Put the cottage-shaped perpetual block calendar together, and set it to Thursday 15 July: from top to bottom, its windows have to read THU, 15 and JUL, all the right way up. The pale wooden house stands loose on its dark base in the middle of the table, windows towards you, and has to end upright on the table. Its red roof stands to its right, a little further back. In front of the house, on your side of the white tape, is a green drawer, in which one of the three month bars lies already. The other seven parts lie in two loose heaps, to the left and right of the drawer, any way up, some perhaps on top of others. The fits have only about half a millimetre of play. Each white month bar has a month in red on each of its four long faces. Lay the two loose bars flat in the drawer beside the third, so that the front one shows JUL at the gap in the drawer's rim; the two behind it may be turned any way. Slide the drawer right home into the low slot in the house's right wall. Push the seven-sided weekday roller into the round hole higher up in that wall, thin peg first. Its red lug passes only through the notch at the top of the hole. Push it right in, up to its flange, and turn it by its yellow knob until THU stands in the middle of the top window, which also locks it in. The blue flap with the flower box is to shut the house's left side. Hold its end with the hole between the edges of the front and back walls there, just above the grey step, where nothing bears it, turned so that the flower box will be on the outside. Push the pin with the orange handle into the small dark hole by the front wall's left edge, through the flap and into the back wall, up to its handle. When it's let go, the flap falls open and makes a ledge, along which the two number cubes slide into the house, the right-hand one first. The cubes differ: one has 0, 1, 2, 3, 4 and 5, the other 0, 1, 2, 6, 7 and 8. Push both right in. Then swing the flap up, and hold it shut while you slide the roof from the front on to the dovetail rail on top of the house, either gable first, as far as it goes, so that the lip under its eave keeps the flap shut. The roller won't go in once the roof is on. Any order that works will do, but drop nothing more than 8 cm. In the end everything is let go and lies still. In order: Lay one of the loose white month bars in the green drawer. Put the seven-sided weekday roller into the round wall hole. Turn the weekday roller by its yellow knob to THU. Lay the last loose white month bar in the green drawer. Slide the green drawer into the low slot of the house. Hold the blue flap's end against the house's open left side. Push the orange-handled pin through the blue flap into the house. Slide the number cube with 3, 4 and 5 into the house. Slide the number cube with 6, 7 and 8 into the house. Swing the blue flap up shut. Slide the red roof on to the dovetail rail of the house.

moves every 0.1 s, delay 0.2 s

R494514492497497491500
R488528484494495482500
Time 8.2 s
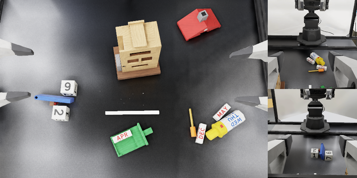C574 R535593285400498500500498600065 L454595288600501505505499400065

R485544477491494473500
R484550471488493469500
R490557470488496464500
R495562471489498460500
R504562474494500459500
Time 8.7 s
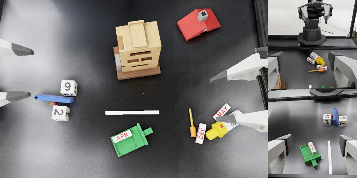C574 R531614277408538491496514599065 L454595288600501505505499400065

R510561476498501459500
R519557481502504459500
R524554487505507459500
R525547494508508464500
R523542499510508468500
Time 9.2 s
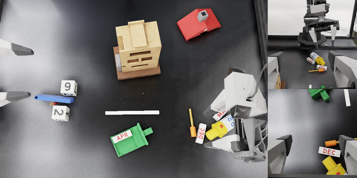C574 R537643269450586493515517597065 L454595288600501505505499400065

R514531501508506479500
R506525500506503487500
R500516500503501495500
R497509499
R496502498
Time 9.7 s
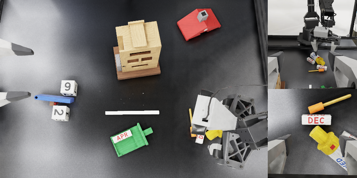C574 R544658270482598506527499596065 L454595288600501505505499400065

R497499497
R499497498
R499497498
R499497498
R499497498
R499497498
R499498499
R499498499
R499498499
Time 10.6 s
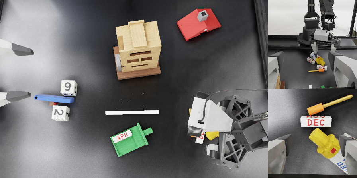C574 R543659270481598506527499596065 L454595288600501505505499400065

R499498499
hold
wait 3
R497507503
R496515505499501501500
R496522507
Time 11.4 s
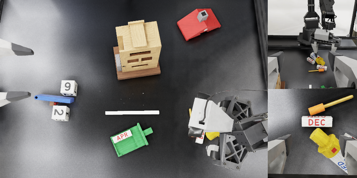C574 R543659270480598506526500596065 L454595288600501505505499400065

R498526508
R500525507
R502522506
R504519505
R504517505501501497500
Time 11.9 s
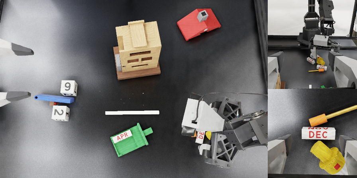C574 R539666271478597505526501596065 L454595288600501505505499400065

R505514505501501497500
R505513505502501497500
R504510504
R505509504
R503506502
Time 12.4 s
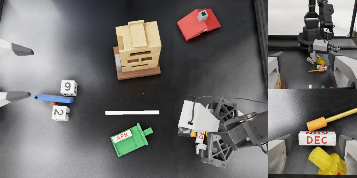C574 R539670271479598506527500596065 L454595288600501505505499400065

R501503500500499499500
R501503500
R501503500
R501502501500500499491
R502503501500500499491
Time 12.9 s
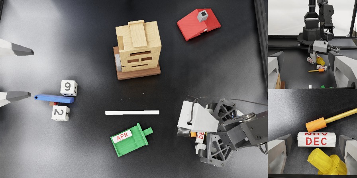C574 R539671271479598506527500596065 L454595288600501505505499400065

R502503501500500499495
R501502501
hold
hold
R500501501500500500483
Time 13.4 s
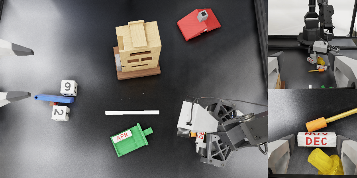C574 R539671271480598506526500596057 L454595288600501505505499400065

R501501501500500500483
R501500500500500500489
R501500501500500500489
R501500501500500500489
hold
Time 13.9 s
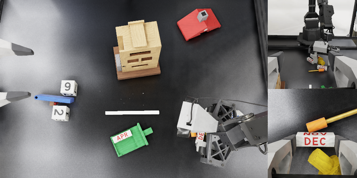C574 R539672271480598506526500597051 L454595288600501505505499400065

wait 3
R499492501
R498484501501501500490
R493477498501503500490
R487475494501505499490
R473472491500511499490
R462470489500516500490
R450475487501521500490
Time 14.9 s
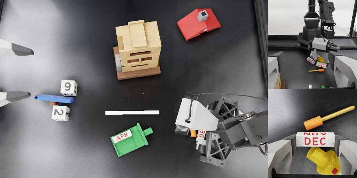C574 R537664271484598509533497594051 L454595288600501505505499400065

R444480487502525499490
R441483486503526499490
R441484487504526499490
R444487488504526500490
R446489488504526501490
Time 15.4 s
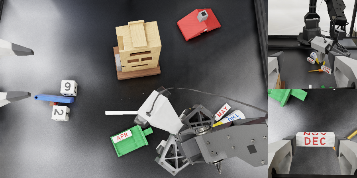C574 R515657268491598517567493574051 L454595288600501505505499400065

R450496489505523501490
R453502490505521501490
R459510492503515502490
R464514494502511504490
R475515497501506504490
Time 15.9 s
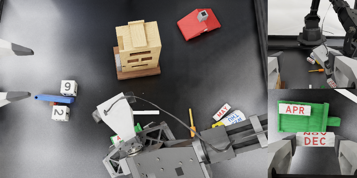C574 R495659265500597525588488545051 L454595288600501505505499400065

R484513499500502503490
R492508499
R496504501501500501490
R497498501
R498496500
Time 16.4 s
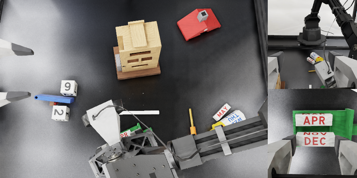C574 R490667264500597526590489542051 L454595288600501505505499400065

R497493499
R497493499
R497493499
R497493499
R496493499
R497494499
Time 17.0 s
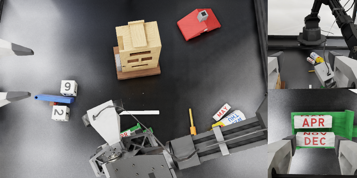C574 R490668265501596527590488541051 L454595288600501505505499400065

R497495499
R498496500
R499497500
R499497499
R499497499
R500498499
R499497500
R500498499
hold
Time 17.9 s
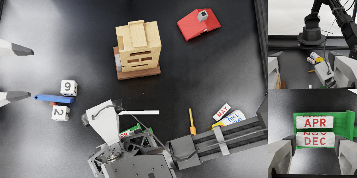C574 R489667264500596527590489541051 L454595288600501505505499400065

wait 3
R502504504498501498490
R502507509496502497490
R501508509496501498490
R498506509497501499490
R500506505
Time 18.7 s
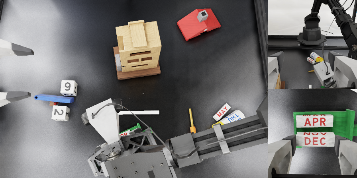C574 R489667265501597523591489541051 L454595288600501505505499400065

R502507501
R503506499
R503506498500499498490
R504506498
R503506499
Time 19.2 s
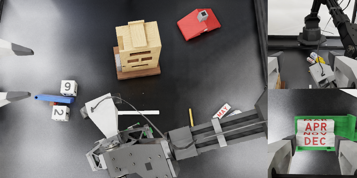C574 R488667266500598522591491540051 L454595288600501505505499400065

R503505500
R503506500
R503506499
R502506499
R502506499
R501506500
R501506500
R500503499
R499503499
R499503499
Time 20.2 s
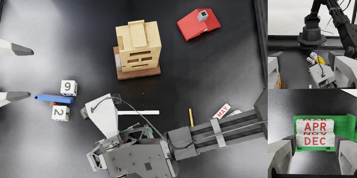C574 R489668266501598522591490541051 L454595288600501505505499400065

R498501499
hold
R498500500
hold
R499501500
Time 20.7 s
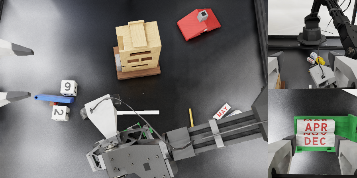C574 R488669266501598522591489541051 L454595288600501505505499400065

hold
hold
hold
R499500500
R498500500
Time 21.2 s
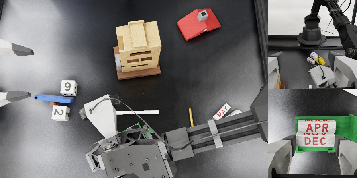C574 R488669266502598522591489541051 L454595288600501505505499400065

hold
hold
R500500500500500500514
R500499499500500500507
hold
hold
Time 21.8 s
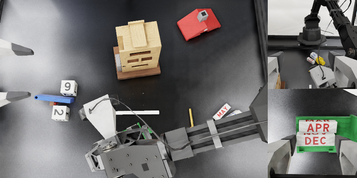C574 R488669266502598522591489541060 L454595288600501505505499400065

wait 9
R501501501
hold
hold
R502500501
R502501501
R502500501
R502500501
R502499501
R502499501
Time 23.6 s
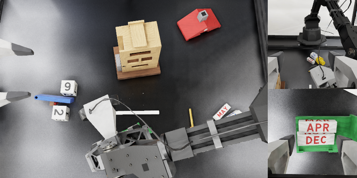C574 R488669266502597522591489541058 L454595288600501505505499400065

R501498501
R500497501
R500497501
R500496501
R500496501
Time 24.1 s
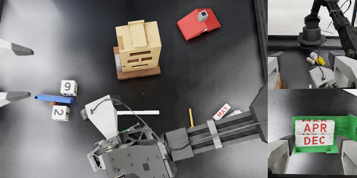C574 R489670266503597522590488541058 L454595288600501505505499400065

R500498501
R501500501
hold
R501499501
hold
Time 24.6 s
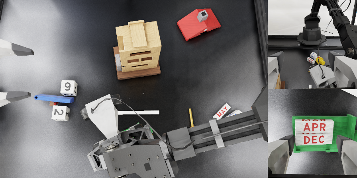C574 R489669266502597522590489541058 L454595288600501505505499400065

hold
R501500500
hold
hold
R501500501
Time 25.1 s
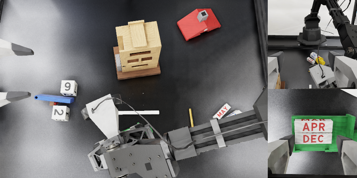C574 R489669266502597522590489541058 L454595288600501505505499400065

hold
R501500501
hold
R502501500
hold
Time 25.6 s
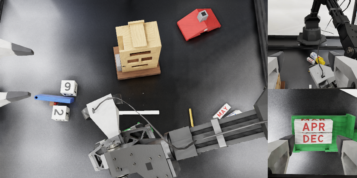C574 R490669266502597522590489541058 L454595288600501505505499400065

hold
hold
hold
R500493497500499500507
R500485493500499501507
R501479492500499500500
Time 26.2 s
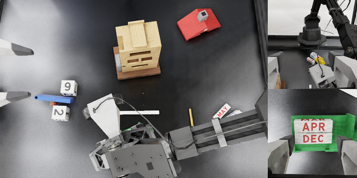C574 R490669266502597522590489541060 L454595288600501505505499400065

R501475491500498499500
R507474489501493496479
R513474488501489494479
R527482489501480487488
R539489490502474481500
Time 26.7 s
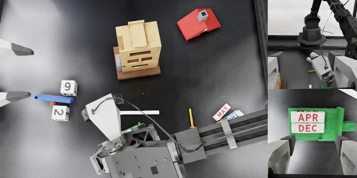C574 R493660265506597524587483546045 L454595288600501505505499400065

R551497494502468475500
R557501497502466472500
R557504499500464469500
R557506501500465467500
R553507502498466466500
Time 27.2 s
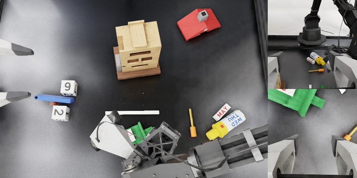C574 R513657263526591533544458579044 L454595288600501505505499400065

R549505502497467466500
R544503503496469466500
R542503502495470466500
R537505503495475468500
R531506502495479472500
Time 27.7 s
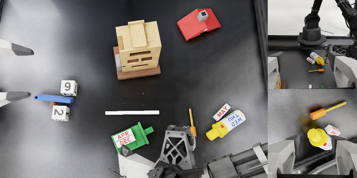C574 R532658264547575547477459588044 L454595288600501505505499400065

R519507503497487481500
R510508503499493488500
R505508502500498493500
R504507502501499495500
R504507501501500496500
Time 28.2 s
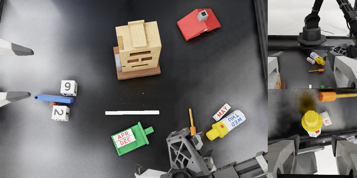C574 R539658264553567553452473583044 L454595288600501505505499400065

R504507501501500496500
R504507501501500496500
R503505501501500497500
R502504500
R502502499
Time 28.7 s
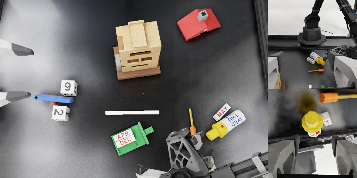C574 R539659265554565553451473583044 L454595288600501505505499400065

hold
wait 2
R501508502499499501500
R503515505499499503500
R507520509
R510521513
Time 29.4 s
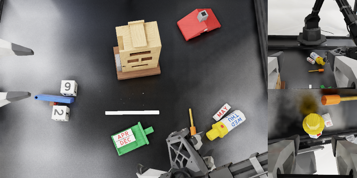C574 R540662265554566553450474583044 L454595288600501505505499400065

R512518513
R512514514
R510511512501501499500
R509508510
R506504507
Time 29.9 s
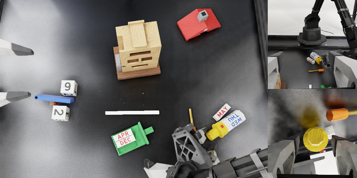C574 R544669269553566553449474582044 L454595288600501505505499400065

R505503505
R502501503501500500500
R502500502
hold
R502500501
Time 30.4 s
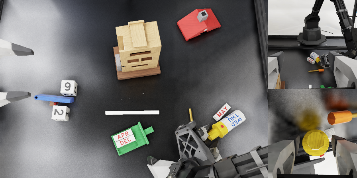C574 R546670270553565554449474582044 L454595288600501505505499400065

R501500502501501500483
R501500502501501500483
R501500502501500500490
hold
hold
hold
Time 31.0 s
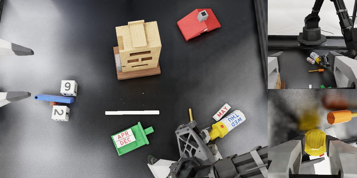C574 R546670271553565554449473582027 L454595288600501505505499400065

hold
R500500500500500500482
R500500500500500500482
R500500499500500500488
R500500500500500500488
R500501500500500500488
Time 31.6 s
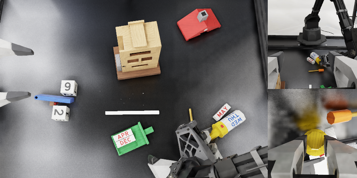C574 R546670271554565554449473582022 L454595288600501505505499400065

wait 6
R498492500500501501490
R496484500
R498476503499505503490
R500470506498508504490
R502468513496519508490
R506468519495527511490
R508470522494536514490
R510472522494541516490
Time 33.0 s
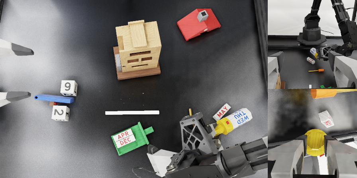C574 R548660274558569543467472590022 L454595288600501505505499400065

R511473520494544516490
R512474517494545515490
R512475515494545514490
R511476513494545513490
R510476511494545513490
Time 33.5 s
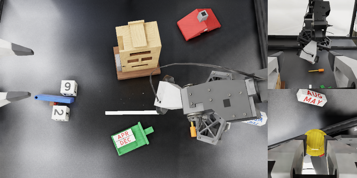C574 R553649284555584499536478591022 L454595288600501505505499400065

R509476511495545513490
R508477509495545512490
R507478508494545512490
R502483508493545509490
R498488509491544506490
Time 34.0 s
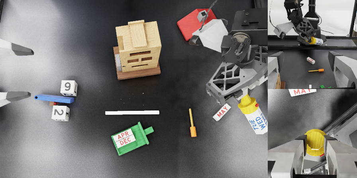C574 R559640290525590464589494546022 L454595288600501505505499400065

R490494511489544503490
R484496514487544501490
R477498520486543499490
R473499525484543498490
R474503529482542497490
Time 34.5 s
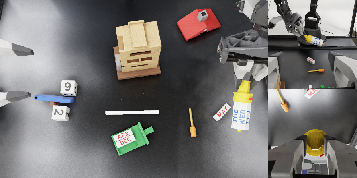C574 R556637296490584446598498479022 L454595288600501505505499400065

R475503534482543497490
R477503538481543497490
R479503542480542497490
R483503545479542497490
R485503549480541498490
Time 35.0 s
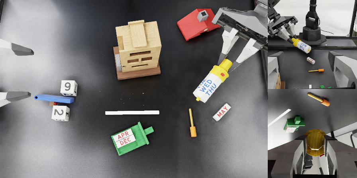C574 R548639309459570442564477427022 L454595288600501505505499400065

R487503547481537499490
R488505544482534499490
R488504531486524500490
R487503522491517501490
R489503509494508501490
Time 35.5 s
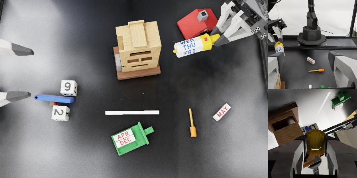C574 R544642326433558453518452414022 L454595288600501505505499400065

R492502502496504501490
R494500501
R495499501
R496499500
R496499500
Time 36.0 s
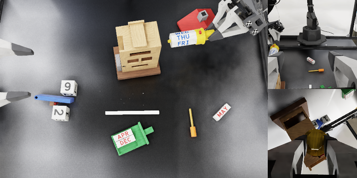C574 R542643328430556455512448415022 L454595288600501505505499400065

R496499500
R496499500
R497499500
R497498500
R498499501
hold
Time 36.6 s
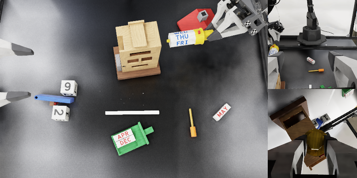C574 R541643328430555455512447416022 L454595288600501505505499400065

hold
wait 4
R497500499504499501490
R493501498507499502490
R489501498508499502490
R488500496507499502490
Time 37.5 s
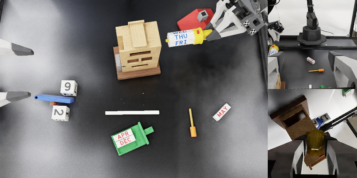C574 R540643328429556456513450415022 L454595288600501505505499400065

R490498497505499502490
R491496499504500502490
R494496500
R496496501
R499497501
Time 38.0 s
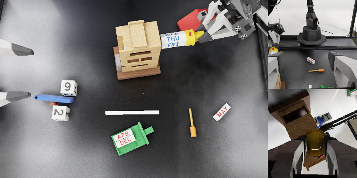C574 R535644327428557459515455412022 L454595288600501505505499400065

R500497501
R500497501
R500497501
hold
hold
hold
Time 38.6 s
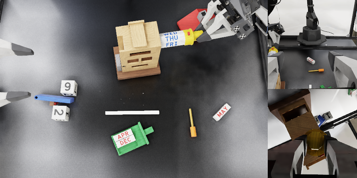C574 R535643328428557460515456411022 L454595288600501505505499400065

hold
hold
R500501499499500499490
R499501499
hold
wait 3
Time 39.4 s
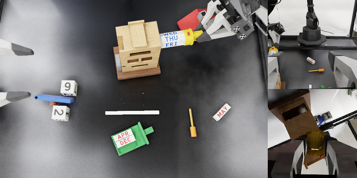C574 R535643327428557460515456411022 L454595288600501505505499400065

hold
hold
R499500500
hold
hold
R499501499
hold
R499501499
hold
R498500500
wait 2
R498500500
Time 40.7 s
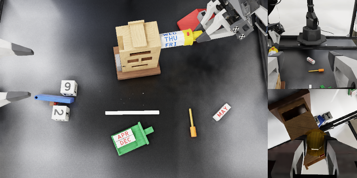C574 R534643327428557460515456411022 L454595288600501505505499400065

R497500499
R496500499
R495500499
R496500499
R497500499
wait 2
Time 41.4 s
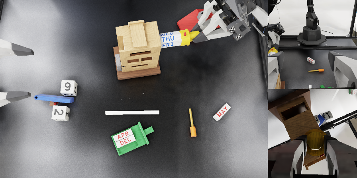C574 R532643327428557460515456411022 L454595288600501505505499400065

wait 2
R495500499
R491500498
R486499498501500500490
R484500498
R483499498
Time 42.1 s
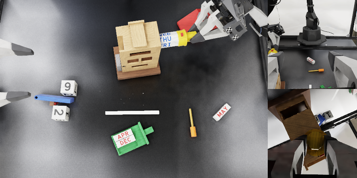C574 R530643327428557460515456411022 L454595288600501505505499400065

R482499498
R482499498
R483499498
R485498498
R487499499
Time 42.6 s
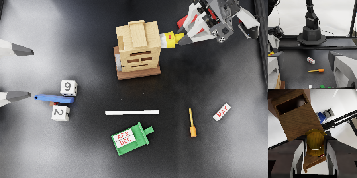C574 R522643325429557460515456411022 L454595288600501505505499400065

R492499500
R495499502
R498499502500501500516
R499499501500501500516
R500499501500501500512
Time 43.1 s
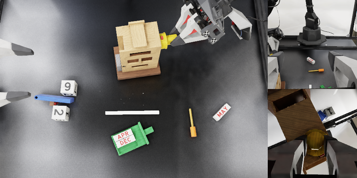C574 R519643325429557460515456411025 L454595288600501505505499400065

R500499502
R501499502
R501499502
R501499502
R501499502
R501499502
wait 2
R504494504500501501500
R508489508
R516490505497502501507
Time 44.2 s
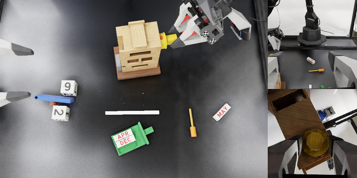C574 R519643325428557460514456411036 L454595288600501505505499400065

R523494500494502500507
R524496490486504501500
R522498482478507503500
R513498479469513507500
R504498477463517510500
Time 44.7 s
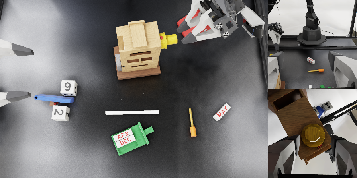C574 R526639325424550457510444418043 L454595288600501505505499400065

R498501486460522512500
R496504493459524512500
R493507503463525511500
R491508509468524510500
R486510510478518506500
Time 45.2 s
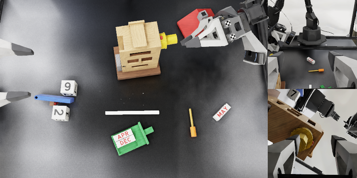C574 R525638321406512468504410457043 L454595288600501505505499400065

R482512507485513503500
R483510501492506501500
R486509496496502499500
R491505496
R495504497499500500500
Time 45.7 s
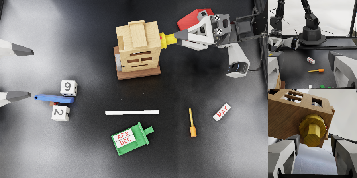C574 R519641326401501486503403475043 L454595288600501505505499400065

R498505496
R499503496
R499503495
R500503494
R499502496499499500483
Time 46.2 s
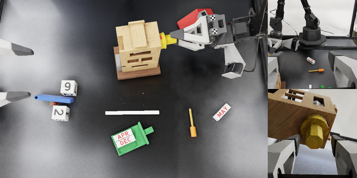C574 R518641326401501487503403476043 L454595288600501505505499400065

R500501496499499500483
R500501497500499500490
hold
hold
hold
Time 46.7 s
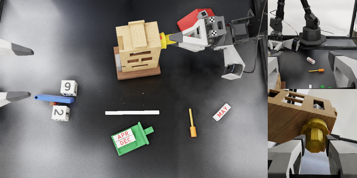C574 R517642325401500486503403476027 L454595288600501505505499400065

hold
R500501500500500499483
R501501500500500499483
R501500500500500500488
R501500501500500500489
R501499501500500500489
R501499501
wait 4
R500499499499500500490
hold
hold
hold
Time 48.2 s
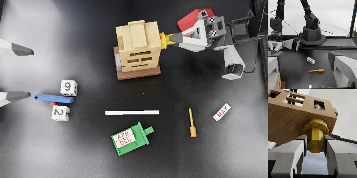C574 R518642325401501486503403477022 L454595288600501505505499400065

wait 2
R499499501
R499500500
hold
R498499500
hold
R498500499
R498500499
R498500500
R498499499
R498500500
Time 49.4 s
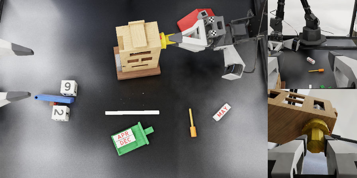C574 R517642325401501486502403477022 L454595288600501505505499400065

R498500499
R498499500
R498500499
R498500500499500500490
R498500500
R498500500
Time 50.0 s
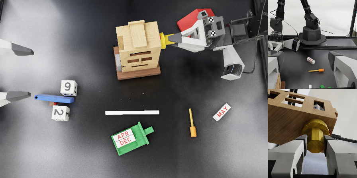C574 R517642325401501486502403478022 L454595288600501505505499400065

hold
R498500500
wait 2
R499500500
R498500500
R498500500500501501490
hold
R498500500
hold
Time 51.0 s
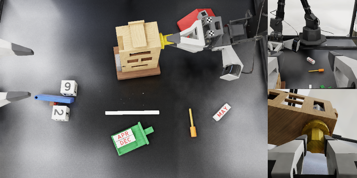C574 R516642324401501486502402478022 L454595288600501505505499400065

R498500500
hold
hold
R498500500
hold
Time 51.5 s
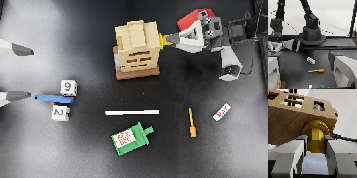C574 R516642324401500487502402479022 L454595288600501505505499400065

hold
R499500500
R498500500
hold
hold
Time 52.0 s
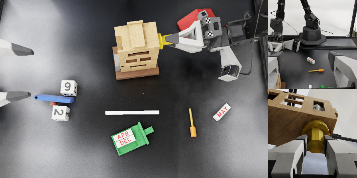C574 R515642324401500487503402478022 L454595288600501505505499400065

R498500500
hold
hold
hold
R498499500
R498500500
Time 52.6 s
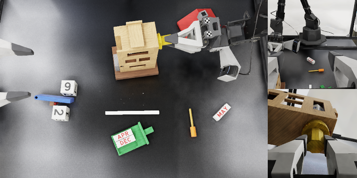C574 R515642324401500487503402478022 L454595288600501505505499400065

hold
R498500499
R498500499
R498500499
R498500500500501500490
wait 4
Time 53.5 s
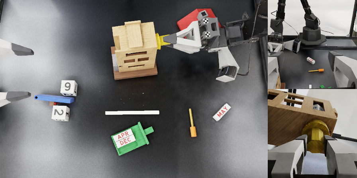C574 R514642324401500488503402478022 L454595288600501505505499400065

hold
R500500500
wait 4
R500500500
R499500500
hold
hold
R499501500
hold
R498500500
R498500500500501500490
R498500500
hold
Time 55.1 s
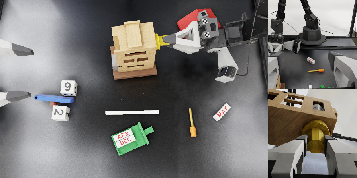C574 R513642324401500488503402479022 L454595288600501505505499400065

R500501500
R499500500
hold
R499500500500501499490
R499500500
R499501499
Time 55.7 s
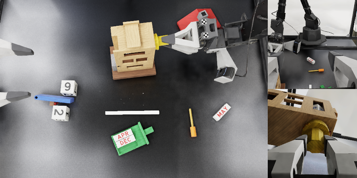C574 R513642324401500489503402479022 L454595288600501505505499400065

hold
R499500500
R499500500500501499490
hold
hold
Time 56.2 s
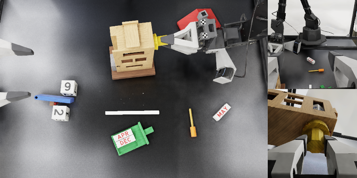C574 R512642324401500489503402479022 L454595288600501505505499400065

R500500500
R499500499
R499500500501502499490
hold
hold
R501500500
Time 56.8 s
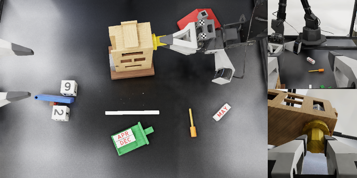C574 R511642324400500490502402478022 L454595288600501505505499400065

hold
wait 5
R501499499496503498490
R503499499492506497490
R503499499493505497490
R503500500496503498490
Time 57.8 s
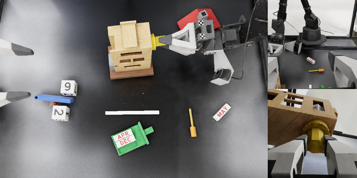C574 R511641323400500493501402481022 L454595288600501505505499400065

R503500499498501499490
R503501499
R503500499
R503500499
R502501499
R502501499
R502500499
R502501499
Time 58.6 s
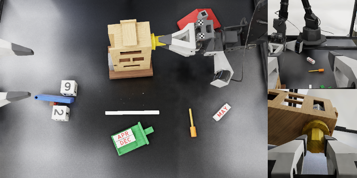C574 R511641323400501495500401483022 L454595288600501505505499400065

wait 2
R501501499
hold
R501501499
R501501499
R501501500
R500501500
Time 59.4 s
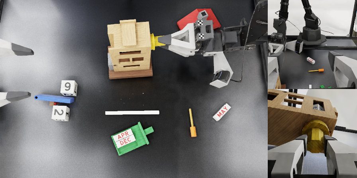C574 R511641323400501496500401483022 L454595288600501505505499400065

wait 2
R500502500
hold
R499501499
hold
R499502499
hold
R499501500
R498501499
R498501500
R499502500
R499502500
hold
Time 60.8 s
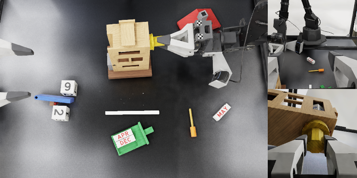C574 R510641323400501496500401483022 L454595288600501505505499400065

R499502500
R499502500
R498502499
R498502499
R499502499
hold
R499502500
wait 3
R500501500502502499490
R501501499505503499490
R502501500507504499490
R504500502506505500490
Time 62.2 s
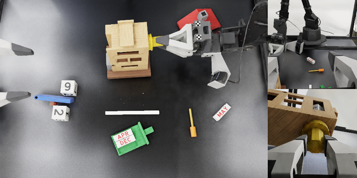C574 R509641322400501496500402480022 L454595288600501505505499400065

R505500503503504499490
R504498502
R504498502
R504499502
R503498502
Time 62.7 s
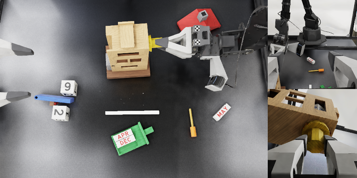C574 R509642322400502500498403476022 L454595288600501505505499400065

R503498502
R502497502
R501497501
R500498501
R500498501
hold
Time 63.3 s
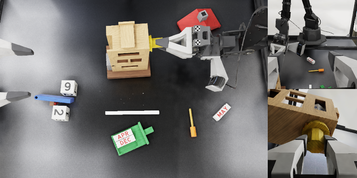C574 R509642322400503500497403475022 L454595288600501505505499400065

R499499501
hold
R499499501
R498499500
R498499501
R498499501
R498499501
R498499501
R497499500
R497499501
R497499501
R497500501
R497500500
R498500500
hold
R499500499
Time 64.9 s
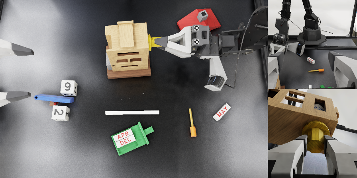C574 R509641323400502501498403475022 L454595288600501505505499400065

R498500500
hold
hold
hold
R499501500
R498501499
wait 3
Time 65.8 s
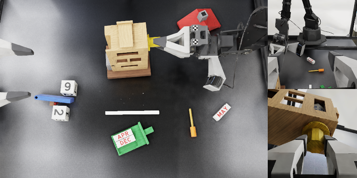C574 R508641322400502501498403475022 L454595288600501505505499400065

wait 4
R497499502509499501490
R495496503518499503490
R496496505526500503490
R499496505529500503490
R501497505531500503490
R502497504532500503490
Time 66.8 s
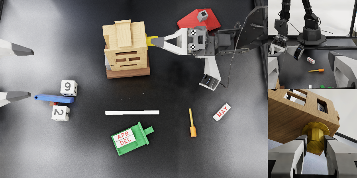C574 R506641323400500500500413450022 L454595288600501505505499400065

R502498504533500503490
R502498504533500503490
R502498504533500503490
R503499504533500503490
R503498505533500503490
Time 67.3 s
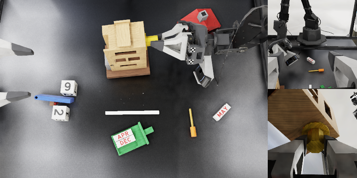C574 R506641323400497497504448414022 L454595288600501505505499400065

R503499505533500502490
R503499504529500502490
R503500503525500502490
R503501500516500501490
R503501498510499500490
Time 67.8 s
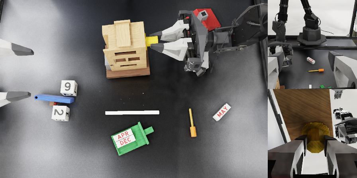C574 R506641323400496494506492401022 L454595288600501505505499400065

R503501498505499500490
R503501498503500500490
R503501498
R503502498
R503501498
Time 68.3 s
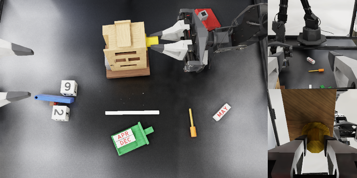C574 R506641323400496494506499400022 L454595288600501505505499400065

R503501498
R503501499
R503501499
R502500498
R502501499
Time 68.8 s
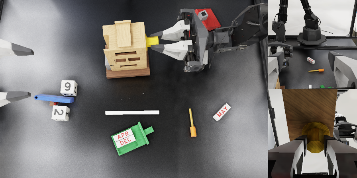C574 R506642323400496494506500400022 L454595288600501505505499400065

hold
hold
hold
hold
R500498500500499500516
R500499500500499500516
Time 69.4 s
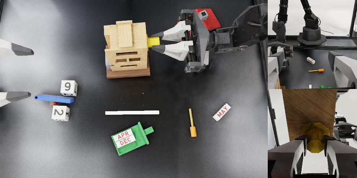C574 R507642323400496494506500400022 L454595288600501505505499400065

R499500499500500499512
hold
hold
hold
hold
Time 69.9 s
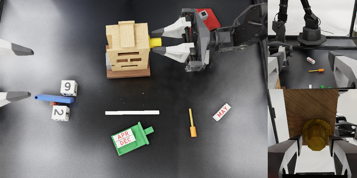C574 R507642323400496494506501400037 L454595288600501505505499400065

hold
hold
hold
hold
hold
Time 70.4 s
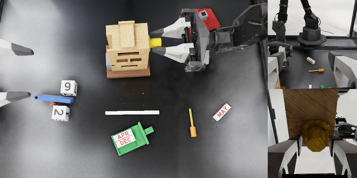C574 R507642323400497494506501400037 L454595288600501505505499400065

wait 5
R506498501
R511496502500500501500
R519497503501500501500
R524500504502501500500
R527501496508496499528
R528502486514491498528
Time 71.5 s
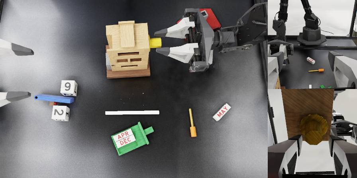C574 R511641323400496493507501400037 L454595288600501505505499400065

R527500473523483498516
R525500463530476497500
R522500462535472499500
R520501464539470501500
R521504467540470502500
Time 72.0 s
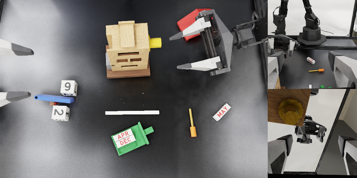C574 R522640311406506467533536413064 L454595288600501505505499400065

R521506470540469504500
R522508473538468505500
R522508474538467505500
R521509476537467506500
R519508480537466508500
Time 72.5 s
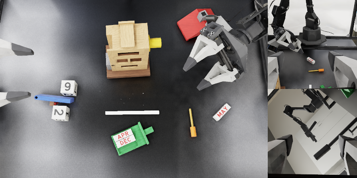C574 R532642297429531437559574470064 L454595288600501505505499400065

R519508485536466508500
R518508489536466509500
R517508493534465509500
R517508495533464509500
R517508493531462509500
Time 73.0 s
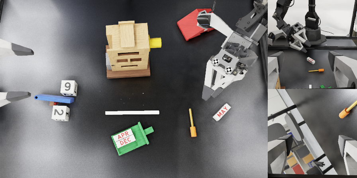C574 R541645289460561432547578542064 L454595288600501505505499400065

R517509492530461509500
R515509493529460509500
R513508494527460509500
R511506497526459509500
R507504500526459509500
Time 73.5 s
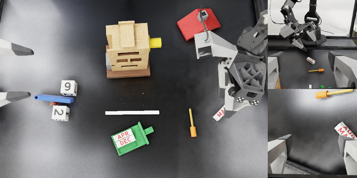C574 R550648284487585449498551586064 L454595288600501505505499400065

R509505500525458508500
R510507500524457507500
R510508499522457506500
R512509498521457505500
R511509498520456505500
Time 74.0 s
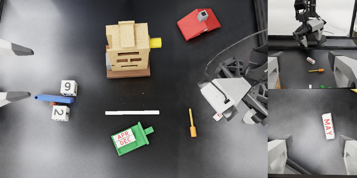C574 R555649283500598480438516577064 L454595288600501505505499400065

R510508497520456504500
R507507498520456504500
R504506498520455504500
R504507498519455504500
R503507498519455503500
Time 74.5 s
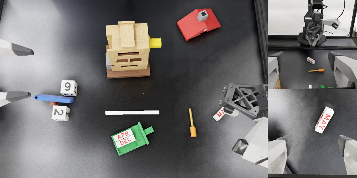C574 R559651280495599509402493521064 L454595288600501505505499400065

R504510498520455501500
R505512499520456500500
R502514500519459501500
R499514501517462501500
R497516504513471501500
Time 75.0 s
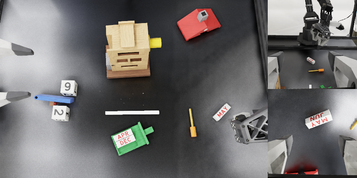C574 R561654278478593528412493454064 L454595288600501505505499400065

R497518507510480499500
R496515508507490499500
R496512508505496498500
R498509506503499498500
R500507505502501497500
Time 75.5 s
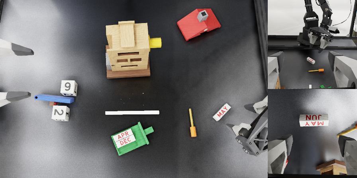C574 R560658280467589532429498430064 L454595288600501505505499400065

R500506504502501498500
R500505503502501498500
R501505503
R501505503
R500503502
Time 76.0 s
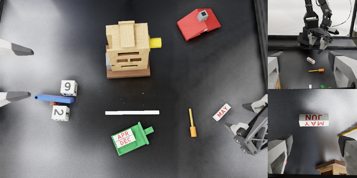C574 R560659280468589533428499431064 L454595288600501505505499400065

R499502501
hold
hold
hold
hold
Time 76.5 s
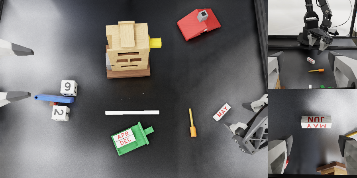C574 R560660281469589534428501431064 L454595288600501505505499400065

R496506500499500501500
R493512500497500502500
R492517503
R495520506500499500500
R498519507
R501516507502499498500
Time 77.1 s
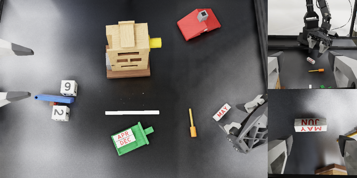C574 R557665281467589532427498431064 L454595288600501505505499400065

R501513507
R501511507
R502509506
R501508505501499498500
R502506504
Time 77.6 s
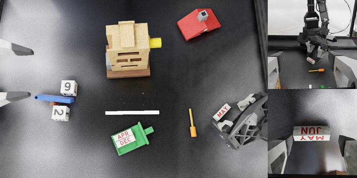C574 R555670283468589533428499431064 L454595288600501505505499400065

R503504503
R503502501
R503501502
R503501502
R503501501
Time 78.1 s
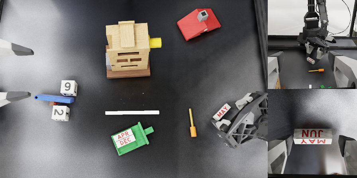C574 R555671284468589533428500430064 L454595288600501505505499400065

R503501502501500499492
R502501500501499500492
R502501500501499500495
hold
hold
hold
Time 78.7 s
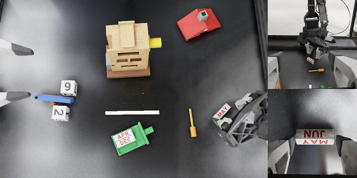C574 R556672285468589533428501430057 L454595288600501505505499400065

R501500500500500499483
R500500500500500500483
R500500500500500500489
R500500500500500500489
R499500500500500500489
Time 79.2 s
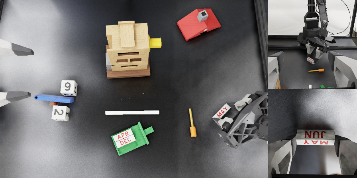C574 R556672284469589533428501430051 L454595288600501505505499400065

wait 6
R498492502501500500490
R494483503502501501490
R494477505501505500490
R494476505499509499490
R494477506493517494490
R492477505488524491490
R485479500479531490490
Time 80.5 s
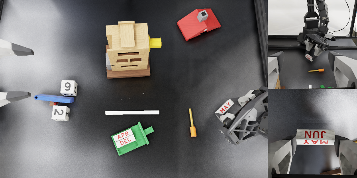C574 R556665287477590537424507435051 L454595288600501505505499400065

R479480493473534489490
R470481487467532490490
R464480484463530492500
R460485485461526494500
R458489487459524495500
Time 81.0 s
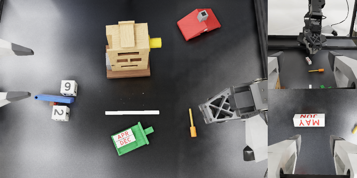C574 R549659286506600502404507472040 L454595288600501505505499400065

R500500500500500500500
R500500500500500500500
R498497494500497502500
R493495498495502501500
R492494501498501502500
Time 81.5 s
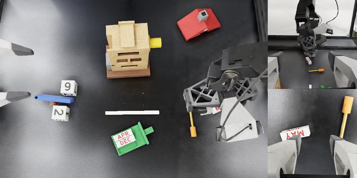C574 R545659283512597479402509483040 L454595288600501505505499400065

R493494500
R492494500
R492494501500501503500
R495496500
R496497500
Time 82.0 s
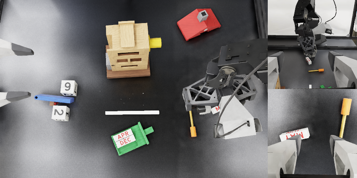C574 R544659284512597478402508484040 L454595288600501505505499400065

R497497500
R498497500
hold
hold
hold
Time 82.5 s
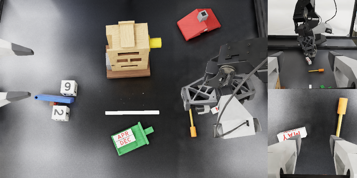C574 R543658284510597477402507484040 L454595288600501505505499400065

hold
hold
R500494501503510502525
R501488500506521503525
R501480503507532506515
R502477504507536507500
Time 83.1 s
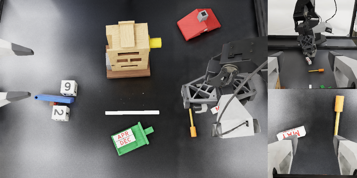C574 R542655285505598480400504498062 L454595288600501505505499400065

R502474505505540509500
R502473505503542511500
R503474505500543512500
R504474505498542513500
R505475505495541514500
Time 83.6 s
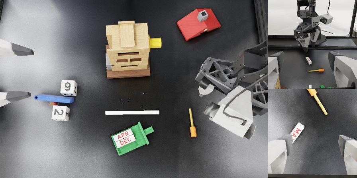C574 R542642287480597491421489560064 L454595288600501505505499400065

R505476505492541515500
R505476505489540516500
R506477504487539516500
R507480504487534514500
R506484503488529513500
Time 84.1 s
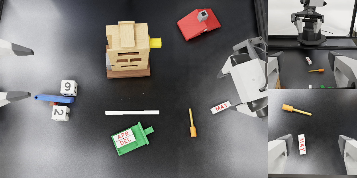C574 R545629290453588500480490598064 L454595288600501505505499400065

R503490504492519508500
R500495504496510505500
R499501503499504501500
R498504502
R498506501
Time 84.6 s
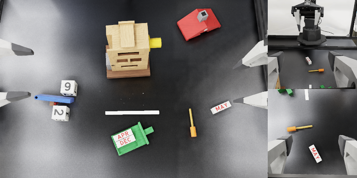C574 R547622291441581504510502600064 L454595288600501505505499400065

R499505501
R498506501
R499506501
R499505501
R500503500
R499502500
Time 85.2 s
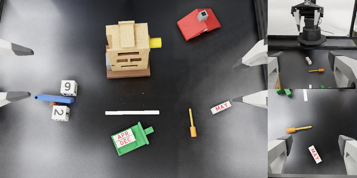C574 R547623291442581505510502599064 L454595288600501505505499400065

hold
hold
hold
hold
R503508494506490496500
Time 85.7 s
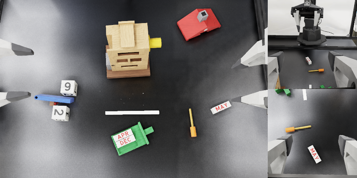C574 R546624292442582505511501599064 L454595288600501505505499400065

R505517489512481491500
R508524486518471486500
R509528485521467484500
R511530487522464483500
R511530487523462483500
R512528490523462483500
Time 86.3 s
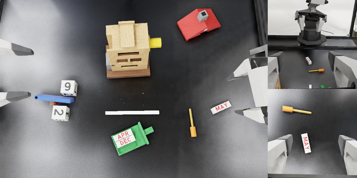C574 R549633286456590506468478592064 L454595288600501505505499400065

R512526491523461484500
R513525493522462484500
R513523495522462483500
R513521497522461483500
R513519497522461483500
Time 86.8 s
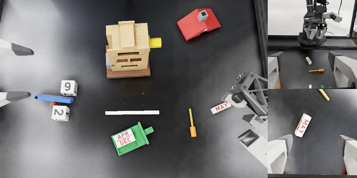C574 R553645282473595517417468546064 L454595288600501505505499400065

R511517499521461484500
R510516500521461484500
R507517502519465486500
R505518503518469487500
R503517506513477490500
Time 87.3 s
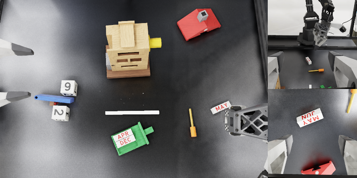C574 R557653280481592533403486482064 L454595288600501505505499400065

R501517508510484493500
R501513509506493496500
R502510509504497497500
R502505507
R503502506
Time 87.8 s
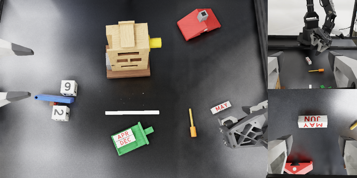C574 R557659281481589541409500459064 L454595288600501505505499400065

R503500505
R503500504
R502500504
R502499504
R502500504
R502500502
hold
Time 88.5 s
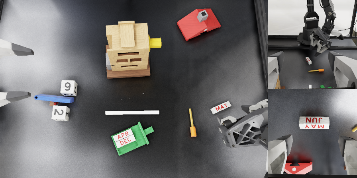C574 R557660282482589542409501459064 L454595288600501505505499400065

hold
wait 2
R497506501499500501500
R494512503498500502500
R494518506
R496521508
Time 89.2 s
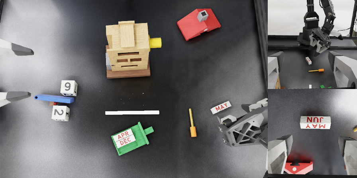C574 R557662283481589541409500458064 L454595288600501505505499400065

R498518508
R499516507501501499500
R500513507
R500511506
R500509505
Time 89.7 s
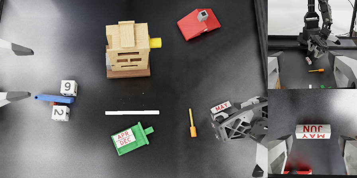C574 R555668286481589542409500459064 L454595288600501505505499400065

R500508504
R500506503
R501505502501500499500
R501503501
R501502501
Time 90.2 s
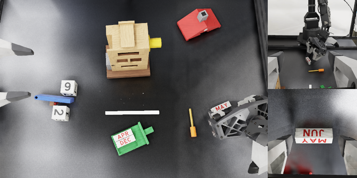C574 R555671287481589542409500459064 L454595288600501505505499400065

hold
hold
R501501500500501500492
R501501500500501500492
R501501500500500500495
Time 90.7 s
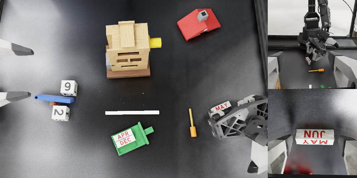C574 R555671288482589542409501459061 L454595288600501505505499400065

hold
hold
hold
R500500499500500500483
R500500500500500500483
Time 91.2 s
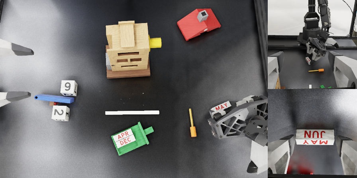C574 R555671288482589543409501459057 L454595288600501505505499400065

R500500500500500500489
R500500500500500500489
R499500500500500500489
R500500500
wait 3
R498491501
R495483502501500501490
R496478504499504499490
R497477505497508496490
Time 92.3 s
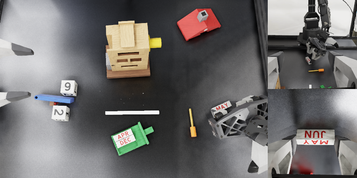C574 R556670288483588543409503459051 L454595288600501505505499400065

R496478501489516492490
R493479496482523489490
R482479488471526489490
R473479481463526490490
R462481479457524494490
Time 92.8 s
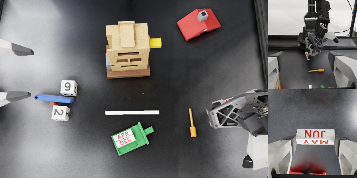C574 R555662289506596528403512478051 L454595288600501505505499400065

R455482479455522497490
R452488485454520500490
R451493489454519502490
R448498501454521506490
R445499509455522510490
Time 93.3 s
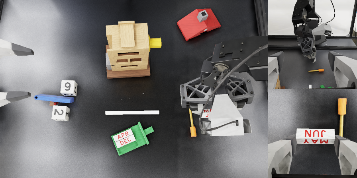C574 R540659282514591460401514499051 L454595288600501505505499400065

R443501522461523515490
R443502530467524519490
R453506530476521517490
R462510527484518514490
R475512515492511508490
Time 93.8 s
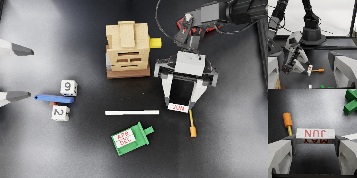C574 R520664291480555419403503525051 L454595288600501505505499400065

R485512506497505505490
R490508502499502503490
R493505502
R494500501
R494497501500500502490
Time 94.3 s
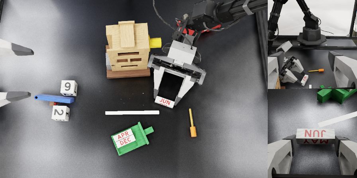C574 R516671294471547417406501534051 L454595288600501505505499400065

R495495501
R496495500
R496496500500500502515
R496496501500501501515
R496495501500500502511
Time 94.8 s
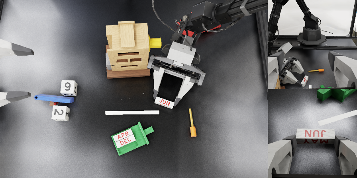C574 R516672293471547417406501534053 L454595288600501505505499400065

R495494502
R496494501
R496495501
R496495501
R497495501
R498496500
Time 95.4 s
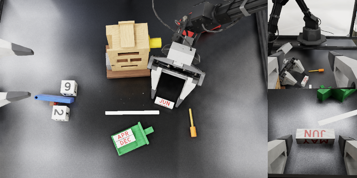C574 R516672294470546417406501534064 L454595288600501505505499400065

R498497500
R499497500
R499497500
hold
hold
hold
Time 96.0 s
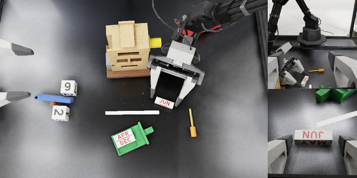C574 R515671294470546417406500534064 L454595288600501505505499400065

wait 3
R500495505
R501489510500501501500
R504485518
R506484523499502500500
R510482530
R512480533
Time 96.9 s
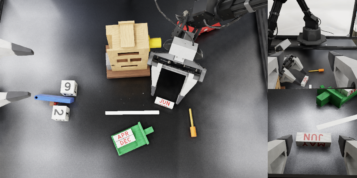C574 R516666296470545416406498533064 L454595288600501505505499400065

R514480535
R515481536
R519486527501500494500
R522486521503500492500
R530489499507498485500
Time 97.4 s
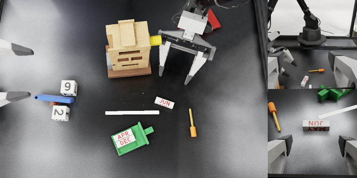C574 R523660308472546416406503534065 L454595288600501505505499400065

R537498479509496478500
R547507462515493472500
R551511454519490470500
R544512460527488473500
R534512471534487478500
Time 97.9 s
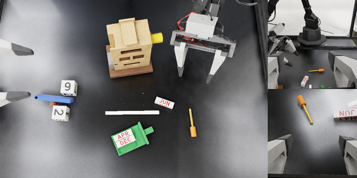C574 R537656301494566425409527531065 L454595288600501505505499400065

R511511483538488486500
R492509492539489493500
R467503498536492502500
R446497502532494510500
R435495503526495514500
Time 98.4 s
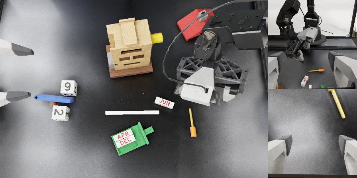C574 R540658291518594470410528533065 L454595288600501505505499400065

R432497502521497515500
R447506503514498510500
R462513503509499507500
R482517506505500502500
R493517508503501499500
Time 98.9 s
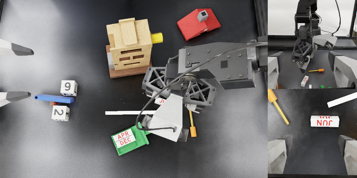C574 R517655290501600498406501533065 L454595288600501505505499400065

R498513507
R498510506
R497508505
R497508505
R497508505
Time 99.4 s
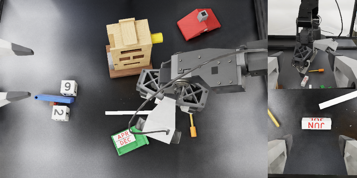C574 R516657291501600500406501533065 L454595288600501505505499400065

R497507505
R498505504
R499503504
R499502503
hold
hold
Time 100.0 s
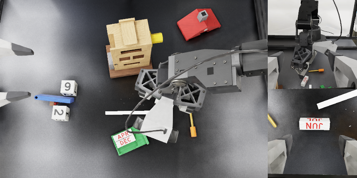C574 R515659292501600501406501534065 L454595288600501505505499400065

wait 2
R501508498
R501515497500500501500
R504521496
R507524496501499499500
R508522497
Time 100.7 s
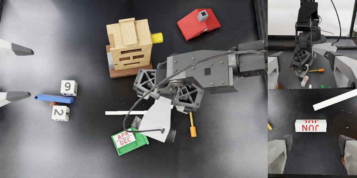C574 R514662292499600501406499534065 L454595288600501505505499400065

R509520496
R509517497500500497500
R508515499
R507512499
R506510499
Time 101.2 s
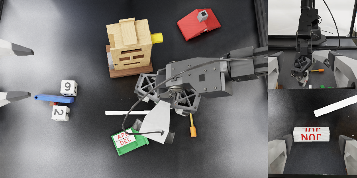C574 R514669292500600502406499535065 L454595288600501505505499400065

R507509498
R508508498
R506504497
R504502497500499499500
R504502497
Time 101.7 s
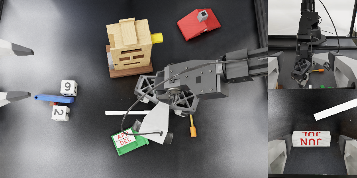C574 R514671292500600502406499535065 L454595288600501505505499400065

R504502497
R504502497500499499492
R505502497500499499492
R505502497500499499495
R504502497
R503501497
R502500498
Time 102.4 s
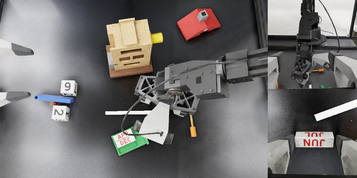C574 R515672292500600502406500535057 L454595288600501505505499400065

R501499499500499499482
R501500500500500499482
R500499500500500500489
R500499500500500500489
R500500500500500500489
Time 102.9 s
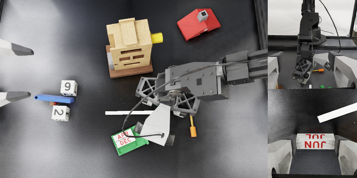C574 R515672291501600502406500534051 L454595288600501505505499400065

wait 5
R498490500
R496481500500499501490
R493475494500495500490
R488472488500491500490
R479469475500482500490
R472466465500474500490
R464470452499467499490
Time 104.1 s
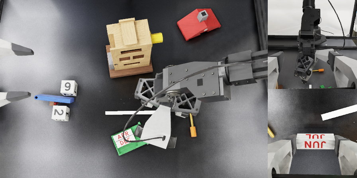C574 R514665288505600502403504524051 L454595288600501505505499400065

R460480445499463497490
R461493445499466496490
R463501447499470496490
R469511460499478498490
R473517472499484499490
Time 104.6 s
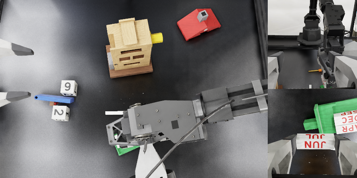C574 R499658266509600505404510472051 L454595288600501505505499400065

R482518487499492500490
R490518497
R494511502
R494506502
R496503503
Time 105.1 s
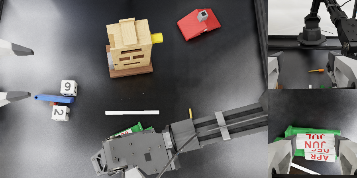C574 R493666258510599506410511459051 L454595288600501505505499400065

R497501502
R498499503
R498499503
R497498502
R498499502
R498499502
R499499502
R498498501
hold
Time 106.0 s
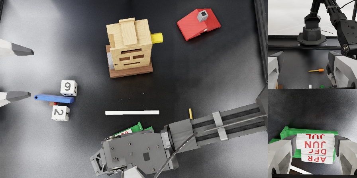C574 R492667259509599505410511459051 L454595288600501505505499400065

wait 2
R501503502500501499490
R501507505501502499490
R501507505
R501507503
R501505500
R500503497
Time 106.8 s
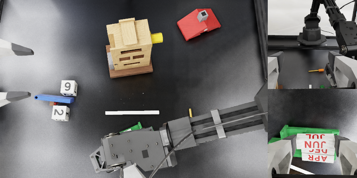C574 R492668260509599505409511459051 L454595288600501505505499400065

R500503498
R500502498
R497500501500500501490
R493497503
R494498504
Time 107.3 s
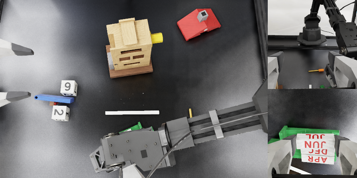C574 R492668260510599505409512460051 L454595288600501505505499400065

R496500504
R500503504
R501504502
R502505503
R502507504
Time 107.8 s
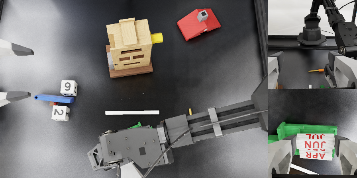C574 R491668261509599505409510460051 L454595288600501505505499400065

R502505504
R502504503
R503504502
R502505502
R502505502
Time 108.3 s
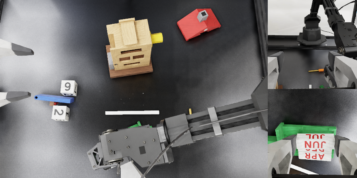C574 R490668261508600505409510460051 L454595288600501505505499400065

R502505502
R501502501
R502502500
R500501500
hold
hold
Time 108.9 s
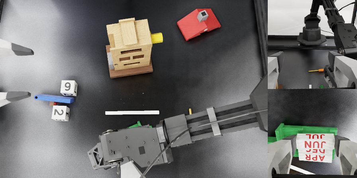C574 R491669261509599505409510460051 L454595288600501505505499400065

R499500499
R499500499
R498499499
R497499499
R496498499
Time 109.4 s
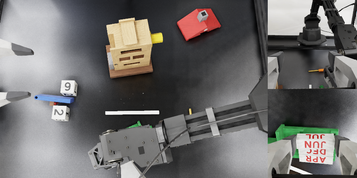C574 R491670261510599506409511460051 L454595288600501505505499400065

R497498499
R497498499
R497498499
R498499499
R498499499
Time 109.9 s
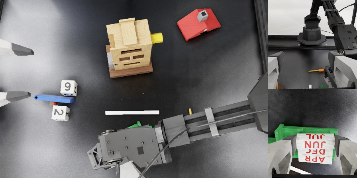C574 R490670261509599506409511460051 L454595288600501505505499400065

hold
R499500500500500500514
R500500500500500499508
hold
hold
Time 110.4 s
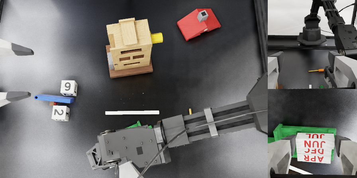C574 R490669261510599506409511460060 L454595288600501505505499400065

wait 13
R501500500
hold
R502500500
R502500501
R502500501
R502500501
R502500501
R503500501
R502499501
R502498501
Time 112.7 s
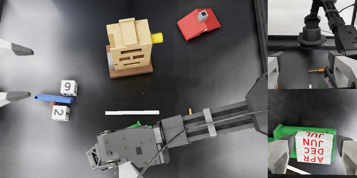C574 R490670261510599506409512460059 L454595288600501505505499400065

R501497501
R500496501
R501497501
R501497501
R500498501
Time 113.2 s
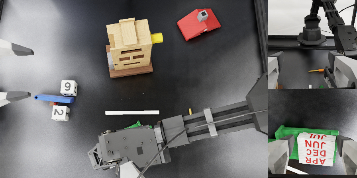C574 R491670261511599506409512460059 L454595288600501505505499400065

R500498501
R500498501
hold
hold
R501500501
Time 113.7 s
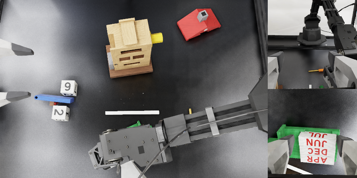C574 R491670262510599505409511460059 L454595288600501505505499400065

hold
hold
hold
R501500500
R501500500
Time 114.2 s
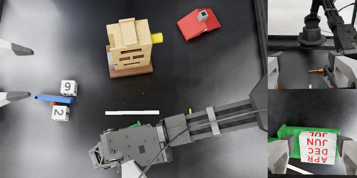C574 R492670262510599505409511460059 L454595288600501505505499400065

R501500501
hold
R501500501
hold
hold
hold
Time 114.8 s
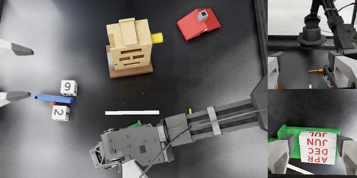C574 R492670262510599506409511460059 L454595288600501505505499400065

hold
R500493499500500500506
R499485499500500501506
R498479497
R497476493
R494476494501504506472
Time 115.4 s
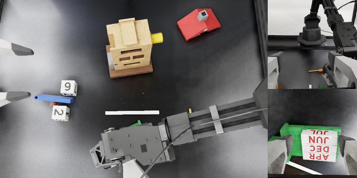C574 R493667262510599506409512460064 L454595288600501505505499400065

R490475498503508510471
R491477505505515516483
R496482512508520520500
R499487519506525526500
R500491524505527530500
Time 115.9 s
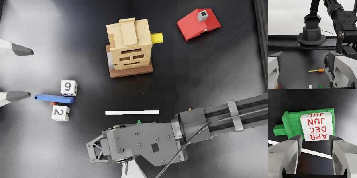C574 R490657266496599511402498478036 L454595288600501505505499400065

R502493527499527532500
R504494529494526533500
R507496526487523532500
R509497524483521530500
R515500517476519525500
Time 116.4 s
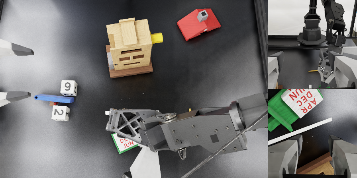C574 R493653277457588518415453522036 L454595288600501505505499400065

R520503508471516522500
R524506501466514517500
R527506497463512514500
R530511494461512507500
R533517491460511502500
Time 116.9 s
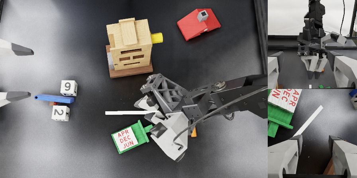C574 R502651283431573499445449567036 L454595288600501505505499400065

R531521487464506497500
R528521483466505494500
R518522484475503493500
R510525486483501494500
R502524490491500495500
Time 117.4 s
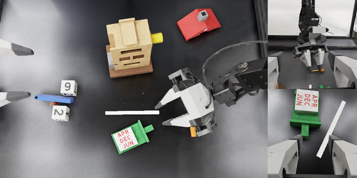C574 R513655280428564473457491590036 L454595288600501505505499400065

R498521495496501495500
R497516497498501496500
R497511498
R498510497
R499509496
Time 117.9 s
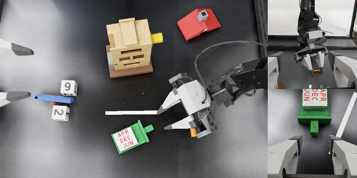C574 R513659278430564470459498591036 L454595288600501505505499400065

R498509497
R499509496
R499506496
R500503497
R500501498
hold
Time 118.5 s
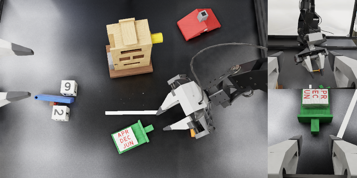C574 R513662278431565469458499591036 L454595288600501505505499400065

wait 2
R495504496500499501500
R490508493
R486512492
R485515493
R486515495
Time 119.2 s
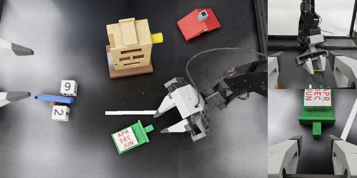C574 R510664276431565468457499590036 L454595288600501505505499400065

R487514496
R490510497
R491508498
R494505499
R497504500500501500500
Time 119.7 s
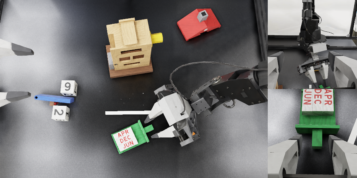C574 R504670274431565468457500590036 L454595288600501505505499400065

R499501501
hold
hold
hold
R500500501500500500482
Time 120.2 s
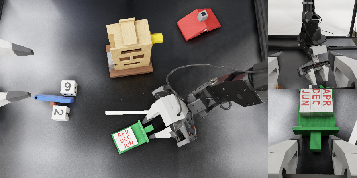C574 R504671274431565468458500591036 L454595288600501505505499400065

R500500500500500500482
R500500500500500500490
hold
hold
hold
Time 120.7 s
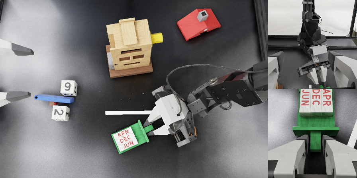C574 R504671274431565468458500591019 L454595288600501505505499400065

hold
R500500501500500500487
R500500500500500500487
R500500500500500500493
R500500500500500500493
R500500500500500500493
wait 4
R500492501
R499485503500501500490
R495472509501502502490
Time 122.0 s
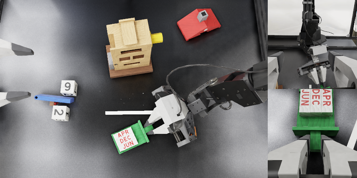C574 R504671274431565468458500591013 L454595288600501505505499400065

R490460515501503505490
R485447524502503511490
R480438531502503515490
R478430539504504518490
R480427543505504519490
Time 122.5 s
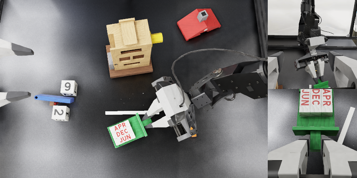C574 R501656280426560471461496592013 L454595288600501505505499400065

R484425545506504520490
R488424545507504520490
R494424545509504519490
R499423545510505519490
R506423544511505518490
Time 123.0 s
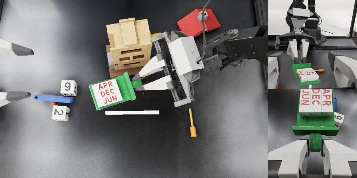C574 R495628298411540480469478592013 L454595288600501505505499400065

R510423544511506517490
R517435544511506514490
R522447544511507511490
R528482546506509503490
R531509547502510497490
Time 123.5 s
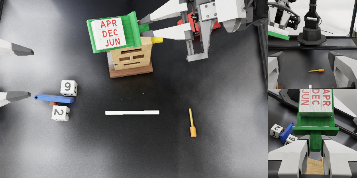C574 R500601316403523492483457589013 L454595288600501505505499400065

R537534546498511491490
R543547544496511488490
R548551540493511488490
R551554536492512487490
R554555529490512487490
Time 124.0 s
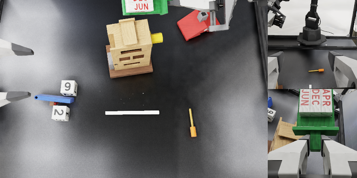C574 R517612335406534506491458590013 L454595288600501505505499400065

R556556523489511487490
R553556513487509488490
R549556505485508489490
R529556491484502489490
R511556481484497490490
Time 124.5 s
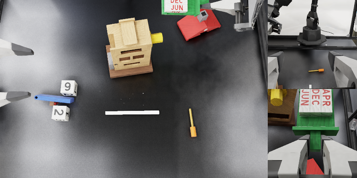C574 R539634345415552514499472596014 L454595288600501505505499400065

R490555472484491490490
R476554468485487491490
R474544472489489493490
R478534480492493495490
R487520491495497497490
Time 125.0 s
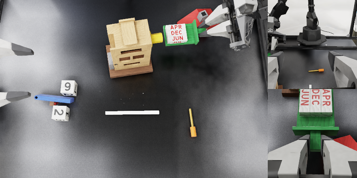C574 R537657335423564492485495599014 L454595288600501505505499400065

R492511497
R496504501
R498502501
hold
hold
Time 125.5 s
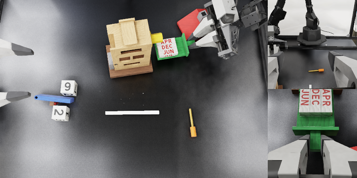C574 R533662333425565487482500598014 L454595288600501505505499400065

hold
R494503498
R489503497500500501490
R486503497
R486502498500501501490
R491502499
R495501501
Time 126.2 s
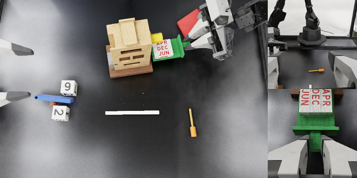C574 R529663332425565487483500599013 L454595288600501505505499400065

R498499502
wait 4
R499500500
R498499500
hold
hold
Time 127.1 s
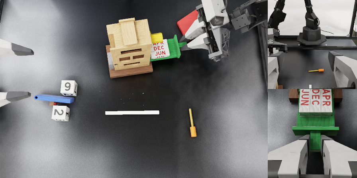C574 R528663332425564487483500599014 L454595288600501505505499400065

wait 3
R499500500
hold
hold
R499500500
hold
hold
R499501500
hold
R499501499
R500501500
hold
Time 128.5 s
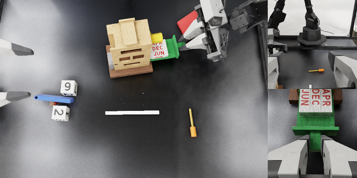C574 R527663332425564487483499599014 L454595288600501505505499400065

R500501499
R499501500
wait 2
R499501500
R497501500
R495500499
R494500499
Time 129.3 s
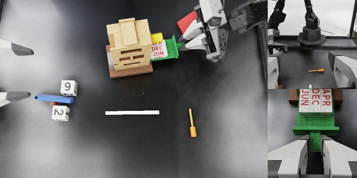C574 R526663332424564487483500599014 L454595288600501505505499400065

R493500498
R492500498
R494500498
R494500498
R493500498
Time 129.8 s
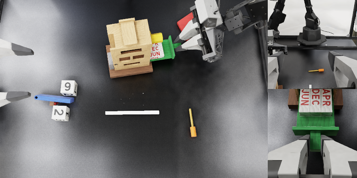C574 R524663331425564488483499599014 L454595288600501505505499400065

R493500499
R493499498
R493500498
R493499499
R493499499
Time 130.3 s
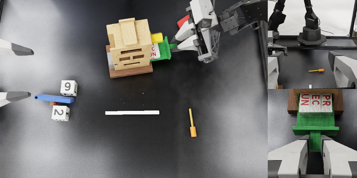C574 R521663331425565488483499599014 L454595288600501505505499400065

R493500498
R494499498
R496499499
R498499500
hold
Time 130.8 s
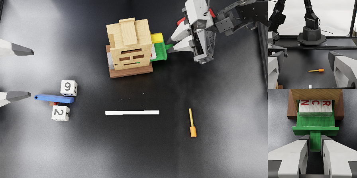C574 R518663330425565488483499599014 L454595288600501505505499400065

hold
hold
hold
hold
R499500500499500500514
R499500500499500500509
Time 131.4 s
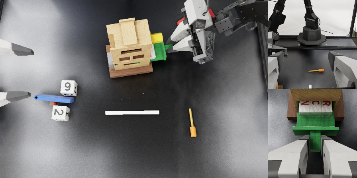C574 R518663330425565488483500599014 L454595288600501505505499400065

R500500500500500500506
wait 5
R498499499
R496498498
R493498499
R491498499
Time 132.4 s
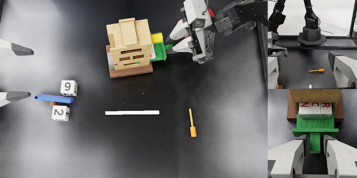C574 R518663330425565487483500599022 L454595288600501505505499400065

R492498501
R492498501
R491499501
R491500501
R490500500
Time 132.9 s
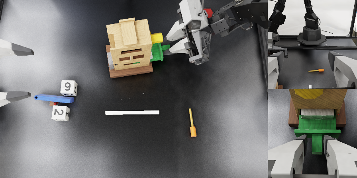C574 R515662329425565487483500599022 L454595288600501505505499400065

R489499501
R490499501
R491500501
R490499501
R491499501
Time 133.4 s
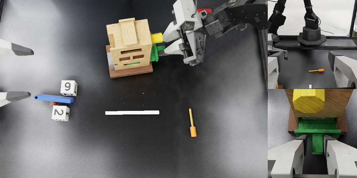C574 R511663329425565487483500599022 L454595288600501505505499400065

R490499501
R490499502
R492499501
R492499501
R492499502
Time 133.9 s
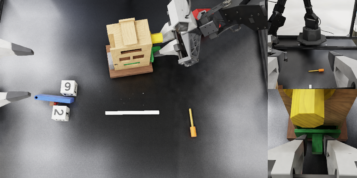C574 R508663328425565487483500599022 L454595288600501505505499400065

R494499502
R496499502
R496498502
R497499502
R496498502
R497498501
R500500500
R500500500
R501499501
R502499500
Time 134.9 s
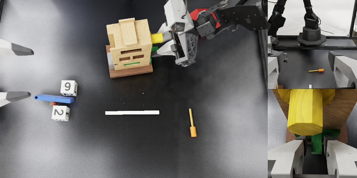C574 R507663328425565487483500599022 L454595288600501505505499400065

R502499500
R507495502499501500511 L504517493500503510468
R513492504499502500511 L508534487500505519468
R519488505500502500507 L508552482501506530479
R523484507 L506563479501507536495
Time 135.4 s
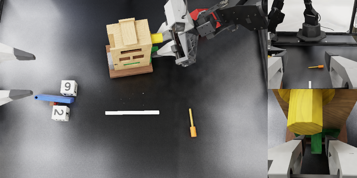C574 R508663328425565487483501599032 L455601287599511503503499400038

R527479508503504500500 L496570480503507541500
R529475507507506499500 L488573482504506544500
R528467502511508501500 L476570490507503545500
R526462498514511503500 L469566496510502546500
R522458497516515504500 L462555508515499545500
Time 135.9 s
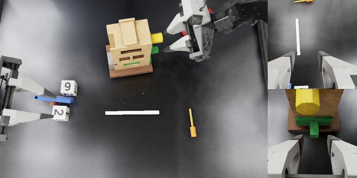C574 R517653331424565496490494599033 L452632280573568497495501400034

R518456496516518504500 L457546516519497544500
R518453495514521502500 L457534525522495539500
R519451495511523500500 L459526530523495535500
R519459494507520500500 L471520527519496524500
R520475488501513497500 L485511517511498512500
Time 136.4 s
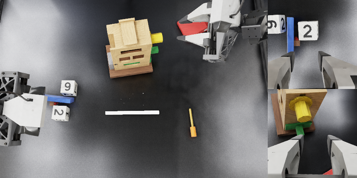C574 R524631329424557532517470594033 L435652286516596522493523403034

R527480482496513495500 L491510513508499508500
R533488467488511492500 L496509509505500504500
R537496454485505489500 L499508507503500502500
R536504442481496487500 L501504504
R534507435479490486500 L499501502
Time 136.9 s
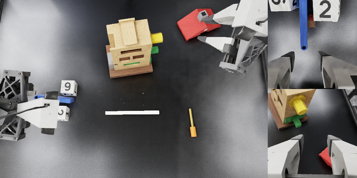C574 R536622317436565540529473592033 L431658291503594533490533406034

R530507439479488488500 L498500502
R526505445481488490500 L498499502
R515502464487492494500 L498499502
R505501478492495497500 L499499502
R499501491496498499500 L499499502
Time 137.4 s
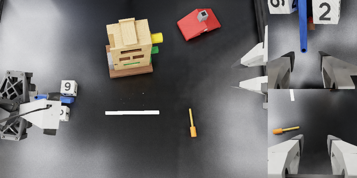C574 R548625293444582509511497599033 L431658291503594533490533406034

R498500498 L499499501
R498500501
R498500503
R498500503
R498500503
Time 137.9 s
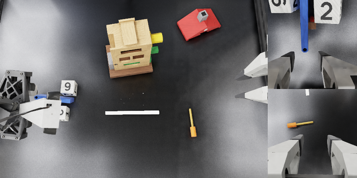C574 R548625290444583504509501600033 L431658292503594534491534406034

R498500503
R499500502
R500501502
hold
hold
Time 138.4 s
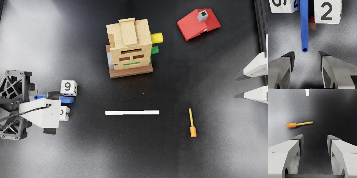C574 R548625290444583504509501600033 L431658292503594534491534406034

hold
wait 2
L503507502499500498500
L506514504498500497500
L506520507
L503524508
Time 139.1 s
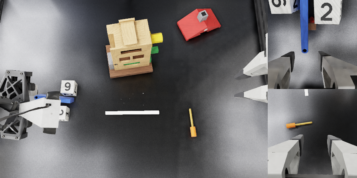C574 R548625290444583505509501600033 L432659292505594533491533406034

L501523508
L499521508
L497517507501500502500
L497515505
L497511503
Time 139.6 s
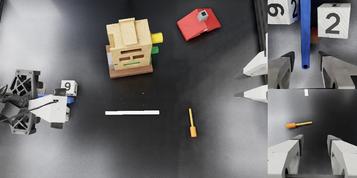C574 R548625290444583505509501600033 L433668296506594533492533406034

L497507503501501502500
L497505502
L498503501
L499502501
L498502501
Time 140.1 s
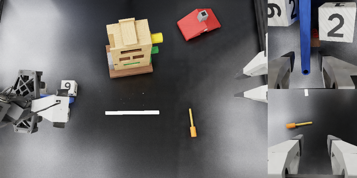C574 R548625290444583505509501600033 L432670297504594534491534406034

L499502500500500501482
L499501500500500501482
L499501500500500501489
hold
hold
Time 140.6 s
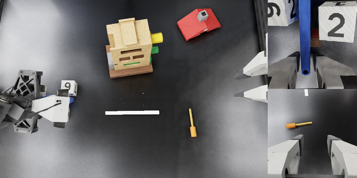C574 R548625290444583505509501600033 L432671297504594534491534406017

hold
hold
L501499500500500499484
L501500500500500499484
L500500500500500500489
L501500500500500500489
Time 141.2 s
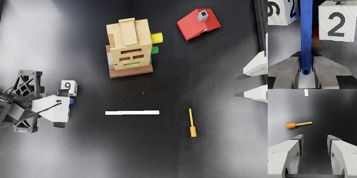C574 R548625290444583505509501600033 L432671297503594534491534406012

L500500499500500500489
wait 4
L503491501
L504484502501499499490
L508475501500495496490
L511471500500491494490
L518470497498482491490
L525471494496475488490
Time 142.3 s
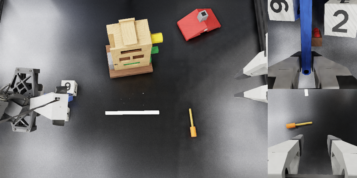C574 R548625290444583505509501600033 L432665297502594535496535406012

L535473492495467485490
L542476492494462483490
L545481492493458484490
L545486493493457486490
L546490493493457488490
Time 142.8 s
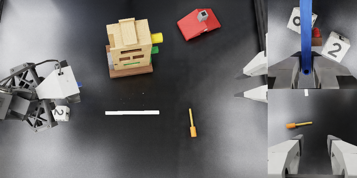C574 R548625290444583505509501600033 L445655294505595529550523416012

L546493494494457490490
L547495494494456490490
L546496494494456491490
L546497495494456491490
L545499495494456492490
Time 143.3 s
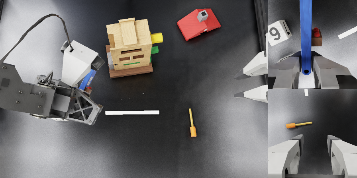C574 R548625290444583505509501600033 L463654290502597522595505469012

L545499495494456492490
L544500495493456492490
L544501495494457493490
L543502495494456494490
L543503495494456495490
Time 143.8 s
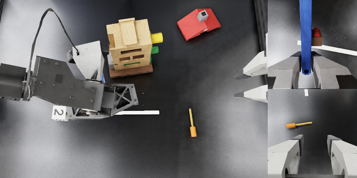C574 R548625290444583505509501600033 L481657287499599513592496538012

L542503495493456495490
L540504496494459494490
L538506496494462495490
L530510496495473496490
L523512497496482496490
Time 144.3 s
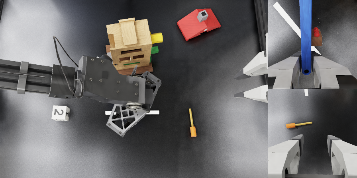C574 R548625290444583505509501600033 L498663284499600504548497588012

L513513499498492497490
L507512500499497498490
L504506501
L503502501
L502498502
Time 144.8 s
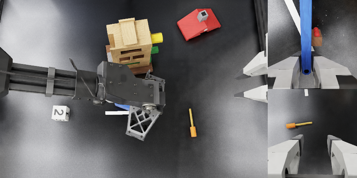C574 R548625290444583505509501600033 L502672283499600500534500594012

L500499502500500500490
L500498502
L500498502
L501498502500500499522
L501498502500500499522
L501497501500500499518
L501496501
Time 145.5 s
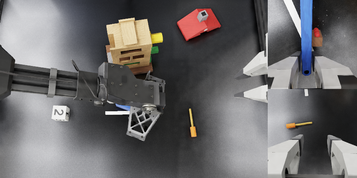C574 R548625290444583505509501600033 L502673283499600500534500594029

L501496501
L501496501
L501495500
L501495500
L501495500
L502495500
L502495500
L501496500
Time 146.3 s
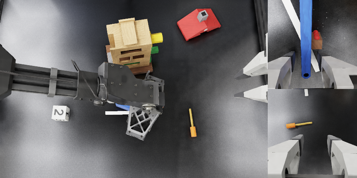C574 R548625290444583505509501600033 L502673283499600500534500594032

L501498500
hold
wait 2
L502490500
L505480501500500499500
L505474501
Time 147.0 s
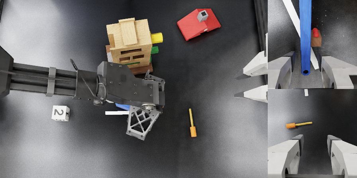C574 R548625290444583505509501600033 L502672283500600500534500594032

L504474501
L504475498501505496500
L505474494502511494500
L504475497506520490500
L501478498509526488500
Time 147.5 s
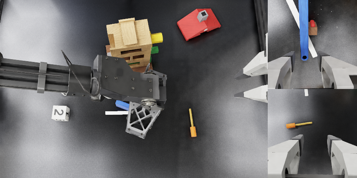C574 R548625290444583505509501600033 L503661284504600501538498593032

L499483503513533487500
L498488507515537486500
L495494513517539487500
L495495518519540487500
L494498517520540488500
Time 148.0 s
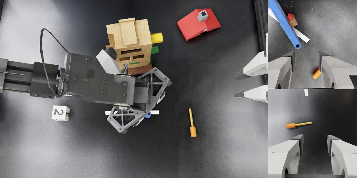C574 R548625290444583505509501600033 L502653287526596512574472561032

L493499516521540489500
L492500515522540490500
L491501514522540491500
L489502511523539491500
L489502509523539491500
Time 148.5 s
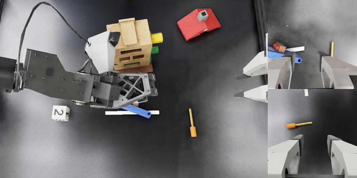C574 R548625290444583505509501600033 L498651294551584517586449495032

L488504505523540491500
L486506503523539492500
L483508501523538492500
L482509499524539491500
L480511497524539490500
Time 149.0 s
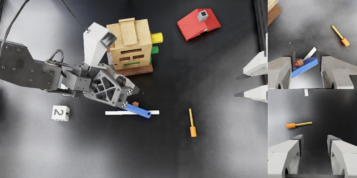C574 R548625290444583505509501600033 L492651298570570509556453432032

L477514495523538490500
L473514493521537489500
L471515491520537487500
L472517490518534486500
L475522487514531487500
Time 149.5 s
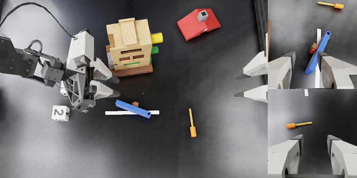C574 R548625290444583505509501600033 L483653298582557489499483402032

L485524487508523491500
L494523488504516493500
L497525490500508499500
L497526492498502504500
L497520494497500505500
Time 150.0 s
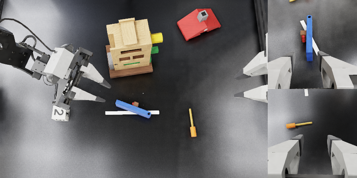C574 R548625290444583505509501600033 L478658295583547471465503406032

L499514496498500503500
L499512495498500502500
L499511496498501502500
L498511495498501503500
L498510495498501502500
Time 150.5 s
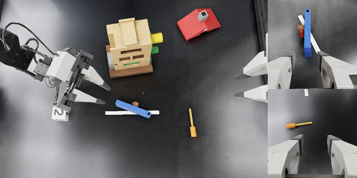C574 R548625290444583505509501600033 L477661295583548471467502406032

L500507496
L501504498
L500502499
hold
hold
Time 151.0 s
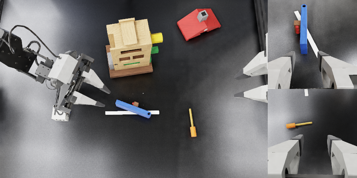C574 R548625290444583505509501600033 L477663294582549470466499406032

hold
L506504498
L512507495
L517511493500501501500
L518513493
L517513495
L516512496
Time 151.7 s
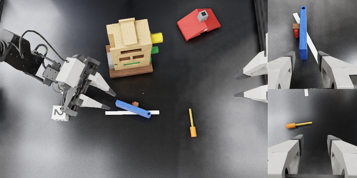C574 R548625290444583505509501600033 L482666292581549469465499406032

L513509497
L510507498
L507504499
L504503500
L502501501
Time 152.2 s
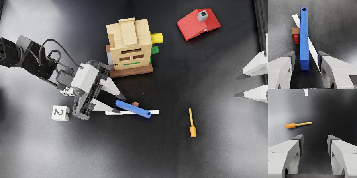C574 R548625290444583505509501600033 L487670290581550469465499406032

hold
hold
hold
L500500500499499500484
L500500500499499500484
L500500501500499500489
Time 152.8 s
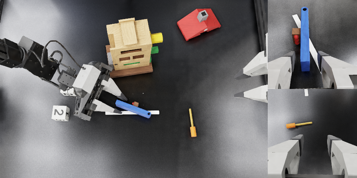C574 R548625290444583505509501600033 L488671291581550469465499406027

hold
hold
hold
hold
L499500499500501500484
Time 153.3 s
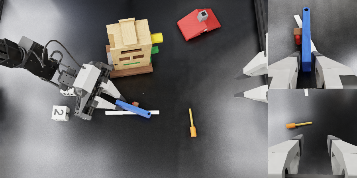C574 R548625290444583505509501600033 L488671291581549470466499406017

L499500499500501501484
L499500499500501500489
L500500500500500500489
L499500501500500500489
hold
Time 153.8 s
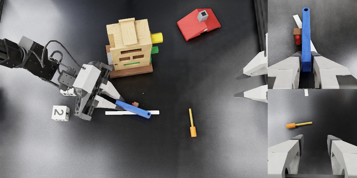C574 R548625290444583505509501600033 L488671290581549469465499406012

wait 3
L498495500499499501490
L496489500
L496475495498500500490
L499463491497500498490
L498451487493501496490
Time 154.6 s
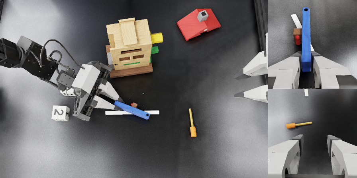C574 R548625290444583505509501600033 L487668290580550468465496406012

L495445483490501494490
L488448496482497496490
L482453509476492498490
L474467528469486505490
L469477538464483509490
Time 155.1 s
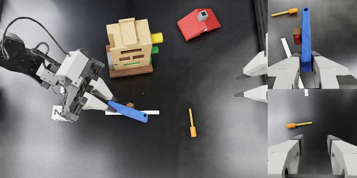C574 R548625290444583505509501600033 L483649286583539461468476408012

L464484537461483512490
L462486532460484513490
L461490525459485514490
L460493521458486515490
L463497521459486515490
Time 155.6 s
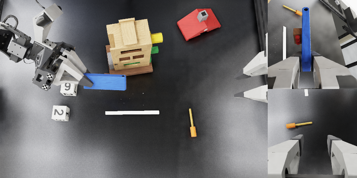C574 R548625290444583505509501600033 L467642300587532462501422437012

L465500523461486515490
L475508529467487513490
L482516533471487512490
L494521529479491509490
L501522525486494507490
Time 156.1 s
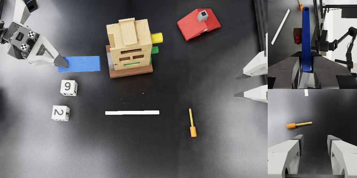C574 R548625290444583505509501600033 L453644310588530462529405494012

L506515513493498503490
L507509505
L506503503
L504502502
L503501502
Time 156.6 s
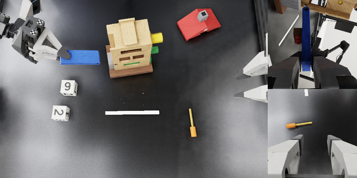C574 R548625290444583505509501600033 L454650315588530463535407508012

L503501503
L503501502
L503501502
L502501502
hold
hold
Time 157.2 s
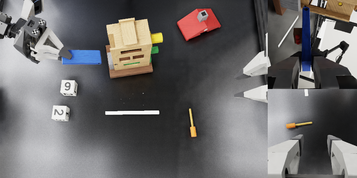C574 R548625290444583505509501600033 L454650316588530463535407508012

hold
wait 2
L504501500
L508501500501500501490
L512502500
L513502500
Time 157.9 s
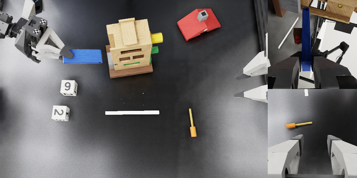C574 R548625290444583505509501600033 L455650316588530464535407507012

L512501501
L510500502
L507500502
L504500502499499500490
L502500502
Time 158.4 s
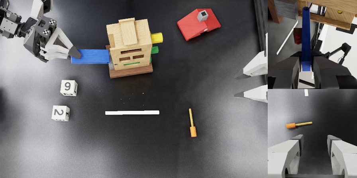C574 R548625290444583505509501600033 L460651317588531463535407506012

hold
hold
hold
L501499500
L503499500
L504499500
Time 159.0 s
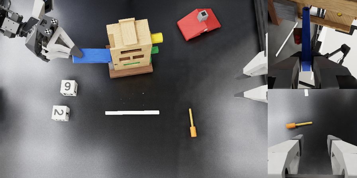C574 R548625290444583505509501600033 L461651317588531464535407507012

L505499500
L505500501499499500490
L505500501
L504500501
L503500501
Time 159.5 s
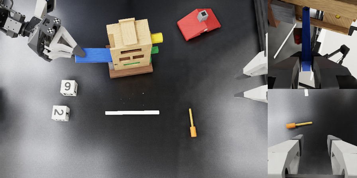C574 R548625290444583505509501600033 L463650317588530464535407507012

hold
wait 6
L500502500
L501504500
L501506500
L500507499
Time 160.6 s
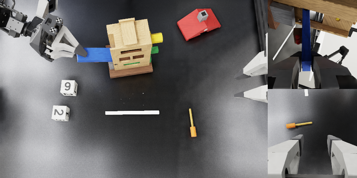C574 R548625290444583505509501600033 L463651318588530464535407508012

L500506500
L500504500
L500502499
hold
hold
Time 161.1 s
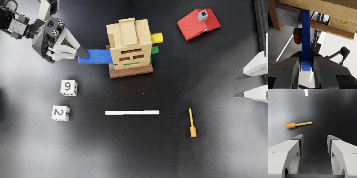C574 R548625290444583505509501600033 L464654318588531465536407509012

hold
hold
L500500499
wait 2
L500500499
L501501500
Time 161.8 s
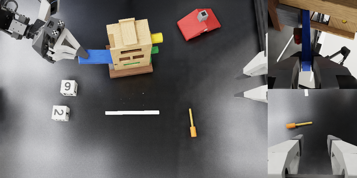C574 R548625290444583505509501600033 L464654317588530465535407508012

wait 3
L501501500
hold
L501501500
hold
L501501500
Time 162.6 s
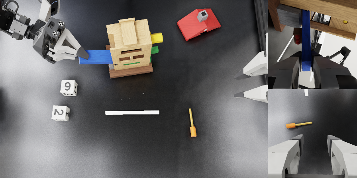C574 R548625290444583505509501600033 L464654318588530465535407508012

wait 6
R486496491493501508500 L500500501
R473491481486501517500 L500500503
R462486469478502524500 L500500501
R459484462473504527500 L501500499
R457486464471510525500
R458489467471514522500
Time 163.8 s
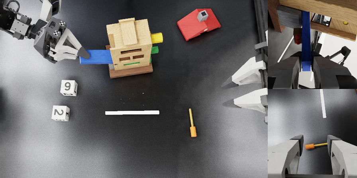C574 R536620282425565490508525597033 L464654318588530464535407507012

R460492473475517518500
R462495479479519516500
R470508486487522509500
R477518492493524503500
R485528496499527496500
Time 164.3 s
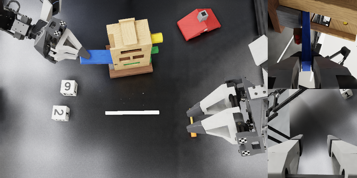C574 R519618270408538493518559578033 L465654318588530464535407508012

R491534498502530492500
R500540496507532489500
R507543495511534488500
R517543493515535486500
R524542492518536485500
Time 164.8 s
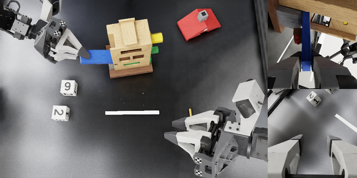C574 R515634269420547537559550564033 L465654318588530464535407508012

R532539488518536484500
R537537484518536483500
R539533483516534482500
R539532484514533482500
R529527491509525486500
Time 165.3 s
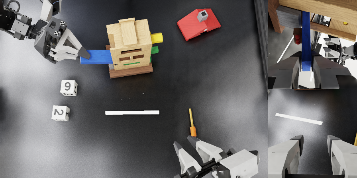C574 R527653263466545582594516530033 L465654318588530464535407508012

R520523499505518490500
R510514503501509495500
R505507505500503498500
R501500504
R500497503
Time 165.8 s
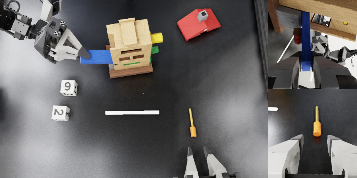C574 R536664261495540591600499506033 L465654318588530464535407508012

R501495503
R500495503
R500495502
R499495502
R499495500
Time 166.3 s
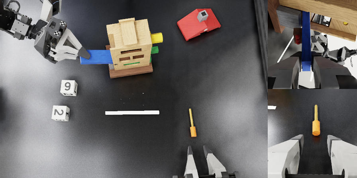C574 R536665262495540591600498506033 L465654318588530464535407508012

R499497500
R499498500
hold
hold
hold
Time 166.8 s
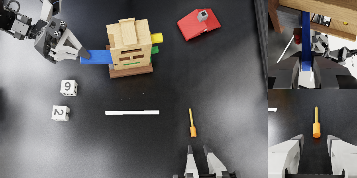C574 R536664262494541591600499507033 L465654318588530464535407508012

hold
R500506506 L499500501
R499512512499500500500
R499515517 L499500500500501500490
R500517520
R501515520
R502514519
R502511516502499498500
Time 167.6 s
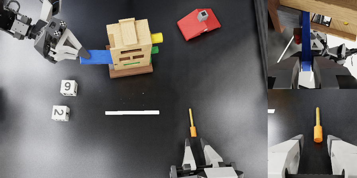C574 R535668268494543590600501506033 L464654318588530464535407508012

R503510513502499498500
R503507509503499498500
R503506506503499498500
R502505504
R502506503
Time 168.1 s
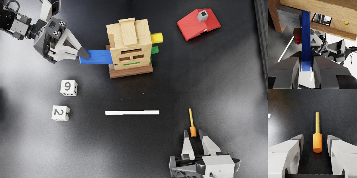C574 R535670272493542590600501507033 L464654318588530464535407508012

R503506503
R503506502
R503505502501500498485
R502504501501500499485
R501502501501501499491
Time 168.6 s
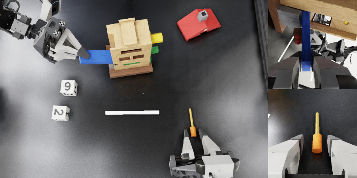C574 R535670273493541591600500508027 L464654318588531464535407507012

hold
hold
hold
hold
R499500500500500500487
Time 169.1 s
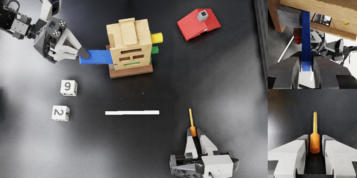C574 R536671273494540591600499507018 L464654318588530464535407507012

R499500499499500500487
R499500499499500500493
R499500500500500501494
R500500500500500500494
hold
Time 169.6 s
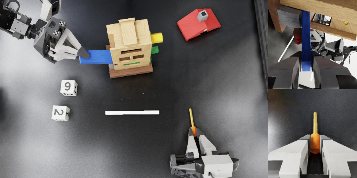C574 R536671273494540591600499507012 L464654318588530464535407507012

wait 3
R500489500
R500478500 L500499500
R499472501
R500473502
R482481507498500508490
R463486510497499514490
R443486518497498520490
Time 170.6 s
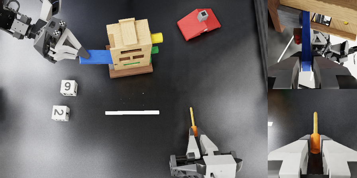C574 R534664273493541591600501507012 L464654318588530464535407508012

R431483522497496524490
R426484527499496525490
R424487529501497524490
R430492530502497520490
R434494532503497518490
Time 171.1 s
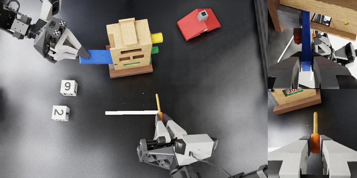C574 R506658284477539589594533510012 L464654318588530464535407508012

R451498527503497513490
R465499523503498509490
R482500513502498504490
R492499505502498502490
R496498498
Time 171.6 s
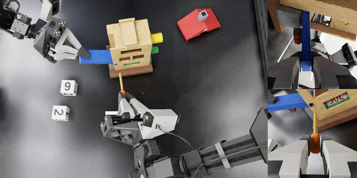C574 R488659296470531590587548512012 L464654318588530464535407508012

R497498498
R498498497
R498498497
R499498498
R499499498
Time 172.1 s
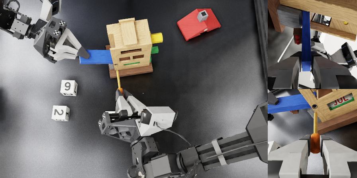C574 R487658297469530590586549513012 L464654318588530464535407508012

R499499498
R499499498
R499499498
R500499498
R500499499
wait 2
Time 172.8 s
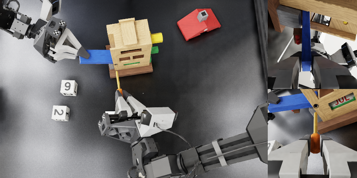C574 R487658296468530590586549514012 L464654318588530464535407507012

hold
R500499506499499500490
R500498510 L501500500
R501499515
R502498517499500500490
R502497515
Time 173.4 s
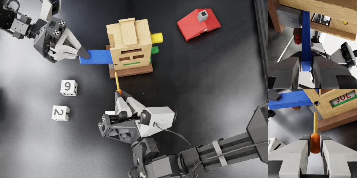C574 R486659297466530589586549516012 L464654318588530464535407507012

R502496509
R500494505
R498493503500500502490
R499493504
R499493503
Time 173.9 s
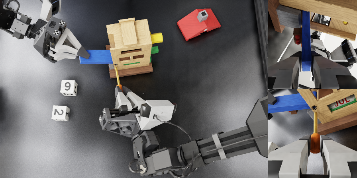C574 R487660300466531589586548516012 L464654318588530464535407507012

R500494503
R500495503
R500495504
R501494503
R501495503
R501498503
R501500503
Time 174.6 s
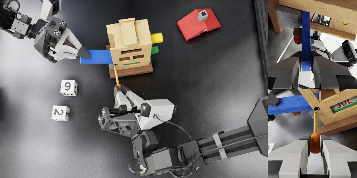C574 R486658300466530589585550516012 L464654318588530464535407507012

hold
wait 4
R501500500
hold
hold
hold
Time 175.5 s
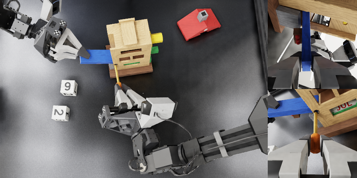C574 R486658301466531589585550515012 L464654318588530464535407507012

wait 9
R501500499
hold
hold
R500500501
hold
hold
R501501501
hold
hold
R500500501
R500500502
hold
R500500503
R500500503
R501501503500501499490
R501501503
R501501503
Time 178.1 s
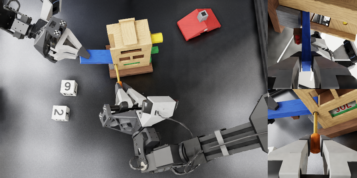C574 R487658301466531589585550516012 L464654318588530464535407507012

R501501505500502500490
R501500506
R501500507
R502500507
R501500507
R501500507
R501500508
R502500508
R502500507
R501500506
R502500507
R502500507
R502500507
R501500506
R502500506
R501500506
R500500506500502500507
R500500506
R500500506
R499500505500501501500
R498500504
R498500504
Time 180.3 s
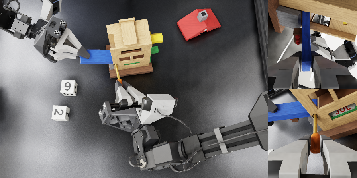C574 R487658303467530589585550515012 L464654318588530464535407507012

R498500503
R499501504
R499501504
R498500503
R498500503
R498500504
R498500503
R498500503
R499501504
R499501504
R498500503
R499500504
R498500503
R498500503
R499501504
R499501504
R499501504
R498500504
R498500503
R498500503
R498500503
R498500503
R498500503
R498500503
R499501504
R499501504
R498501504
R498501504499500502500
R498501504
R498501504
R499501502
hold
R499501497
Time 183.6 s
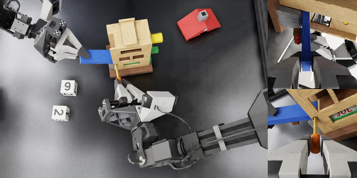C574 R486658304467530589585551514012 L464654318588531464536407507012

R500501497
R500501497
R500501497
R500501497
R500501497
R500501497
R500501497
R500500497
R500500498
R500501498
R500500498
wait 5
R500501500 L500501500499500500507
R499500503
R499500504501500499500
R499501507
R499500509501501498500
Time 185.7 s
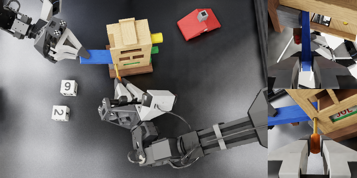C574 R486658305466530589584552514012 L464654318588530464535407508012

R498499511
R498499513
R497499516501501499500
R497500516
R498499517
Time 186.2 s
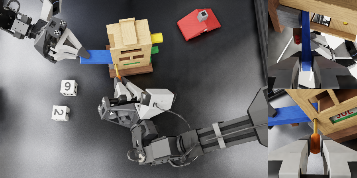C574 R486658306467531589585550515012 L464654318588530464535407508012

R498499517501501499500
R499498516
R499499517502502498500
R499498517502502498500
R499498517
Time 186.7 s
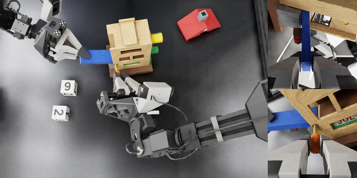C574 R485658309467531589586549515013 L464654318588530463535407508012

R499498520
R499499519
R500498519501502499500
R500498516502502499500
R500498515502502499500
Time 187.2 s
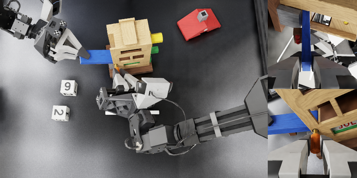C574 R485658312467531589587548515013 L464654318588530463535407508012

R500497515
R500497515
R500497515
R500498515
R501497515501503500500
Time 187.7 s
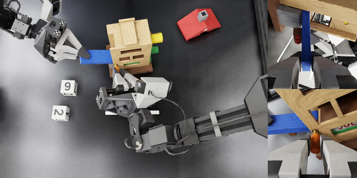C574 R485658312467531589587547516012 L464654318588530463535407508012

R500497514
R501498514
R500497514501503501500
R500497514501503501500
R501497517501504501490 L500500500500500500490
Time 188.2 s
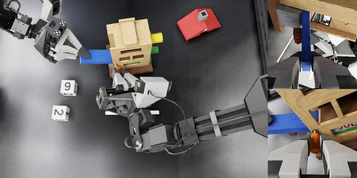C574 R485658312467531589587546516012 L464654318588530463535407508012

R503498520501504501490
R504497525501506501490 L500500495500501500490
R505497529501507501490 L501499492500503500490
R507496533502508501490 L501499489500504500490
R508496537502509501490 L502499487499504500490
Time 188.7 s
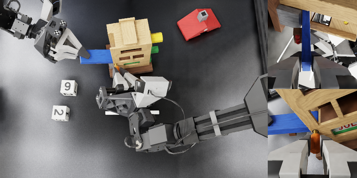C574 R485658312467531589587546516012 L465654318588530464535407508012

R510496540502510501490 L501499487499504500490
R511496542502511502490 L501499487499504500490
R511496543502512502490 L501499487499504500490
R512496544502512502490 L501499486499505500490
R512497543502512503490 L501500486499505500490
R511496542503513503490 L500500485499505500490
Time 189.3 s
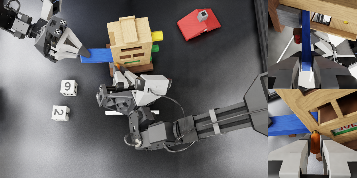C574 R485658313468531590587546515012 L465654319589530465535407508012

R511496541503512503490 L500500485499505500490
R511496541502511502490 L500500484499505500490
R511497540502511502490 L500500484499505500490
R511496540502511502490 L500499484499505500490
R508497533502509502490 L499500491499503500490
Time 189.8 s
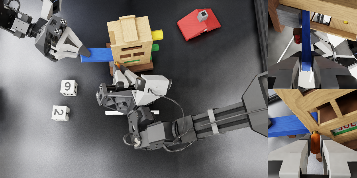C574 R485658314469530590587547514012 L465654319589530465535407508012

R506497526502508502490 L498501496500501500490
R506497527501508502490 L498500496
R505498522501506502490 L498500496
R503498517501505502490 L498500496
R502498514501505502490 L498500495
R501497512501504502490 L498501495
R501498510501504502490 L498500495
R500498509501503502490 L498500496
R499497506501503503490 L499500496
R498497503501502503490 L499500497
R498498501 L498500496
R498498502 L498500495
R498497502 L499500496
R498498502 L499500496
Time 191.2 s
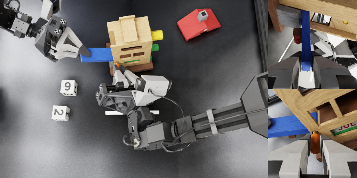C574 R485658314469529591587548514012 L465654319589530465535407507012

R498497502 L499500496
R498498502 L499500496
R498498502 L499500496
R499498503 L499499497
R499498503 L499499497
R499498502 L500499496
R499498503 L500499497
R499498502501500500514 L500500498
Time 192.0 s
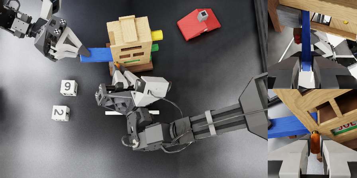C574 R485658314470529591586549513012 L465654319589530465535407507012

R499498502500500501514 L500500499
R499499501500499500511
R499501496
R499501487
R500500482
R501500476500498498500
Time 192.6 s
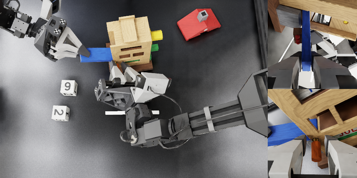C574 R485657316471528592586550511025 L464654319589530465535406507012

R502500471501497496500
R501499472500495490475
R500499477499495485475
R499501487499494479487
R498504492498493474489
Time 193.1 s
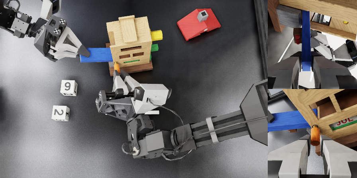C574 R486658309472530591591540515012 L464654319588530464535407508012

R498505493498493473489
R499505494498493474489
R499506494497495481490
R499505495497496488490
R499505493497497494490
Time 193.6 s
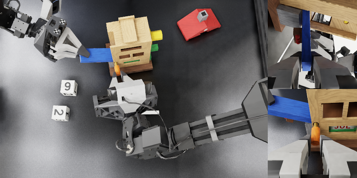C574 R485657309478539589597503523012 L464654319588530464535407508012

R499505491497498498490
R499505491498498499490
R499505491498498499490
R499505491498498499490
R499504491498498500490
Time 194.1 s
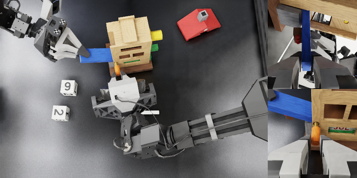C574 R485657309479540589597499523012 L464654319588530464535407508012

R499506492
R499505492
R499504491
R499504492
R499504492498498500514
R499504492498498499513
R499504492498498499510
R500500495
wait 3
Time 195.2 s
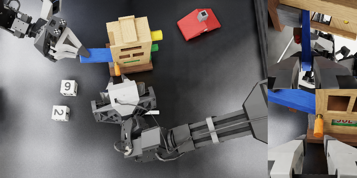C574 R484659306477543587597500525023 L464654319588530464535407508012

hold
R502501497500499500500
R504504490500498499500
R502502492
R500500495499499501500
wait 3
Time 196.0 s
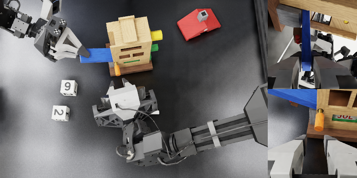C574 R485660304476543587596499527023 L464654319588530464535407508012

hold
hold
hold
hold
hold
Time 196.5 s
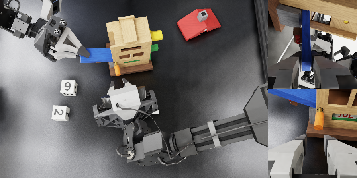C574 R485660304476544587596499527023 L464654319588530464535407508012

hold
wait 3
R499500500500500500495 L500500501500500500508
R499500500500500500495
R500500500500500500495
R499500500500500500495
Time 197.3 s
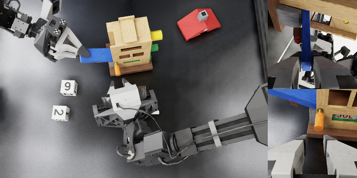C574 R485659304476544587596500527019 L464654319588530464535407508012

R500501500500500499495
R500500500500500500495
R499500501500500500495
R499499502501500500495
R499499504501500500495
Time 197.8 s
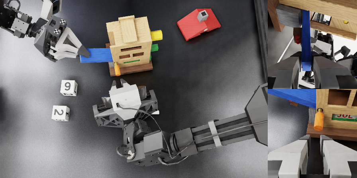C574 R485660304476544587596500527011 L464654319588530464535407507012

R498498505501501500495
R499500507501501500495
R499500507
R498501506
R498500505
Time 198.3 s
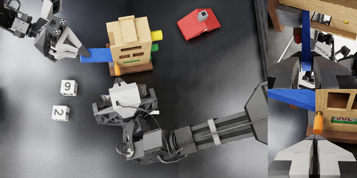C574 R485659306476543587596500526000 L464654319588530464535407507012

R498501505
R498501505501500500508
R498501505
R499501505
R499502505
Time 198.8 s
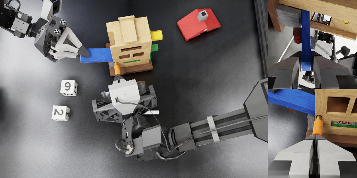C574 R484659307476543587596500526000 L464654319588530464535407507012

R499502504
R500502504
R499502504
R499502503
R500501502
R500502502
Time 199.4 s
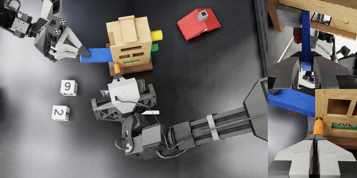C574 R484659308476542587596500527000 L464654319588530464535407507012

R500502501
R500502501
R500502501
R500502501
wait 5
R500500501
R500500502
R500501505
R499500506
R500499505
R500500504
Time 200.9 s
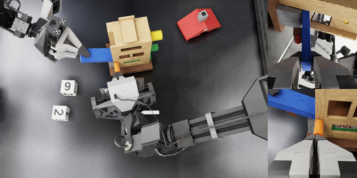C574 R484659309476542587596500526000 L464654319588530464535407507012

R500500504
R500499504
R500500503
R500499503
R500499504
R501499504
R500499503
R500499503
R500499502
R500500502
R501499506500501500490 L500500500500501500490
R502499509
R504499514500503500500 L501499496499502500490
R506499520500505500500 L502499492
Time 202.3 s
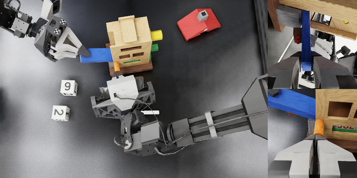C574 R484659310476543587596500527000 L464654319588530463535407507012

R507498524501506500500 L502500490499503500490
R509499530501507500500 L503499487499504500490
R511498533501508500500 L502500488499504500490
R512498536501509500500 L502500488499504500490
R512498536501509500500 L502500488499504500490
R512498536501509500500 L502499488499504500490
R512499535501509500500 L502499487500504500490
R512498533501508500500 L502499487500505499490
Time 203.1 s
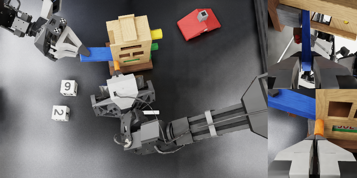C574 R484659311476542587596499526000 L464654320588530464535407509012

R511498532501508500500 L502500486500505500490
R511498531501508500500 L502500485500505500490
R509499521501506500500 L501500491500503500490
R507499512500504500500 L500500497500501500490
R507498513500504500500 L499500497
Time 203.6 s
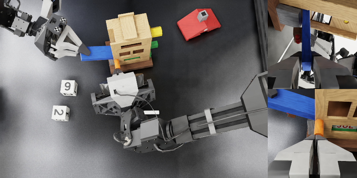C574 R484659311477542588597499525000 L465654320589530465535407509012

R506498506500503500500 L499500496
R505499500 L500500496
R504500496500502500500 L500500496
R503499493500501500500 L500500496
R502500491 L500500496
R501500490500499500500 L500500496
R500500487 L500500497
R500501485 L500500496
R499501482499498500500 L500500497
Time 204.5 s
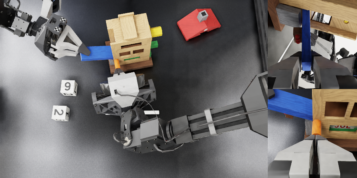C574 R485659311479542588597499524000 L465654320589530465535407509012

R499501480499497500500 L500500497
R499501482 L500500497
R498501482499497501500 L500500497
R499501483 L500500497
R498501483 L500500497
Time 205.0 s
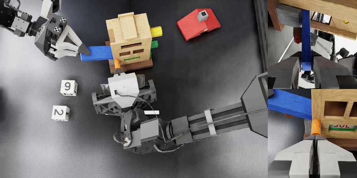C574 R485659311479542588597499524000 L465654320589530465535407509012

R499501483 L500500497
R499501483 L500500498
R499501486 L500500497
R500500491 L500500497
R501500497 L500500497
L500500498
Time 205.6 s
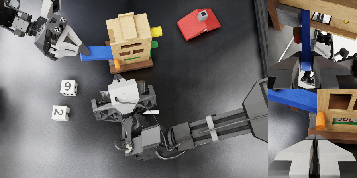C574 R484659307476542587596500526000 L465654320589530465535407509012

L500500498
L500500498
L500500497
R495485504501493504540 L500500497500501500516
R488469507501486510540 L500500497500501500516
R474454504503477515540 L500500500501501500513
R465448500504471517528 L499500507
R456463489505464514515 L499500509500497500500
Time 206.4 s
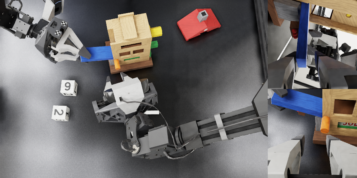C574 R481652307460539583591508540042 L465654317587530460535407507026

R450477480504459510505 L499500508500497500500
R453494469503457503500 L494497508500497500500
R459502464503457498500 L490494507
R474512462503459492500 L482491508500498499500
R484520462505461487500 L477489510
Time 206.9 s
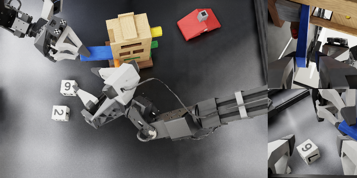C574 R462645298416529546552518584057 L463654319588530463535407508026

R494527470507467483500 L472488511
R499530479508472482500 L470488510
R498528489507481486500 L477494506501501501500
R495526494507487490500 L485499503502501502500
R491517498505493496500 L495498498512499502500
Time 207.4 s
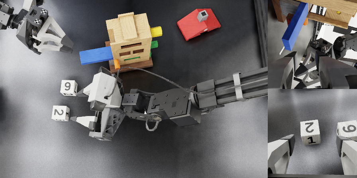C574 R459657285412548506509505599057 L452650324589530465534406508026

R489509499503497500500 L502495494521497501500
R490503499 L504489494532494501500
R493500499500500501500 L504486493537493501500
R494499500 L502484492541493502500
R495499500 L499484491543493504500
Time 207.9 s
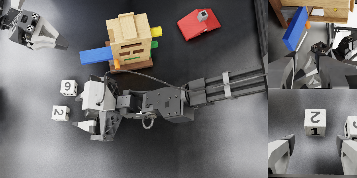C574 R457661284414551503503500600057 L452647323590541483536410476026

R496500500 L495484488543495506500
R495499500 L493483487542496507500
R495499501 L492482487538498508500
R496500501 L491481487535499508500
R498499500 L491482484529502510500
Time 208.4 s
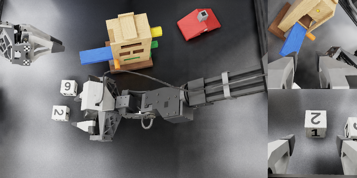C574 R456661284414551502503500600057 L451637319587546519544448426026

L491485479522504512500
L490487474517508516500
L490488470515511519500
L489491463508516525500
L487495457501518530500
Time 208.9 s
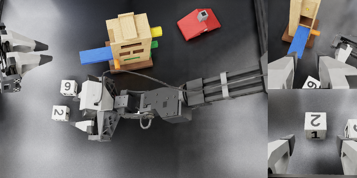C574 R456661284414551502503500600057 L446629309580552531541492409026

L487495452496521529500
L487493451495523526500
L493491466494516517500
L500492480494508509500
L504495491496503504500
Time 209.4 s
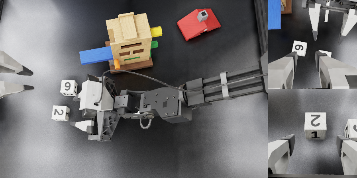C574 R456661284414551502503500600057 L440627292560580510512503401026

L505497497
L505497500
L504498502
L504498502
L504498501
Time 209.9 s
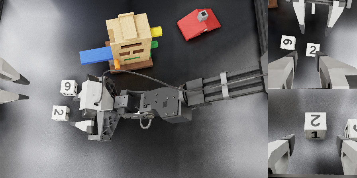C574 R456661284414551502503500600057 L440626290558582505509500400026

L502499500
hold
hold
hold
hold
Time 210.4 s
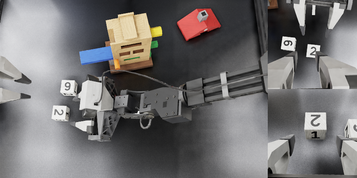C574 R456661284414551502503500600057 L441626290557582505509500400026

R494504500
R489507501500500501500
R484511501
R483515502
R483514503
R484512503
R486507502
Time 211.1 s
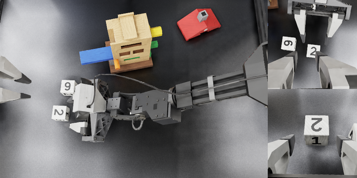C574 R450666284413550502502500600057 L441626290557582505509500400026

R488506502
R492503502
R495501503
R497500503
R498499503
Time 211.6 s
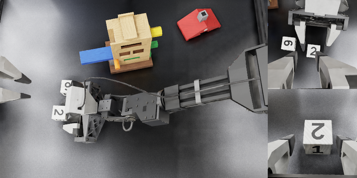C574 R445669284413550502502500600057 L441626290557582505509500400026

R499498503
R499498503
R499498503500501501483
R499498502500501501483
R500499502500501500490
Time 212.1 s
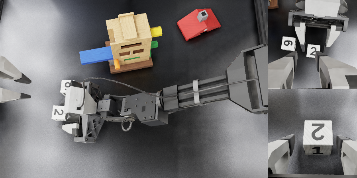C574 R445670284413550502503500600050 L441626290557582505509500400026

hold
hold
hold
hold
R500499500500499500483
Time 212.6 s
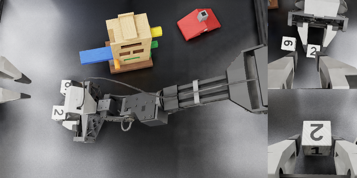C574 R445670284413550503503500600041 L441626290557582505509500400026

R500499501500500501483
R500499500500500500489
R500499501500500500489
R500499500500500500489
hold
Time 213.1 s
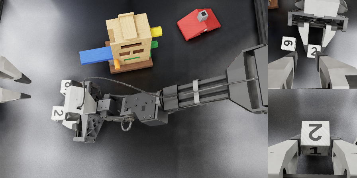C574 R445670284413550503503500600035 L441626290557582505509500400026

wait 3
R502495500
R504489500500500498490
R510480504497502496490
R515472508494504495490
R529467514486509493490
R542465519480514490490
R559468519474518487490
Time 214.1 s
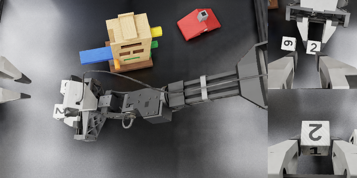C574 R450663286417556502508507599035 L441626290557582505509500400026

R570474518471520485490
R575484514469522483490
R574491512469524483490
R571498509469526481490
R567503507469526481490
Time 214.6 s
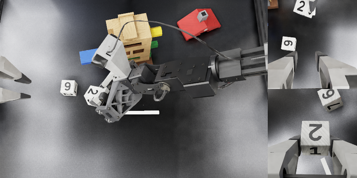C574 R477652294431572499543543579035 L441626290557582505509500400026

R565505502468526480490
R564505498467527480490
R562510492467528477490
R560516485468527475490
R555522480469525472490
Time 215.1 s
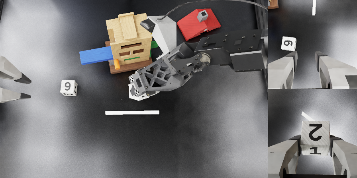C574 R503651295449585485581553526035 L441626290557582505509500400026

R550523477469524471490
R545525476472521471490
R542527476474519471490
R532531480480514476490
R523532486486510482490
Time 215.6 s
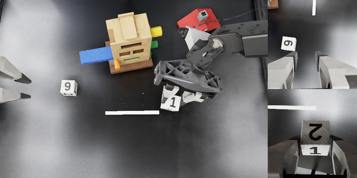C574 R521657287473588461595519475035 L441626290557582505509500400026

R515531491492506489490
R512529494495503493490
R510525495497501495490
R509521495498500495490
R509516495498500495490
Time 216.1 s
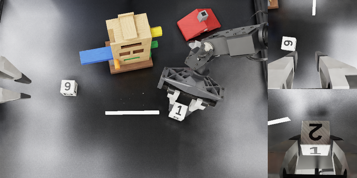C574 R525666285479586454594504465035 L441626290557582505509500400026

R510514494497499495490
R508510494497499496490
R506508495498500497490
R505507496498499497523
R506508496498499497523
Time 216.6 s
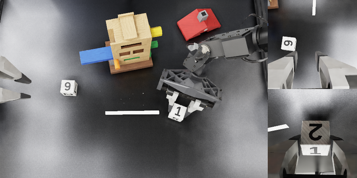C574 R525668285479586454593503465035 L441626290557582505509500400026

R506508496498499497516
R506508496498500497500
R507508496498500496500
R506507496498500497500
R506506496499499497500
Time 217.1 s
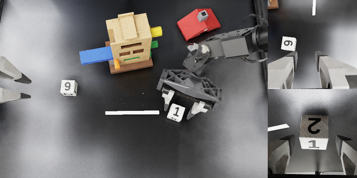C574 R525668285480586454594503465057 L441626290557582505509500400026

R504504497
R504503498
R503502499
R502501500
R502501499
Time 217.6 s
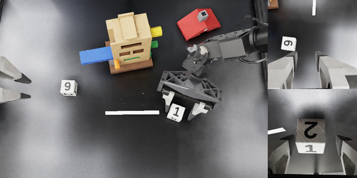C574 R526669284482586453594501465057 L441626290557582505509500400026

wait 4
R499492503499500501500 L516489497502502495532
R496484506499501502500 L532477493504504489532
R498478510 L548471497507503485520
R499473513500500503500 L556471504508501483505
R501469514503496505500 L564478517510498483500
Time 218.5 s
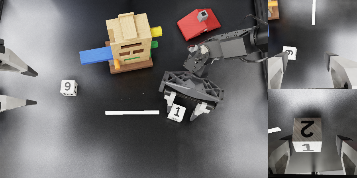C574 R527667284483586451594499465057 L449620289565576507508503400057

R501465514506492508500 L569483526512496483500
R504464509512483513500 L572493523511501484500
R507465504516475516500 L573501516510506485500
R510466501520468520500 L572512506506512487500
R513467498523464521500 L570521496504516489500
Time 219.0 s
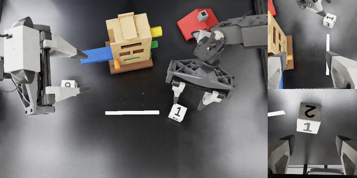C574 R530655289481589458598512483057 L479617297580558517510515402058

R514468498525462522500 L564530491500518490500
R514469499525463521500 L558536488496518490500
R513469500525463520500 L545545485493520493500
R514470501526463520500 L535551483491520496500
R513471503527463520500 L523554486490518500500
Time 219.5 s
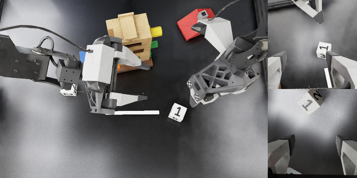C574 R537642288472593477582535545057 L506635293588548494486513402058

R513471503528464519500 L515553488490515503500
R513472503529465518500 L511544493493509503500
R513471503529466518500 L511535497497505503500
R511475504527471516500 L510517498
R510478505524476514500 L508506496
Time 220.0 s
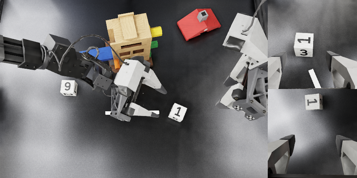C574 R545631289454589496533521592057 L514661288581550471466499406058

R506486505517484508500 L506495496
R502491506510491505500 L504491498
R499497504505496502500 L503489498
R498498503 L503489498
R496498502 L503489498
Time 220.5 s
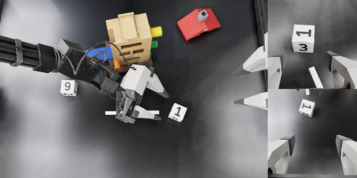C574 R549625290444583504509502600057 L515665288581551470467498406058

R496498501 L503488498
R496498502 L502489498
R496498502 L502489499
R497498501 L502490500
R497498501 L501493501
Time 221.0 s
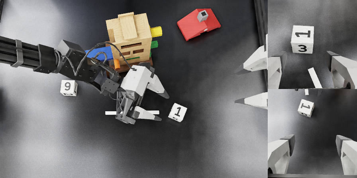C574 R548625290444583504509501600057 L515664288581551470466499406058

R498498501 L500496501
R498497501 L500498501
R499498500
R499498500
R499498500
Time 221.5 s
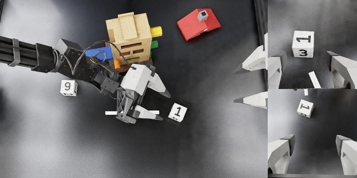C574 R548625291444583505509500600057 L516662288582550470466499406058

hold
hold
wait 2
L505503500499501500500
L510507500499503500500
L515514499499504500500
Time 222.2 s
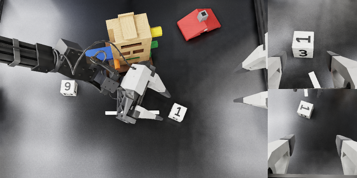C574 R548625291444582505509500600057 L516662288582549470466500406058

L516523499499504501500
L516524496500503501500
L515522493500502502500
L512519493
L510516494
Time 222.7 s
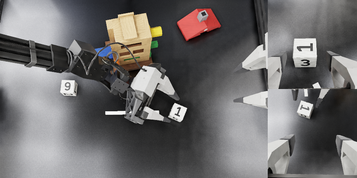C574 R548625291444582505509500600057 L523666287581548466461500408058

L506514496
L503513499
L502511499
L501510499
L500509499
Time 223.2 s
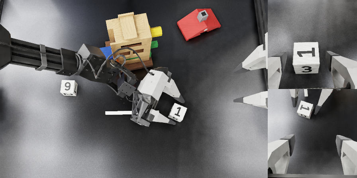C574 R548625291444582505509500600057 L525668286580548465460501408058

L500509499
L500509499499499502483
L500507499499499501483
L500504499499500501489
L500502499
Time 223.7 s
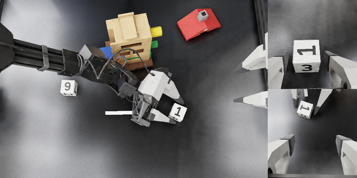C574 R548625291444582505509500600057 L525670286580549465461499408043

hold
hold
hold
L499501500500500500482
L500500501500500500482
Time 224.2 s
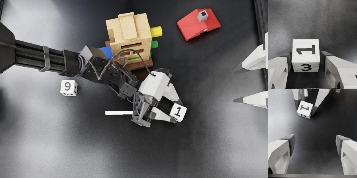C574 R548625291444582505509500600057 L526670285580549465460499408042

L500499500500500500489
L499501500500500500489
L500500501500500500489
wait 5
L498493500
L497487500500499501490
L494473505500498500490
L492461509501497498490
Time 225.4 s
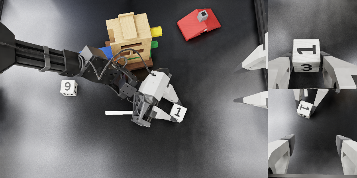C574 R548625291444582505509500600057 L525670285579550465460498408036

L484445509502498496490
L476437509502497495490
L464433509502496493490
L456432510502496492490
L452438519502493492490
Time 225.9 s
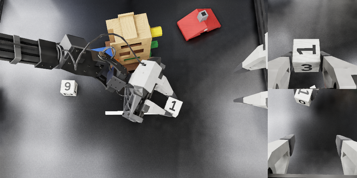C574 R548625291444582505509500600057 L517651287582547467463500407036

L452442528503490491490
L455449541503485490490
L456454551503482490490
L455459556502480490490
L453462558502479490490
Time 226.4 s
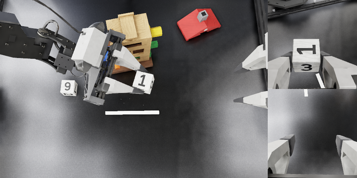C574 R548625291444582505509500600057 L498626299592536483478508403036

L449467554503478491490
L444470550503477491490
L441475545503477491490
L438479541503477491490
L449497531500481496490
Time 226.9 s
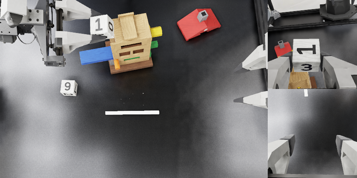C574 R548625291444582505509500600057 L475609322597520515512514402036

L460513522498485500490
L484536509494493506490
L501549499491499510490
L515565491488503515490
L521573486488506517490
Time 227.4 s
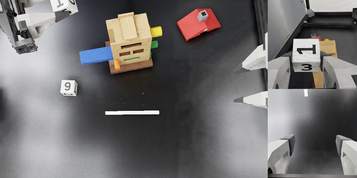C574 R548625291444582505509500600057 L461613330592520532531511405036

L520575483488507518490
L517571484489506516490
L513556489492504512490
L510545492495503509490
L506529497497501505490
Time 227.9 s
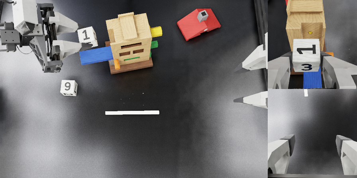C574 R548625291444582505509500600057 L469642324587545519521501402036

L504519499498500503490
L503510500
L501506500
L501504499
L500505499
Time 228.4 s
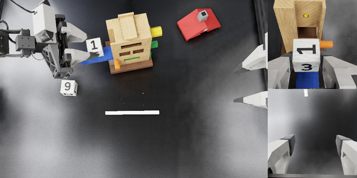C574 R548625291444582505509500600057 L470649324585549518522499402036

L501504498
L500504498
L500503498
L500502499
hold
hold
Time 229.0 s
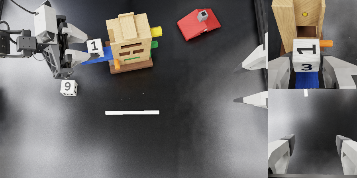C574 R548625291444582505509500600057 L470650324585550518521499402036

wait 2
L504501500
L507502500500501498490
L509505501
L509507501499501499490
L509507502
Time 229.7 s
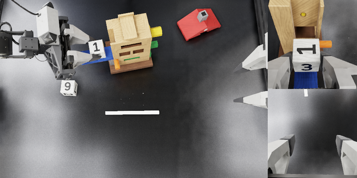C574 R548625291444582505509500600057 L472651324586549517520498402036

L509505502
L506503502
L503501502
L502500502
L501499501
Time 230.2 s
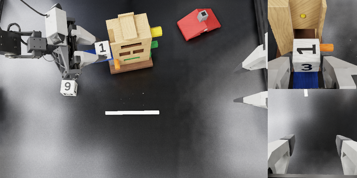C574 R548625291444582505509500600057 L475653324586549516520498402036

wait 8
L501499501
L501499501499499500490
L501499501
hold
hold
L502499500
hold
hold
L501500500
hold
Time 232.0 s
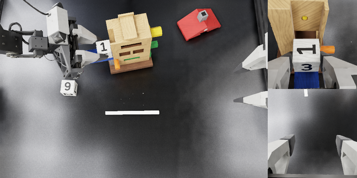C574 R548625291444582505509500600057 L476653325586549516520497402036

hold
L501501500
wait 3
L501501500
L502501501
L503502501
L504502501
L505501500
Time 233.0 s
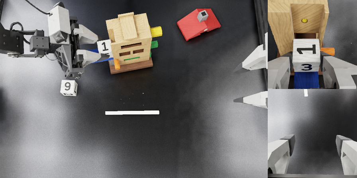C574 R548625291444582505509500600057 L477653325586549516520497402036

L503501501
hold
hold
hold
hold
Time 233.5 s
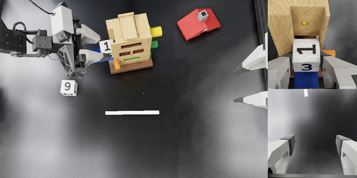C574 R548625291444582505509500600057 L478653325586549516520497402036

hold
L501500500500500501515
L500500500501500501515
L500500500500500500512
hold
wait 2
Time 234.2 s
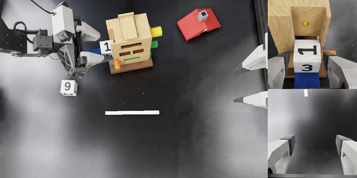C574 R548625291444582505509500600057 L478653325586549516521497402049

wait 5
L493497501
L487495502500498501500
L482490501500498501509
L480485501500498501509
L479485497504501503505
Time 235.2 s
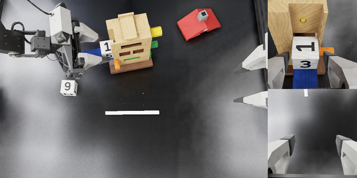C574 R548625291444582505509500600057 L476652325585550516521497402053

L478485493507503505500
L482484487516508509500
L486483481523513512500
L492484476529518516500
L494486475532520519500
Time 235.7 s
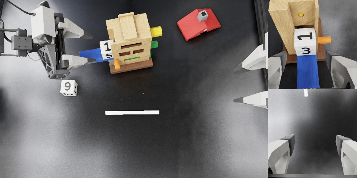C574 R548625291444582505509500600057 L468645321581555518512515402057

L492497477532521524500
L493503478531522526500
L491508477529523528500
L491509477525522529500
L489508476523522529500
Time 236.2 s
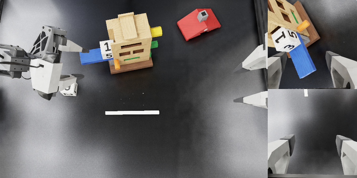C574 R548625291444582505509500600057 L464646309564573524466555424057

L486508476523523529500
L483508479522523531500
L482507481521523532500
L480508486520522534500
L480508488520521535500
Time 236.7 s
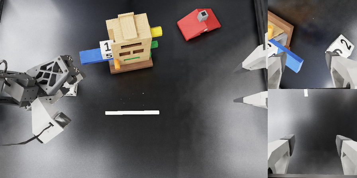C574 R548625291444582505509500600057 L458650298536587534419547465057

L481508492517517534500
L482509495515515531500
L489511500510510522500
L495513502507507515500
L499511504504504507500
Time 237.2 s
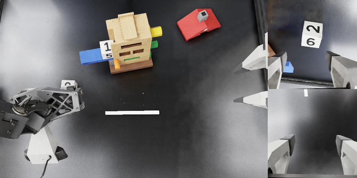C574 R548625291444582505509500600057 L451655294505587549400507498057

L500508505502502503500
L501504503
L499503503
L499501503
L498500503
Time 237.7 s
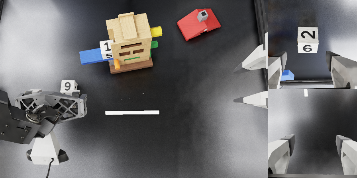C574 R548625291444582505509500600057 L451659294502586550400502502057

L498500503
L498500503
L498500503
L498500503
hold
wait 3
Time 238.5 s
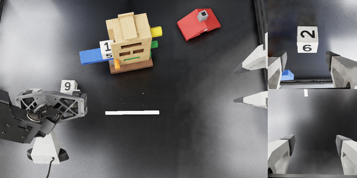C574 R548625291444582505509500600057 L451659295502586551400501502057

L499507504
L500514506
L500520510
L499522511
L499520510
L498517509
L499513507
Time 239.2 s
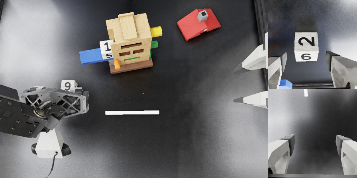C574 R548625291444582505509500600057 L450666299501586551400500502057

L499510506
L500506504501500500500
L500504502
hold
hold
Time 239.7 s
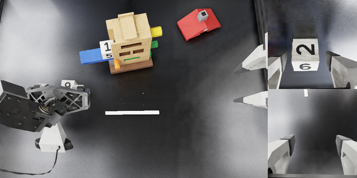C574 R548625291444582505509500600057 L450670302501585552400500503057

hold
hold
L500501499499499500484
L500500499500500500484
L500500500500500500489
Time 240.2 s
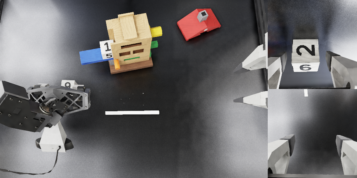C574 R548625291444582505509500600057 L450670302501585552400500502052

hold
hold
hold
hold
L500500500500500500483
L500500500500500500483
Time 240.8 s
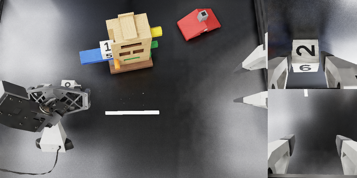C574 R548625291444582505509500600057 L450670302501586552400500502042

L500500500500500500489
L500500500500500500489
L500500500500500500489
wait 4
L502492500
L504483500500500498490
L506477500498498494490
L508472499495496489490
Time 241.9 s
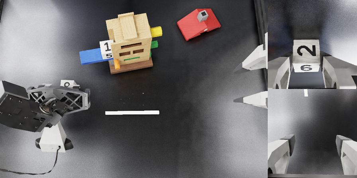C574 R548625291444582505509500600057 L450669302500585552400499502036

L511469500491491480490
L512467501489487473490
L513465502485483465490
L513464501482482461490
L512465505481480460490
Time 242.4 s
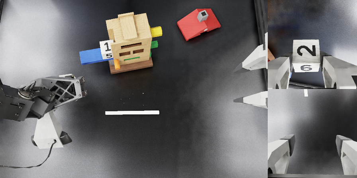C574 R548625291444582505509500600057 L453657302520588542405528486036

L512467508480479461490
L512470514479478463490
L512472518478477464490
L511473521476477465490
L509475523476477467490
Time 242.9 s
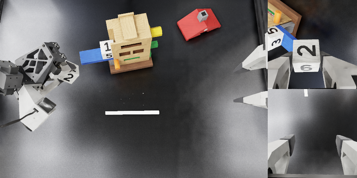C574 R548625291444582505509500600057 L457643308557576530446563444036

L508476522474478468490
L507478521472479468490
L510489518469481471490
L511502516467483475490
L512518511467487482490
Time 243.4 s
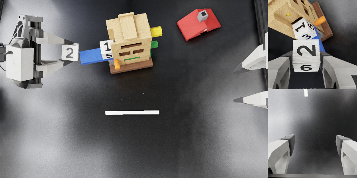C574 R548625291444582505509500600057 L459636318579555527500545411036

L513528508467489486490
L514525506475493490490
L515519506484495492490
L510514504492497497490
L504512502496498500490
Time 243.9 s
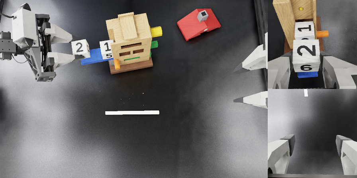C574 R548625291444582505509500600057 L463647321585549518519503402036

L503505501
L504500501
L504497501
L504496501
L504496501
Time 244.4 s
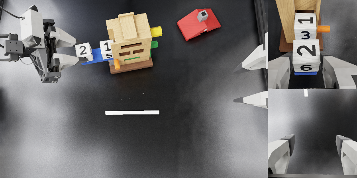C574 R548625291444582505509500600057 L463651322584551518521499402036

L504496501
L504496501
L503497501
L502499501
hold
hold
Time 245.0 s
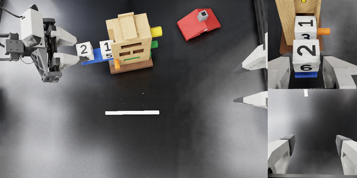C574 R548625291444582505509500600057 L464650322585550518521499402036

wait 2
L503501498500501501490
L506503497
L509505498499502502490
L510506499
L511506502
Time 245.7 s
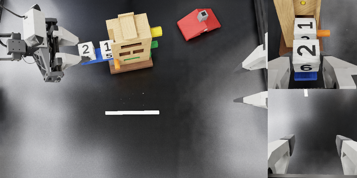C574 R548625291444582505509500600057 L466651322585550517520499402036

L511506501499501502490
L512503501
L512502502
L512501501
L512501501
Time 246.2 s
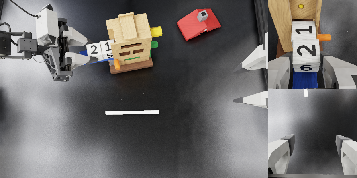C574 R548625291444582505509500600057 L471653323584552515518499402036

L511500502
L510499502
L506500503
L503500504
L501500502
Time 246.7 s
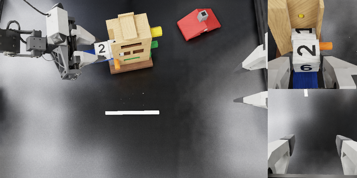C574 R548625291444582505509500600057 L475653324584552515518499402036

L500499502
L500498501
L500499502
L500499502
L499499502
L499499502
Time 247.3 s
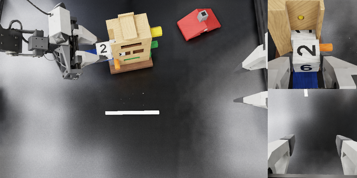C574 R548625291444582505509500600057 L476653324584552514518499402036

hold
hold
hold
L501499501500499499490
L501498501
L501498501
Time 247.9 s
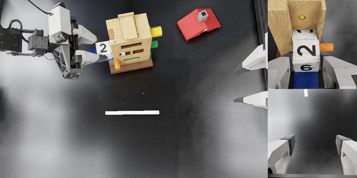C574 R548625291444582505509500600057 L475653324584552515519498402036

hold
hold
L501498500
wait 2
L501499500
L501500500
L501500499
hold
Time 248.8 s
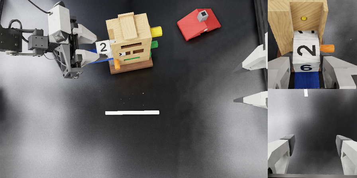C574 R548625291444582505509500600057 L476653325584552515519498402036

L501501499
hold
L501501499
L502501499
hold
L501502499
L501502499
L502502499
L503502500
L504502501
L504502501
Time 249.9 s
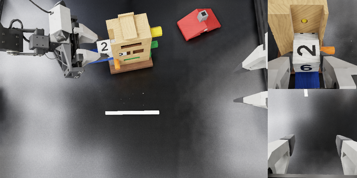C574 R548625291444582505509500600057 L477653325584551516519498402036

L504501501
L502501500
hold
hold
hold
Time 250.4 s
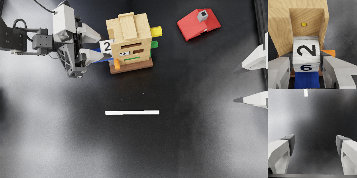C574 R548625291444582505509500600057 L478653325584552515519498402036

hold
hold
L500500501500499500515
L499500500500499500515
L499500500500500500512
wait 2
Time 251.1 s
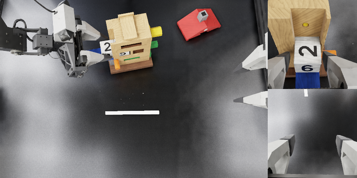C574 R548625291444582505509500600057 L478653326584552516520498402049

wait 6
L497501500
L495501501500499499500
L492503500500499498500
L489503500501499497500
L489503500501499497500
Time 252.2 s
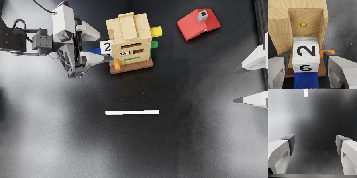C574 R548625291444582505509500600057 L478653325585550516519498402049

L491504500
L491504499500499498500
L489505499501499498500
L490505499
L490505499500499499500
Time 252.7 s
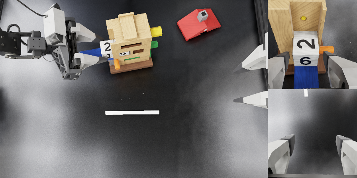C574 R548625291444582505509500600057 L475653324588545517520498402049

L489506499500499499500
L489506499500499499500
L489507499
L490507498500498500500
L491507498
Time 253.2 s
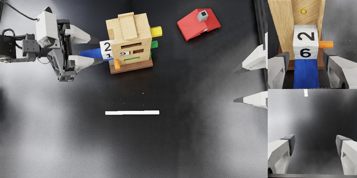C574 R548625291444582505509500600057 L472653324589542518520498402049

L494506499
L495506499
L498504498501501501500
L500502498
L500502498500501501460
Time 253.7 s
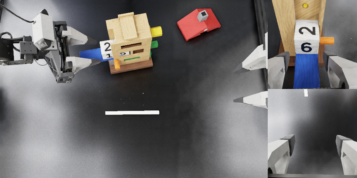C574 R548625291444582505509500600057 L470654324589542519522498402049

L500502498500501500460
L499502499500501500463
L499502499500500500482
L499502499
L499503500
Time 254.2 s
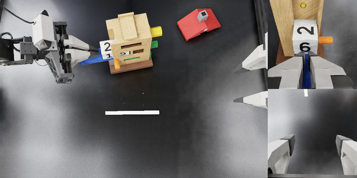C574 R548625291444582505509500600057 L471654323589541518521499402000

L499502499
L499502499
hold
hold
hold
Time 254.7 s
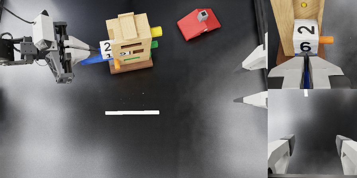C574 R548625291444582505509500600057 L471654324589542519521499402000

hold
L503499499
L505499499501501500500
L508497499
L508496500
L510496502
L512496503
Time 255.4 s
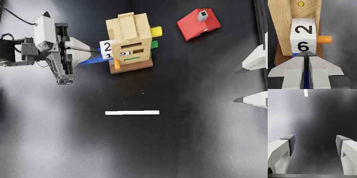C574 R548625291444582505509500600057 L471655323589542518520499402000

L511496503
L510497503
L511497503
L511496504
L511496503
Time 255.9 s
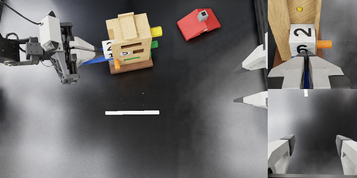C574 R548625291444582505509500600057 L474655323589542518520499402000

L511497503
L511496503
L512496503
L512496503
L512495504
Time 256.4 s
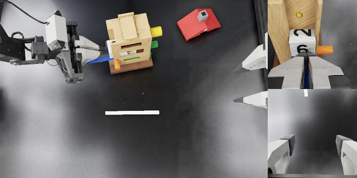C574 R548625291444582505509500600057 L477655324589542518520500402000

L511496504
L512495504
L511495503
L511495503
L512495503
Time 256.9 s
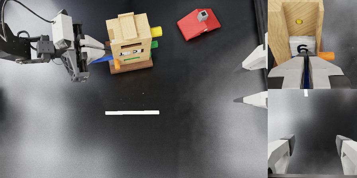C574 R548625291444582505509500600057 L481655324589543518520500402000

L510495502
L509496503
L508495504
L505496504
L500500500500500500500
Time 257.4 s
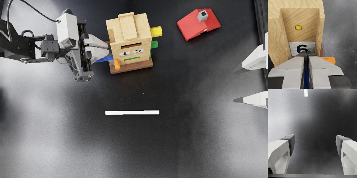C574 R548625291444582505509500600057 L482655325589543518520500402000

L500500500
L501498500
hold
hold
R496497510495512498484 L490493502501500496500
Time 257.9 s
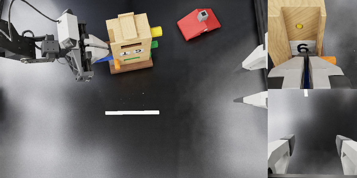C574 R548625291444582505509500600057 L482656325588543518521500402000

R493495521489524497484 L480488503502499492500
R490495531485534495491 L470486504502498490500
R489497536483539494500 L464485504503498489500
R489499538482542493500 L460491501503498490500
R489500539482543494500 L459495498502499490500
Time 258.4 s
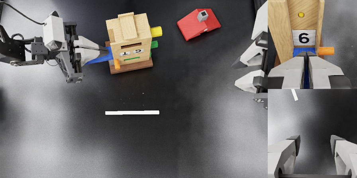C574 R545625299452587510544515588042 L474654324592535519521500402000

R490501541483544494500 L460498495501499492500
R491502542484545495500 L460502494501499493500
R494505542485545495500 L468507493501500495500
R496506543486545495500 L475510494500500495500
R499508544487545495500 L488517495499501497500
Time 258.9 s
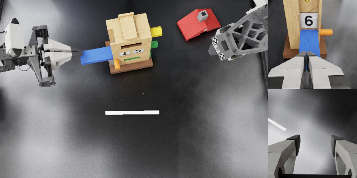C574 R541627316469594512591526532042 L457654322595523521522501402000

R501509546488545495500 L496521497
R503511546489545495500 L504523496498501501500
R505512546489546495500 L510522496498502502500
R509513546490546495500 L514512498499502502500
R511514546491546495500 L517502501
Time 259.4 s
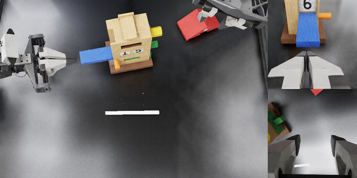C574 R541633335486599509589517458042 L456663321595523520521499402000

R511518543493543495500 L514493503
R510519540494539496500 L512485503500500500500
R508520529496528497500 L508478502
R507521520498519497500 L506474501499499500500
R504515507499509498500 L509471502
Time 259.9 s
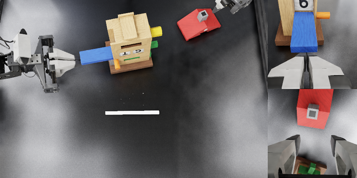C574 R545644353497600502546503411042 L461662321595526519520499402000

R503510499499502499500 L511470502501500499500
R501502497 L514471502
R501499495 L516472503
R502498496 L520474505
R502497496 L522476505
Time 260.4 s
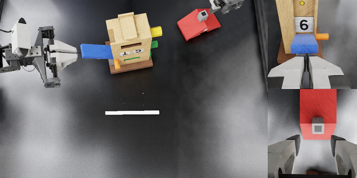C574 R545649355499600500540501408042 L465651322595526519520499402000

R502497496 L524480506
R502497496 L525484506
R502497496 L524485506
R502497496 L523484507
R500496498 L518486506500499497500
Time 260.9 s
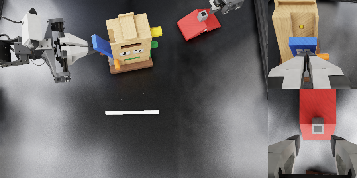C574 R546650355499600500540500408042 L474646323595527519520499402000

R500495499 L515486506501499496500
R499496499 L510490505500499497500
R500497500 L507492505
L505494503
L504495503
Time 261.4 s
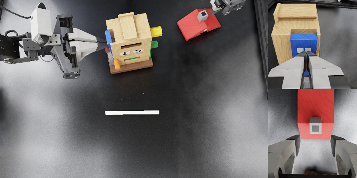C574 R546649354499600500540501408042 L478643324595525519520499402000

L504495502
L504495502
L503496502
L502497502
L500498501
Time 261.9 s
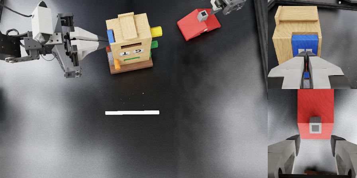C574 R546649354499600500540501408042 L479642325595524520521499402000

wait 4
R499506502
R498514503501500501500
R498521502
R500526501
R501526499
R501525498
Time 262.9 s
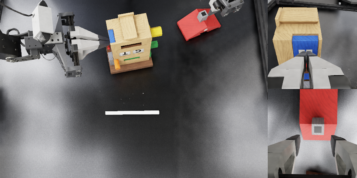C574 R545652355497600502540503409042 L479642325595524520520499402000

R503522498498500498500
R503519498498500498500
R503514498498500498500
R502512499
R502510499
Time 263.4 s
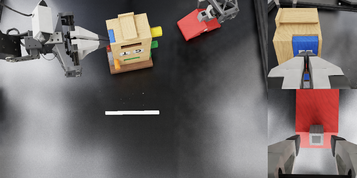C574 R545658354498600502541502409042 L479642325595524520520499402000

R502508499
R502507499
R502507499
R501505500499500499483
R501503500499500499483
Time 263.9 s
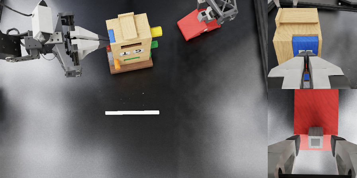C574 R545660354499600501541501409042 L479642325595524520520499402000

R501501501499500500490
hold
hold
hold
hold
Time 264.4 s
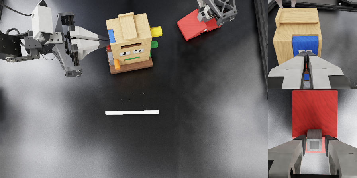C574 R546661354499600500541500409025 L479642325595524520520499402000

R499499501501500500483
R499499501501500500483
R499499500500500500490
R500499501500500500490
R499499501500500500490
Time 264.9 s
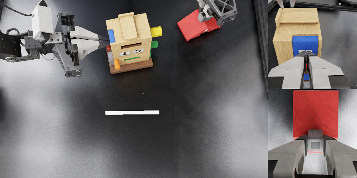C574 R546661354499600500541500409020 L479642325595524520520499402000

hold
hold
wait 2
R497489499
R495479498501499501490
R496470490501500500490
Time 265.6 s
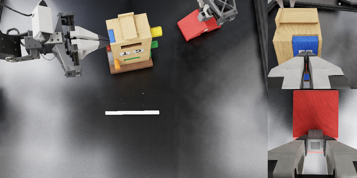C574 R546661354500600499541499409020 L479642325595524520520499402000

R496463482500501500490
R500462461499503498490
R504463446497505496490
R497466436497504495490
R490468434498503494490
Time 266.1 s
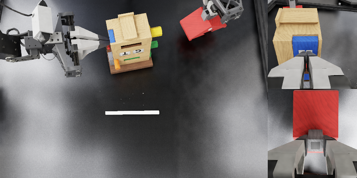C574 R546648344503600497536497407020 L479642325595524520520499402000

R476467435499503495490
R467466438500502496490
R456464446502502499490
R452464452503502501490
R444470462502503502490
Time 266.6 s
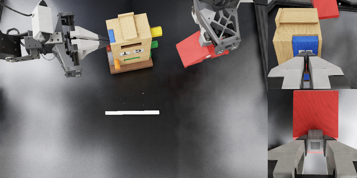C574 R534633318509600496529494405020 L479642325595524520520499402000

R438473470502504503490
R435479478502504505490
R436483482502504506490
R447489489501503506490
R459493495501503505490
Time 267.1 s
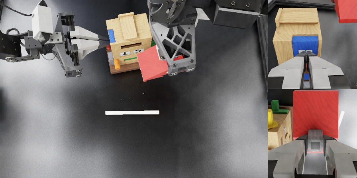C574 R508622307503600500523499403020 L479642325595524520520499402000

R477499502500502503490
R490503504
R497502503
R498500502
R499498501
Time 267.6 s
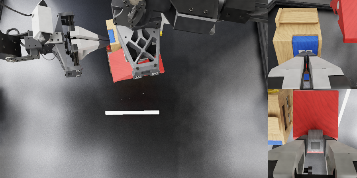C574 R497622306500600501520501402020 L479642325595524520520499402000

R500498501
R500498500
R500497500
R500497501
R500498500
R500497500
R500498499
R500498500
hold
R500498499
hold
R500500507500501499490
R500501514
R500503517
R499507517
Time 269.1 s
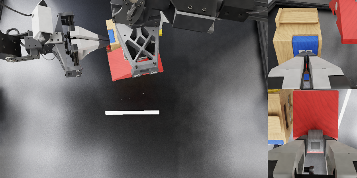C574 R497621308499600500520500402020 L479642325595524520520499402000

R499508510
R498508504
R498508500
R498507498500499498490
R499506498
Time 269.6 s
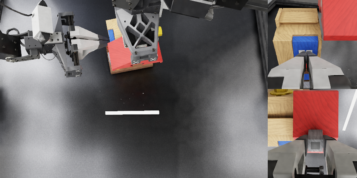C574 R497622313499600500519500402020 L479642325595524520520499402000

R499507499
R499507499
R499506499
R499504499
R500503500
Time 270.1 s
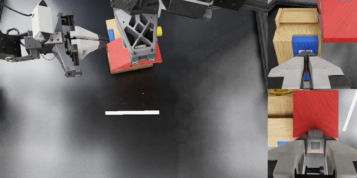C574 R496623313500600500519500402020 L479642325595524520520499402000

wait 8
R500501501
R499501501500499500490
hold
hold
hold
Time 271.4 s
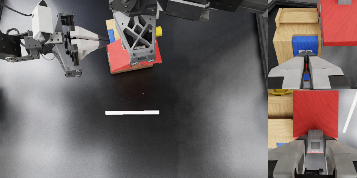C574 R496624313501600500520500402020 L479642325595524520520499402000

hold
R499499501
hold
R500498502
hold
R500499502
R500499502
R500500504
R500501504
R500501505
R499501506
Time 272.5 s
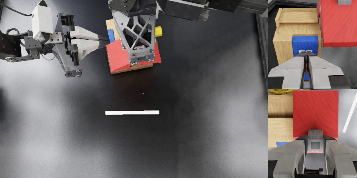C574 R496624313500600500521500402020 L479642325595524520520499402000

R499501505
R500500505
R500501505
R500501505
R500500505
R500501505
R500501505
R500500504
R500500504
R500501504
R500500504
R501498499
R502496494501500501490
R503497492
R504497489
R505499488
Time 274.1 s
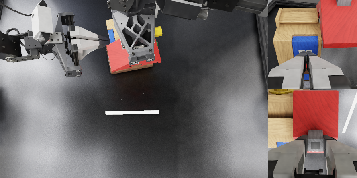C574 R496624313500600500521500402020 L479642325595524520520499402000

R505502485
R504498489500501500490
R503494492
R503493493
R503492493
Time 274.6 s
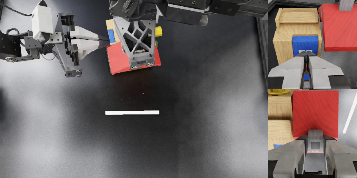C574 R496626312500600501520501402020 L479642325595524520520499402000

R503493493
R502492493
R502493493
R503492493
R502494494
R501496494
R501499496
R501501498
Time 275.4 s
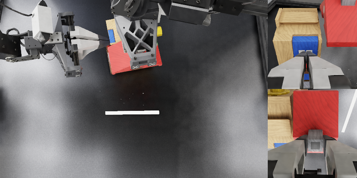C574 R497624311499600501520501402020 L479642325595524520520499402000

hold
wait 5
R499497505
R498495510500501501490
R497496509
R496499507
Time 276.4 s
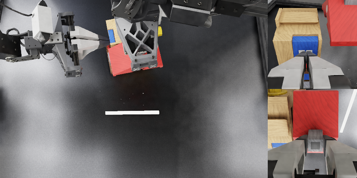C574 R497623310500600500520500402020 L479642325595524520520499402000

R498502505500499500490
R498505502
R498504502
R499504503
R499504503
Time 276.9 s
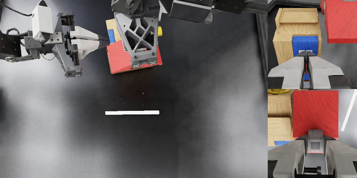C574 R497622311499600501520501402020 L479642325595524520520499402000

R499504504
R499504505
R499505503
R499504503
R499503502
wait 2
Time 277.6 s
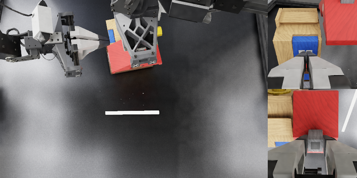C574 R497623312499600500520500402020 L479642325595524520520499402000

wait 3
R500499501500500499490
R499499502
R499499502
hold
R500499501
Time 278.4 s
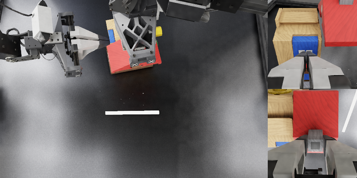C574 R496623313500600500520500402020 L479642325595524520520499402000

hold
hold
R500500502
R500499502
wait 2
R499500500
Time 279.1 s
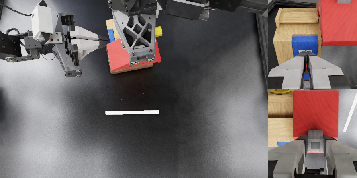C574 R496623313500600500520500402020 L479642325595524520520499402000

hold
R500500501
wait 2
R500500502
R499502504
R499501504
R499501504
R500500503
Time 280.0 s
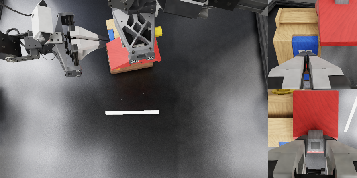C574 R496624314500600500521500402020 L479642325595524520520499402000

R500500502
R500500502
R500500502
R500500503
R500500502
hold
R500500502
hold
R500500502
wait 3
R500500501501500500514
hold
hold
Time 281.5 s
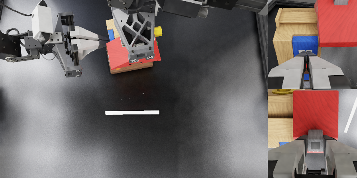C574 R496623315500600500521500402022 L479642325595524520520499402000

R500501496499500499492
R500501495499500499491
R500501496499500499494
R500502497
R500502498
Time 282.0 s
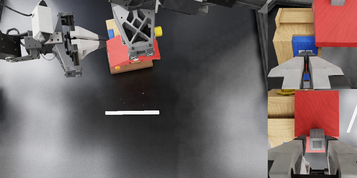C574 R496623316500600501520501402024 L479642325595524520520499402000

R499502497
R500501498
hold
R500499504
R500498508501501501500
R500500513
R499500516
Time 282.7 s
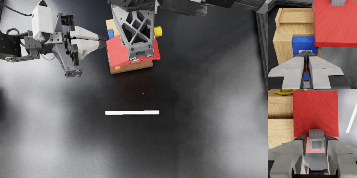C574 R496624315501600500520500402024 L479642325595524520520499402000

R499500518
R499500519
R499499517
R499499516
R499499516
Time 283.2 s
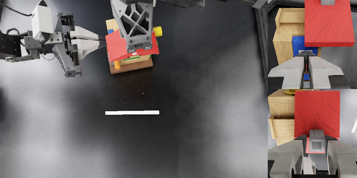C574 R495624320500600501519501402024 L479642325595524520520499402000

R499499516
R499499516
R499500516
R499500516
R499499516
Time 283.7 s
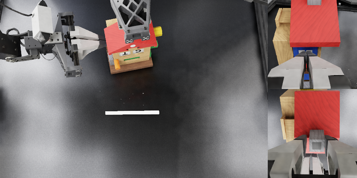C574 R494624325500600501520501402024 L479642325595524520520499402000

R499499515
R500500514
R500499511
R500500508
R500500507
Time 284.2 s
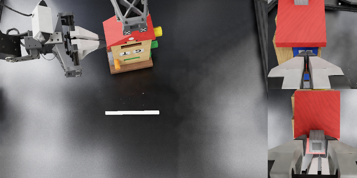C574 R493624329500600501520501402024 L479642325595524520520499402000

R500499507
R501500507
R501499506
R501499507
R501499507
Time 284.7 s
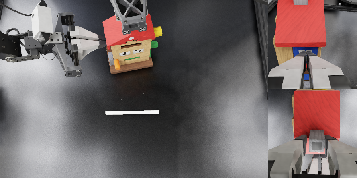C574 R493624329501600500520500402024 L479642325595524520520499402000

R501499506
R501499506
R501499506
R501499506
R501499506
R501500506
R501499506
R501499506
R501499506501502501526 L492498501
R501499506501502501526 L484495502500499499500
R502496497500500500515 L478494501
R502491486499498498500 L476495499
R503485484499498498500 L478496496
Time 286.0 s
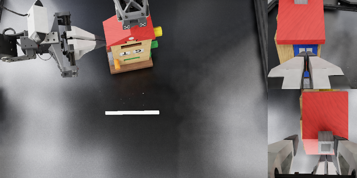C574 R493624332499600502518502402049 L475641325595523520521499402000

R501477484499498498500 L479495495
R500470486 L485500495499500501500
R499468489 L490503496
R496476493500499501500 L497503497
R493485496500499503500 L501500498500501501500
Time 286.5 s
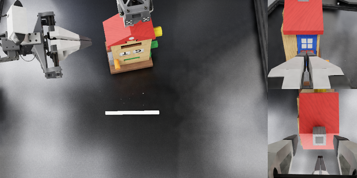C574 R495615330502600501519500402049 L468639323595523520521499402000

R494494496
R497498494
R498499494
R498499494
R498499494
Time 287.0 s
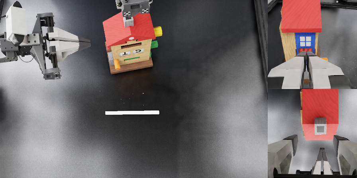C574 R493611330499600501519502402049 L468639323595524519520499402000

R498501494
R499500495
R499500495
R499500495
R499500497
R499500498
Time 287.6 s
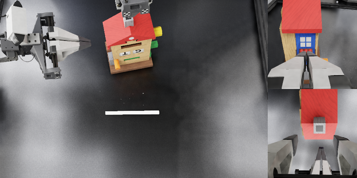C574 R493611329499600501519501402049 L468639323595524519520499402000

hold
hold
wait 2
L500501499500500500540
L499501499500500500540
L500500500500500499540
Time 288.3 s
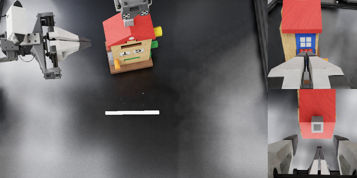C574 R493611329499600501520501402049 L468639323595524519520499402009

L500500500500500500537
L499502499500500500524
L499502500500500500511
L499502500
L499503500
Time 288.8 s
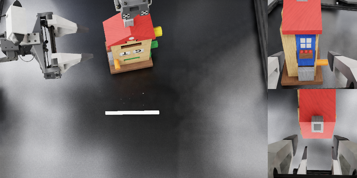C574 R493611329499600501520501402049 L468638323595523519520499402064

L499502500
hold
hold
hold
hold
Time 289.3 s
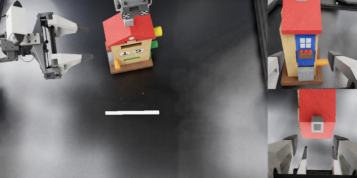C574 R493611329499600501520501402049 L468639323595523519520499402064

hold
hold
hold
hold
hold
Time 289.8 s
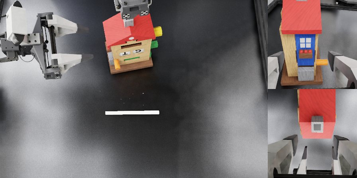C574 R493611329499600501520501402049 L468639323595523519520499402064

hold
hold
hold
hold
hold
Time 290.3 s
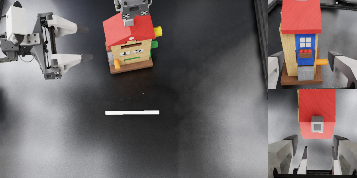C574 R493611329499600501520501402049 L468639323595523519520499402064

done
